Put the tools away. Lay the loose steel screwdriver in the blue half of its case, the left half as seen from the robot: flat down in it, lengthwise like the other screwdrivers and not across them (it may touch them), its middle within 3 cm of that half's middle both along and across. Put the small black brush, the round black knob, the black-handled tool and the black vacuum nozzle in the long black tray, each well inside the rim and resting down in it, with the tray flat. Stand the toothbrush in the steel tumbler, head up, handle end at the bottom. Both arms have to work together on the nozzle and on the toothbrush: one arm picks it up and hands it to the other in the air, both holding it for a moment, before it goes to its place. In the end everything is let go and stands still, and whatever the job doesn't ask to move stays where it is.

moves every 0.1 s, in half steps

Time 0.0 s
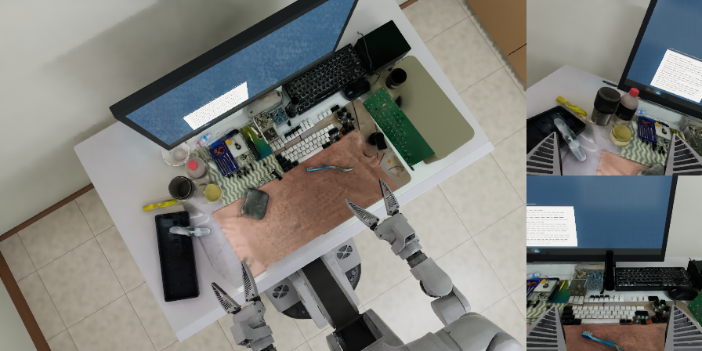C584 R583774264452536580586501551119e647732115 L473770197451537579574470560119e567732066

L509514526493514505495
L518526553488530508495
L514516542491522505495e414552485
L516514545493522505495e403548489
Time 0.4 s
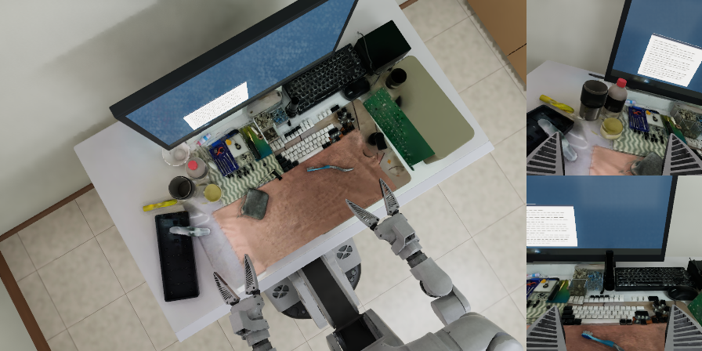C584 R583774264452536580586501551119e647732115 L475773204461541583583476551112e554742066

L521528556486532509495
L514520542492522507495
L513514544492522507495
L519528555486530509495
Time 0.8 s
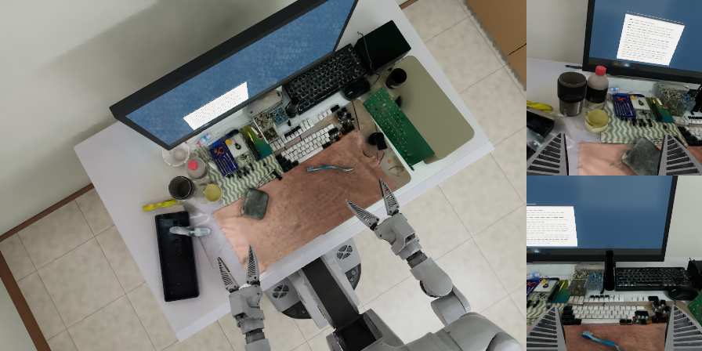C584 R583774264452536580586501551119e647732115 L478778213474546585592484536104e536751068

L512516540492522507495
L510514541492522507495
L518528553487530506495
L509518539492520507495
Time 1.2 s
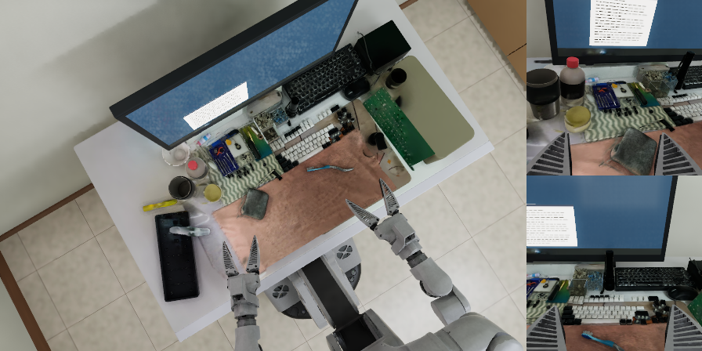C584 R583774264452536580586501551119e647732115 L481783222487551585597490521096e516758076

L510516541490522508495
L518528553486530509495e375500556
L507516540492520507495e407492538
L500516538491520510495
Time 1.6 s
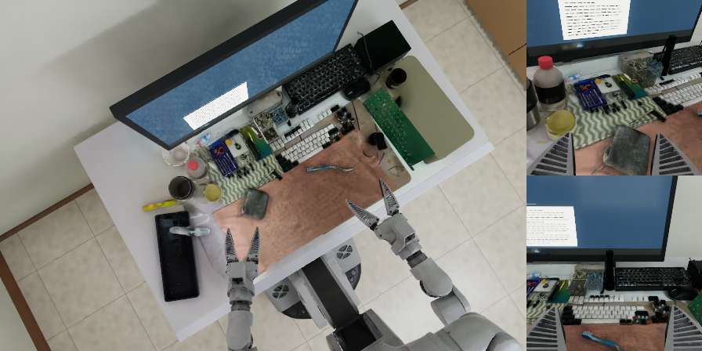C584 R583774264452536580586501551119e647732115 L483786229497555583600495507089e500758083

L516528552486530509495
L502516537490520508495
L497512539492520507495
L516526552488530508495
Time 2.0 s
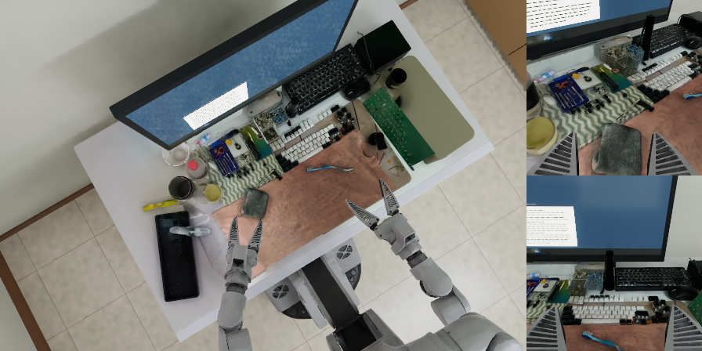C584 R583774264452536580586501551119e647732115 L488792238511563577599498487080e482754096

L499512539493520509495
L492506545493520509495e428454561
L513522555488530508495e414438589
L487504543495518510495
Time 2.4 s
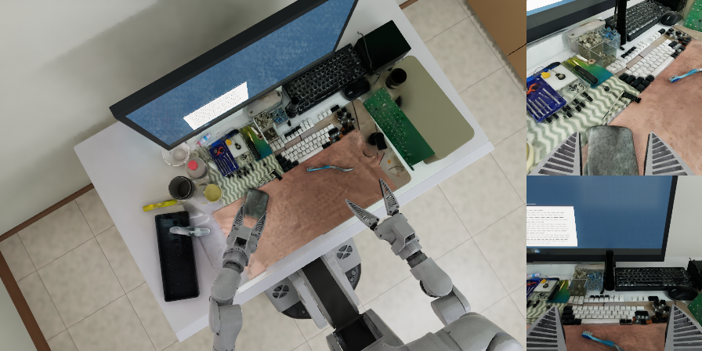C584 R583774264452536580586501551119e647732115 L491797247521570569595501469072e467745111

L485498548495518510495
L513520557488528508495
L488498551495518510495
L485490556497518510495
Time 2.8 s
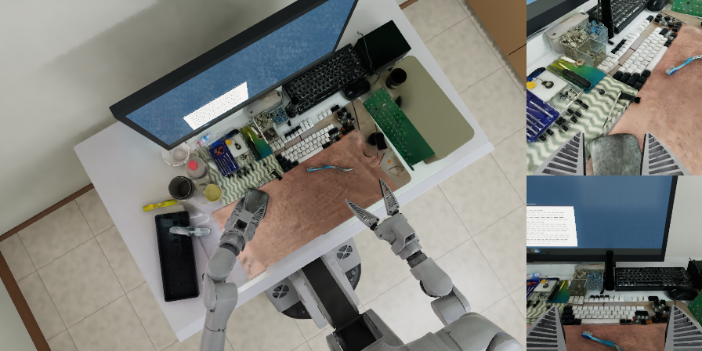C584 R583774264452536580586501551119e647732115 L493802254528576559589503454064e459737126

L509516558491528510495
L495496553496518508495
L494486555498516507495
L507508546494522506495
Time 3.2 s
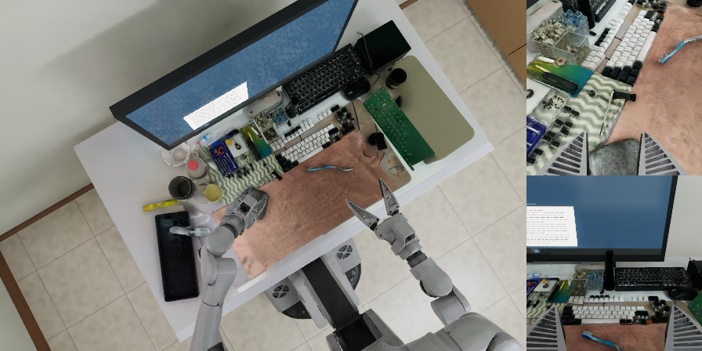C584 R583774264452536580586501551119e647732115 L495806262533581549580503441056e456731142

L506500553496520506495
L499492539499512504495
L502494531499510503495
L507504525497512503495
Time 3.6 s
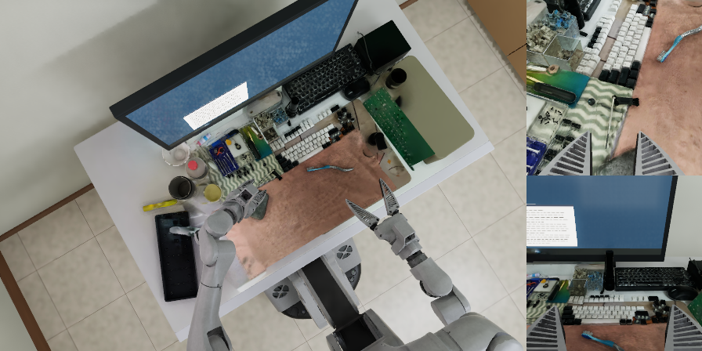C584 R583774264452536580586501551119e647732115 L495807268535583543574503433048e457726153

L507500527497510503495
L506498523499508503495
L504500518499508503495
L503502514499508503495
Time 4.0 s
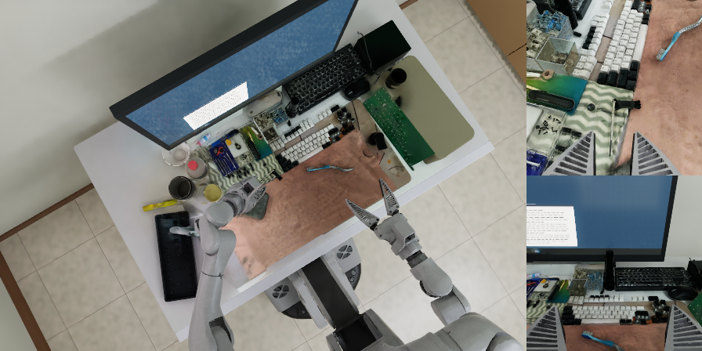C584 R583774264452536580586501551119e647732115 L496808272536585539570503428040e459724160

L503500516498506501495
L505500513498506501495
L505500513499506503495
L504500511501504502495
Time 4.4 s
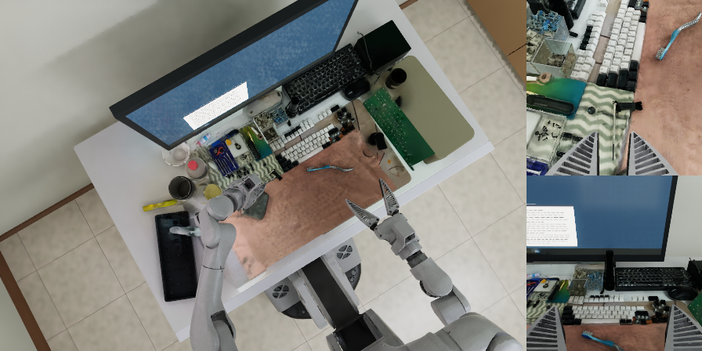C584 R583774264452536580586501551119e647732115 L497809274537586536567502426032e460722164

L503498508500502500495e499484509
L501500502500502500495e498486505
L494494506503500501495
L495496504501500502495
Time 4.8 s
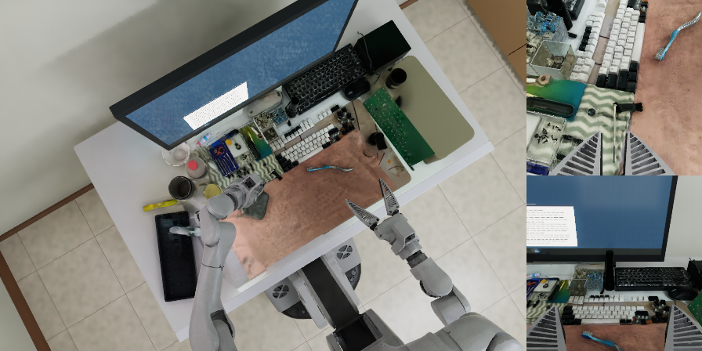C584 R583774264452536580586501551119e647732115 L497809275537586536567503425024e460720165

L499498503500500500495
hold
hold
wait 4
L514524510
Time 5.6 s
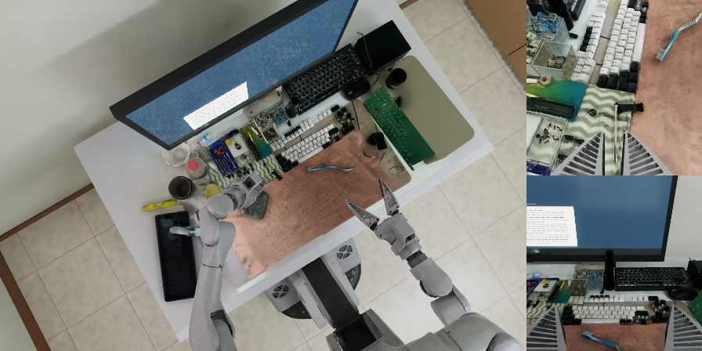C584 R583774264452536580586501551119e647732115 L497809275537586536567503425020e460720166

L526550519
L521540512
L522542514500502500500
L526554521
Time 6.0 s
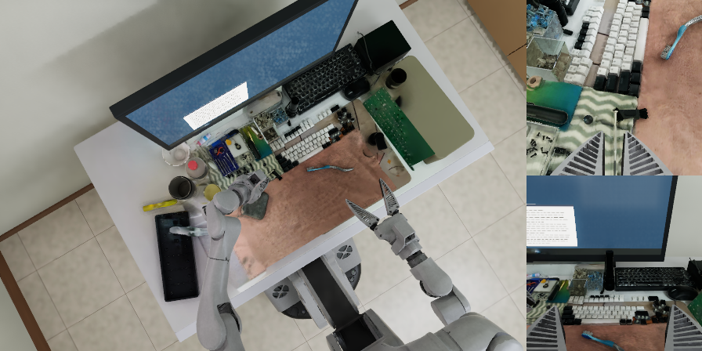C584 R583774264452536580586501551119e647732115 L501818279537586536566503425020e465723170

L522540514
L513526506
L504526505
L503522501
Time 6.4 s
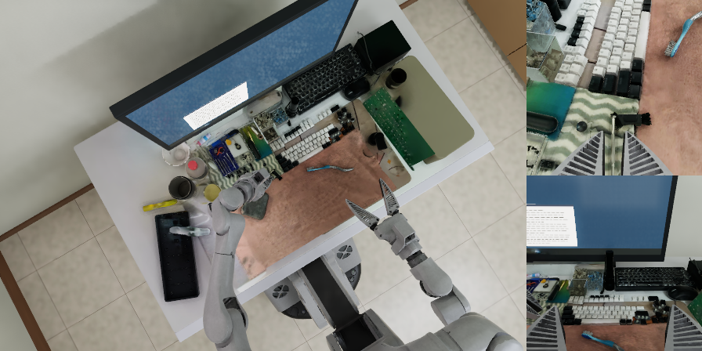C584 R583774264452536580586501551119e647732115 L504824280537586536566502425020e468726173

L500514500
L497510499
L497508499
L497506499501502502495
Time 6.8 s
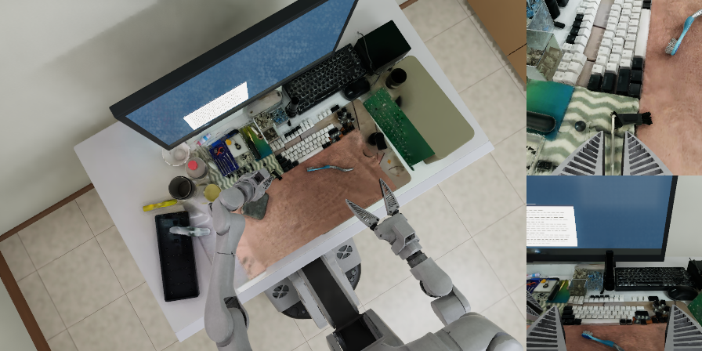C584 R583774264452536580586501551119e647732115 L504825280538586536566502425019e469726173

L497504499501502502495
L497502499500500500495
L497502499500500500495
L499502498500500500495
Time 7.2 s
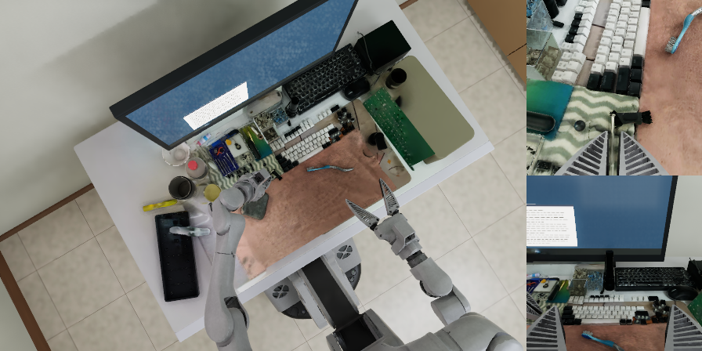C584 R583774264452536580586501551119e647732115 L504826280537586535565503424010e469726173

L500500500500500500495
L498500501500500500495
hold
hold
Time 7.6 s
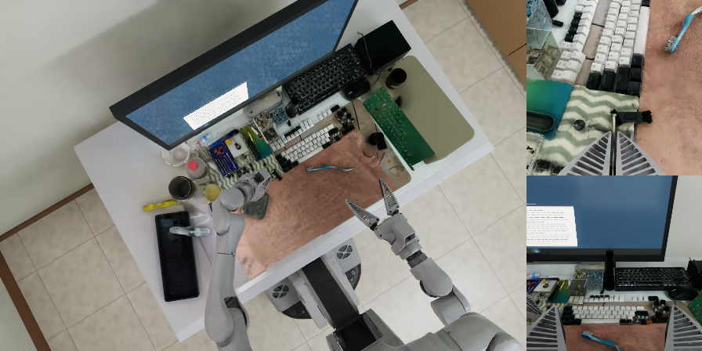C584 R583774264452536580586501551119e647732115 L504826280537586535565503424003e468726173

hold
L500498500500500500508
L504450494
L508404487
L503430490
L496480495
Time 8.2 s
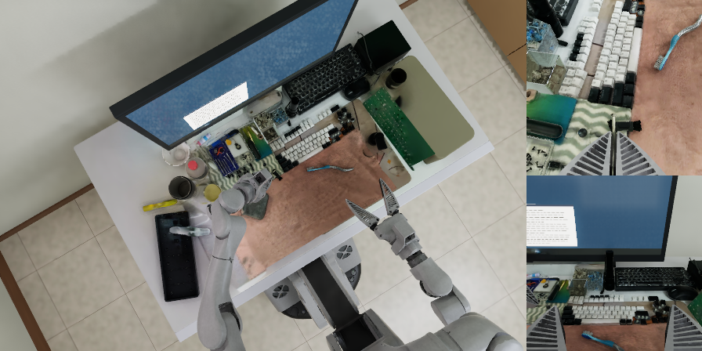C584 R583774264452536580586501551119e647732115 L505814279537586536565503424003e465723170

hold
hold
hold
L485500505500484500500
L469500513500468500500
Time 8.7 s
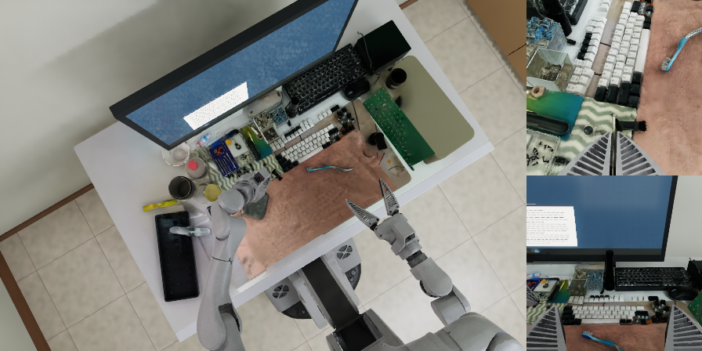C584 R583774264452536580586501551119e647732115 L503813280534585539571504430003e464724169

L462506513497462499500
L463508511497462499500
L467506514497464499500
L470510510497464499500
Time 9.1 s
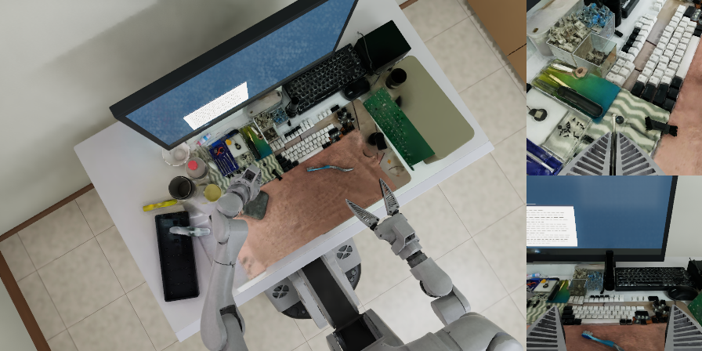C584 R583774264452536580586501551119e647732115 L493813284522585547588503452003e466729167

L470508512497464499500
L474510511497464499500
L473508514499464498500
L477510512497466499500
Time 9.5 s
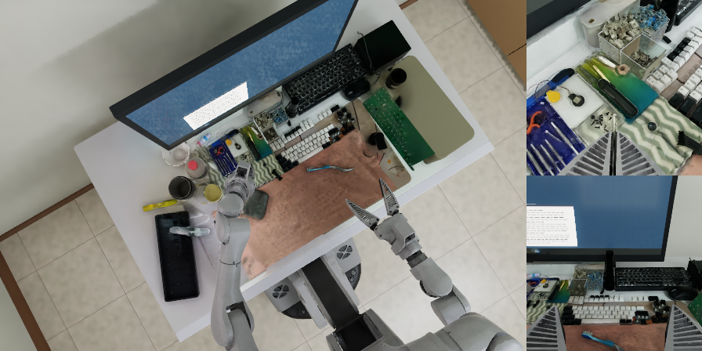C584 R583774264452536580586501551119e647732115 L485812288509585551597504477003e470736167

L479510512497466499500
L473510514497464499500
L474512511497464499500
L477510512499464498500
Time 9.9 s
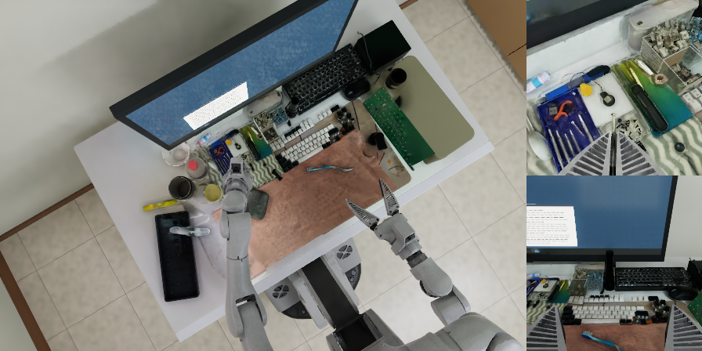C584 R583774264452536580586501551119e647732115 L479813291497585552600504501003e477741170

L473508514499464498500
L471508514497464499500
L486510513497464497500
L488506515499466498500
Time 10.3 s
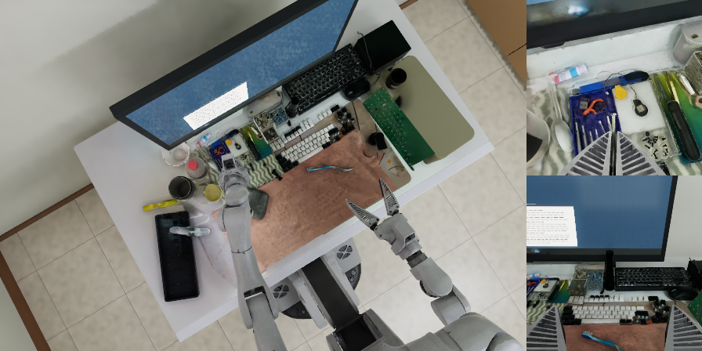C584 R583774264452536580586501551119e647732115 L470813294481586547595504532003e486743176

L491504518502466499500
L491508516501464497500
L493522517501476497500e514486521
L494526519502490499500e487478513
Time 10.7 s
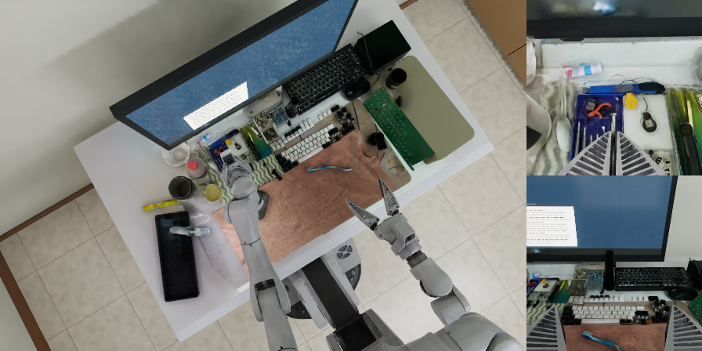C584 R583774264452536580586501551119e647732115 L468817298473586544587502550003e494743180

L469526509499492503500
L475518507
L487514506
L491514503
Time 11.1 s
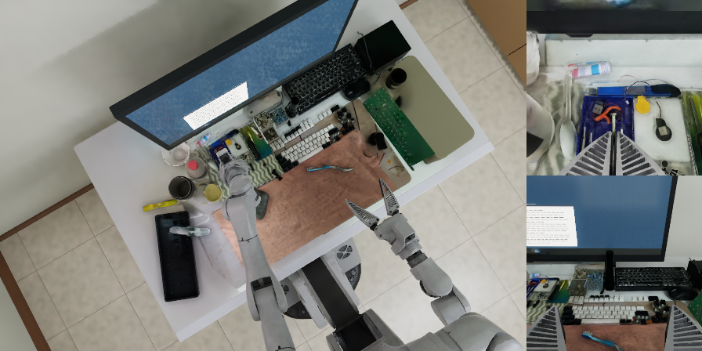C584 R583774264452536580586501551119e647732115 L465821299472586542586503552003e491740181

L496514501
L496512501
L496512501
L496510499
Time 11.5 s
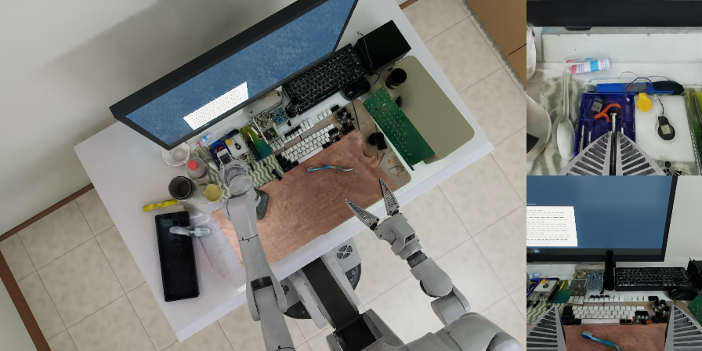C584 R583774264452536580586501551119e647732115 L465823299472586542586503552003e491740182

L496510501
L496510501e487494498
L496504499500498500514e487494498
L484500497501496502510
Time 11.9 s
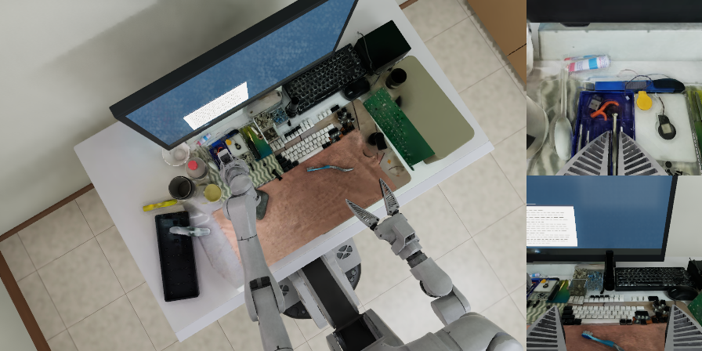C584 R583774264452536580586501551119e647732115 L465825299472586542585503552010e490739182

L494500500501498502505
hold
hold
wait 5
L502464499
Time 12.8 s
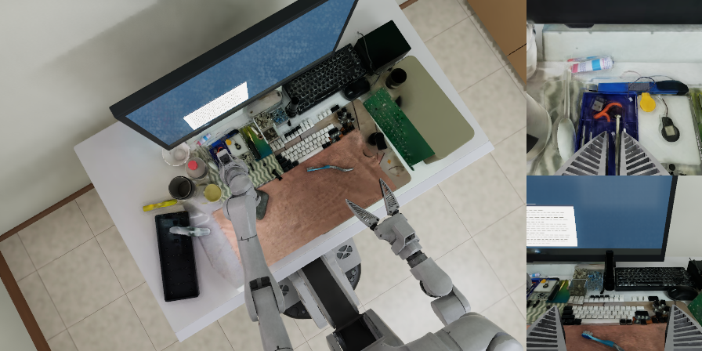C584 R583774264452536580586501551119e647732115 L464824299471586542585503553013e490740181

L504430499
L534434499507504502500
L558456497513504506500
L552486491508504504500
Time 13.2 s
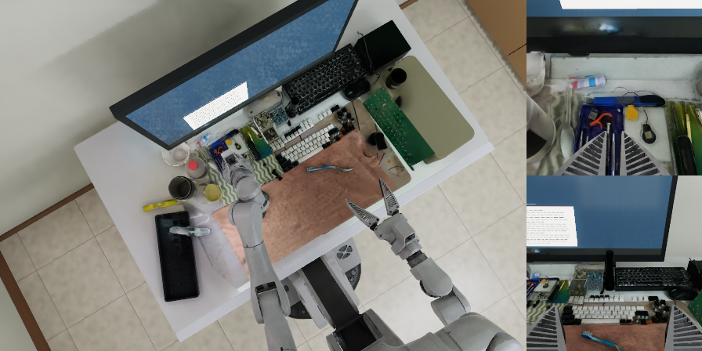C584 R583774264452536580586501551119e647732115 L469812299468582547585503552013e495747177

L558500491510504503507e524546464
L566498490513504506507e530554452
L549504489511502507505
L549504489511502507506
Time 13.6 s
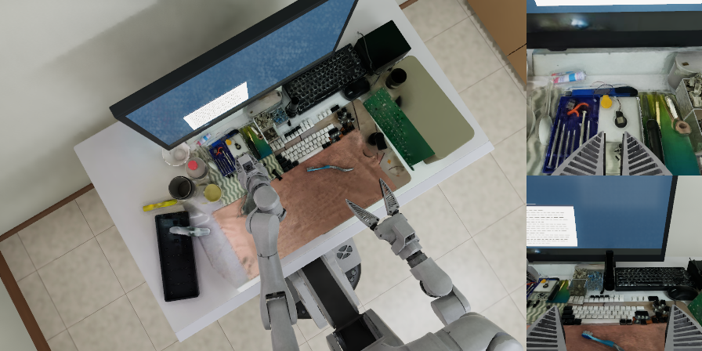C584 R583774264452536580586501551119e647732115 L482811298466577555587503550019e500755170

L552500491513502506505
L550502491512500504500
L525504492508500504500
L521502495505500502506
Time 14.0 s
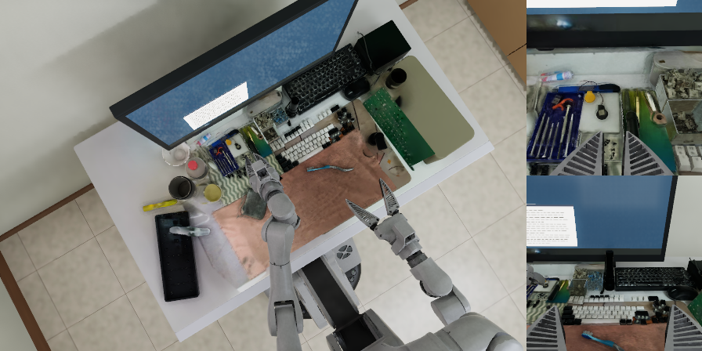C584 R583774264452536580586501551119e647732115 L490811297464571560587502549023e505761164

L522500497506500504506
L524500496506502504500
L518500496
L511500496505500502500
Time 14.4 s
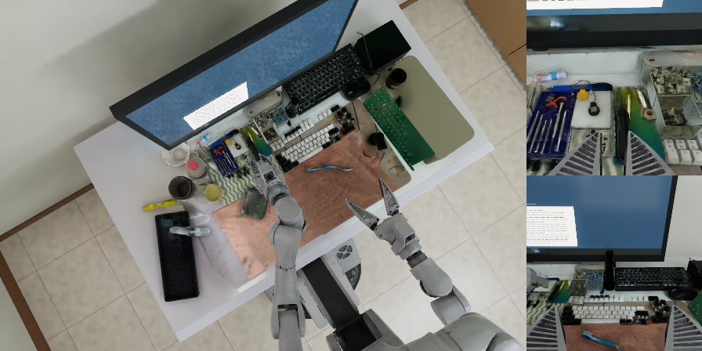C584 R583774264452536580586501551119e647732115 L495811296463568563587502548026e507763161

L510498499
L509500497
L508498499503500501500
L511496501
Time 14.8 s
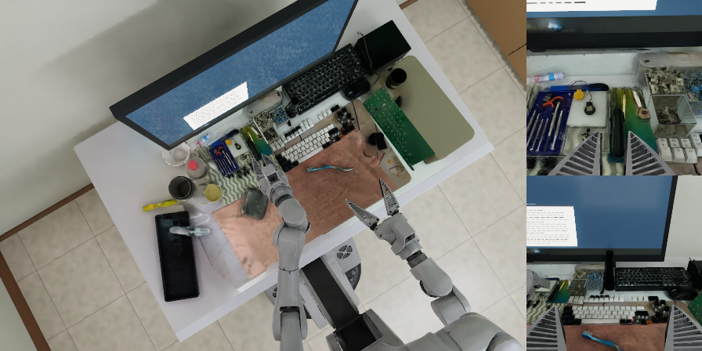C584 R583774264452536580586501551119e647732115 L497811296463567564587502549026e509764160

L508498499503500501500e516508492
L504498501e514506493
L506500500
hold
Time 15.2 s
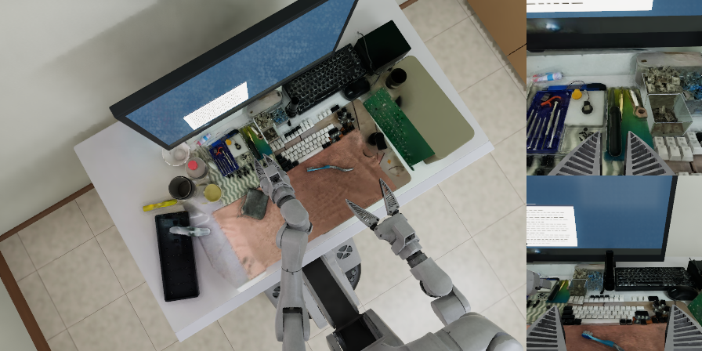C584 R583774264452536580586501551119e647732115 L499811296462566565587502549026e510764159

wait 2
L488520519501498502500
L479544537501494502500
L484534529
L487528530502496499500
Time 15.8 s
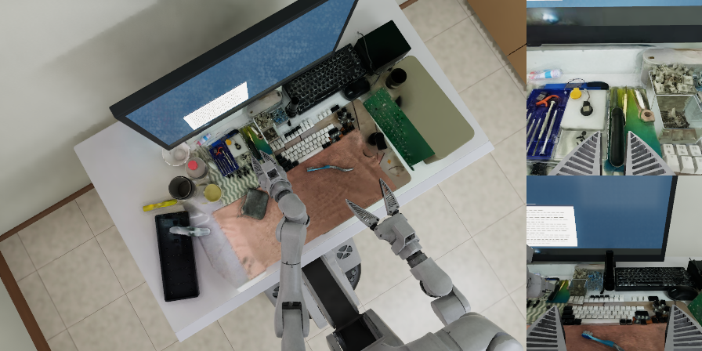C584 R583774264452536580586501551119e647732115 L495818301460566564586502551026e510762163

L483538537502494499500
L485534531
L489522523
L492510513500500500495
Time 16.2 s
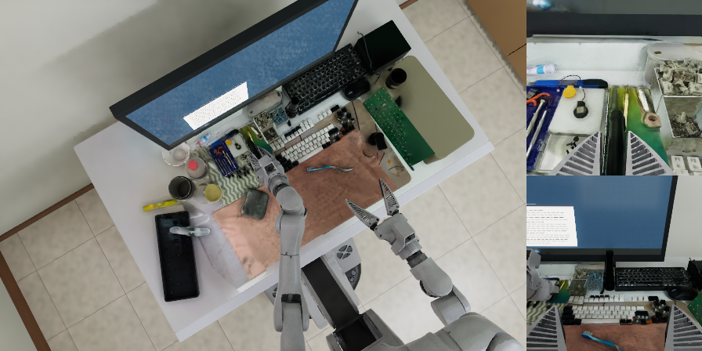C584 R583774264452536580586501551119e647732115 L493824305459566563585502553026e509759168

L496502506500500500495e488492508
L499498503500502500494e489496504
L491500499499500503494
L496498499498500501494
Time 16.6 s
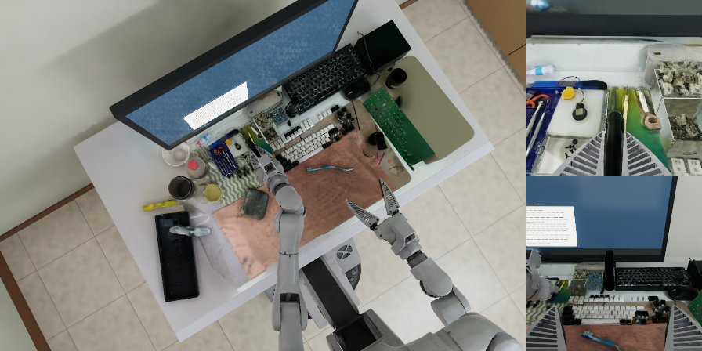C584 R583774264452536580586501551119e647732115 L493824306459566563585502553017e508758169

L498500501500500500494
L499502498500500500495
L500500500500500500495
L504452494500500500507
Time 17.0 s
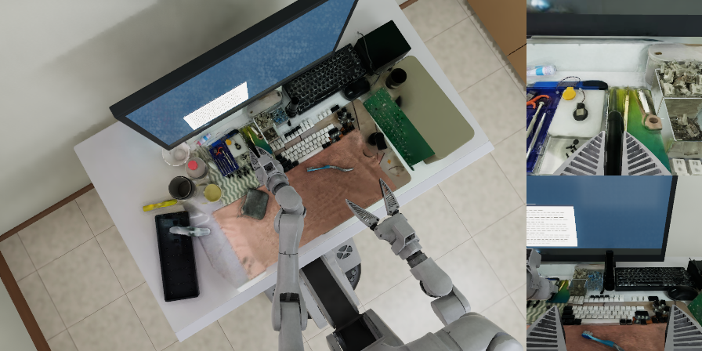C584 R583774264452536580586501551119e647732115 L493822306459566563585502553017e508758169

L510404486
L507432489
L507482495
L503504497
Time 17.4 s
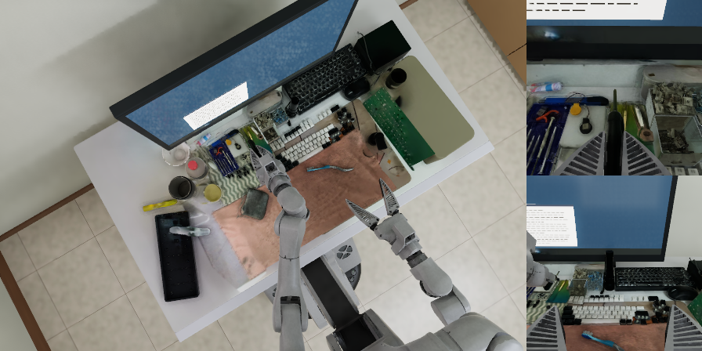C584 R583774264452536580586501551119e647732115 L494812305459565564585502553017e508760167

hold
hold
L494498470500502500500
L488494441500504500500
L482500430
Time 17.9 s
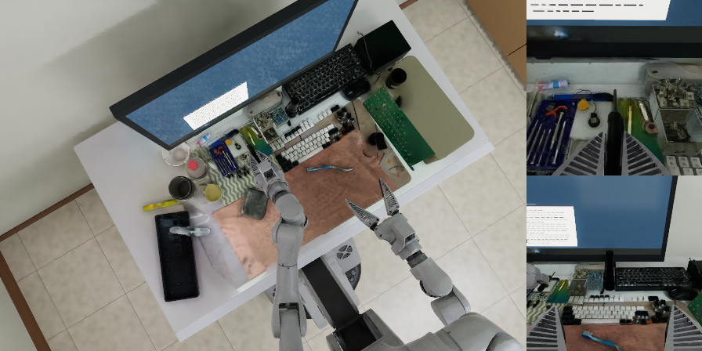C584 R583774264452536580586501551119e647732115 L493810298460565564586501552017e507763161

L482502428498504501500
L483500426498506501500
L482500430498506501500
L485500431e504524433
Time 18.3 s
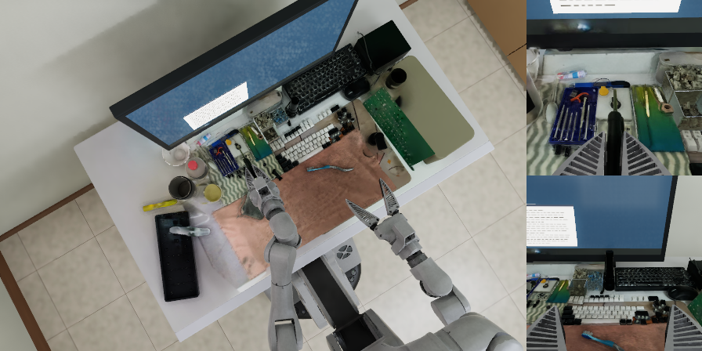C584 R583774264452536580586501551119e647732115 L489809284462566565587502549017e505768148

L483498427500506500500e506520430
L490500429500506500500
L482500430498506501500
L480498431498506501500
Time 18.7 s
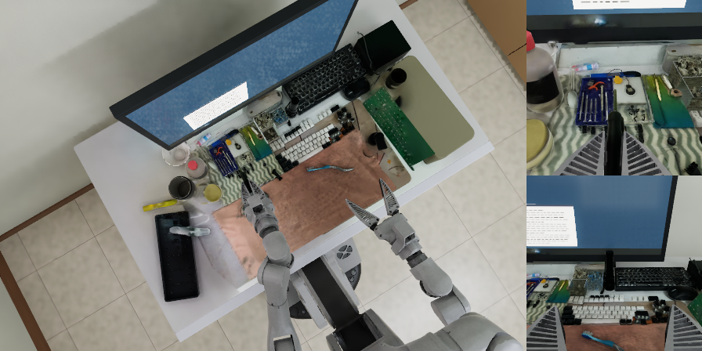C584 R583774264452536580586501551119e647732115 L485808270465566567589501546017e504771134

L479498433
L479500433498506501500
L473500433498506501500e460488427
L471500436499506503500e458484428
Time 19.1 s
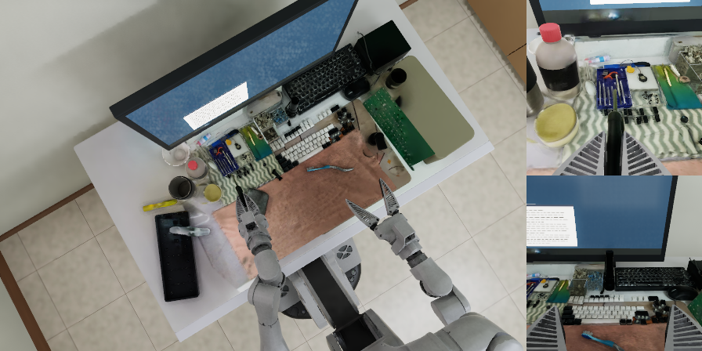C584 R583774264452536580586501551119e647732115 L480807257467566568591502542017e499770121

L460498440501506502500
L461498442500506500500
L462498445500506500500
L463500447500506500500
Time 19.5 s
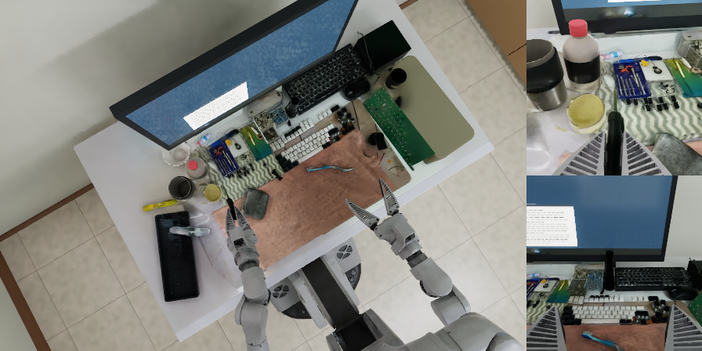C584 R583774264452536580586501551119e647732115 L471806245470566569592502539017e493765107

L456500445501506502500e452452430
L458500451501506502500e451448432
L450500452499506503500
L448502454498508501500
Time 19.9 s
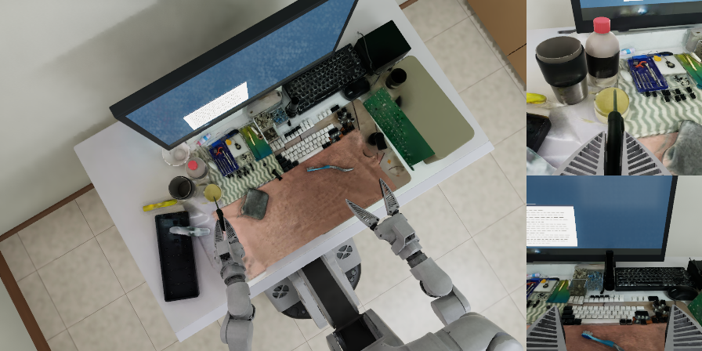C584 R583774264452536580586501551119e647732115 L462805235473566570594502535017e485756094

L450504458500508500500
L448506459
L443506456498506501500
L444506460498506501500
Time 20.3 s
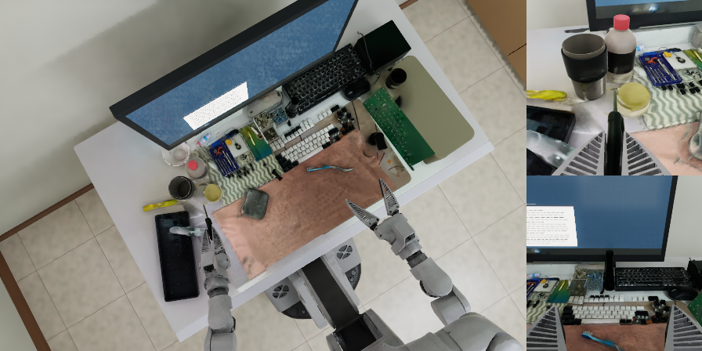C584 R583774264452536580586501551119e647732115 L451805227476566572595501530017e480746085

L441506459499506503500
L441506459500506500500
L444506460498506501500
L444506460
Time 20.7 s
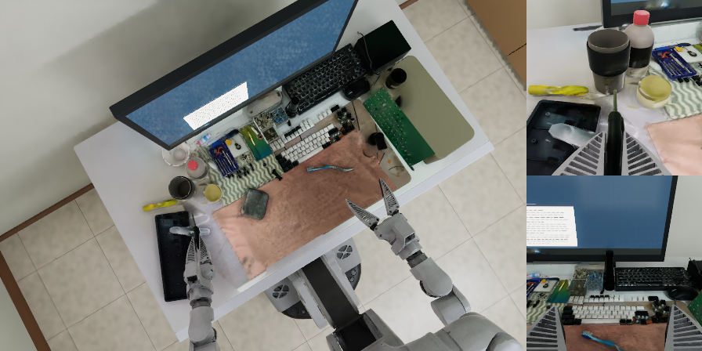C584 R583774264452536580586501551119e647732115 L439806219479566572596502527017e478738080

L441504459501506502500
L442504461500506500500
L441506459498506501500
L439502460501506502500
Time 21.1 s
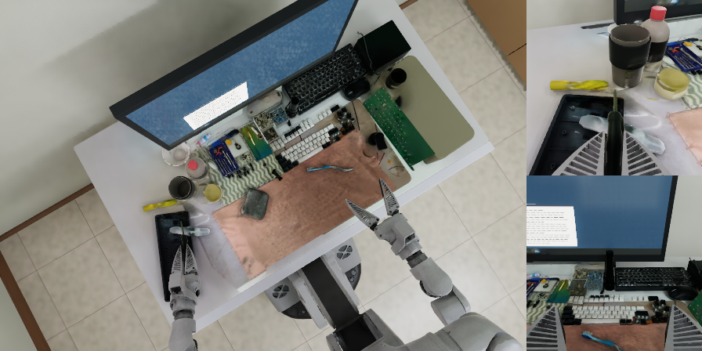C584 R583774264452536580586501551119e647732115 L427806211482566573597502522017e476731077

L442502461501506502500
L443514463500506500500
L440520461500506500500
L443518465499506503500
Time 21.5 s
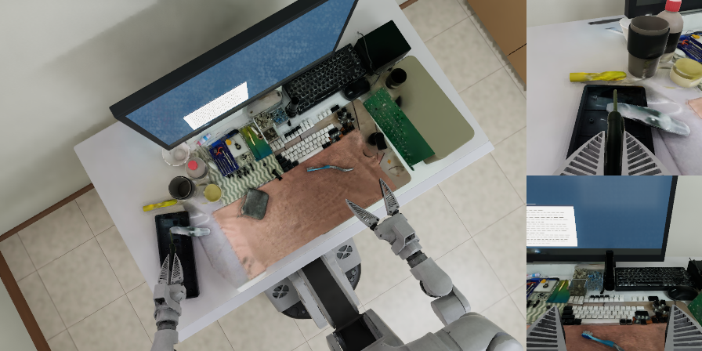C584 R583774264452536580586501551119e647732115 L416809203486566574598501518017e474728077

L464534481
L481544494
L489538498
L489530499e504524511
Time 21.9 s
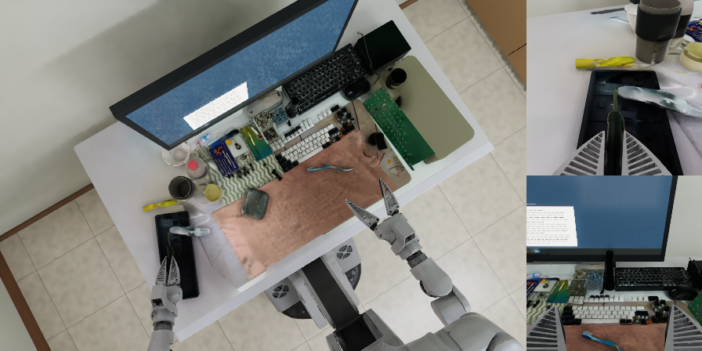C584 R583774264452536580586501551119e647732115 L412818200486567573599502517017e472729080

L492524501e503522509
L495516504
L497514503
L499514503
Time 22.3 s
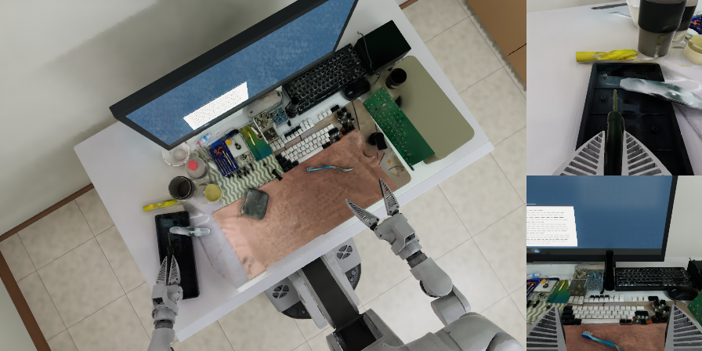C584 R583774264452536580586501551119e647732115 L412821200486566574598502517017e473732081

L499512503
L499510504
L501508502
L499508503
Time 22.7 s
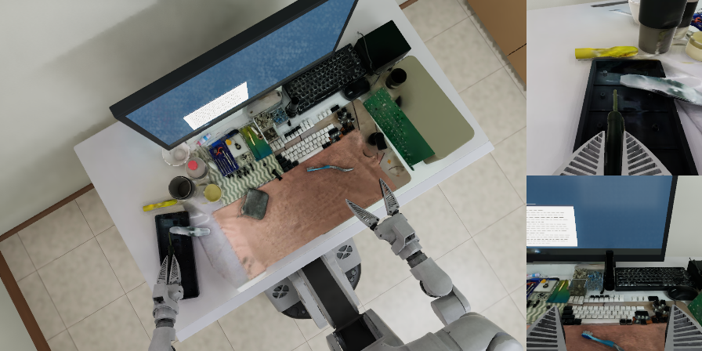C584 R583774264452536580586501551119e647732115 L412824201486566574598502517017e473733082

L501510502
L499504503502500499514
L499500503502500499511
L501500502500500500506
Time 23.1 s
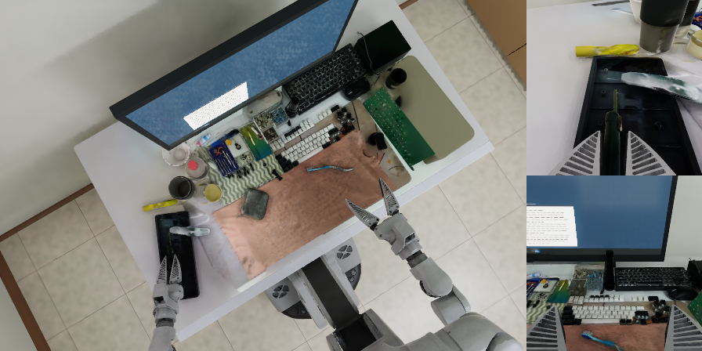C584 R583774264452536580586501551119e647732115 L411825201485566574598502518026e473734082

hold
hold
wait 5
R507508508495502498500 L500470500
R514514516490504497500 L501440502
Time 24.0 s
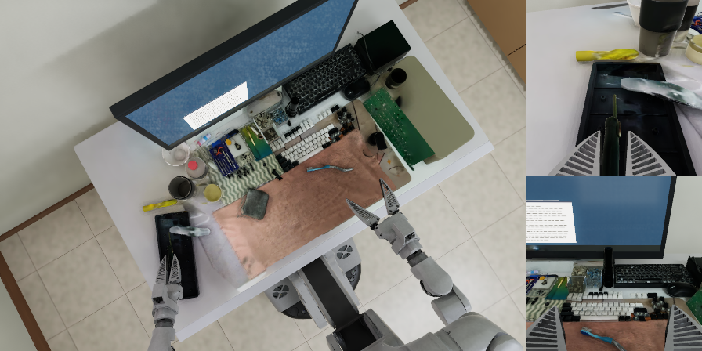C584 R584775264453539579586501550119e646734116 L411820201485566574598502518026e473732081

R515510520490504497500 L502436499
R514510523490504497495 L522450509498498501500
R515512525489504498495 L536454524497496499500
R512510521491504499495e496554544 L541464526497496497500
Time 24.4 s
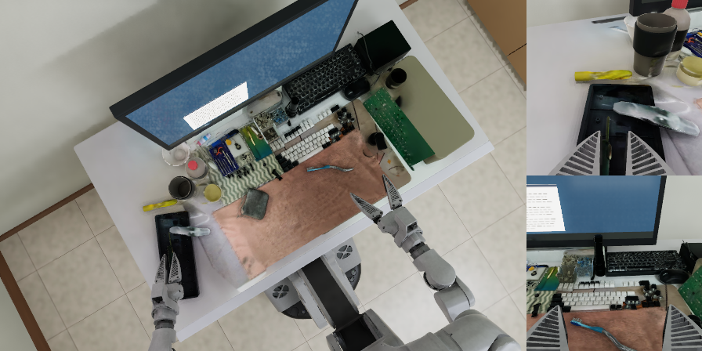C584 R588778268457547577588502547113e643744122 L415809205484566573598502520026e473729078

R509508520493504498495e497552547 L543480532497494499500
R514512521490502495495 L550492542497492499500
R512510523490502497500 L554496545499492498500
R508506523490502497495 L550492548499492498500
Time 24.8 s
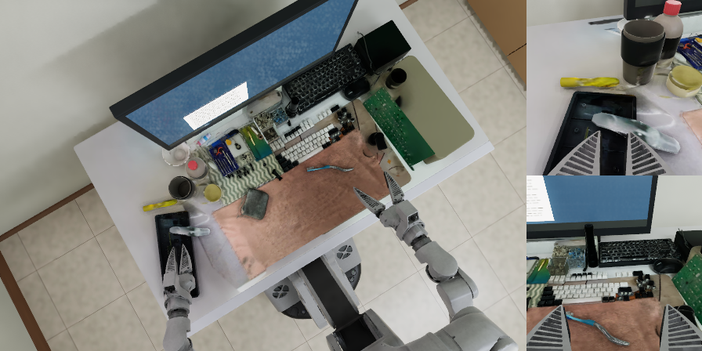C584 R591782272461554575589503545106e641755133 L425808213480568571597502525026e475733080

R510510522490504497495 L553494549499490498500
R508506523493504498495e482550572 L549490549500492500500
R512508523490504497495 L549490551499492498500
R517512524490504495495 L549490551499490498500e514558546
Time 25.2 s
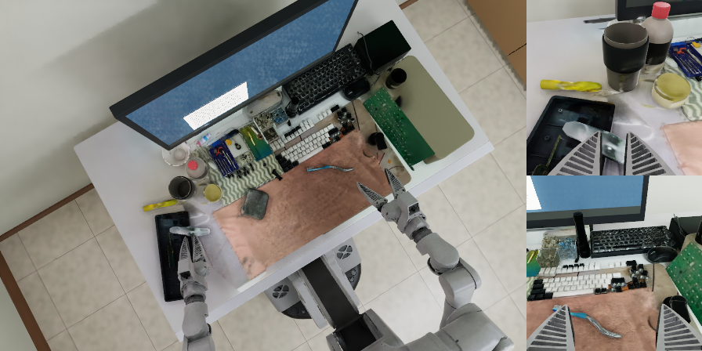C584 R594785276464560572591504542098e639765147 L435808222476569568595502532026e476742086

R510508524492502496500 L547488551500492500500e516556547
R517514524490504495495 L552488552499492498500
R524516526487504492495e597500608 L552488552499490498500
R529516528487506492500e583496605 L550488553501492497500
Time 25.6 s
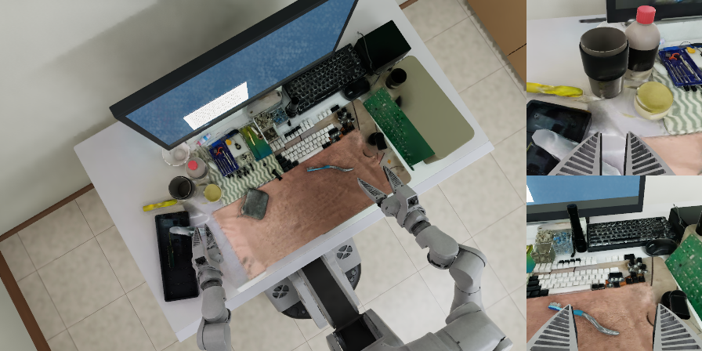C584 R595788278466565568591505541091e648767161 L446807232471571565592503538026e480753097

R533514533487506492495e567494602 L550490553501492497500e512536559
R534514537487506492495e554490594 L552490554499490498500e511532564
R529510536491506493500e549482574 L545490550500492500500
R524508532492506494495 L547490549500492500500
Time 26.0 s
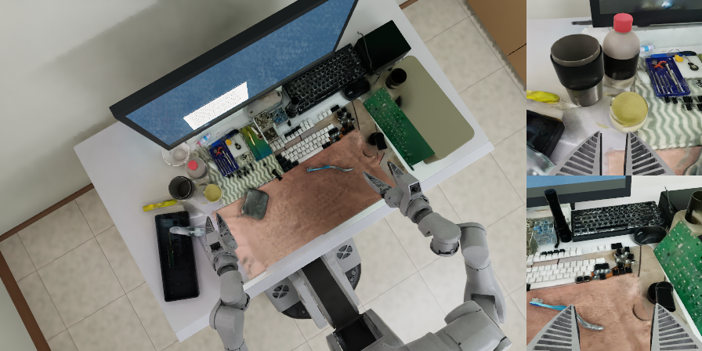C584 R601791284471572563593505537085e659764176 L456806241467571562590503544026e484761110

R517512524490504495495 L550496548497490499500
R517512526492504494500e561458547 L553496549499492496500e530528570
R517512524492504494495e574440544 L557496548501492496500e532522563
R519520517490502495495 L554496545499488498500
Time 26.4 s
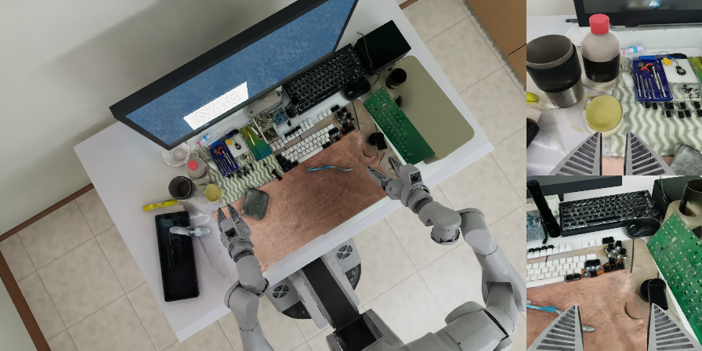C584 R604793288475577559594505533077e670756186 L467806250464573558587504549026e491767123

R520520516489502493500 L557498544499490498500
R519518517488504496495e552436546 L561502540501494497500
R521518518487504494495e544436546 L561504536504494499500
R519518517489504493500 L557504531504494499500
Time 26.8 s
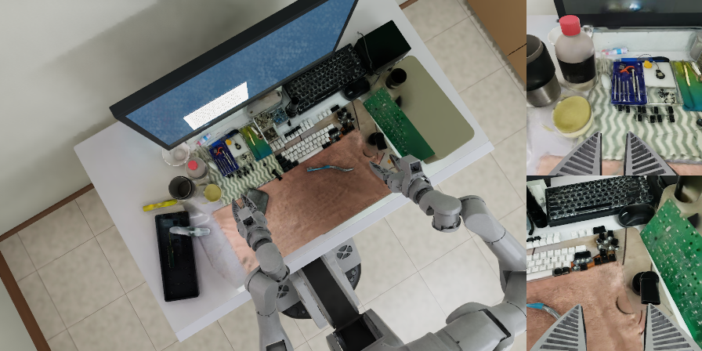C584 R607796292479582553595505531070e678745195 L479806258461572558585503553026e501770132

R520516521492504494495 L558508527e565514522
R519518519490504495495 L566512526504496499500e568512519
R515514520490504495500e521440543 L574514523
R517512524490504495495e522432545 L570514520504498499500
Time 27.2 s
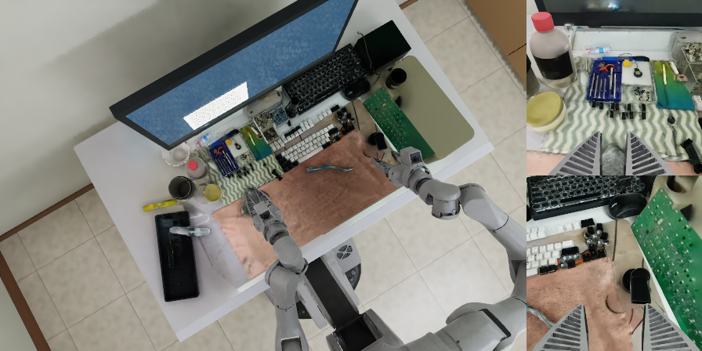C584 R610800296483586547596504528064e681737203 L492807263460571558584503554026e512772136

R521518518488504496495 L566514520503496501500
R519516519490504495500 L561516517502496499500e569504510
R515516520490502495496e501450540 L561514517502496499500e579502509
R515510525490504497495e500446542 L578516518503498497500
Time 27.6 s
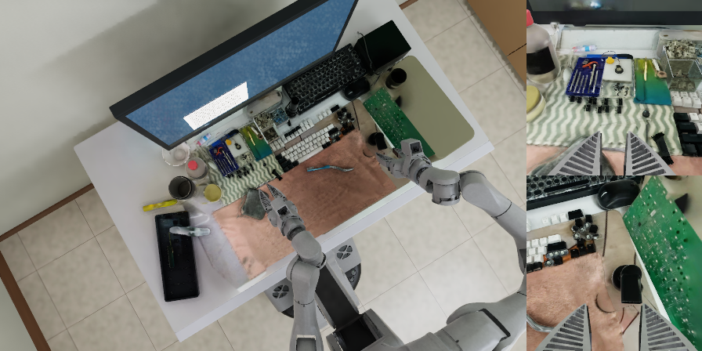C584 R614803300487590541597503525056e682728210 L505809267457569559583503556026e523773138

R519514517490504495500 L567514517504496499500
R511510509494502496500 L535512509e546496503
R506506511497502497495 L528510507500498500505e547496503
R504506511496502499495 L538512506501498497505
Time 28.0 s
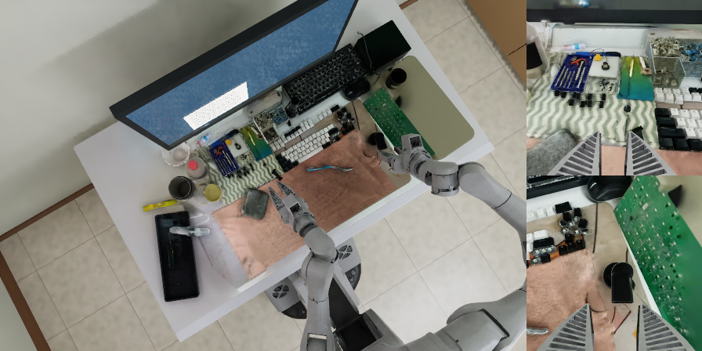C584 R617805302490592537597501523051e681722215 L513810270456567559582503557029e531772139

R503500509e496490512 L527508505e513498502
R502500506497500499500 L516506505
Re496496508 L511504502e501498504
R501502504497500499500 L515502506
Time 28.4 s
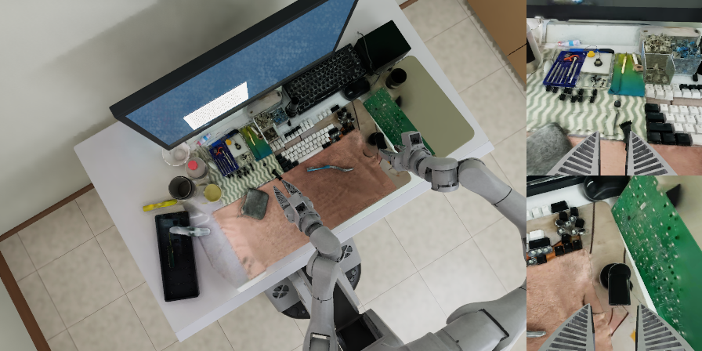C584 R617806303491593535597501523050e680721217 L517811270456568559582502558030e533772140

R499500504e498498505 L508502504e501498504
R501500504 L510502505
Re499498503 L508502504e501500504
R501502502498500501500 L508502504
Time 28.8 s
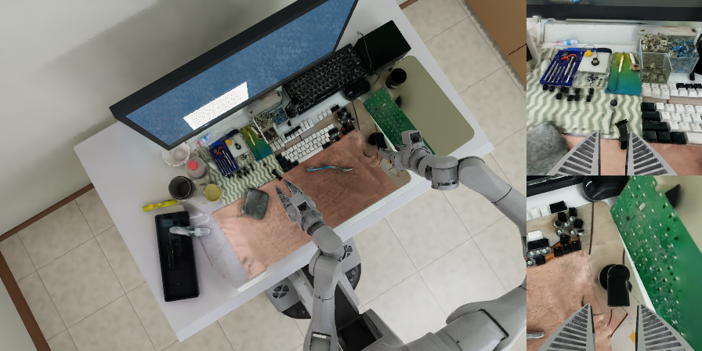C584 R617806303491593535597501522050e680721218 L519812271456568559582503558030e533771140

Re498496505 L505502502e499500503
R502504499 L508502504
Re498500505 L505502502e501500502
R500500500498502501500 L507502502
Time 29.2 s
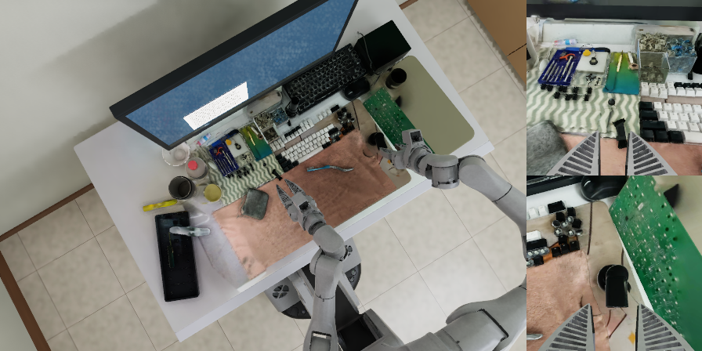C584 R618806304491594534598501522050e680720219 L520812271456568559582503558030e533771141

R501502502 L510502503
Re496502508 L508502504e501500502
R499500503497500499500 L505502502502498499500
Re496502506 L505500502e501500502
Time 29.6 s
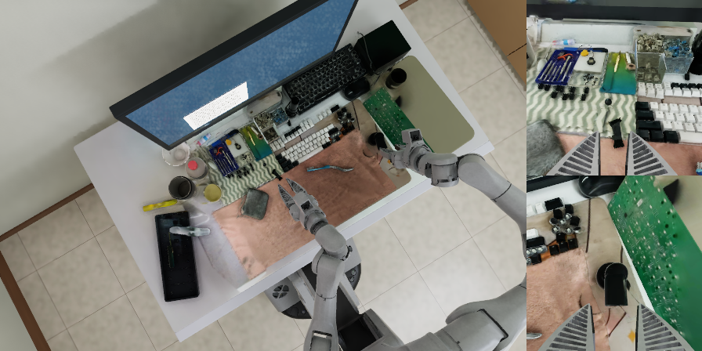C584 R618807304492594533598501521050e679719220 L521812272456567559581502558030e533771141

R499498504e497504503 L505504502
R498494505 L504504501
hold
hold
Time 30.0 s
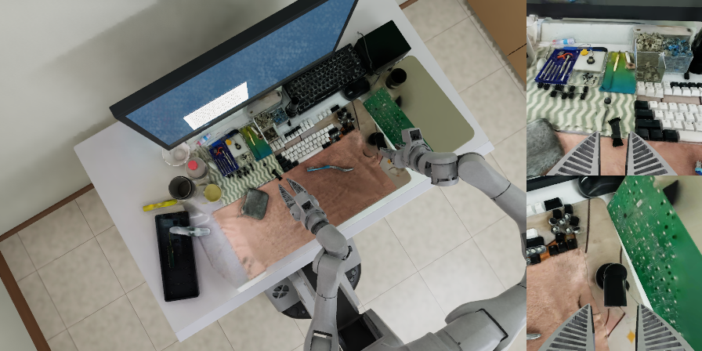C584 R618807304492594533598501522050e679719220 L522812272456567559581502558030e533771142

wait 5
R498518507 L488522519
R498536511500504500500 L475540538
R503522514 L478526529
R502518518e495514504 L476526529e498494520
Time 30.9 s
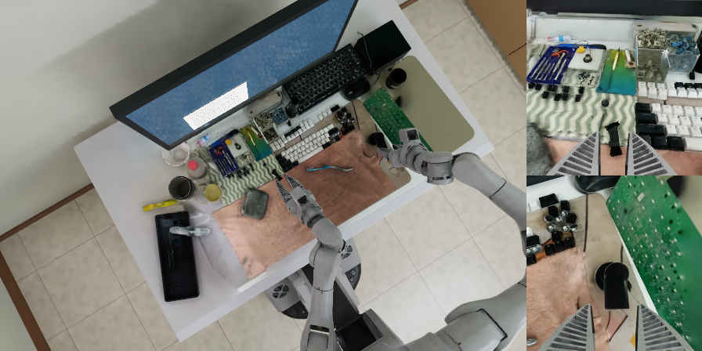C584 R618813305493595532598501520050e678718222 L518818277456567559581502558030e531770145

R501532516502502499500e492520507 L471540540e493492528
R491508522 L482526527
R492506526 L488514515
R500528517503502501500e488536502 L493520509
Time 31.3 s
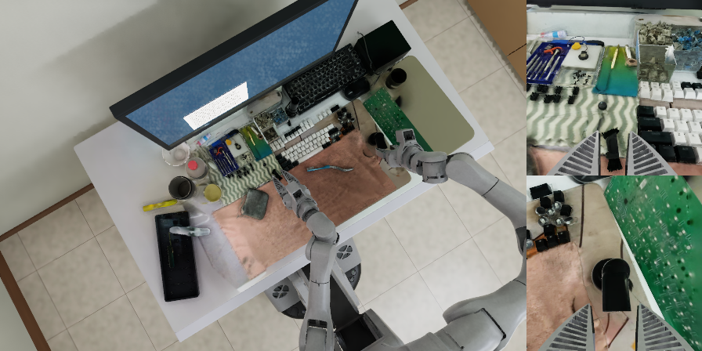C584 R618818307493594532598501519050e677721222 L516824282456567559581501558030e530770148

R498520524e482558498 L493518505
R491522511 L492510501
R495518510 L492504501
R497516510e483538500 L492502501
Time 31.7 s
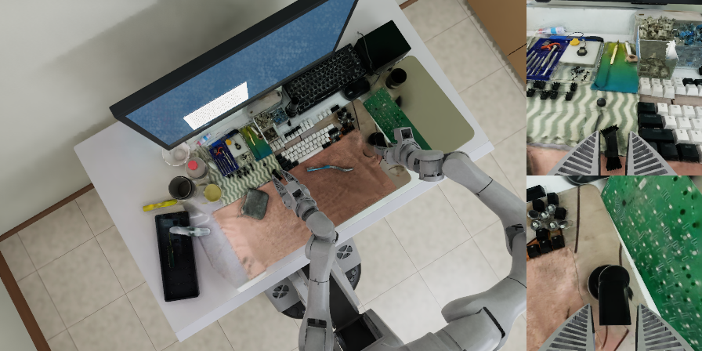C584 R618823309493594533598501518050e675729222 L516826282456567559581501558030e529770149

R498508505500502500495e487532498 L494502500501500502495
R496504501498502501495 L494500500501500502495
R500500500500500500495 L496500499501500502495
R501502497500500500495 L497500499500500500495
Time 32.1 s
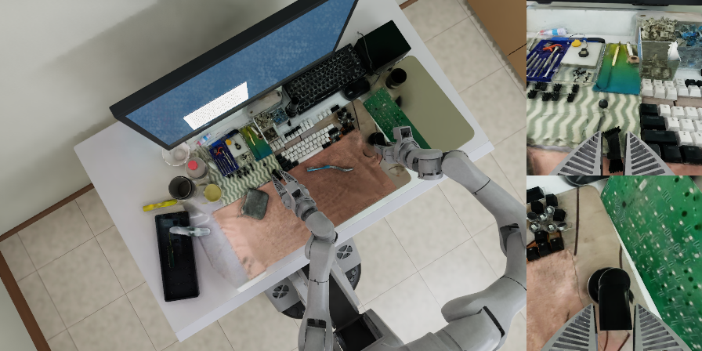C584 R617823310492594533598502518042e673732222 L515826282456567560581502558023e529770148

R501504497500500500495 L498500501500500500495
R501504497500500500495 L500502500500500500495
R501504497499500498495 L500502500498500501495
R502502499499500498495 L500500500498500501495
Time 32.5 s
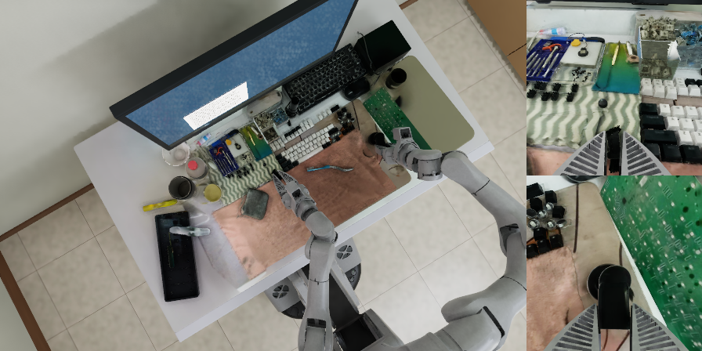C584 R618824309493594533598501518035e673732222 L515826282456567559581502558015e529770149

R501498502500500500495 L498498501500500500495
R500498500500500500495 L497500499500500500495
R500500500500500500495 L499500498500500500495
R500500500500500500508 L502500499500500500495
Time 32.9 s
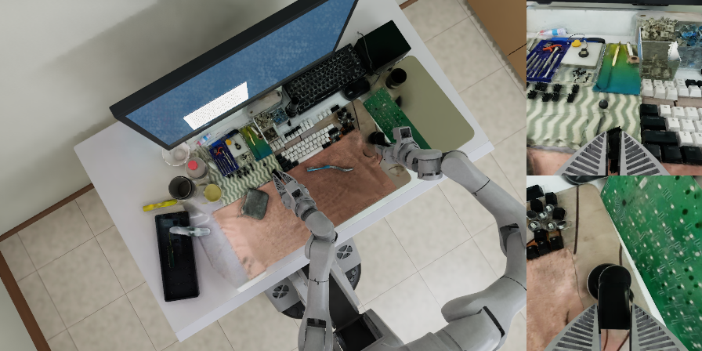C584 R617823310493594533598501518035e673732222 L515826282456567559581502558013e529770149

L500500500500500500508
R494452496 L504452492
R487404492 L508404487
R495438493 L512430492
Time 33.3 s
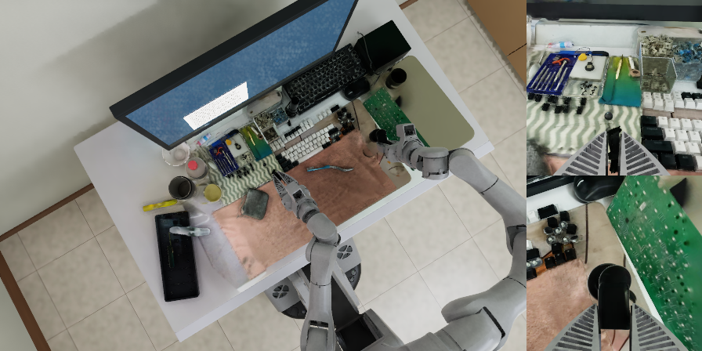C584 R615812310492594533599502517035e674727223 L515815280455567559581503559013e531769148

R506490492 L510480499
R504504492 L506502498
L504500501
L504500501
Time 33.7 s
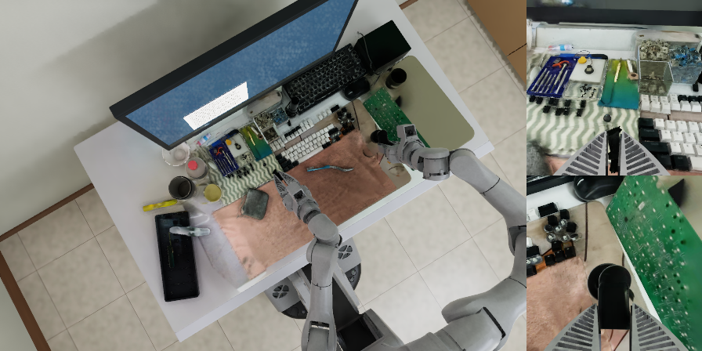C584 R616811309493594533598501518035e675726223 L516814280455567559581502559013e531770147

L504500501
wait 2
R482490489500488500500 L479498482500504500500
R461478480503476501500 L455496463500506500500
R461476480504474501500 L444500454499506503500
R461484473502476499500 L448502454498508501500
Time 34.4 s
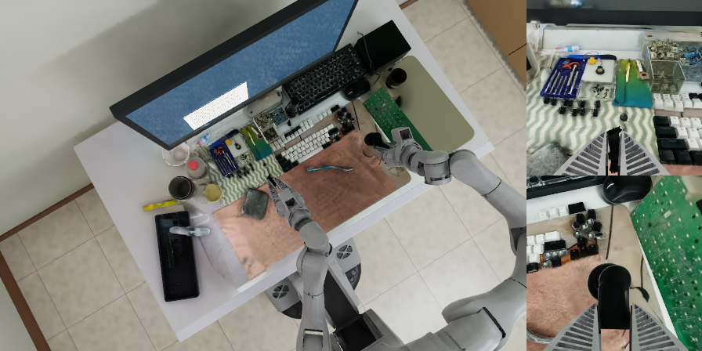C584 R609807305487594533595502532035e675725223 L508813274458567561584502555013e527772141

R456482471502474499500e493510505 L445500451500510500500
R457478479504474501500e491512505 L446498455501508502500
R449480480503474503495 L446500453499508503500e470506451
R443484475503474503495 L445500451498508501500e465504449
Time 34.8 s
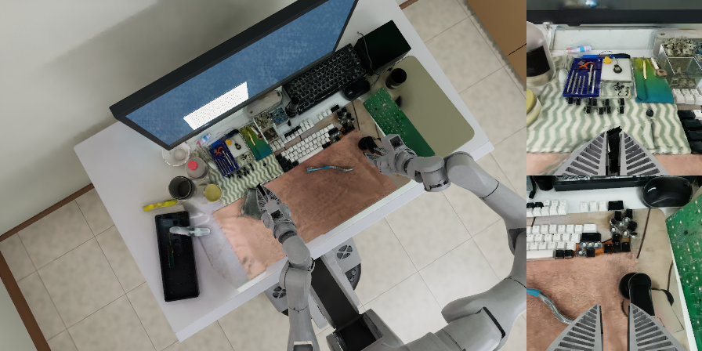C584 R600804299480593531587502549028e674726224 L498812265462567564587502550013e520774132

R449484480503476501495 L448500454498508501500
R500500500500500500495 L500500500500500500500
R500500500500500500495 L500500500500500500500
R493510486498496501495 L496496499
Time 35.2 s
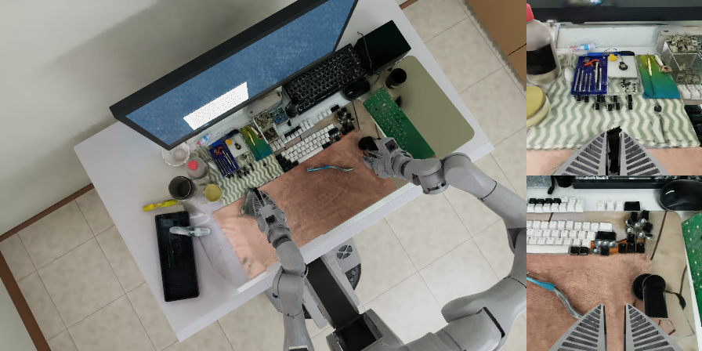C584 R596804296478593529584503554020e674725225 L495812262464567564588501548013e517774128

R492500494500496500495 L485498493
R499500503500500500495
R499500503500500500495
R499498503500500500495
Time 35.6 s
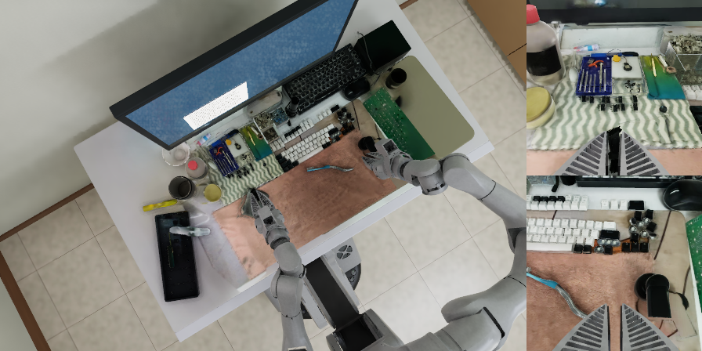C584 R596804296479593529584502555011e674725225 L494812261464567564588502548013e516774127

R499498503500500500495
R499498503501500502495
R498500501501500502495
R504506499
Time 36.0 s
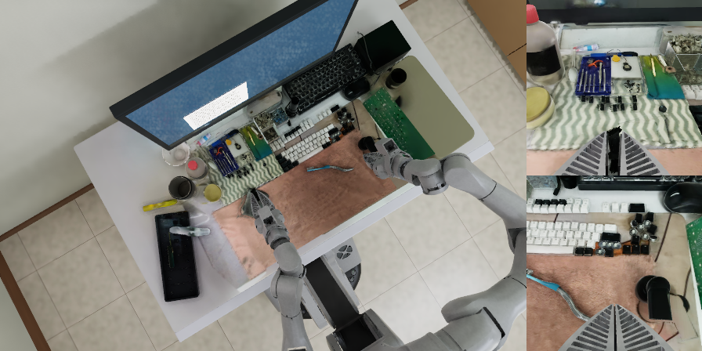C584 R595804296478593529584503554000e674725225 L494812261464567564588502548013e516774127

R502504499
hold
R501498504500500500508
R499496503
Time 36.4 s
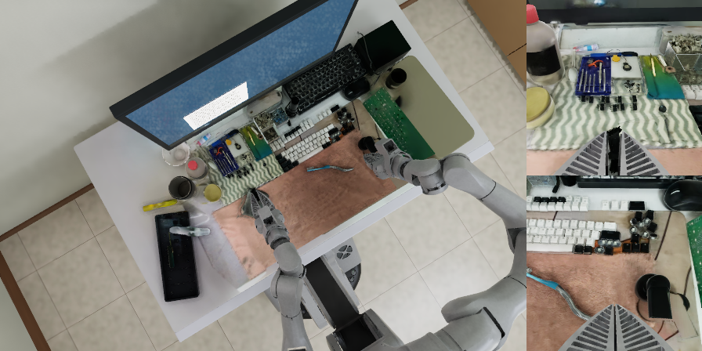C584 R596804296478593529584503555000e674725225 L494812261464567564588502548013e516774127

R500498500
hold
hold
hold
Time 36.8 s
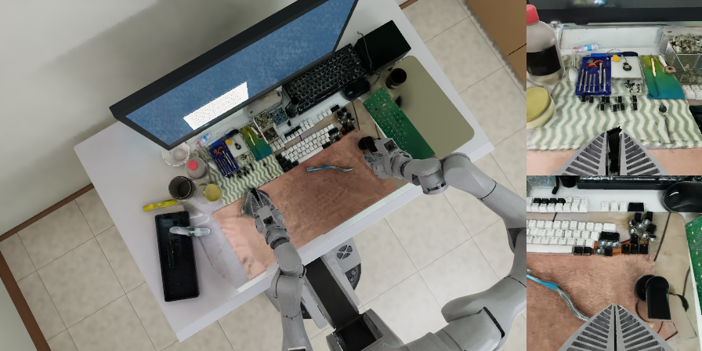C584 R596804296478593529584503555000e674725225 L494812261464567564588502548013e516774127

hold
R504502501500502500514 L476498481500504500515
R507502502500502500507 L453496463500508500515
R510502503 L447498457499508503509
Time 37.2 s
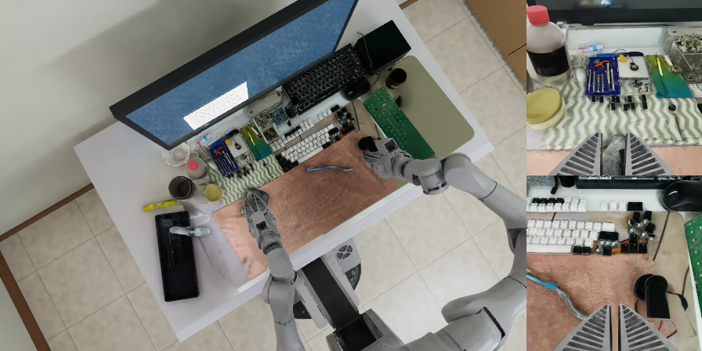C584 R596804296478593529584503554006e674726225 L488811257466567566589501545026e511773122

R512502504 L451500456499508503500
R513504506499502498505 L448500452500508500500
R512504504499502498506 L450500454499508503500
R511500507500502500508e495512498 L450500454499508503500e440472442
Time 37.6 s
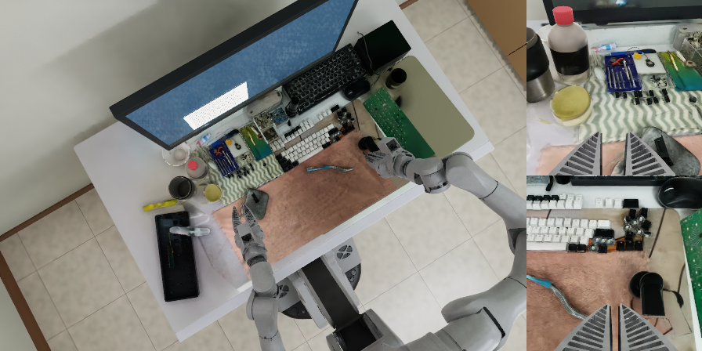C584 R598805297479593529584503553009e674726224 L478811248470567568592501540026e502770111

R511500509500502500506e497514497 L448500452498510501500e436464437
R513502508 L443496456499508503500
R512498511502502499506 L450496458501508502500
R511500509502502499505 L449496456501508502500
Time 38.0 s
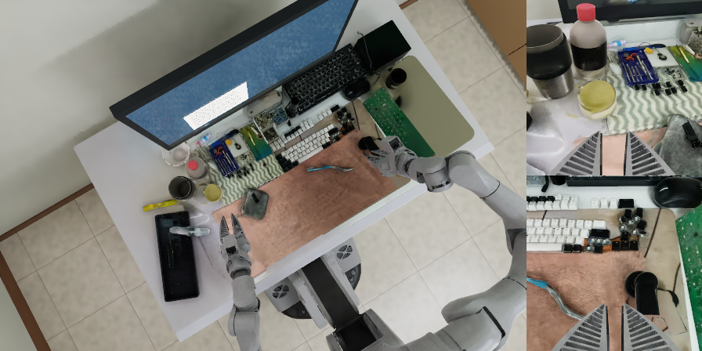C584 R600805298479593529585503553016e674728224 L467811239474568569594501534026e492762100

R513504506 L450498458501508502500
R513502506499502498506 L450498458501508502500e456444445
R512502504499502498506 L446502453500508500500e458440445
R510500505 L446502455499508503500
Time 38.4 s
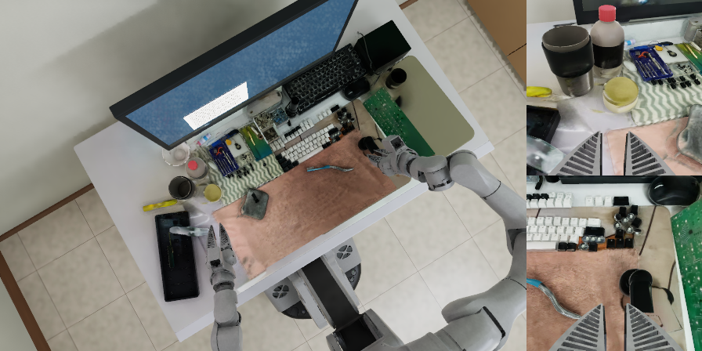C584 R602805298480594529585502552022e674728223 L456809230478567571596501528026e484752089

R513500506500502500505 L451504456499508503500
R515504506500502500505 L446502453498508501500
R513504506 L446502453498508501500
R512504504499502498506e504492501 L446502455501508502500
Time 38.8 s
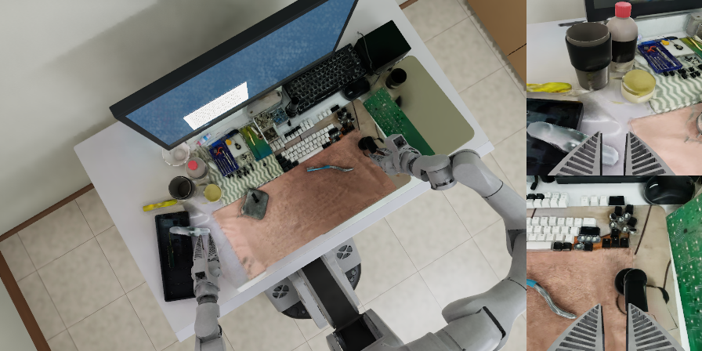C584 R605805299481594529586502551028e674728223 L446808221483567572598501522026e480742081

R513502506499504498505e504490501 L444504454501508502500
R511502507 L448506454498508501500
R510502505500502500506 L446504455498508501500
R513500506500502500506 L441500453499508503500
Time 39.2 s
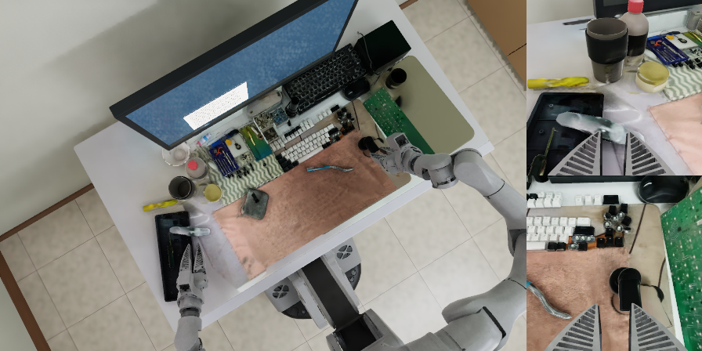C584 R606805300481594529587502550034e675728223 L435808212488567573599501516026e477734077

R512502504 L444502456499506503500
R513504506499502498506 L447512457500508500500
R513502508501502497505 L444520456501508502500
R511500509 L445520458501506502500
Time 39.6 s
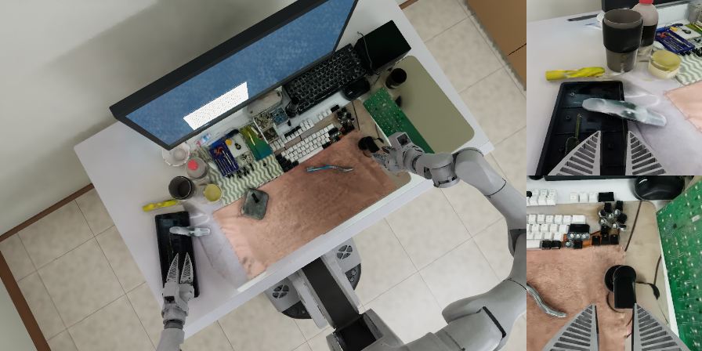C584 R608806301482594529587501549040e675728222 L425811203492567574600501510026e475729076

R513500508502502499506 L466534474
R512502504500502500506 L479546488
R510504503 L489542498
R508502504 L489530499
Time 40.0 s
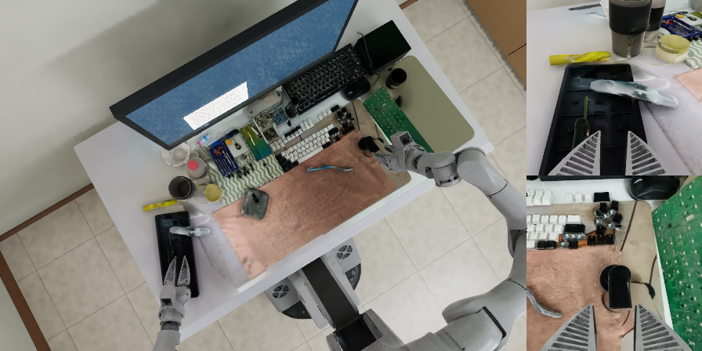C584 R610806301483594529588501548045e675728222 L422819200492567573600501509026e474730078

R508500504 L492524501
R508500504500502500505e504492501 L494520502
R508502506500502500505e504490501 L496516501
R508500506 L496514501
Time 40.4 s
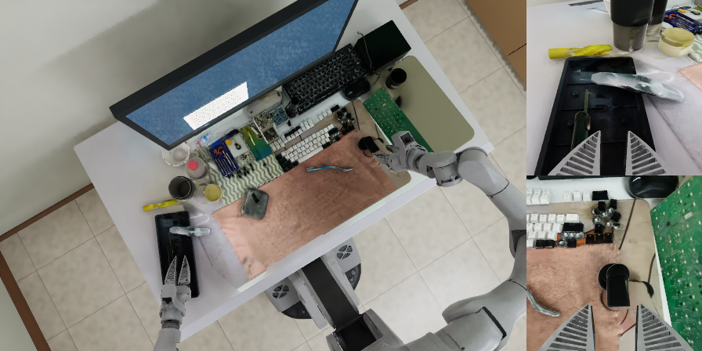C584 R611806301482594529588502548049e675727222 L421823200492567574600501509026e474732079

R506500506 L497512503
R506500506 L497510503
R506502504 L498510501
R506502504 L498512501
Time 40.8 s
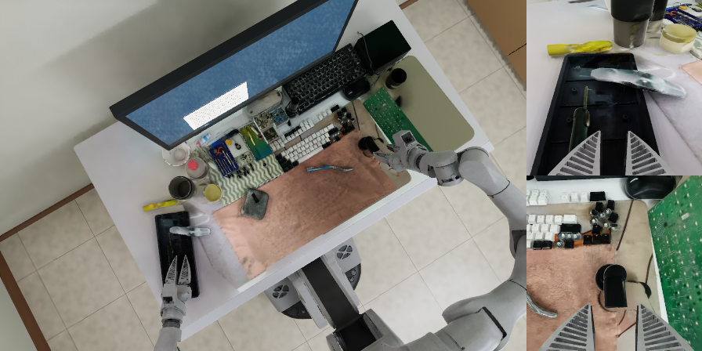C584 R612806302483594529588502548049e675727221 L421826200492567574600501509026e474733080

R506500504 L499510503
R506500504 L499504503
R503500503
hold
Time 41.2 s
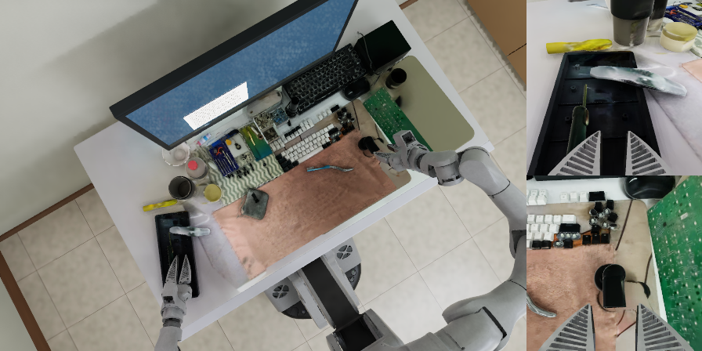C584 R612806302483594529588502548049e675728221 L421826200492567574600501509026e474734080

hold
hold
hold
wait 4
R496528508
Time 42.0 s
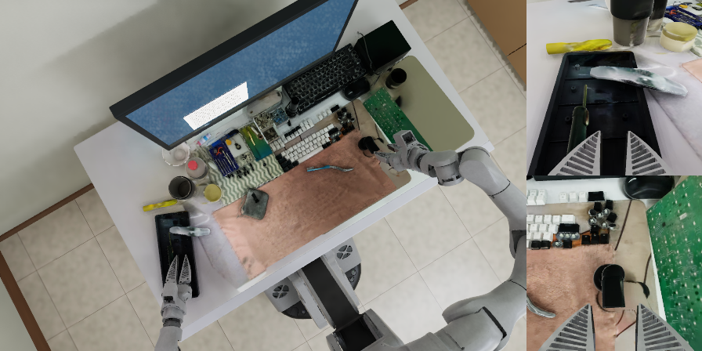C584 R613808302483594529588501548049e675728221 L421826200492567574600502509026e474734080

R491556516
R487534517
R483524525503502501500
R484546520
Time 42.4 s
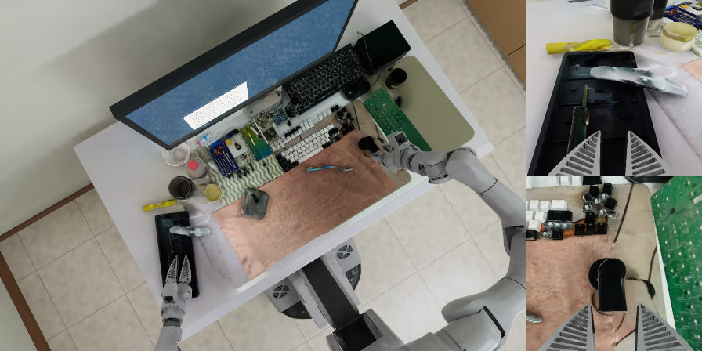C584 R612819304485595528588500548049e673731223 L421826200492567574600502509026e474734080

R483532525e475536507
R484518520e478532503
R487514505499500503495
R492504501498500501495
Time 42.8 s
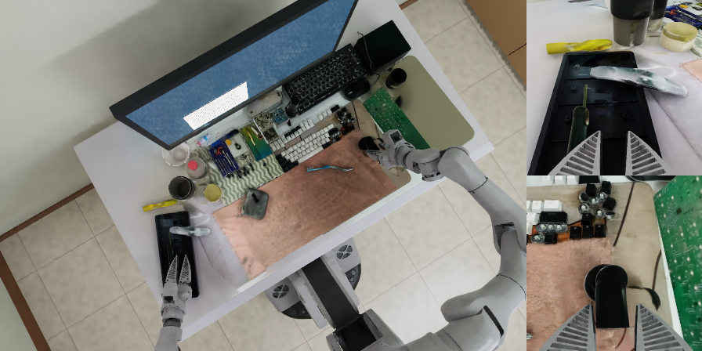C584 R610823307484594529588500547046e670735223 L421826200492567574600502509026e474734080

R496496501500500500494
R496498499500500500494
R495498498501498502494
R495500498501498502494
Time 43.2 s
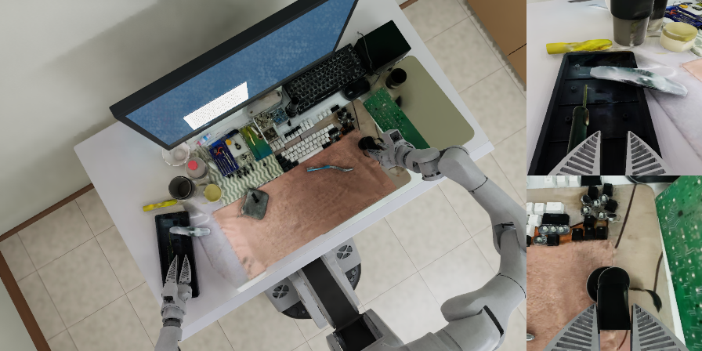C584 R610823307484594529588501547036e670735223 L421826200492567574600502509026e474734080

R500502500500500500494
R500500500500500500494
R500500500500500500495
R500500500500500500495
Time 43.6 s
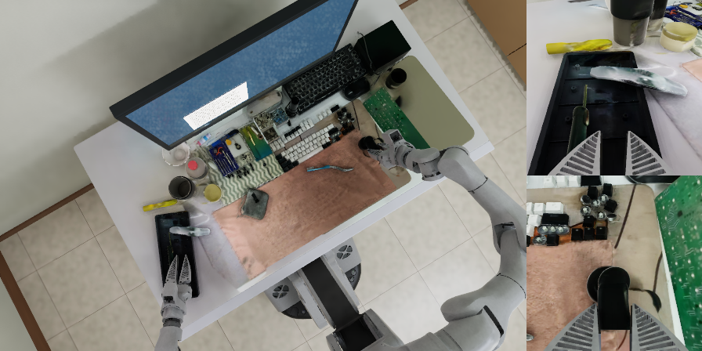C584 R610823307484594529588501547035e670735224 L421826200492567574600502509026e474734080

R492452494500500500507
R486404490
R494432496
R504484499
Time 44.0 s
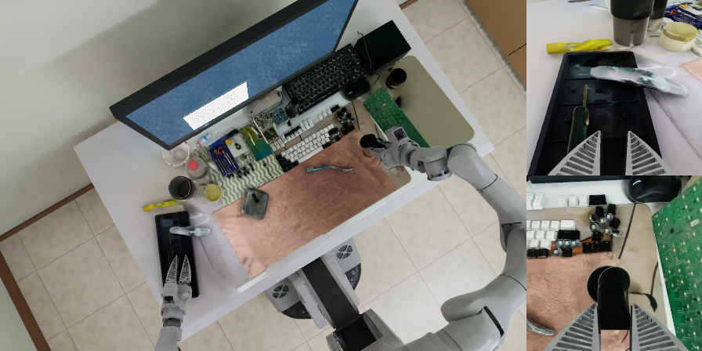C584 R608811306483594530588501547035e671730225 L421826200492567574600502509026e474734080

R501502496
hold
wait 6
R478486486501490502500
R454472471503478503500
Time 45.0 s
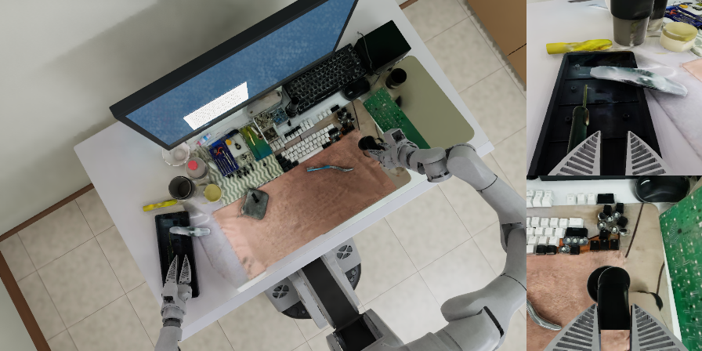C584 R605809304481594529586501552035e671730225 L421826200492567574600502509026e474734080

R449466469505474502500
R448476465505478502500
R444480466505480502500
R444482466503480503500
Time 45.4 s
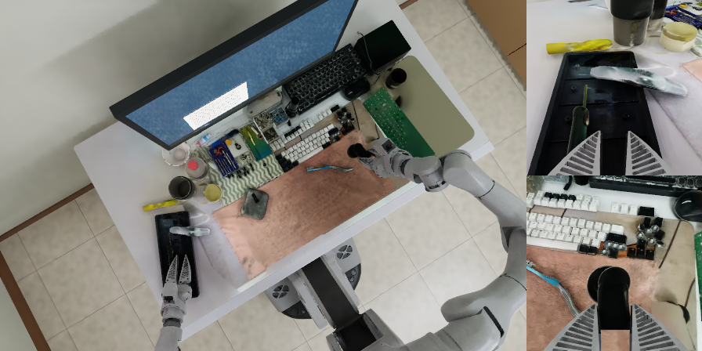C584 R595805297476593528577501563035e672729225 L421826200492567574600502509026e474734080

R441484470501474504500
R438486473504470505500
R447484480504476505500
R445492475501478504500e494486515
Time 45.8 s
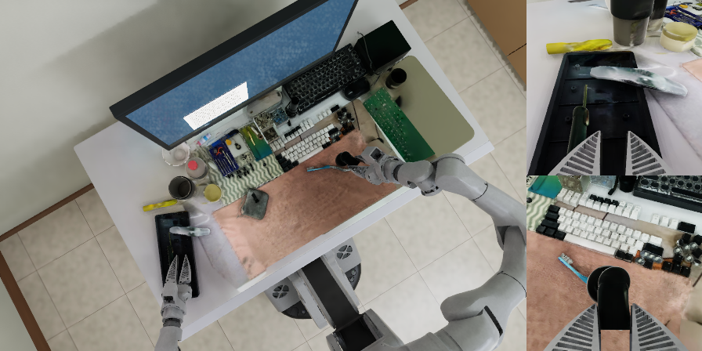C584 R583804289468592522563503578035e669731228 L421826200492567574600502509026e474734080

R438492475502476506500e492484520
R435482484505476507500
R433488479502476506500
R430488474503476508500
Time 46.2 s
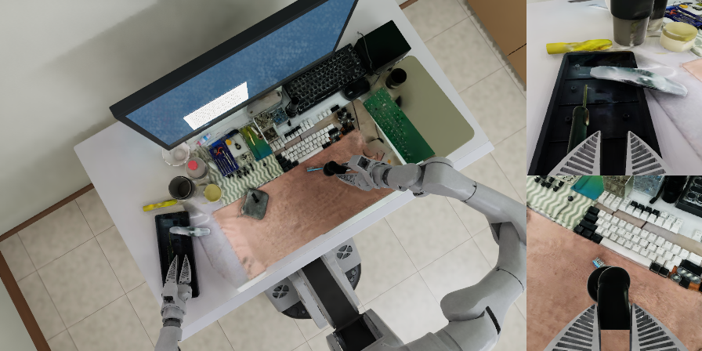C584 R571804283462591516548505588035e666731231 L421826200492567574600502509026e474734080

R428486476505476507500e482498521
R431492471502474506500e481494524
R430478486505476509500
R428480482505476509500
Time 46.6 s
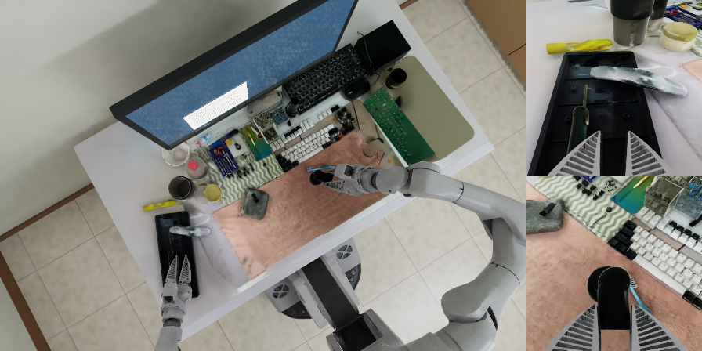C584 R560804277458590510533505594035e662731235 L421826200492567574600502509026e474734080

R427488472503476508500
R426488470502476506500
R429488472502476506500e467494528
R427484472503474508500e472488529
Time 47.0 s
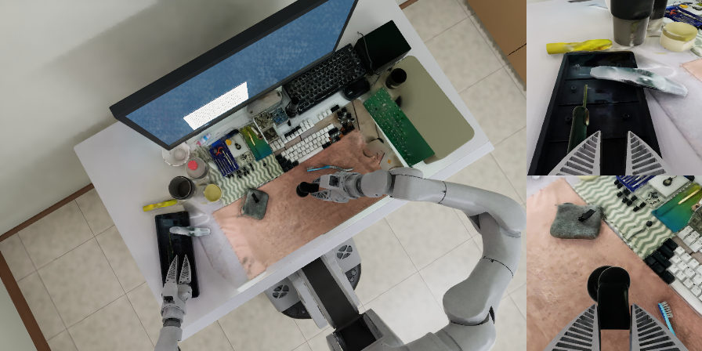C584 R546805267454589500514507599035e654734239 L421826200492567574600502509026e474734080

R424474488506476511500
R425480479505476509500
R427488472503476508500
R424486471503474508500
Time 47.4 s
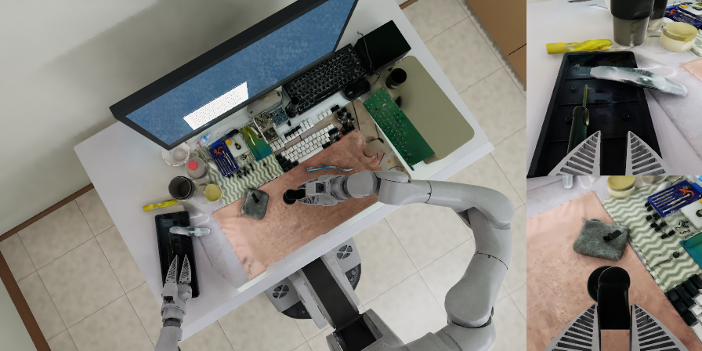C584 R535804262451587494498506600035e648734243 L421826200492567574600502509026e474734080

R427486472503476508500e456492526
R425484473503476508500e454490526
R423482480503474508500
R424484476503474508500
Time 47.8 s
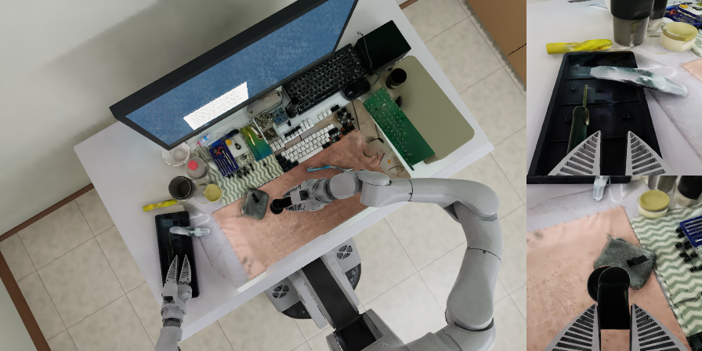C584 R520804254451586484478505597035e638733248 L421826200492567574600502509026e474734080

R425484473503476508500
R426486470503476508500
R433488472503476508500
R454488482502484506500
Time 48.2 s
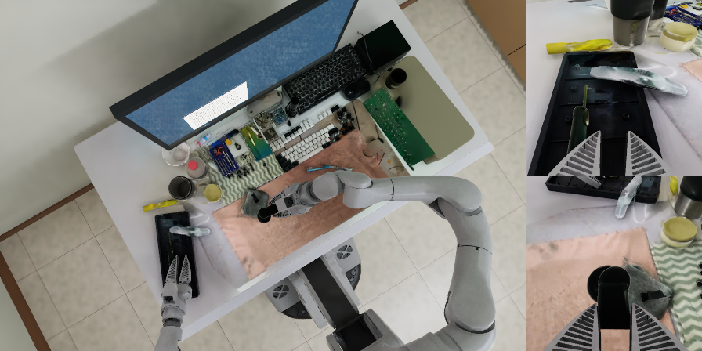C584 R508803248451584477463504593035e628733250 L421826200492567574600502509026e474734080

R462490488501488504500
R464494487501488504500
R464494487501488504500
R469494490501490504500
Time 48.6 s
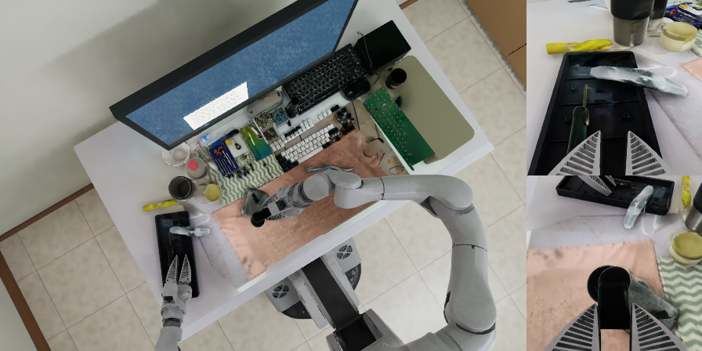C584 R503803245451583473456503590035e623733251 L421826200492567574600502509026e474734080

R474494492501492504500
R479494495501492502500
R484496495501494502500
R484494497
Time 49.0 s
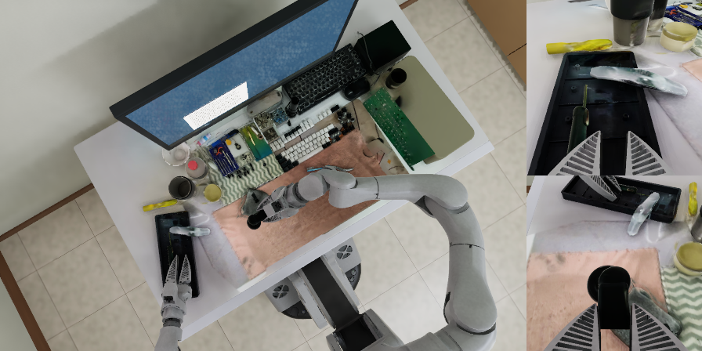C584 R499802244452583471452503588035e620733251 L421826200492567574600502509026e474734080

R486496496503496501500
R487498498503494501500
R486496496501494502500
R489496499
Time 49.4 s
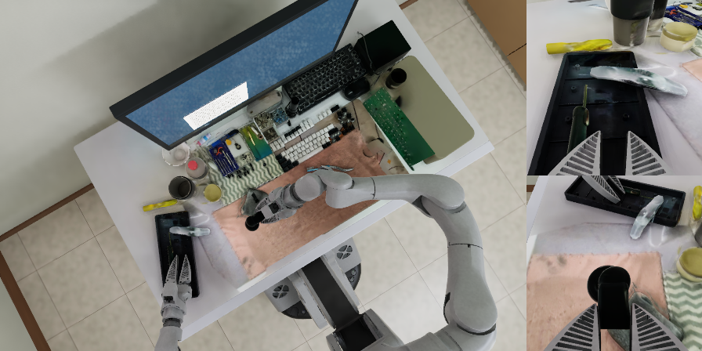C584 R497803243452583470450503587035e618733251 L421826200492567574600502509026e474734080

R494496502
R497498503
R497498503
R497498503
R497498503
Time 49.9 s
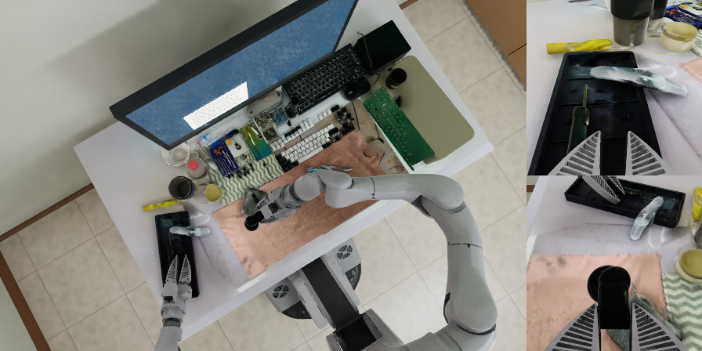C584 R497802243452582470450502586035e618733251 L421826200492567574600502509026e474734080

hold
hold
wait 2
L500460500
L500420500
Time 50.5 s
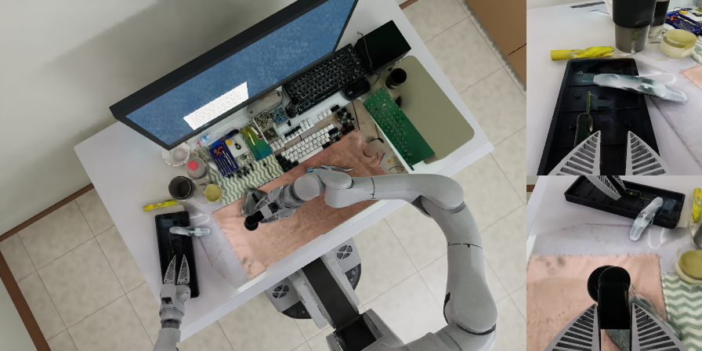C584 R497802243452582470449502586035e618733251 L420823200492566574600502509026e475733079

L521418505498508501500
L542434511496512499500
L555450519494524500506
L564466525494534500506
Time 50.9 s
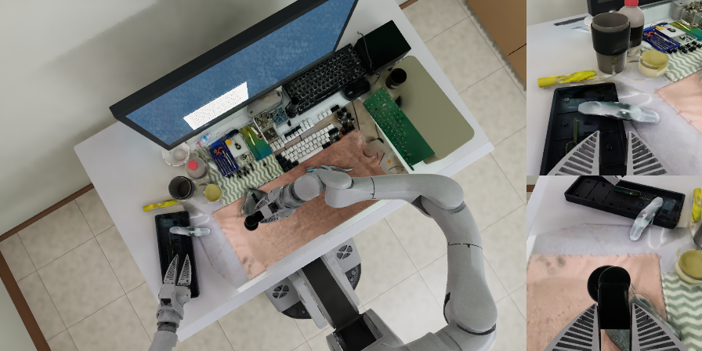C584 R497802243452582470449502586035e618733251 L426808203498567574600502500028e473725077

L536482517496522501500
L531480521497520503506
L552480527497528503506
L538478525499524503500
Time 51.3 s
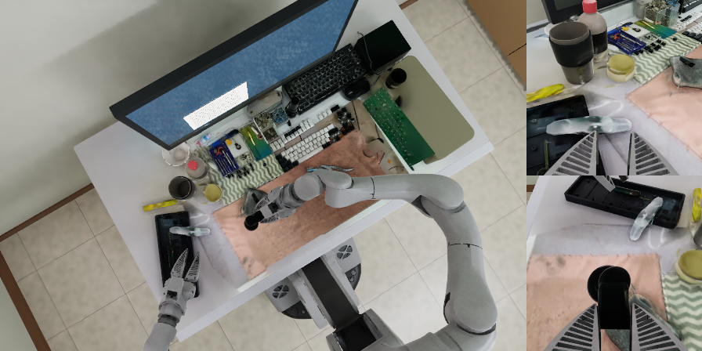C584 R497802243452582470449502586035e618733251 L437804208512570571598503480035e467720082

L538478525497524503505
L551474531497528503505
L539474527499522503500
L540472529499524503505
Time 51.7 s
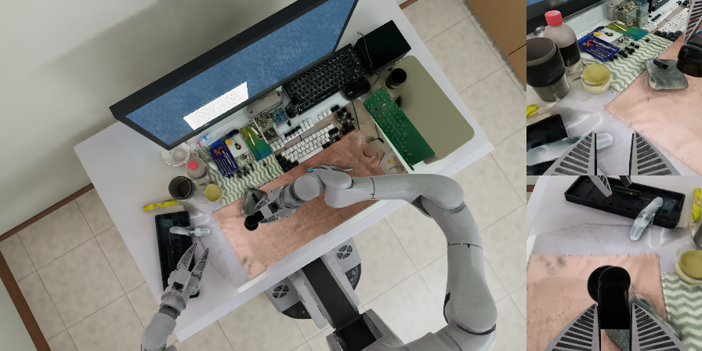C584 R497802243452582470449502586035e618733251 L446801213523571566593503464039e462716088

L555472532497530503505e478496539
L536468530499522504500e485506531
L535466534501522502506
L551472531498528501505
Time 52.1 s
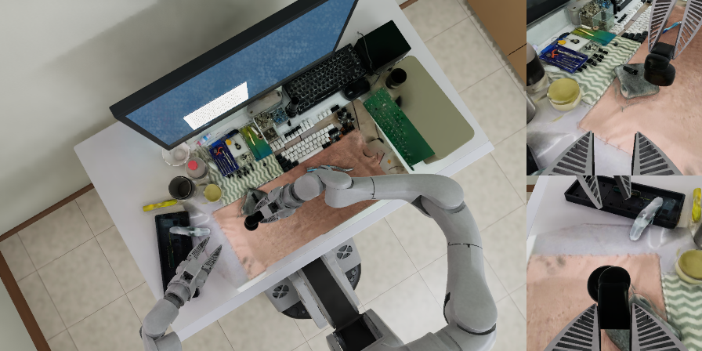C584 R497802243452582470449502586035e618733251 L457798217535573558585502447045e458715095

L528464533501522504500
L529462534502522506506
L546468535499528504506
L535464534501522504500
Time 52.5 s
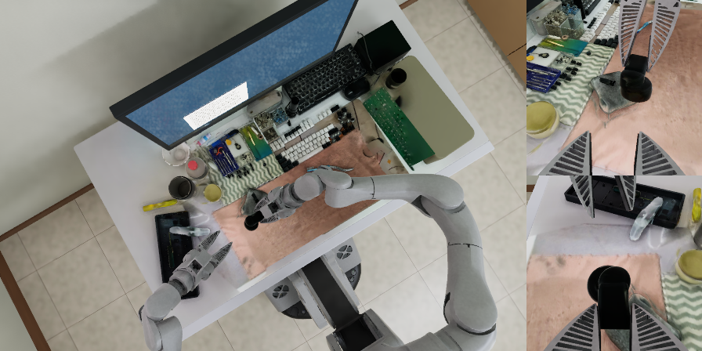C584 R497802243452582470449502586035e618733251 L465794222544575550574502433050e455715105

L535458539503522503505
L550468536499528503505
L535468534501522502500
L534470537501522502505e484488558
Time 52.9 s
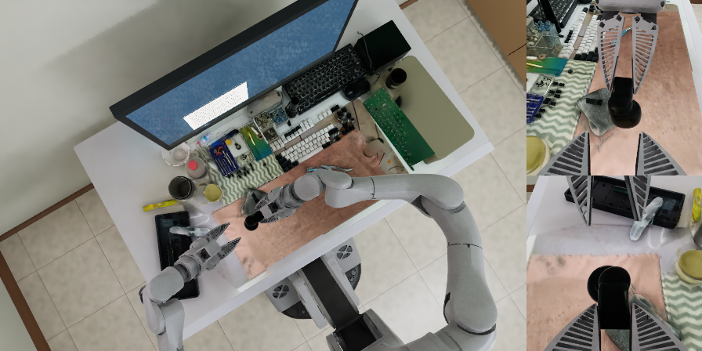C584 R497802243452582470449502586035e618733251 L474791227551576540561501421055e452717115

L550486534496528501505e481478574
L540488543503518503500
L527498541508504504500
L531520521
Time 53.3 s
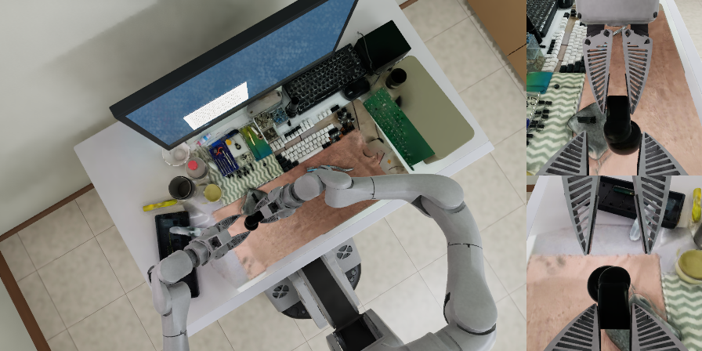C584 R497802243452582470449502586035e618733251 L481790234553577536553503415057e450716124

L527524512e495490516
L522520509e493482517
L505502513
L508504510
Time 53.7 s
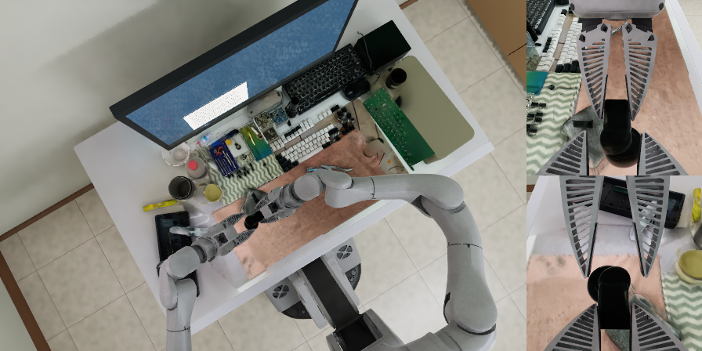C584 R497802243452582470449502586035e618733251 L485795236553577535553502415057e450715126

L512508504
L510508503e496486512
L510510503e496482512
L499498509
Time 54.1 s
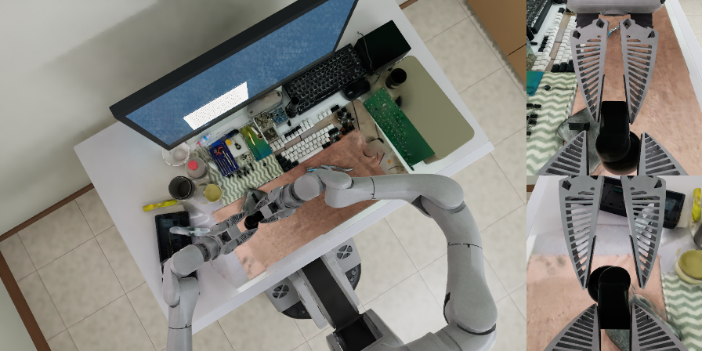C584 R497802243452582470449502586035e618733251 L487798236554577535553502415057e449714128

L503500508
L505504502
L505502502499500498495
L503502501500500500495e498492507
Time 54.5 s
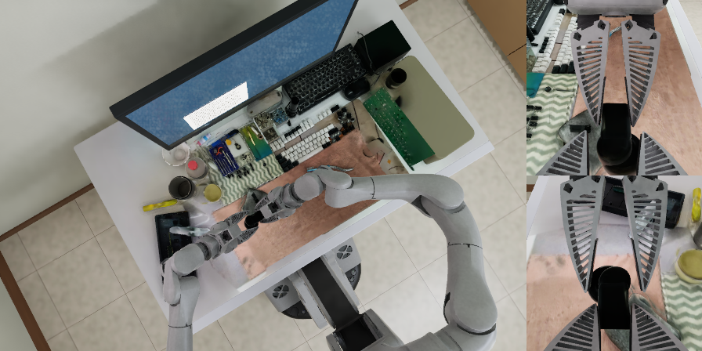C584 R497802243452583470449502586035e618733251 L488798237554577535553502415054e449714128

L500500500500500500494e498490505
L496494501500500500494
L498496501500500500494
L499500498500500500494
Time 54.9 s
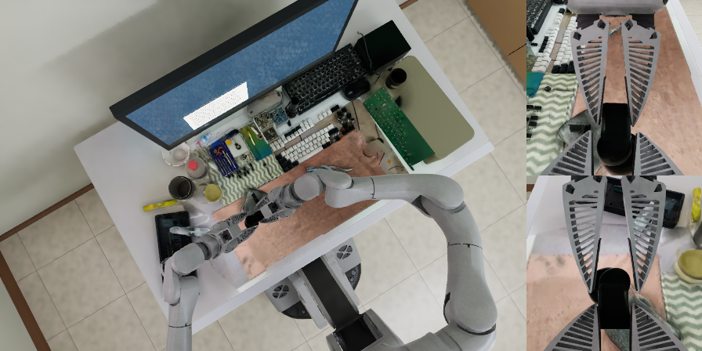C584 R497802243452583470449502586035e618733251 L488798237554577535553502415045e449713129

L500500500500500500494
L500500500500500500494
L502498499500500500494
L502498499500500500494
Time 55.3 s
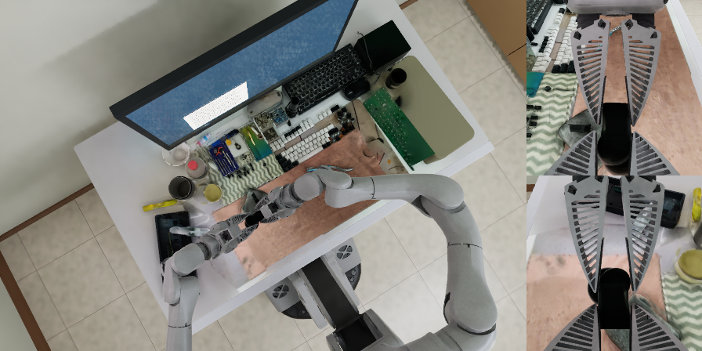C584 R497802243452583470449502586035e618733251 L488798237554577535553502415037e449713129

L502500499500500500494
L502500499500500500495
L500500500500500500495
L500500500500500500507
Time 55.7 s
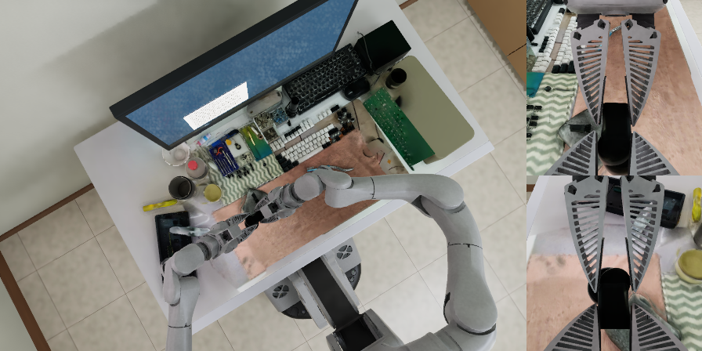C584 R497802243452582470449502586035e618733251 L488798237554577535553502415036e449713129

hold
hold
hold
R499500498500500500518
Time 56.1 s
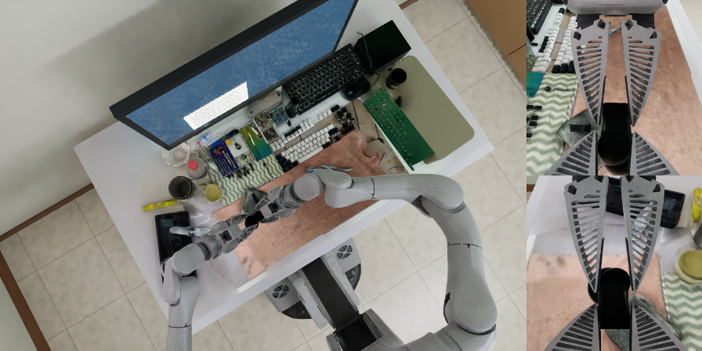C584 R497802243452582470449502586035e618733251 L488798237554577535553502415036e449713129

R499500498500500500518
R500500500500500500510
hold
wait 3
R521494512 L475500483
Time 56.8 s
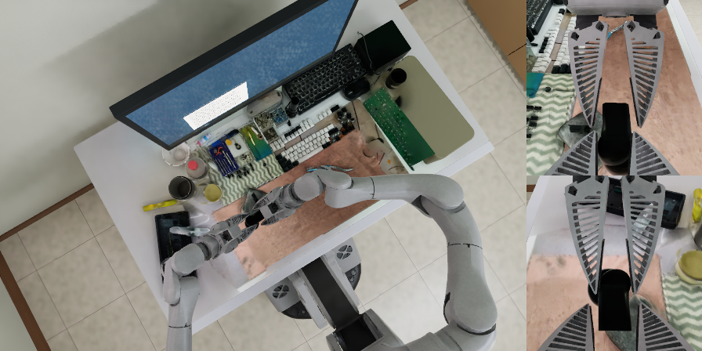C584 R497802243452582470449502586051e618732252 L487798237554577535552502415036e449712128

R540490524 L449500469
R544486529 L441500465
R545490531502504499500 L445502462501492497500
R547494532501508497500 L443504456505484496500
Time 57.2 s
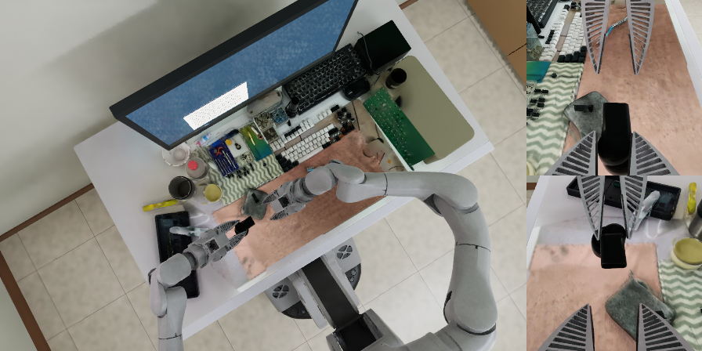C584 R506800248452583471450502587051e626730252 L477797230553576538556503417036e449709122

R546500530501510496500 L444510456503482497500
R548508530502512493500 L447512451503484497500
R553510530501514491500 L445508451505484496500
R548510530501512491500 L446510453503484497500
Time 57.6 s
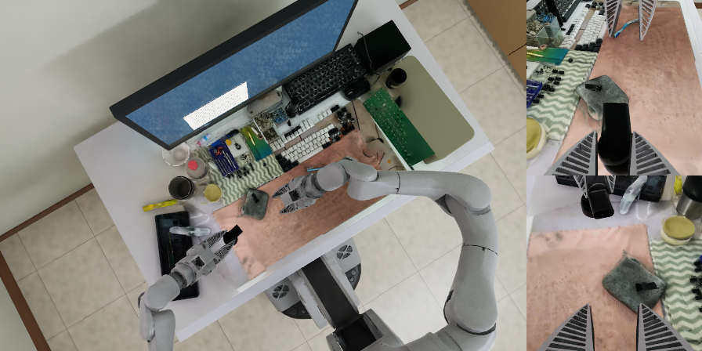C584 R515801254454585476458503591051e632728252 L467799221551573547565503424036e450704113

R548512530501512491495 L444510454503482497500
R550510529501514491495e528506490 L441508451504482499500
R548510528502514493500e526508489 L445512451504484499500
R553520524501514491500 L449514450503484497500
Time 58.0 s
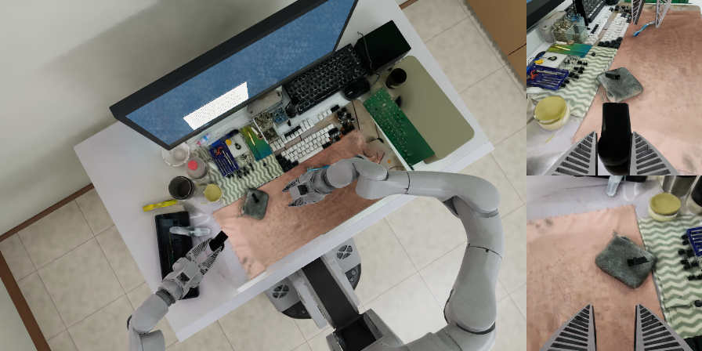C584 R524802260456588481466504594046e637728251 L454796216544569557574508433036e452700106

R555518530501516489500 L457536430497482492500
R550514527501514491500 L468546424495484491500
R550512527501514491496 L468548424497484491500
R552514529501514491500 L458534432499482492500
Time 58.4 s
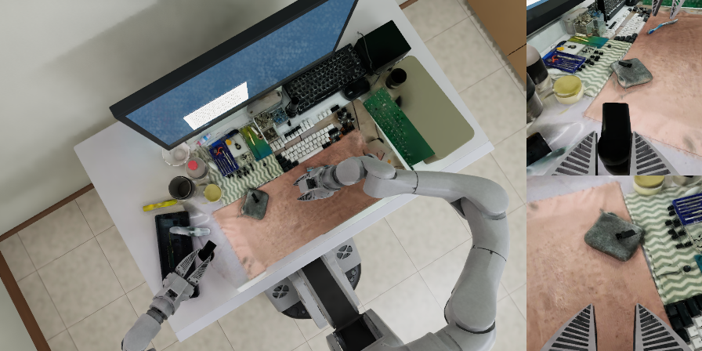C584 R534804266460590486476505597043e642727250 L445799205540566564582506443036e456701100

R548512528501512491500 L458528440500484494500
R550512527501514491500 L460528440501484496500
R550512529501516491500 L449516446503482497500e517536458
R550514527501514491500 L457526443500484494500e519550451
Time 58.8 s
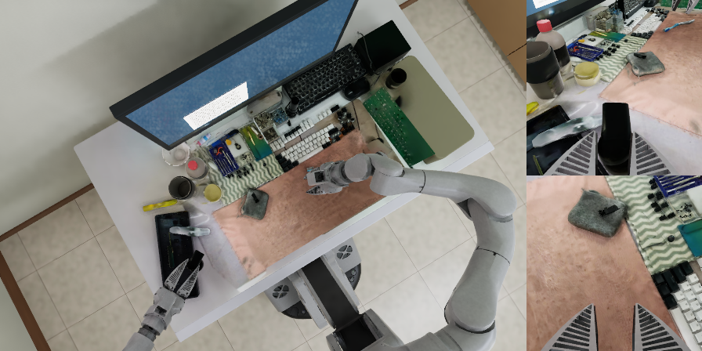C584 R543806272464593491486505599042e645726249 L435802195534564569587506452036e458704095

R550512527502512493495 L458526445501482491500
R552512529501514491495 L444508456505480496500
R551512525501514491500 L449506456505482496500e517534471
R550512527501514491500 L454516452506482494500e520542472
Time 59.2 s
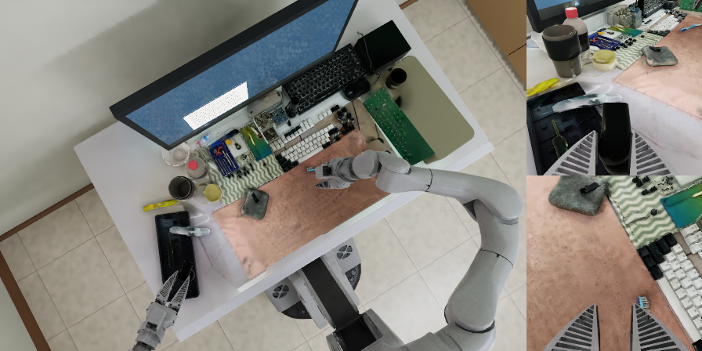C584 R552807277468595495495504600037e648725248 L426804186527561574593503463036e461711089

R555514532501516491500 L446518455508476493500
R548512528501514491500 L452514464507478495500
R550512527501514491496 L468532475504488499500
R549512525499514492500e514486497 L479548482
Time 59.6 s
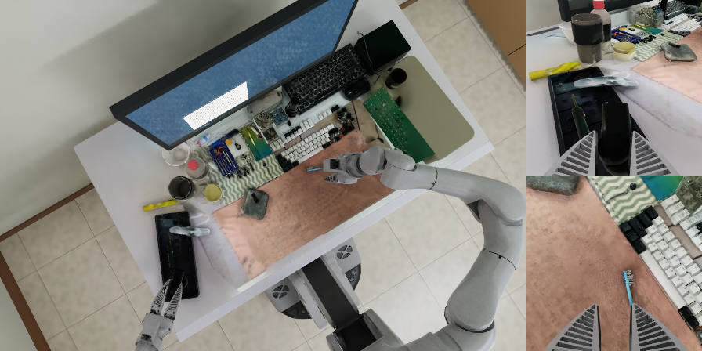C584 R561810282473596498505503600034e651724247 L419812178521559578597501474036e463718088

R546512524500512494500e515484499 L478538493
R527500524503508497500 L478516503
R524500519503506497500 L487510506
R525504517501508496500 L495510504
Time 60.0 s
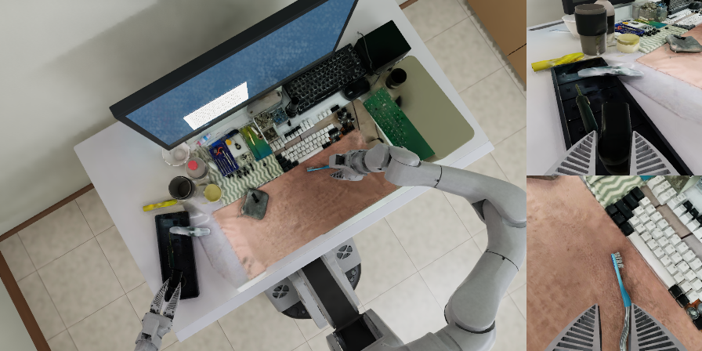C584 R567811285476597500510502599033e652722246 L416816178520558579597502474036e462724092

R525504517501508496500 L498512501e492504520
R519504512501506496500 L498510501e492502520
R516504509 L488500502
R513502508501504497500e505486502 L492500503
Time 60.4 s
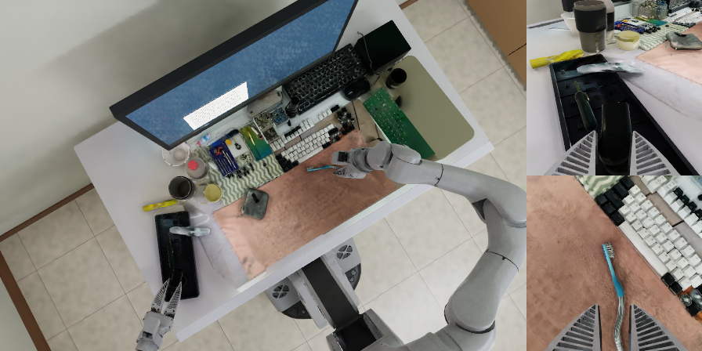C584 R571812287479598501514502599033e653722246 L416819178520558579597502474036e461725095

R513502508e505484502 L498504501
R507492519 L501508497
R509498514502504499500 L501508497
R510500511 L500506500e493500515
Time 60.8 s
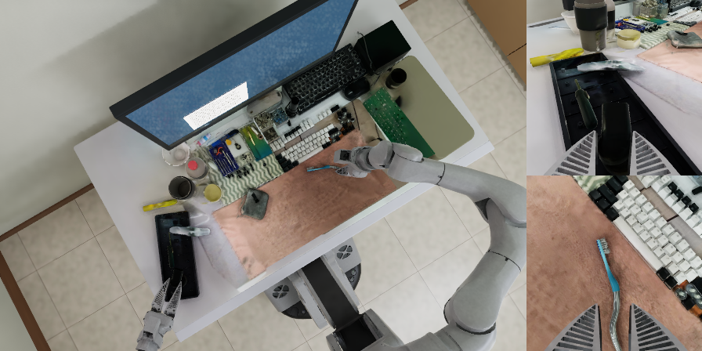C584 R572811289479598502516501599033e653720247 L416820178520557579597502475036e461726096

R508502504 L500502500500502500517e494498513
R504502501 L492498496499502503517
R504502501 L496498499500500500510
R504502501
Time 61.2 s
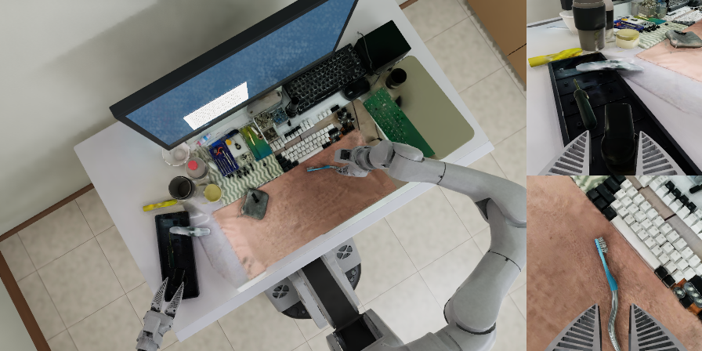C584 R573811290479598503517501599033e654720247 L416820178521558579596502474051e461725097

hold
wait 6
L503458503
L507414508
L536446517496500499500
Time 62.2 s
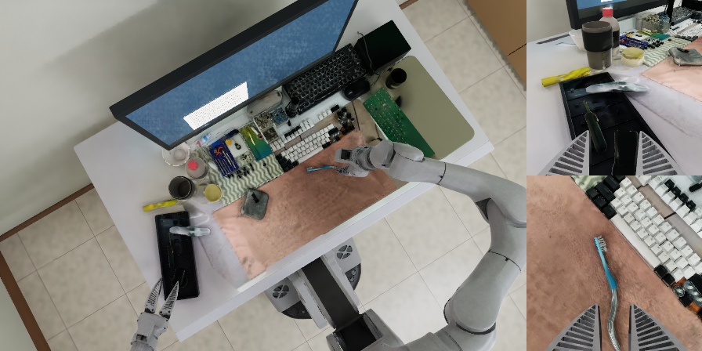C584 R573812290480598502517501599033e654720246 L414809181518555581597504475051e461718093

L560494528491500499500
L565508530490500497500
L565516535490500497500e517494464
L566522539492500496500e520516461
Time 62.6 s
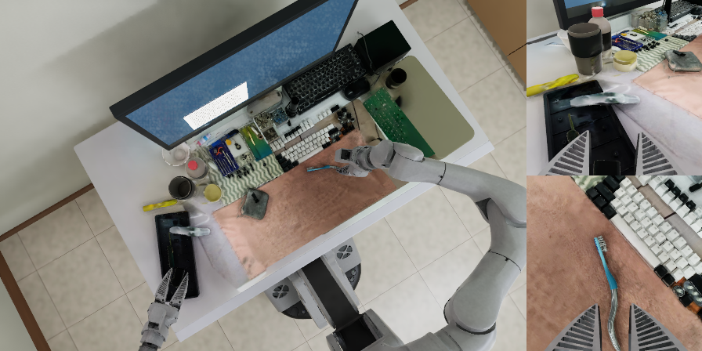C584 R573812290480598502517501599033e654720246 L425807190517560578597503476051e462709087

L557512548498496494500
L552506554497496499496
L552506554e510514486
L556508551497500499500e511522488
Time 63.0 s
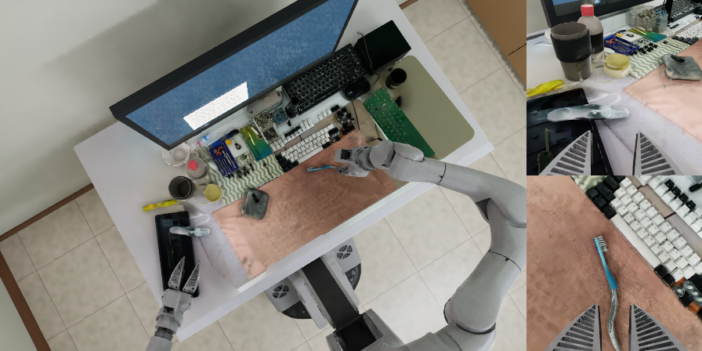C584 R573812290480598502517501599033e654720246 L435808200516561578598502478047e464710084

L547498558499496498500
L548498560
L553502556497498499500
L550498559498496501500e501526504
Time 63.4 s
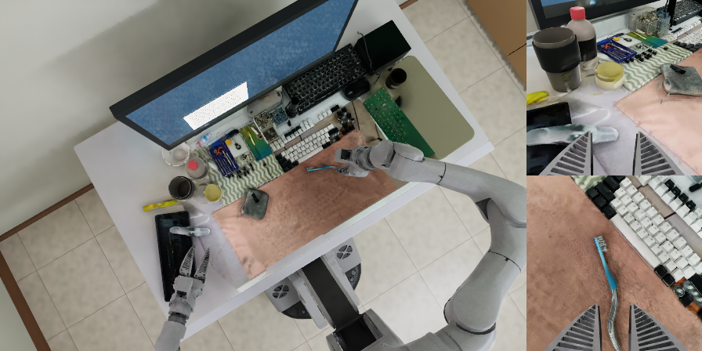C584 R573812290480598502517501599033e654720246 L444809212514562577598502481047e464713085

L553498560e504534505
L549494561500498500500
L542492562498498501495
L547494562498498501495
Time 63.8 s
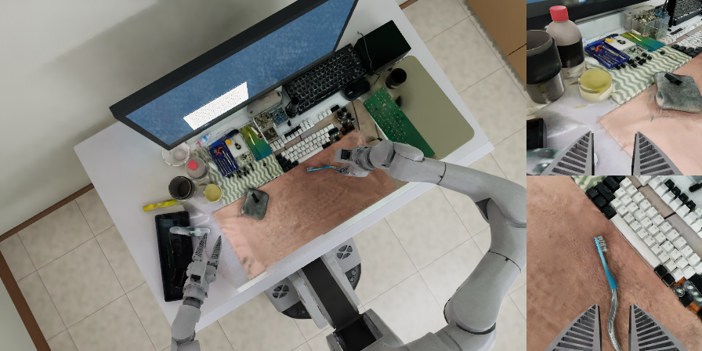C584 R573812290480598502517501599033e654720246 L454811222512564576599501483043e463718088

L543490563501498502500e499540522
L543488563501496502500e502548523
L547490564
L547488562500498500500
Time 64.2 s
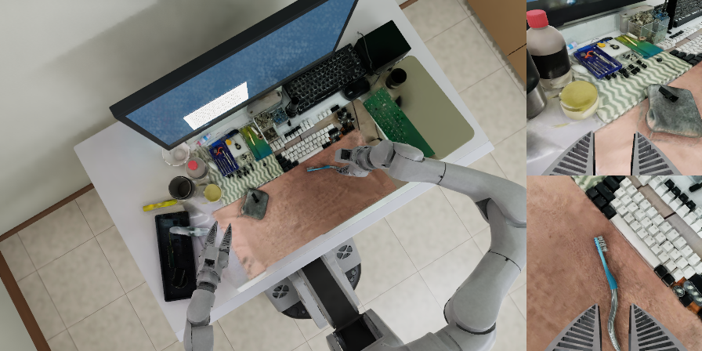C584 R573812290480598502517501599033e654720246 L464811233510565575599502485042e462726094

L543488563500498500495
L544488567501496502495
L546488565
L547488564500498500500
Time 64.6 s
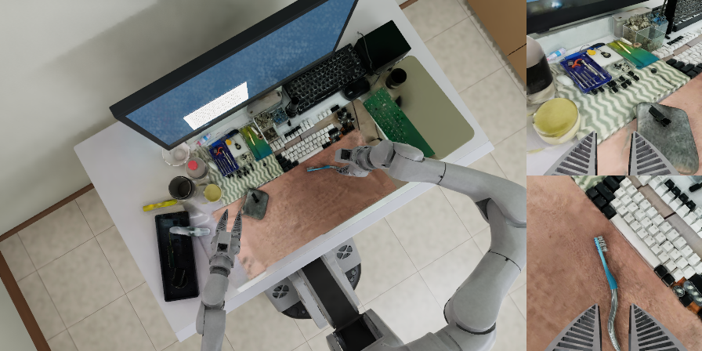C584 R573812290480598502517501599033e654720246 L473812245508567574599502488037e462734102

L545490563
L546488565500496500500
L545490563e518552559
L549490563500498500500
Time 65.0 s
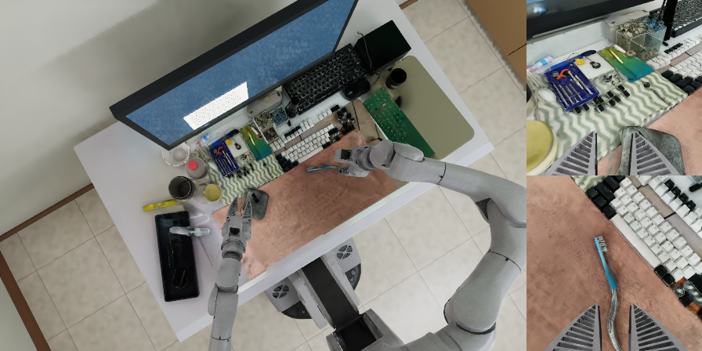C584 R573812290480598502517501599033e654720246 L482812256506568573599502490037e464743114

L551494561
L546494560500496500495
L544496561498496501495
L545496556
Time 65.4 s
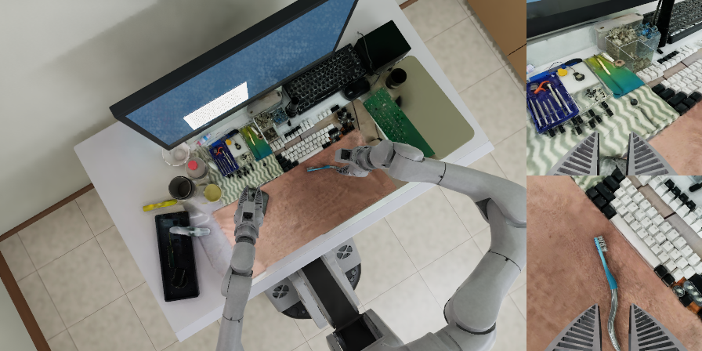C584 R573812290480598502517501599033e654720246 L492812268505569572600502492032e469750127

L528494537
L521496529500498500500
L522502526
L524500528500498500500
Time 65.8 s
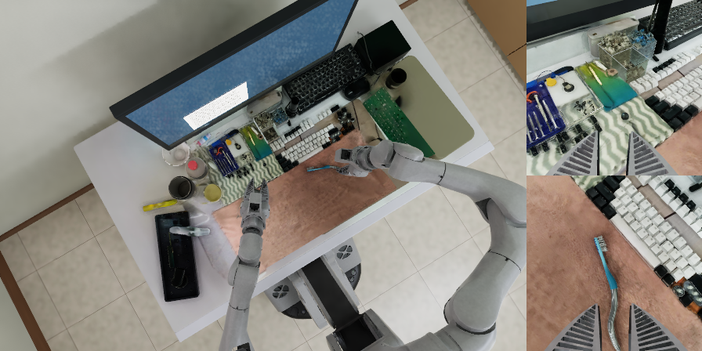C584 R573812290480598502517501599033e654720246 L496812274504569572600502493032e471753134

L518500521
L516500516
L511500513498498501500
L510502511
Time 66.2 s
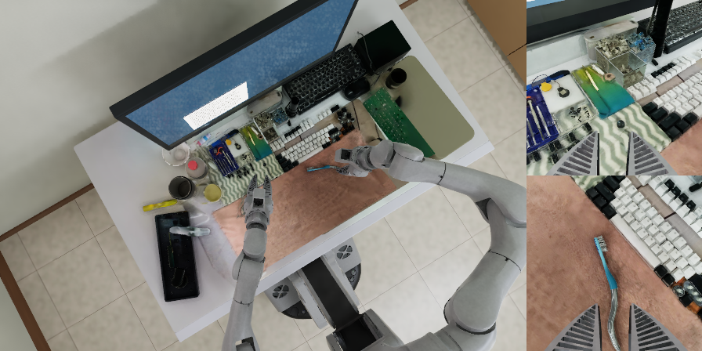C584 R573812290480598502517501599033e654720246 L499812277503569572600502494032e473754138

L511502509e494492515
L509502507e491490511
L500496513
L506496511
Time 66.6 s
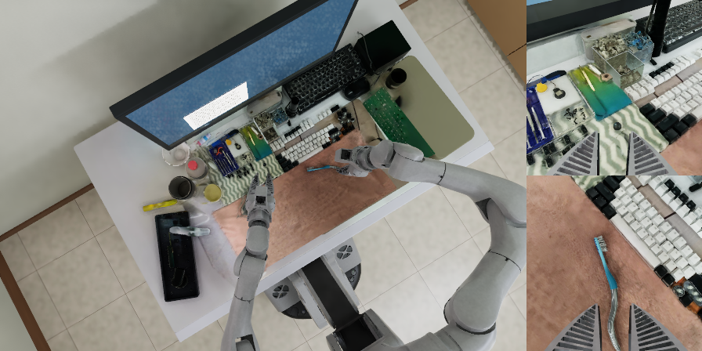C584 R573812290480598502517501599033e654720246 L500812279502570572600502494032e473753140

L507496508
L504498505
hold
hold
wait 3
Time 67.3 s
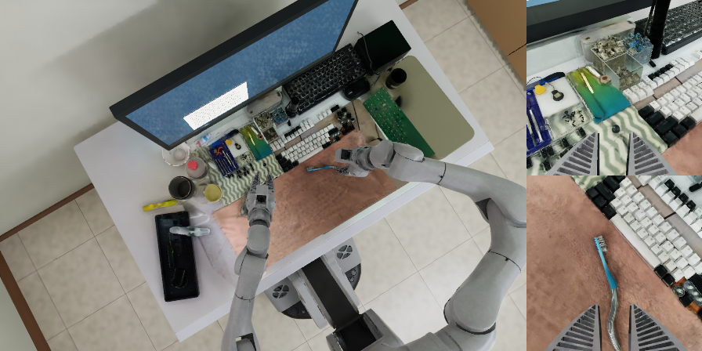C584 R573812290480598502517501599033e654720246 L501812279503570572600502494032e473753141

hold
hold
R494528500 L503520522
R490554501500502500500 L505540545
R492542496 L500524536
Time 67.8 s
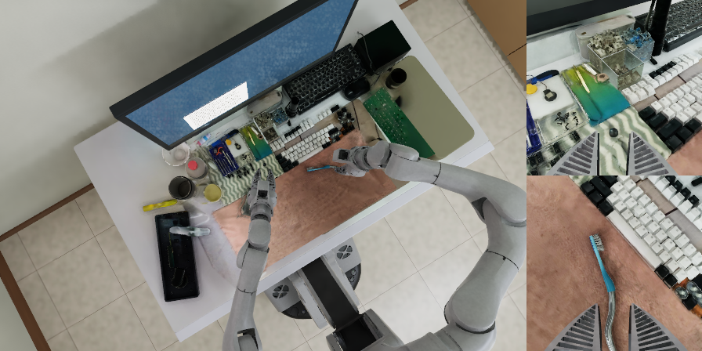C584 R573817291480598503518500598033e653723246 L502817284503570572600502494032e474753146

R492542494 L499522539
R488554496498502501500 L502538548
R490540497 L502524535
R490528497 L500512517
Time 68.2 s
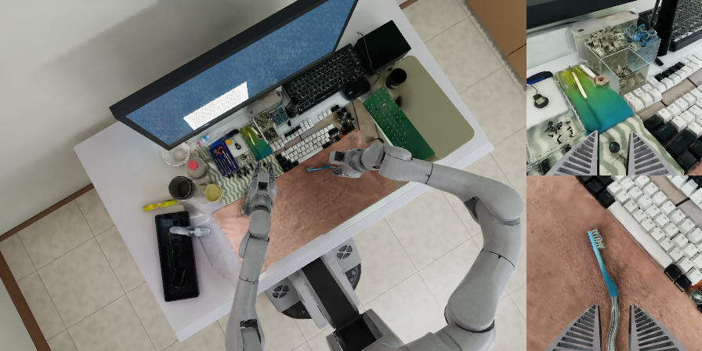C584 R572825290480598502519502598033e651726246 L502822291503570572600502494032e476752151

R490524501 L501518508
R494520500e493496505 L501518504
R496512499e498492505 L499510503
R492496507 L499504503
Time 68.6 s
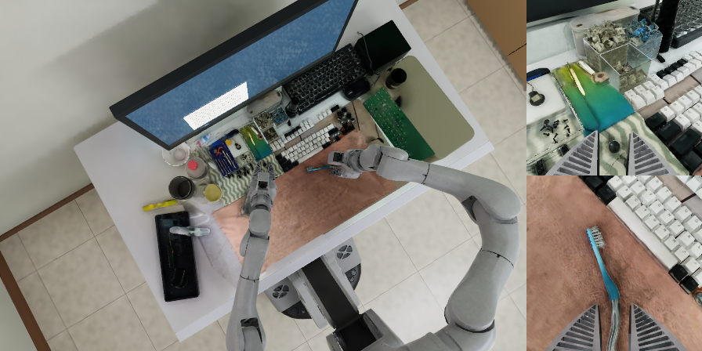C584 R571829290480598502519502598033e650727246 L502826292503570572600502494032e477752152

R500500500 L500500500
R500500500 L500500500
hold
hold
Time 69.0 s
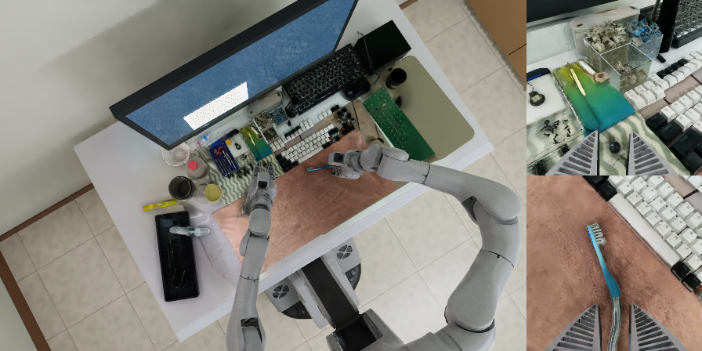C584 R572829290480598502519502598033e650727245 L502826292503569572600502494032e477752152

R496498501
R496498501
R496498501
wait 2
R500498500499500498495 L500500500500500500495
R500498500499500498495 L500500500500500500495
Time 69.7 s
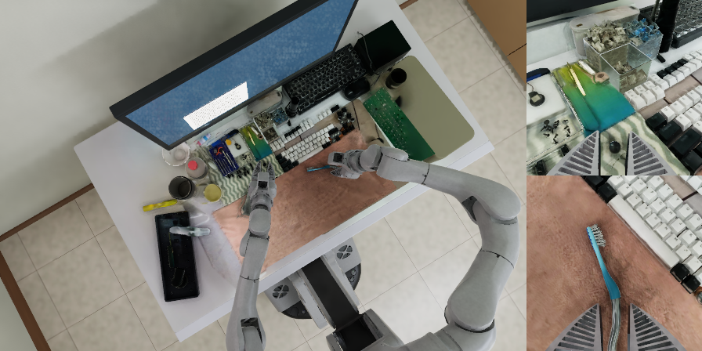C584 R571829290480598502519502598029e650727245 L502826292503569572600502494028e477752152

R500498500500500500495 L500500500500500500495
R503500501500500500495 L500500500500500500495
R502500499500500500495 L500500500500500500495
R499500498500500500495 L500500500500500500495
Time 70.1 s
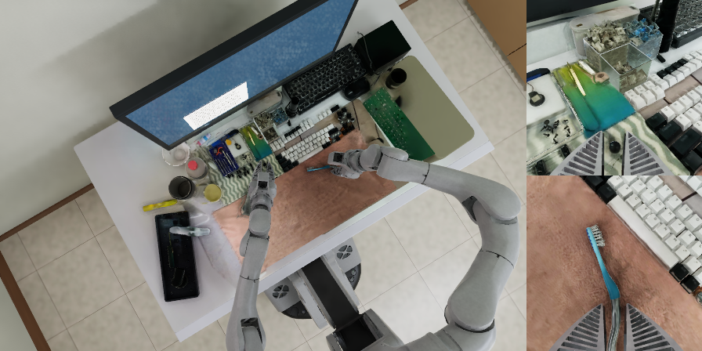C584 R571829290480598502519502598021e650727245 L502826292503569572600502494021e477752152

R500502500500500500495 L500500500500500500495
R500502500500500500495 L500500500500500500495
R500500500500500500495 L500500500500500500495
R500500500500500500495 L500500500500500500495
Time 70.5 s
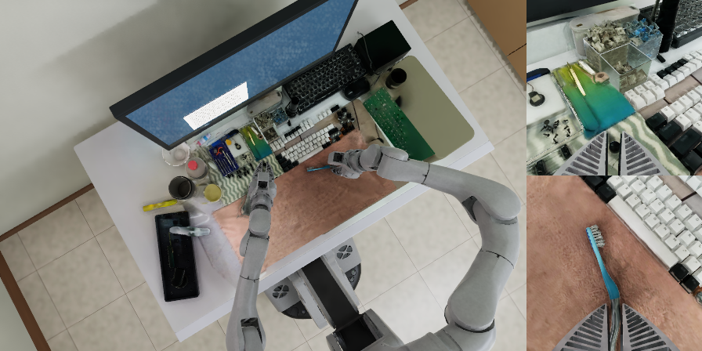C584 R571829290480598502519501598012e650727245 L502826292503569572600502494013e477752152

R500500500500500500495 L500500500500500500495
R500500500500500500495 L500500500500500500495
R500500500500500500495 L500500500500500500495
R500500500500500500495 L500500500500500500495
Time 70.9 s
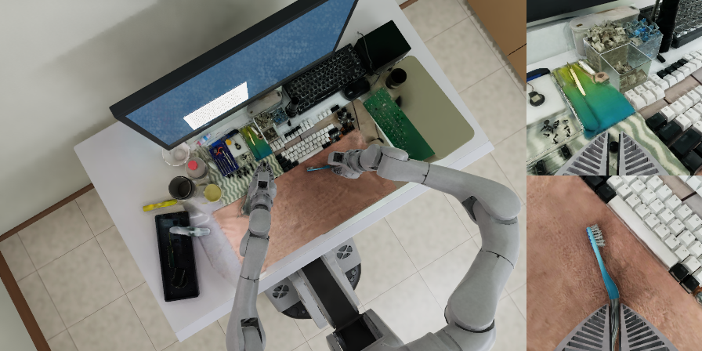C584 R571829290480598502519501598009e650727245 L502826292503569572600502494010e477752152

R500500500500500500495 L500500500500500500495
R499476498500500500508 L502476495500500500508
R499452496 L504454492
R497436499 L502444489
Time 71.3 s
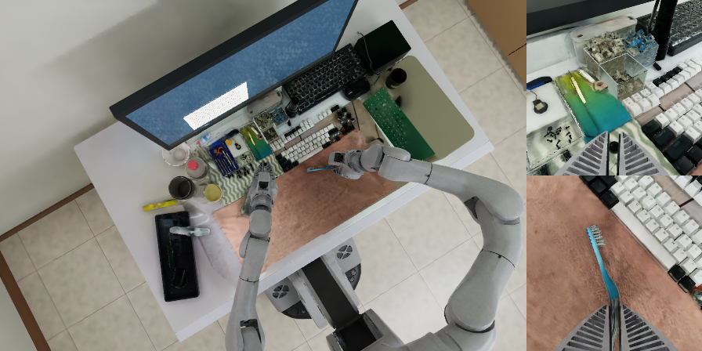C584 R571823289480598502518502598009e651726246 L503819291503569572600502494010e476752151

R499434498 L504446486
R500460500 L503470490
R501484502 L500494494
R500494500 L499502496
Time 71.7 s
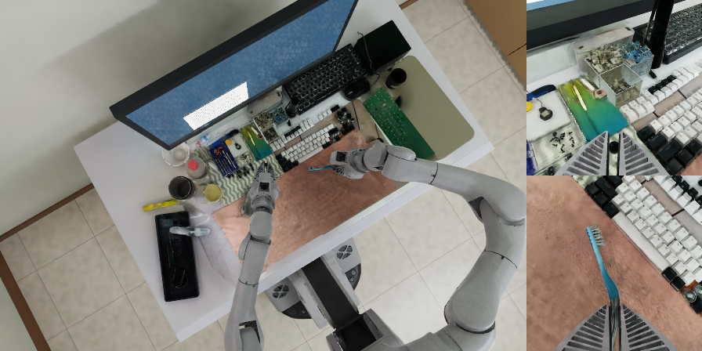C584 R571817289480598502518501598009e651723247 L503814290503569572600502494011e476752151

R500496500 L499502496
R500496500 L499502496
R500496500
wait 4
R478490493501500508500 L476498481
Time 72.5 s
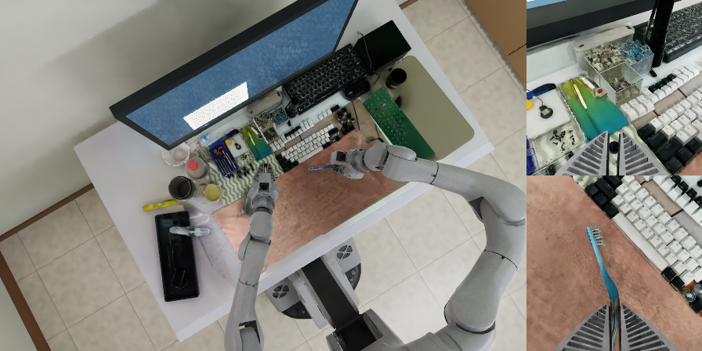C584 R570816288479598502519502598009e652723246 L502814289503569572600502494011e475752150

R459482485502500518500 L455496461
R455488480503500522500 L445500451
R458490476503500520500 L446502449
R458490476505500520500 L446502449
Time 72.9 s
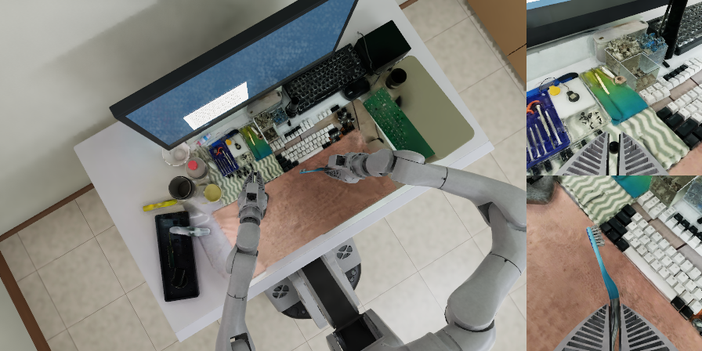C584 R560811285464593505518502598009e657722243 L492813280503570572600502494011e469749140

R457488479505500520500 L448500452
R456488477503500520500 L448498454
R455486480503500522500 L446496453
R457486479503500522500 L446498453
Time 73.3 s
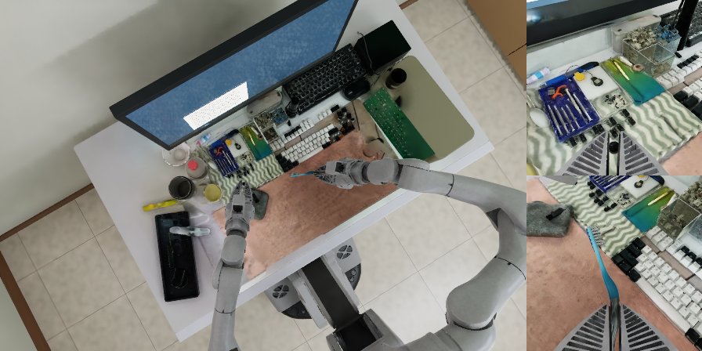C584 R550807281450586507518502598009e663722239 L481812270503570572600502494011e464745129

R457486479503500522500 L448498452
R454486478503500522500 L448498452500502500500
R454486478503500522500 L448498452
R454484478503500522500 L446498453
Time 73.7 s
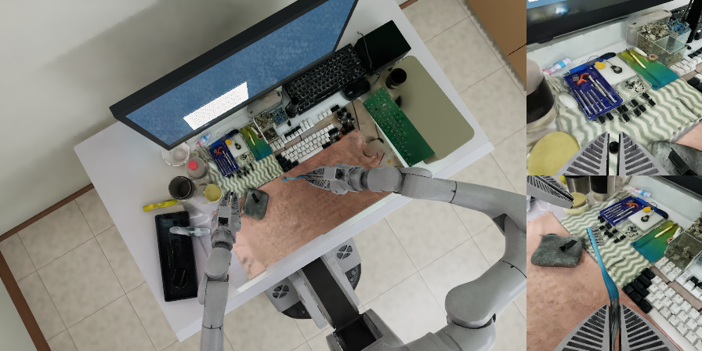C584 R540803277437577510517502598009e667721236 L469811261503570572600502494011e461739119

R454486478503500520500e514518478 L448498452
R455488475503500520500e510524480 L448498452e495476455
R459500466501500521500 L448500452e498476458
R455494469501500521500 L449506450
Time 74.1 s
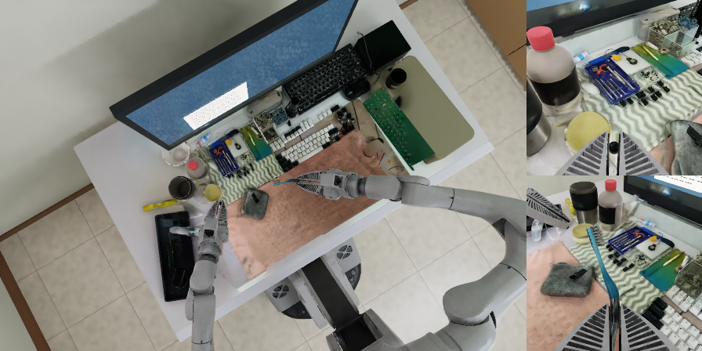C584 R531799273426566512517502598009e669724232 L459810252503569572600502493011e459733111

R454486476503500520500 L446504449498502501500
R453488474503500522500 L444502449
R453486474503500522500 L443500450
R453486474503500522500 L445502451
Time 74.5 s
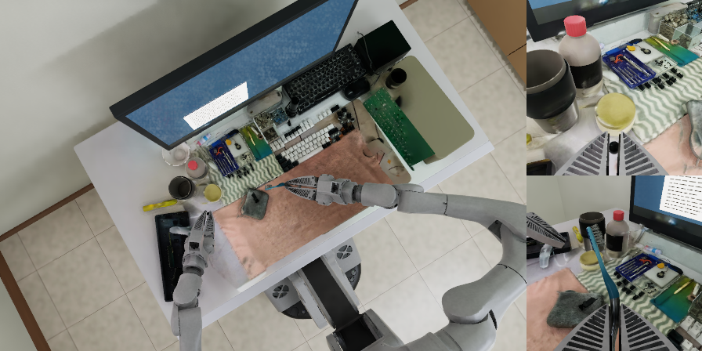C584 R521795269416553513517502599009e669729229 L448809242504570572600502493011e458726104

R452486476503500522500e492550475 L447502451
R454486476503500522500e488556472 L447502451e505482473
R457498466501500521500 L447502451e506488475
R454492471501500521500 L448506448
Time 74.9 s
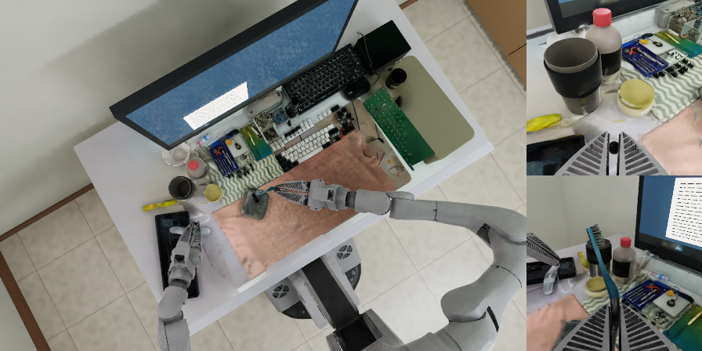C584 R511791265409539515516501599009e667738225 L437808233504570572600502493011e458722099

R451484475502500523500 L446504449
R452484476502500523500 L444504449
R451484475502500523500 L445510451500502500500
R451482475503500522500 L445516451e506510492
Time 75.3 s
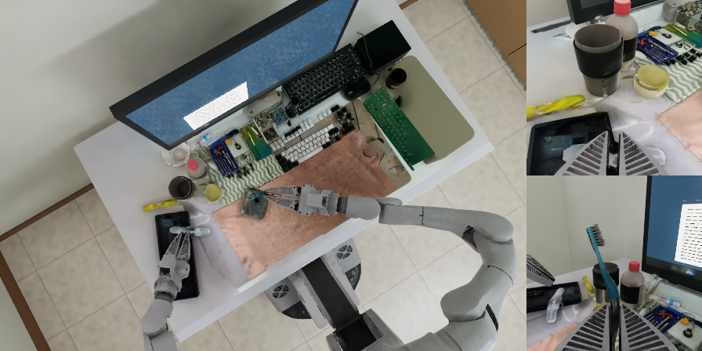C584 R501787261404524515516501599009e661747221 L426809223505570571600502492011e459719096

R452482476503500522500e464558464 L444516454e506516494
R451482475502500523500e459560461 L468542469
R454486471502500523500 L481556483
R459486474502500518500 L490550495
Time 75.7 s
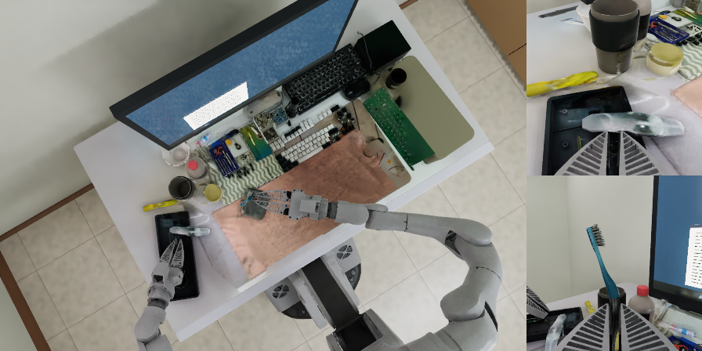C584 R492783258402509516516500599009e654757215 L419818216505570571600502492011e460723097

R470490481500500513500 L490530501
R473490484500500513500 L494522502
R475492483502500512500 L499518503
R477492483502498512500 L501516504
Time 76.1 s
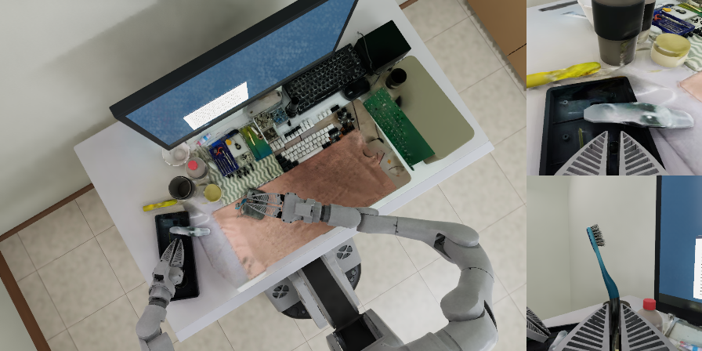C584 R487781256401501516516501599009e649762213 L418822216504570571600502492011e460726098

R480492486501498510500 L501512504
R483494489500500506500 L501510502
R486494490502500506500 L501508502
R489494491 L501508502
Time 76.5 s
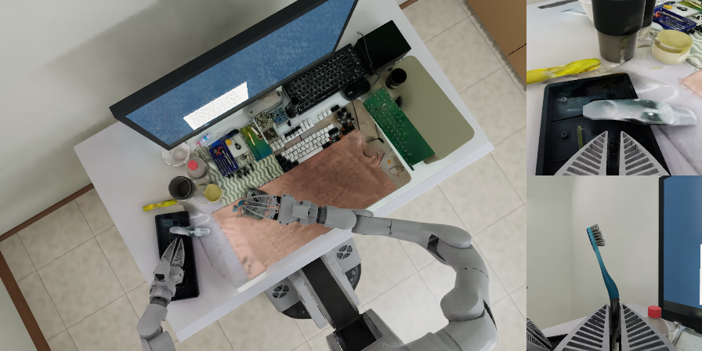C584 R484779254401496516516501599009e644764211 L418825216504570571600502492011e460727099

R489494493502500506500 L501506502
R489496493 L501506502
R490496489502498506500 L501508502
R492496490 L503506501500502500514
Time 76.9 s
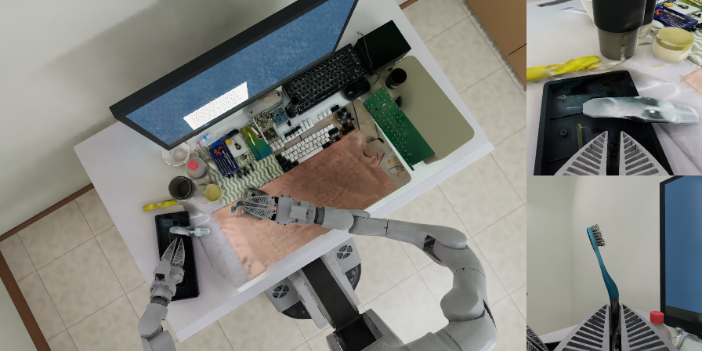C584 R482779254402493516516501599009e642766210 L418826216504570571600502492013e460728100

R495500493 L503502501500502500511
R498500494 L501500502501502502506
R500500494
R499500492
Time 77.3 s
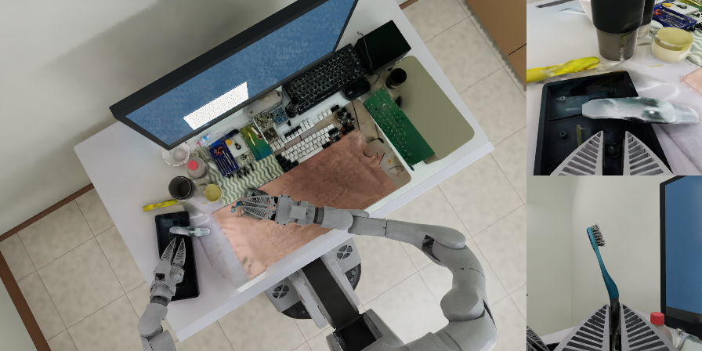C584 R482779254402492516515501599009e641766210 L418826216505570571600502492020e460728100

R500500494
R501500496
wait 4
L500456500
L500414500
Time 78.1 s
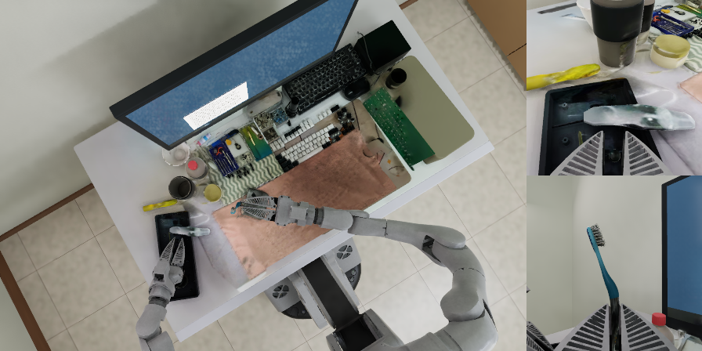C584 R482778253401492515515501599009e642766210 L418819217505569572600502491020e460725098

L513402500
L529412498
L552426503501502496500
L570438506504502492500e519500462
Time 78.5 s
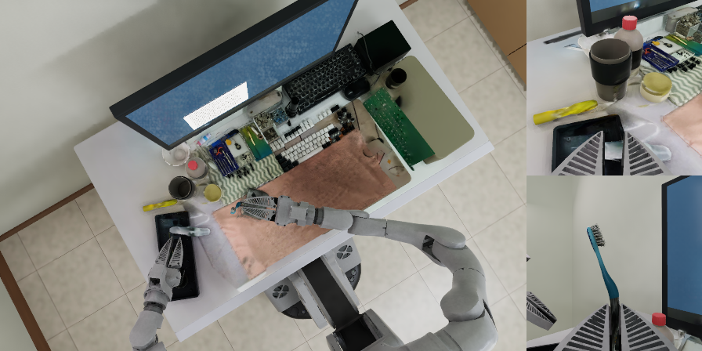C584 R482778253401492515515501599009e642766210 L423799220505567574600502491020e461716091

L581446508504502492507e523514462
L587448514503502490507
L586444517506502492507
L582440518506502494500
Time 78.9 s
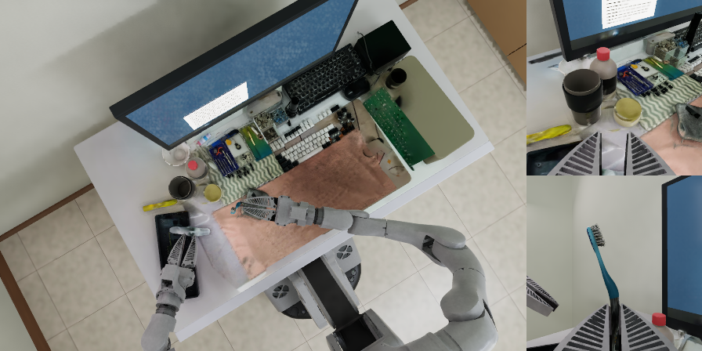C584 R482778253401492515515501599009e642766210 L439785224509563577599498490028e464718085

L584442517506504492505
L582438518506504492500
L579436519506502494505
L579436519506502494500
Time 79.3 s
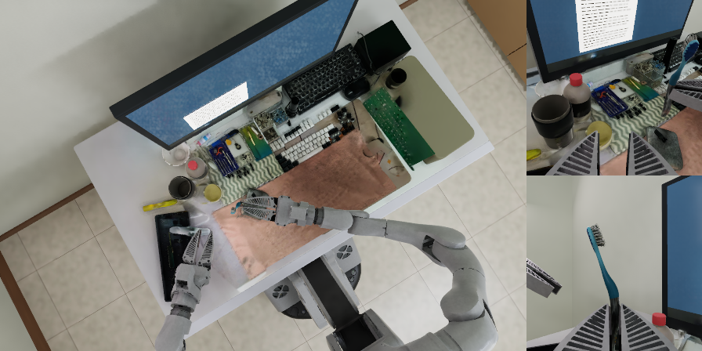C584 R482778253401492515515501599009e642766209 L455772228513558580599493488033e466720083

L577432522506502494505
L577430522507502495500
L577432528507502495506e501532515
L577438533509502495505e496532525
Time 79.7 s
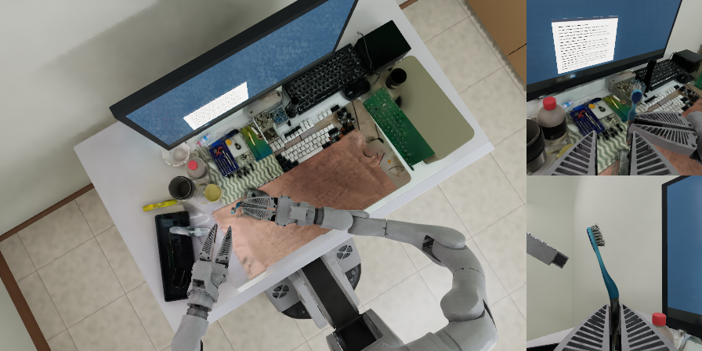C584 R482778253401492515515501599009e642766209 L470759233517553583599489487038e467724084

L554468545506502498500
L531502546
L512506540
L506500536
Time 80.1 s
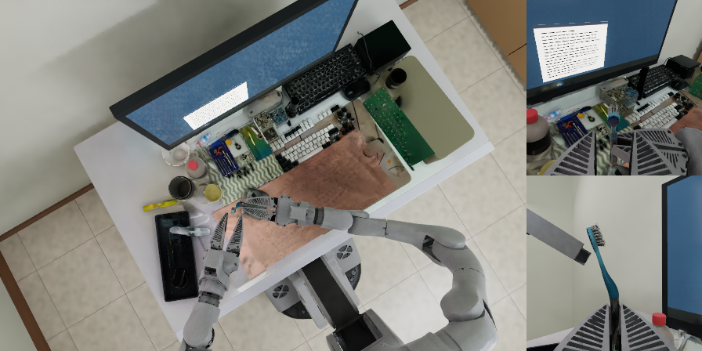C584 R482778253401492515515501599009e642766209 L477759241518553583598489486039e464726090

L505500528
L503500522
L502502518
L501502515
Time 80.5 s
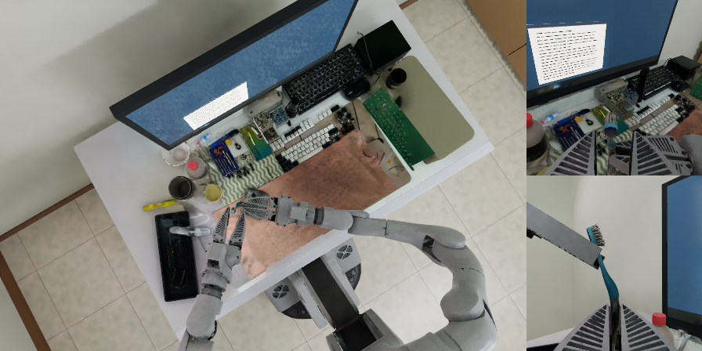C584 R482778253401492515515501599009e642766209 L479761246518552583598489486039e462727095

L499500511
L498502511
L498502511
L497502510
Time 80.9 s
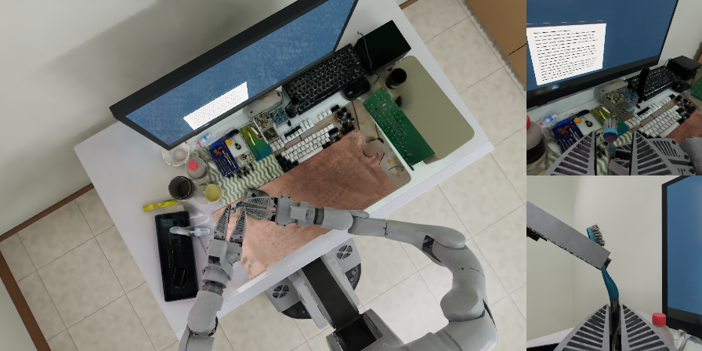C584 R482778253401492515515501599009e642766209 L479762248518552583598489486039e461727096

L499502509
L498500507
L497498503502500499495
L498498501500500500495
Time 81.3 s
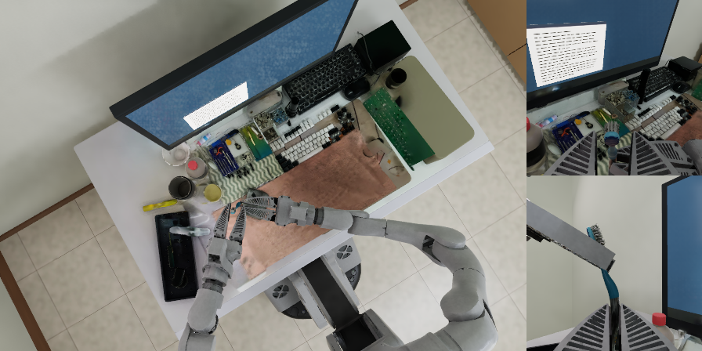C584 R482778253401492515515501599009e642766209 L479762249518552584598489486036e461727097

L500500500500500500494
L500500500500500500494
L501502497500500500494
L501502497500500500494
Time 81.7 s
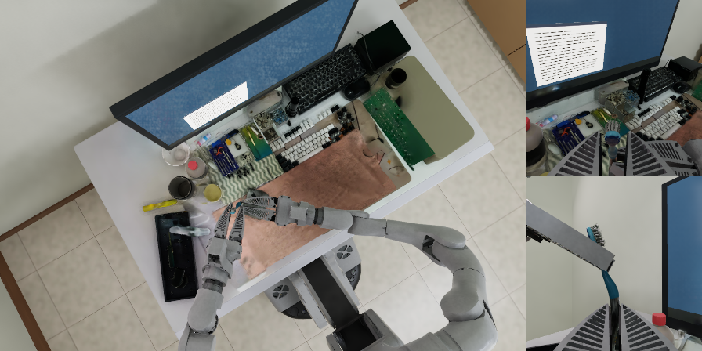C584 R482778253401492515515501599009e642766209 L479762248518552584598489486026e461727097

L500500500500500500494
L501498502500500500494
L500498500500500500494
L502500499500500500494
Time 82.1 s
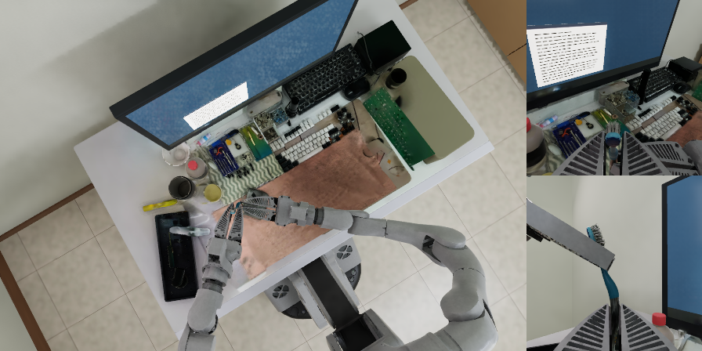C584 R482778253401492515515501599009e642766209 L479762249518552584598489486016e461727097

L502502499500500500494
L500500500500500500495
L500500500500500500495
L500500500500500500495
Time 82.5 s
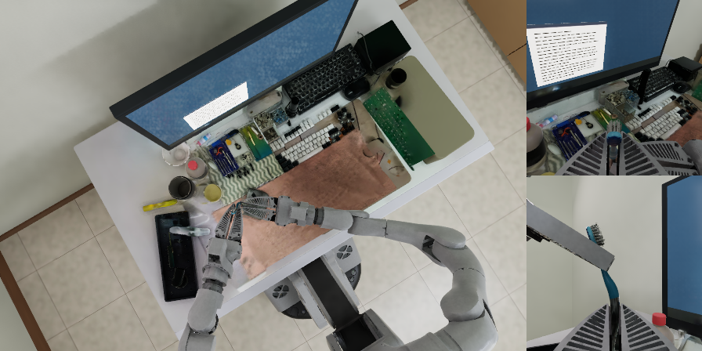C584 R482778253401492515515501599009e642766209 L479762249518552584598489486010e461727097

L500500500500500500495
L500500500500500500495
L500500500500500500495
L500500500500500500507
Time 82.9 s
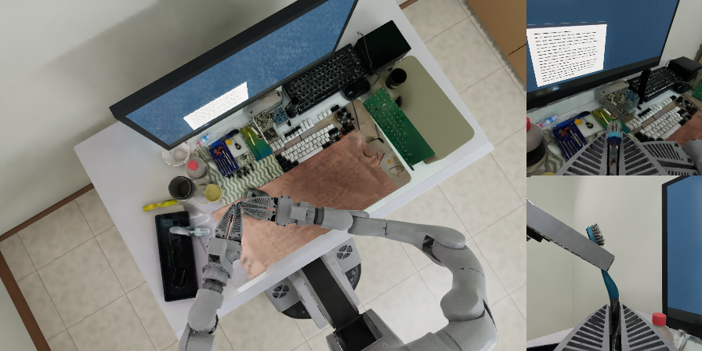C584 R482778253401492515515501599009e642766209 L479762249518552584598489486010e461727097

hold
hold
hold
R498500501500500500526
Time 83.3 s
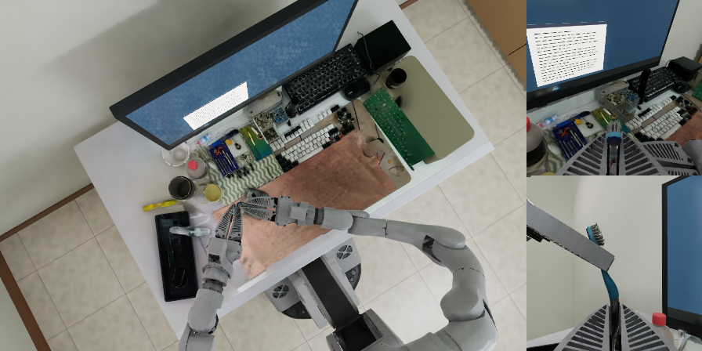C584 R482778253401492515515501599015e642766209 L479762249518552584598489486010e461727097

R498500501500500500526
R500500500500500500515
hold
hold
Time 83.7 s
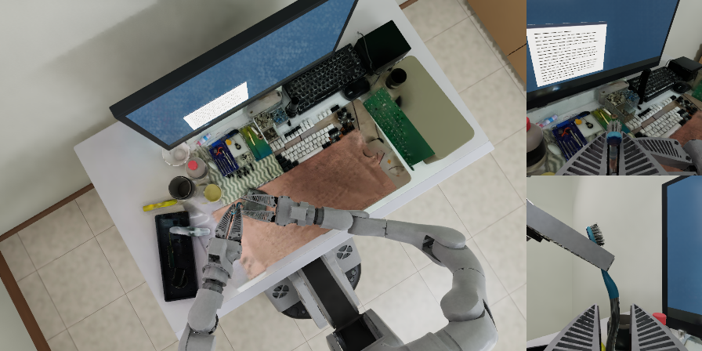C584 R482778253401492515515501599034e642766209 L479762249518552584598489486010e461727097

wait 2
R518502498 L470498504501494504500
R536502494 L440496510504488505500
R542504494 L430496512506486504500
R542504500 L430496512506486504500
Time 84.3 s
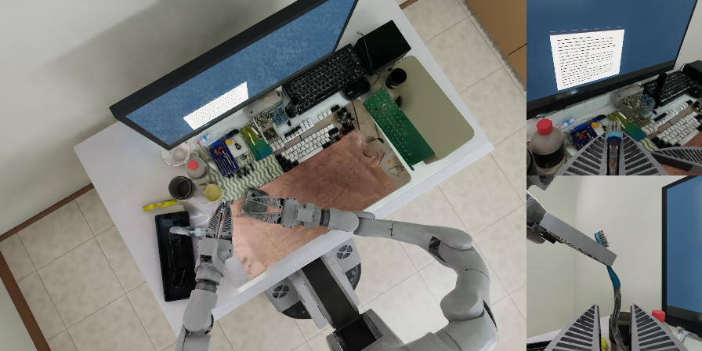C584 R488779251401492515515500599035e647764209 L469761250510550586599492493010e461728096

R546502505497502499500 L425496511506486504500
R544502504 L427494510506486504500
R543504508 L430494512505486502500
R544502512499502498500 L426494513506486504500
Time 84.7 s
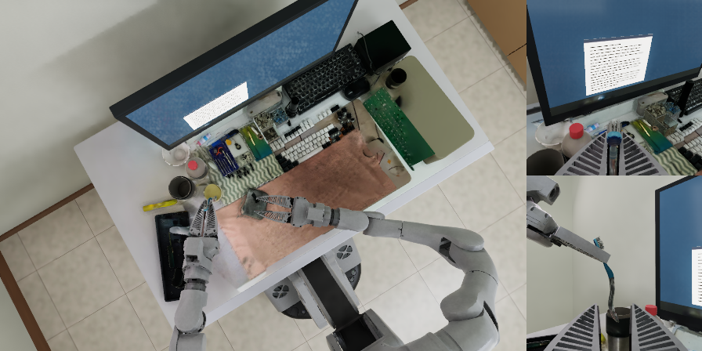C584 R496779252401493515515501599035e654761209 L455761252500547588600495502010e462729096

R542500511 L430492512506486504500
R541500515499500496500 L432494511506486504500
R541500522498500494500 L426494513506486504500
R538500523498502494500e532478500 L430492512506486504500
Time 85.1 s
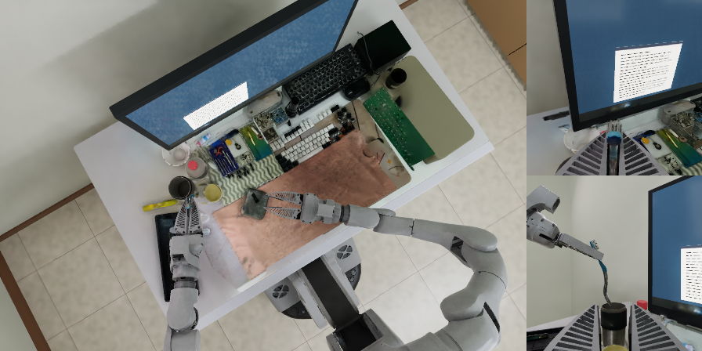C584 R504779256401495516516501599035e660756210 L441760254491544589599498511010e462730098

R537502521498502494500e529480498 L428496512506486506500
R540508518497500492500 L426502513508484506500
R536506519498500494500 L432502511508484504500e506524513
R538504523500500494500 L459530510503492501500
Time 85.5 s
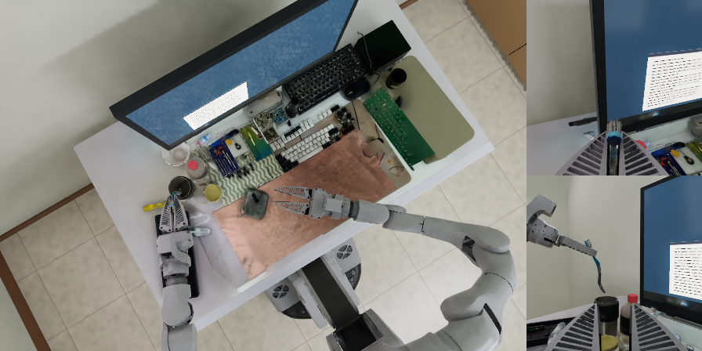C584 R511779260401499517517501599035e666751211 L429762256480540589598501521010e462733100

R540500524498502494500 L480556509
R536498524 L487558505
R534498520499500496500 L491560503
R538498525500500494500 L497570503
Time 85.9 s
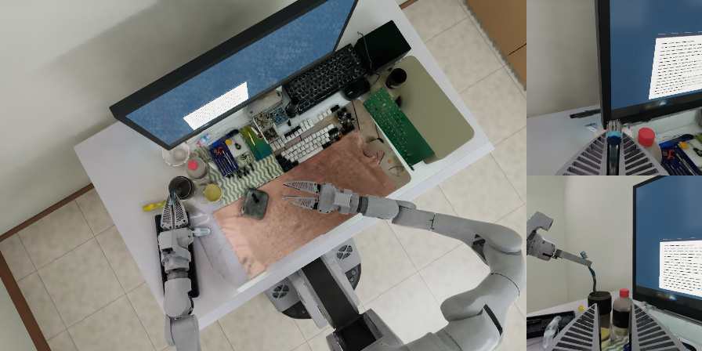C584 R518779265402503518518501598035e670746212 L427774258480540589598502521010e464736101

R536498524 L499568503
R534498520499500496500e520480495 L497564503
R532500521499502496500e516482492 L495558504e514530510
R530512513496502495500 L497548503e514528510
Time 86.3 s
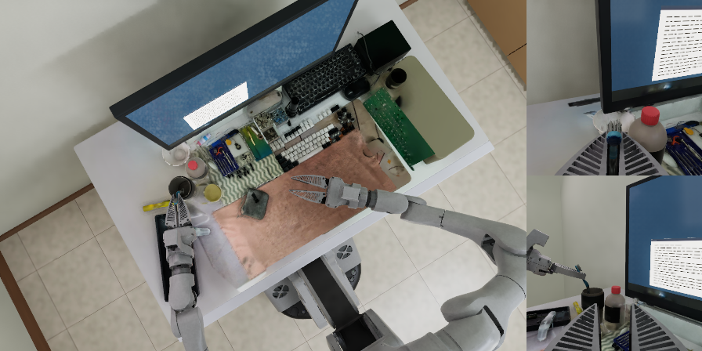C584 R525779269402505518519501598035e674741212 L426787258480540589598502521010e466741103

R523506511498500494500 L500538506
R513498508 L499522504
R515498507e507498491 L497514503
R517498511e507498489 L499516503
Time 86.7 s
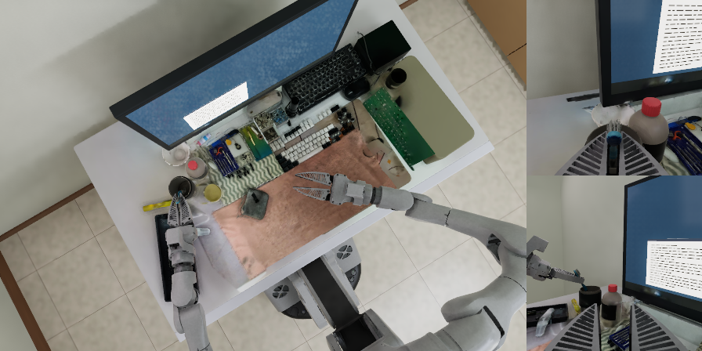C584 R528778272402507518518500598035e675739213 L426792259480540589598501521010e467743104

R519512506495502498500 L498516501
R515506507 L498510501
R511500507499500498500 L499508503
R510496509 L501508502
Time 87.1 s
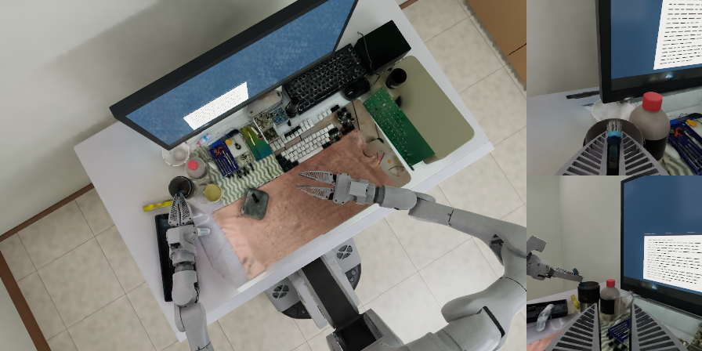C584 R531779273402508519519501598035e677737212 L426795259480540589598501521010e467744105

R511496509e505506484 L499508503
R511498509499500498500e504510480 L498510501
R511518496496500495500 L498508501
R506514494 L500504500503500501523
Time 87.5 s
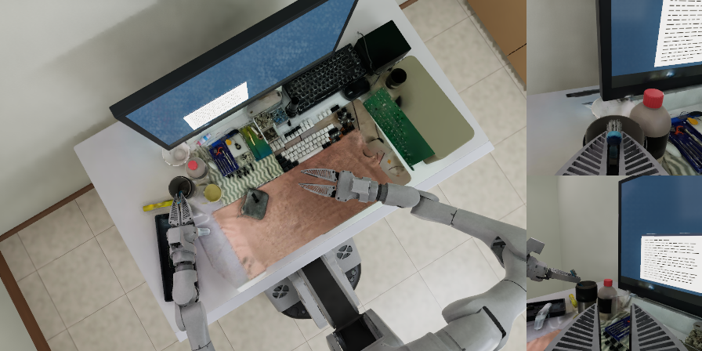C584 R533778274402509519519501598035e677738210 L426796259480540590598501522014e468745105

R501502497 L501500502503500501523
L502504499500500500514
L500504500
hold
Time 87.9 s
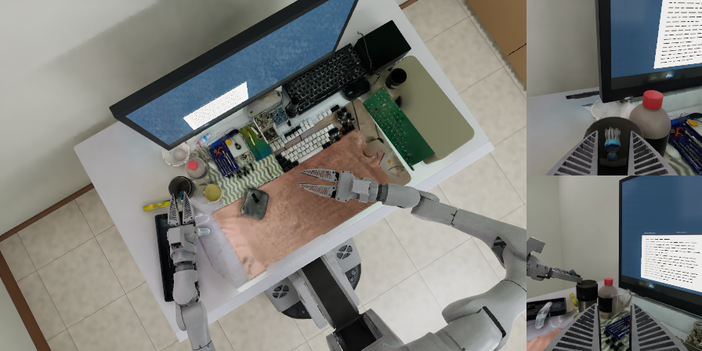C584 R533778274402510519519501598035e677738210 L426796259480539590598501522031e468745105

hold
hold
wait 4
L507478466
L513456434
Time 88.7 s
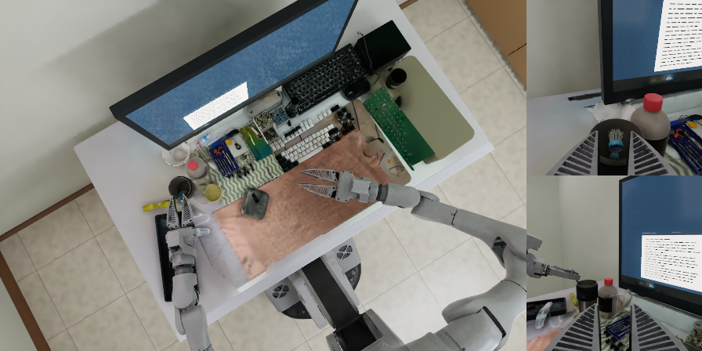C584 R533778274402510519519501598035e677737210 L426792255479538590598501522031e469744101

L528464429
L544482436495500498500
L540488450
L553508471490496497500
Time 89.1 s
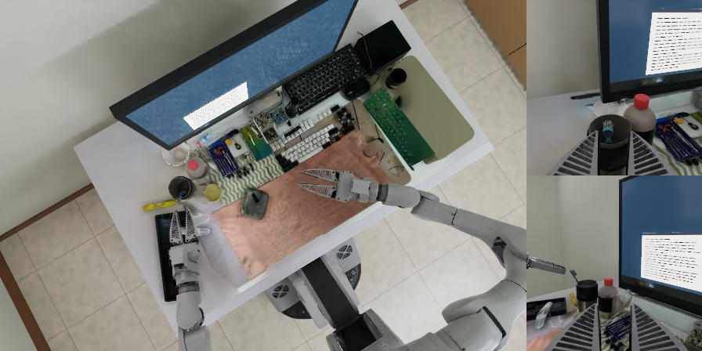C584 R533778274402510519519501598035e677737210 L432786244478540589597501523031e471739090

L568520487486492496500
L566514496488492496500
L566516502490492495500e518532511
L570520507490492495500e520542521
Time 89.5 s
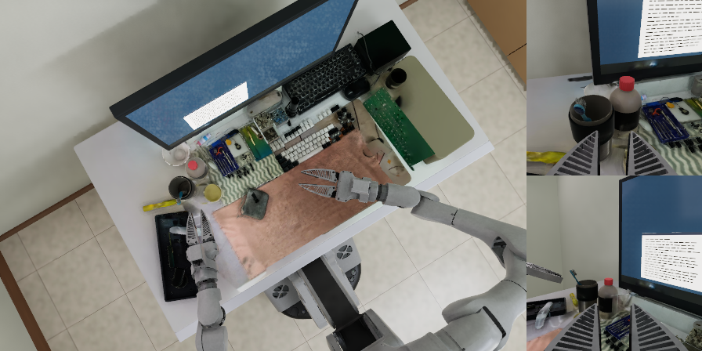C584 R533778274402510519519501598035e677737210 L445791244474549583596501530031e474743090

L565514511492492494500
L561510511492492494500
L567512511490492495500
L561510511492494496500
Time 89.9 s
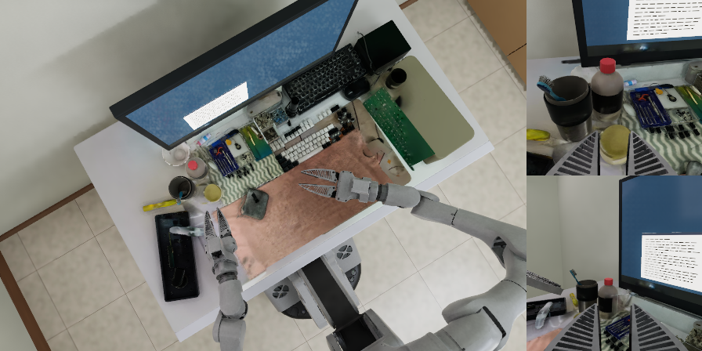C584 R533778274402510519519501598035e677737210 L458795245471556577594500535031e478752097

L561508513492492496500
L565514511490490495500
L561508513492494496500
L560508513494492496500
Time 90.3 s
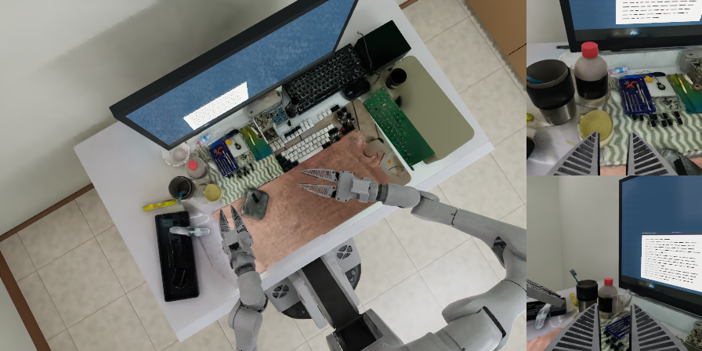C584 R533778274402510519519501598035e677737210 L470799247467562571591501541031e485761106

L567514511492490494500
L563512512492492494500
L561512513492494494500
L563516510492492494500
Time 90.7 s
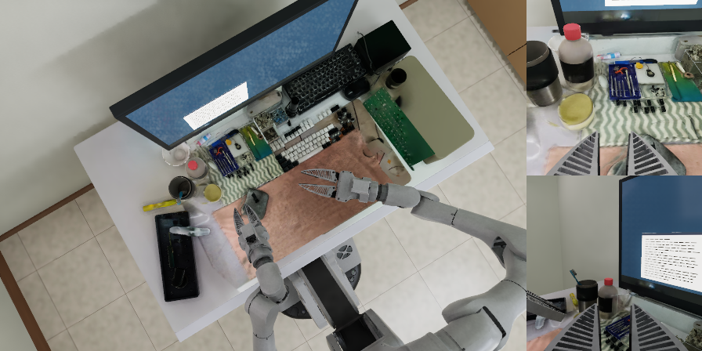C584 R533778274402510519519501598035e677737210 L483802249465568564589502546031e496768117

L558516509492492494500e585532551
L534508507495496498500e569522533
L535508505496496495500
L535512503494496496500
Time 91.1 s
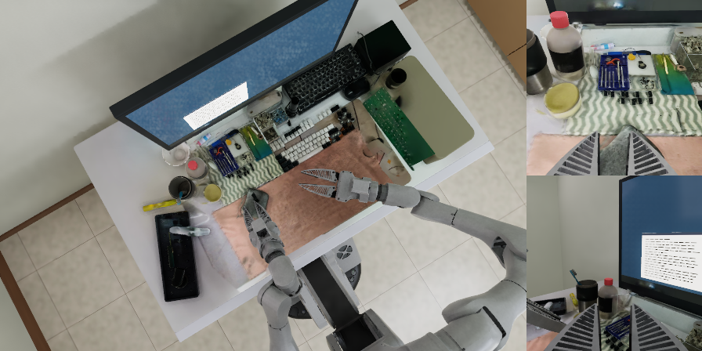C584 R533778274402510519519501598035e677737210 L490804250464571560587502550031e508773124

L530512502495496498500
L528510501
L521508499497498497500
L513506500e549504515
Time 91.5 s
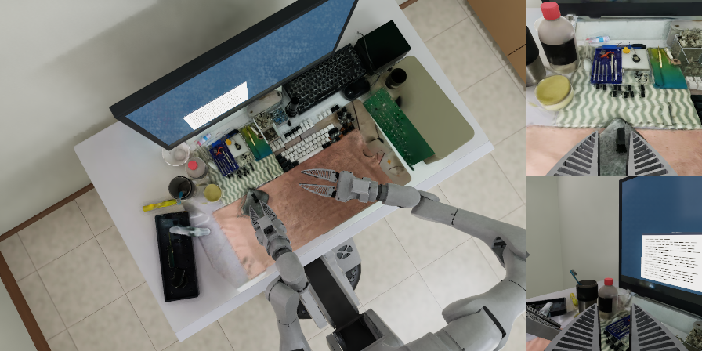C584 R533778274402510519519501598035e677737210 L495806251463573558586503551031e516774127

L513506500497496499500e549502513
L518506498
L515506499497498497500
L508506499
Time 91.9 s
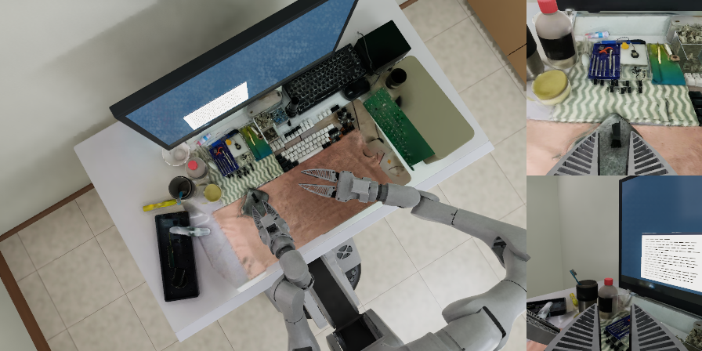C584 R533778274402510519519501598035e677737210 L498807251464574556585502552031e522774129

L508502499
Le527500504
Le524500502
L508500499
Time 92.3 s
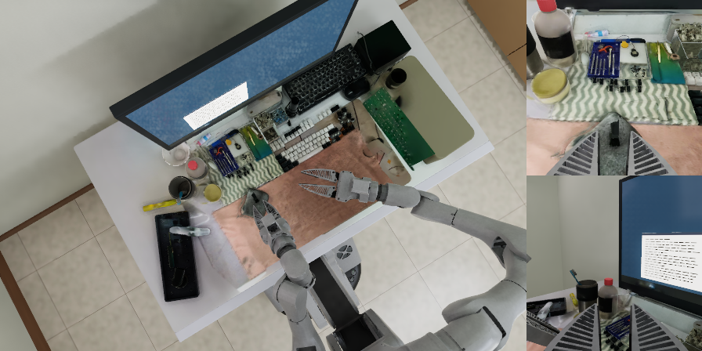C584 R533778274402510519519501598035e677737210 L498807251463575556585502553031e525774130

hold
hold
hold
hold
L489524517
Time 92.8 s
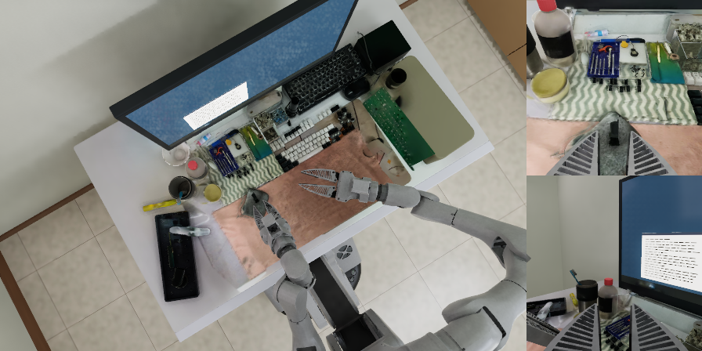C584 R533778274402510519519501598035e677737210 L498808252464575556585502553031e525774130

L478546535
L479530526
L478528527501502502500
L473544539
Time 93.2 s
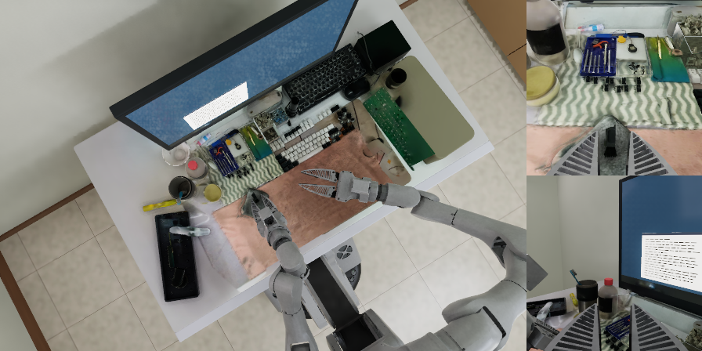C584 R533778274402510519519501598035e677737210 L495816257465575556586502551031e519774131

L475532526e483498512
L486518513e498500505
L497520510
L496518506
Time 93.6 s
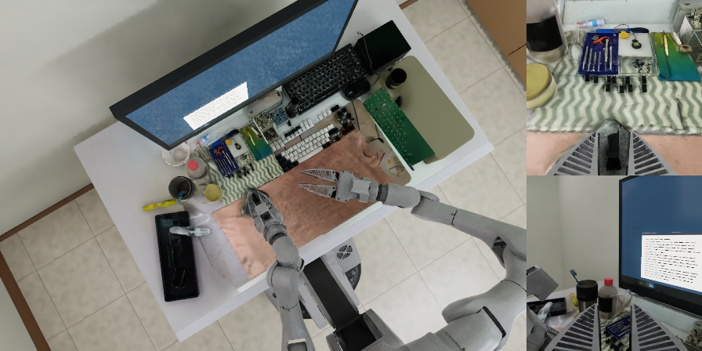C584 R533778274402510519519501598035e677737210 L493821260464575556586503551031e516773132

L497510503
L497504503
L499502503
L499502503500500500495
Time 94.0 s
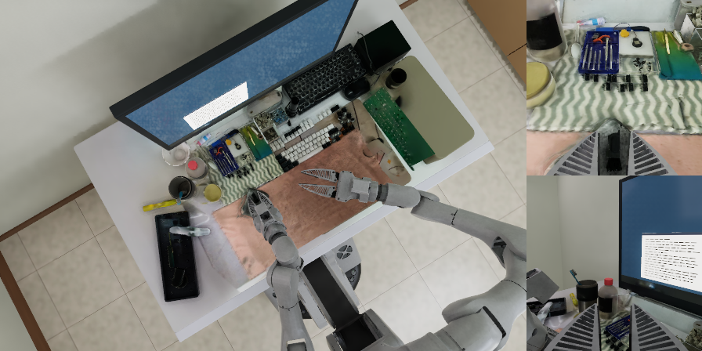C584 R533778274402510519519501598035e677737210 L493822260464575556586503551031e516773132

L499500503500500500495
L499500503500500500495
L499500503500500500495
L499500503500500500495
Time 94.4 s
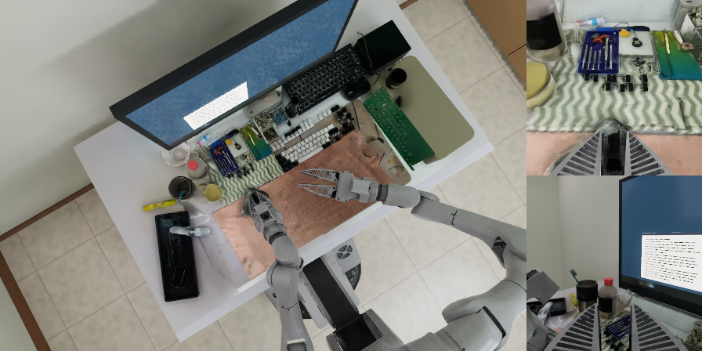C584 R533778274402510519519501598035e677737210 L493822260464575556586503551022e516773132

L500500500500500500495
L500500500500500500495
L500500500500500500495
L500500500500500500495
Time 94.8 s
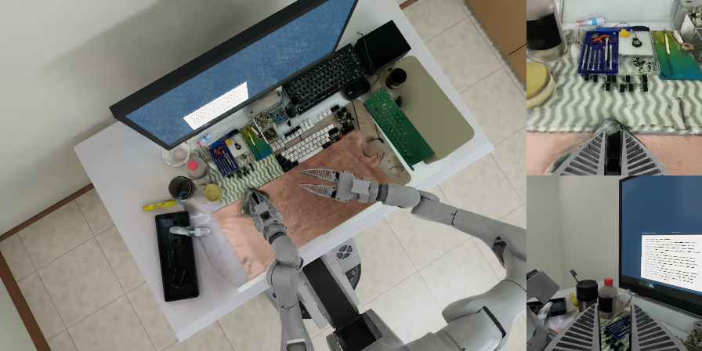C584 R533778274402510519519501598035e677737210 L493822260464575556586503551015e516773132

L500500500500500500495
L500500500500500500495
L500500500500500500495
L500500500500500500495
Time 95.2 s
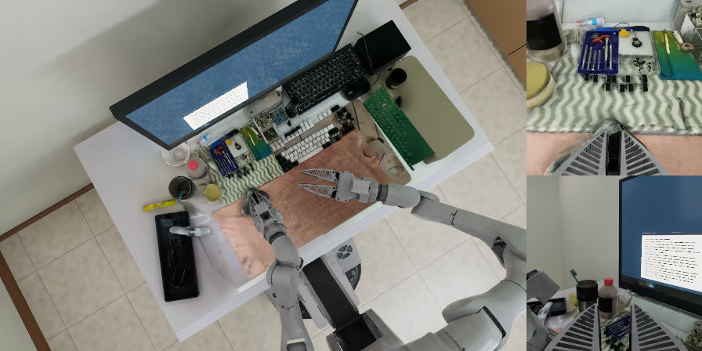C584 R533778274402510519519501598035e677737210 L493822260464575556586503551013e516773133

L504452494500500500508
L508404487
L509428495
L507474502
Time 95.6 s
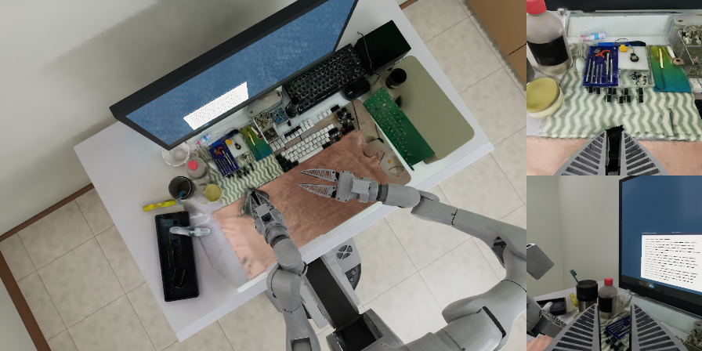C584 R533778274402510519519501598035e677737210 L494810259464575556586503551013e520773136

hold
hold
hold
L474498481500504500500
L450496466500506500500
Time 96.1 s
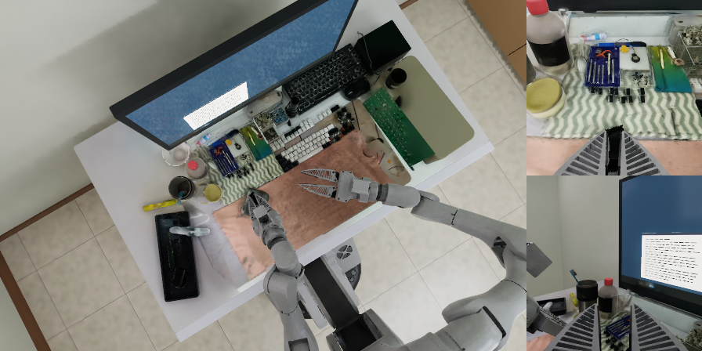C584 R533778274402510519519501598035e677737210 L491810257466575557587501550013e517773133

L437498458501508502500
L432498456499508504500
L434500455499508503500
L436502455499508503500
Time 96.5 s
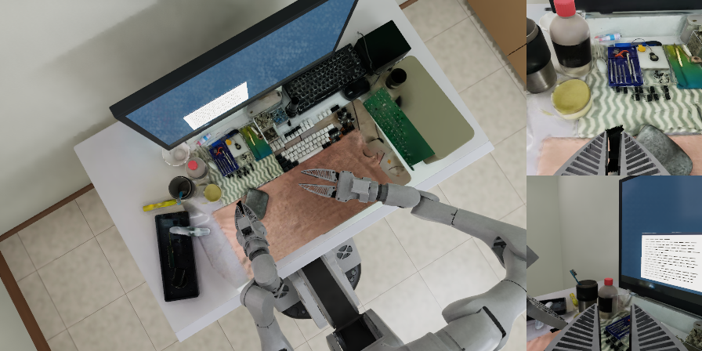C584 R533778274402510519519501598035e677737210 L480809250469575559589501546013e503771124

L438502454499508503500
L440502455499510503500
L443502456499510503500e421452436
L438500456499508503500e418440433
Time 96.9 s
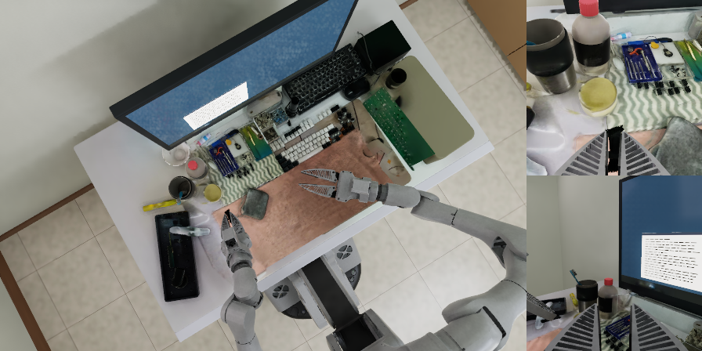C584 R533778274402510519519501598035e677737210 L467808240473574561592501539013e488763111

L431500454499506503500
L436504455498508501500
L440506455498508501500e438420437
L438504454498508501500e441412438
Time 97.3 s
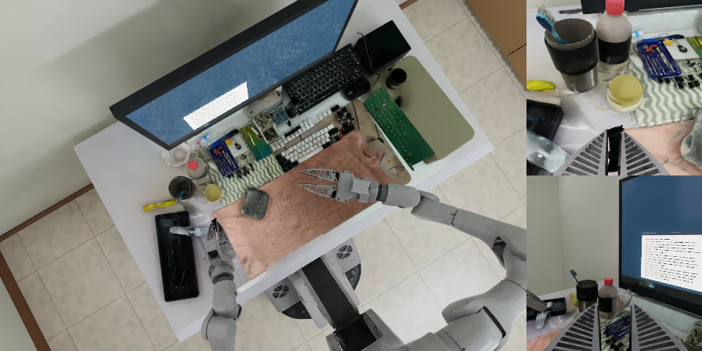C584 R533778274402510519519501598035e677737210 L455808232477574563594501533013e476750098

L433504453497508503500
L437506452497508503500
L438506454498508501500
L439506453498506501500
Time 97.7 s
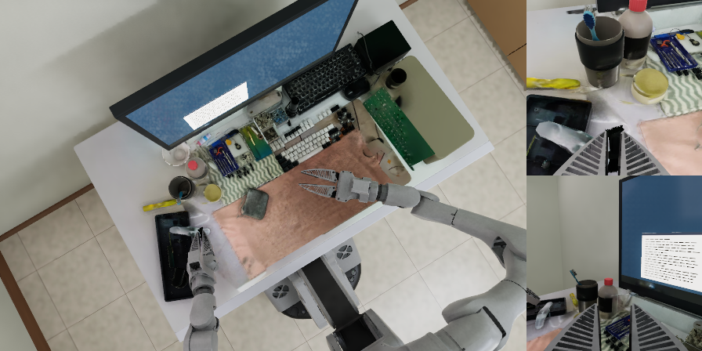C584 R533778274402510519519501598035e677737210 L442807224480574564596502528013e470736089

L439506453498506501500
L442506454498508501500e486442473
L440506455498508501500
L440514455498510501500
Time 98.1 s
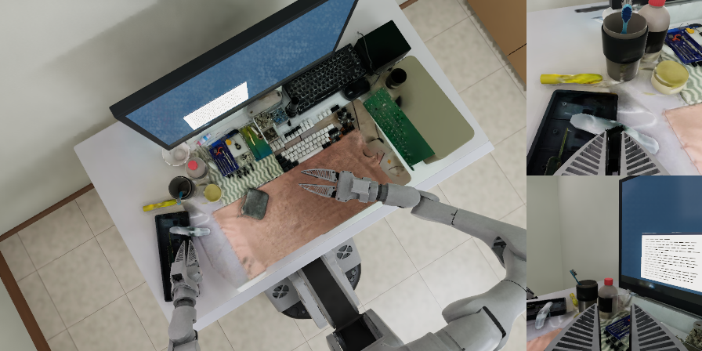C584 R533778274402510519519501598035e677737210 L430807215484574565598502522013e467726085

L440520455498510501500
L441520457500508500500
L460536469
L477550483
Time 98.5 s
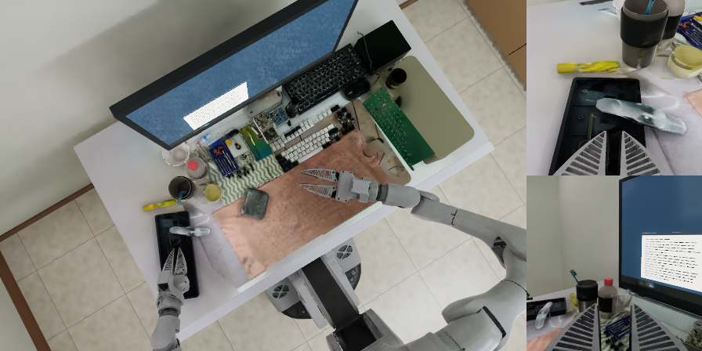C584 R533778274402510519519501598035e677737210 L421813208487575565598502517013e466722084

L491548493
L487532498
L489522499
L494518502
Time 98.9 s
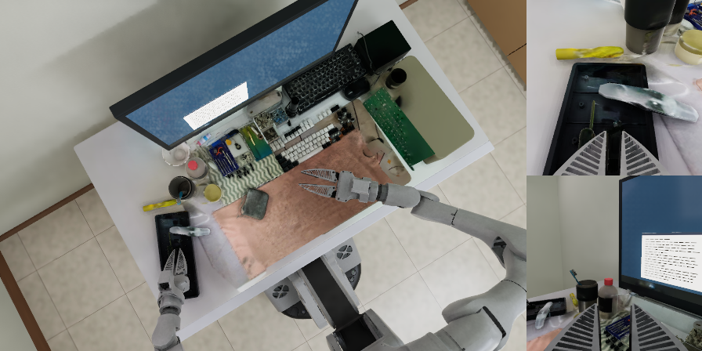C584 R533778274402510519519501598035e677737210 L419821207487575565598502517013e466724086

L499518503
L499516503
L496512501
L498510501
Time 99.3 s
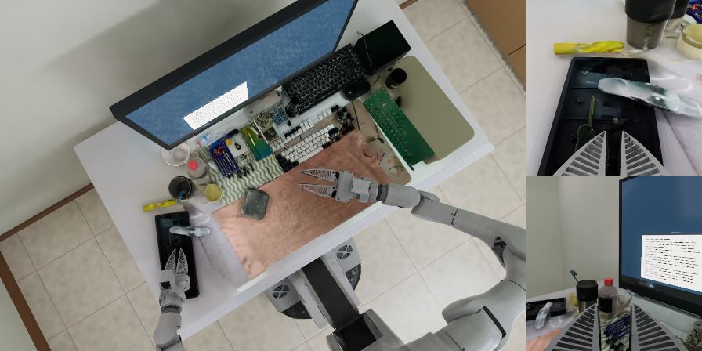C584 R533778274402510519519501598035e677737210 L419824207487575565598502517013e466725087

L499510503
L501510502
L498510501
L498508501
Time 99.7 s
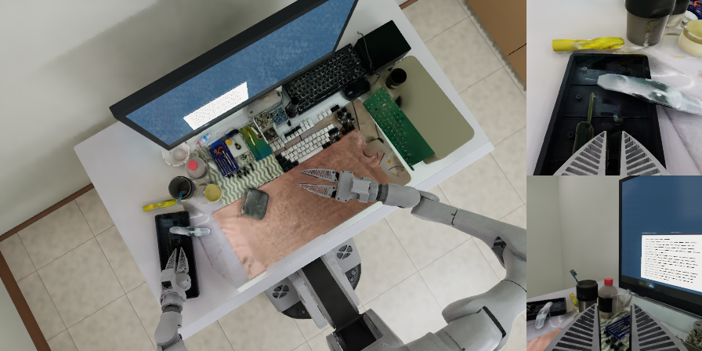C584 R533778274402510519519501598035e677737210 L419826207487575565598502518013e466726087

L498502501501500502514
L501500502501502502511
L501500502500502500505
hold
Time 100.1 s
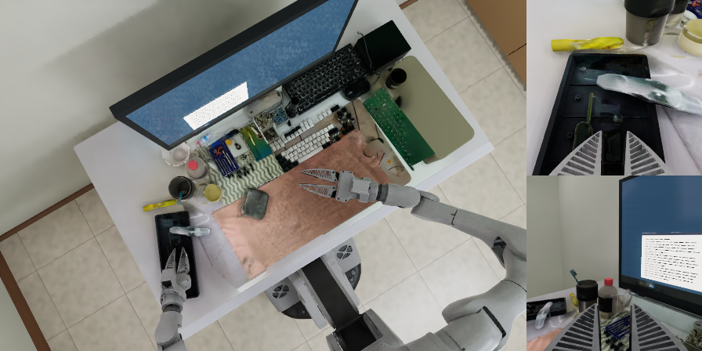C584 R533778274402510519519501598035e677737210 L419826207487574566599502517023e466726087

hold
hold
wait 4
L501458496
L501418491
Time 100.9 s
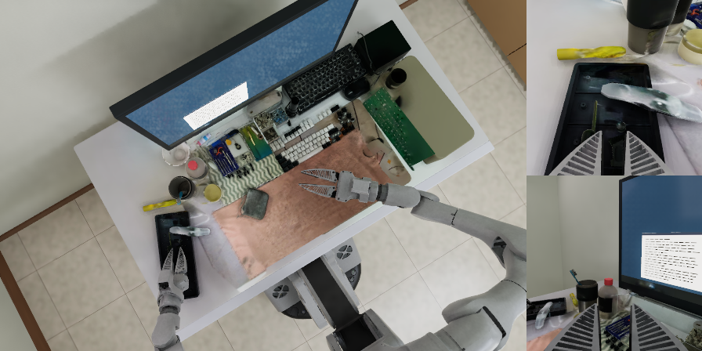C584 R533778274402510519519501598035e677737210 L418819208487573567598502517023e466724085

L512418466498500501515
L521432444496500499515
L530444433494502496521
L528446429494502496515
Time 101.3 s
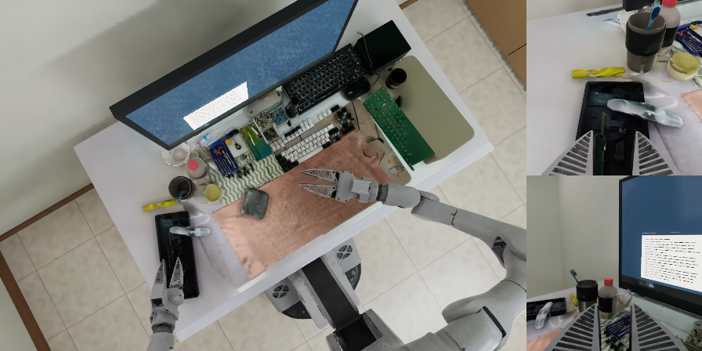C584 R533778274402510519519501598035e677737210 L418800199486573567599504517045e470716076

L520476453494500496508
L516510478
L508508493e505508496
L505504496e505508496
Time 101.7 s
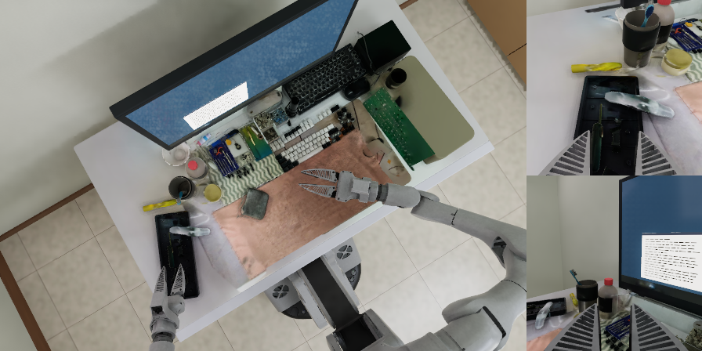C584 R533778274402510519519501598035e677737210 L420798195487575565599502517049e472715073

hold
L503502497
L503502497
hold
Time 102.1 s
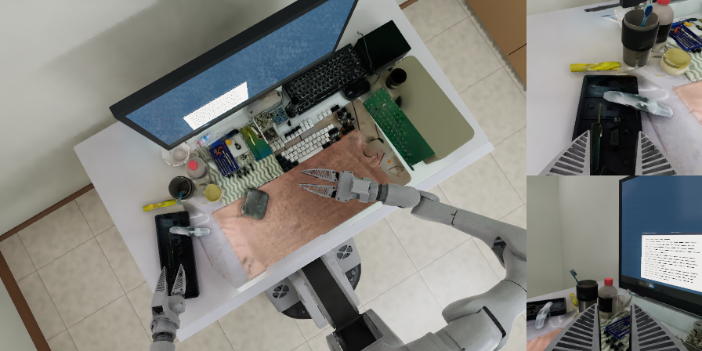C584 R533778274402510519519501598035e677737210 L421798195487575565599502517049e473716072

hold
hold
hold
hold
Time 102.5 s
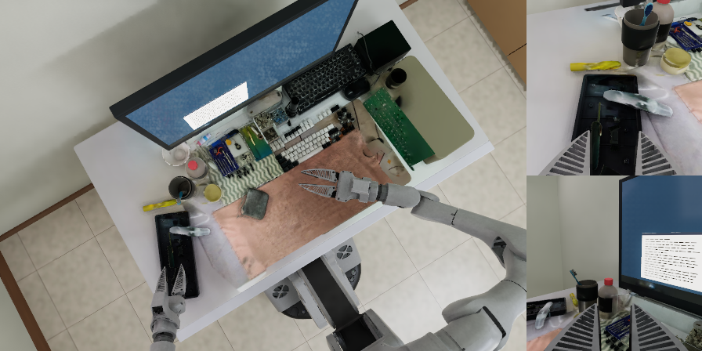C584 R533778274402510519519501598035e677737210 L421799195487575565599502517049e473716072

hold
hold
hold
hold
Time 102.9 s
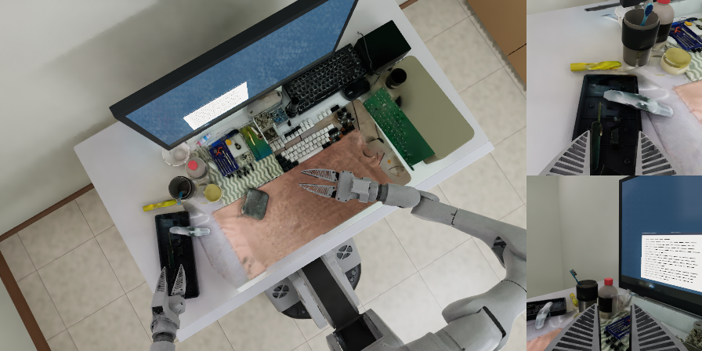C584 R533778274402510519519501598035e677737210 L421799195487575565599502517049e473716072

hold
hold
hold
hold
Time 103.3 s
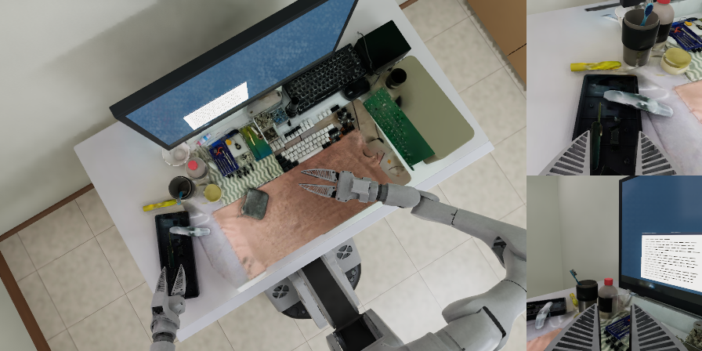C584 R533778274402510519519501598035e677737210 L421799195487575565599502517049e473716072

done
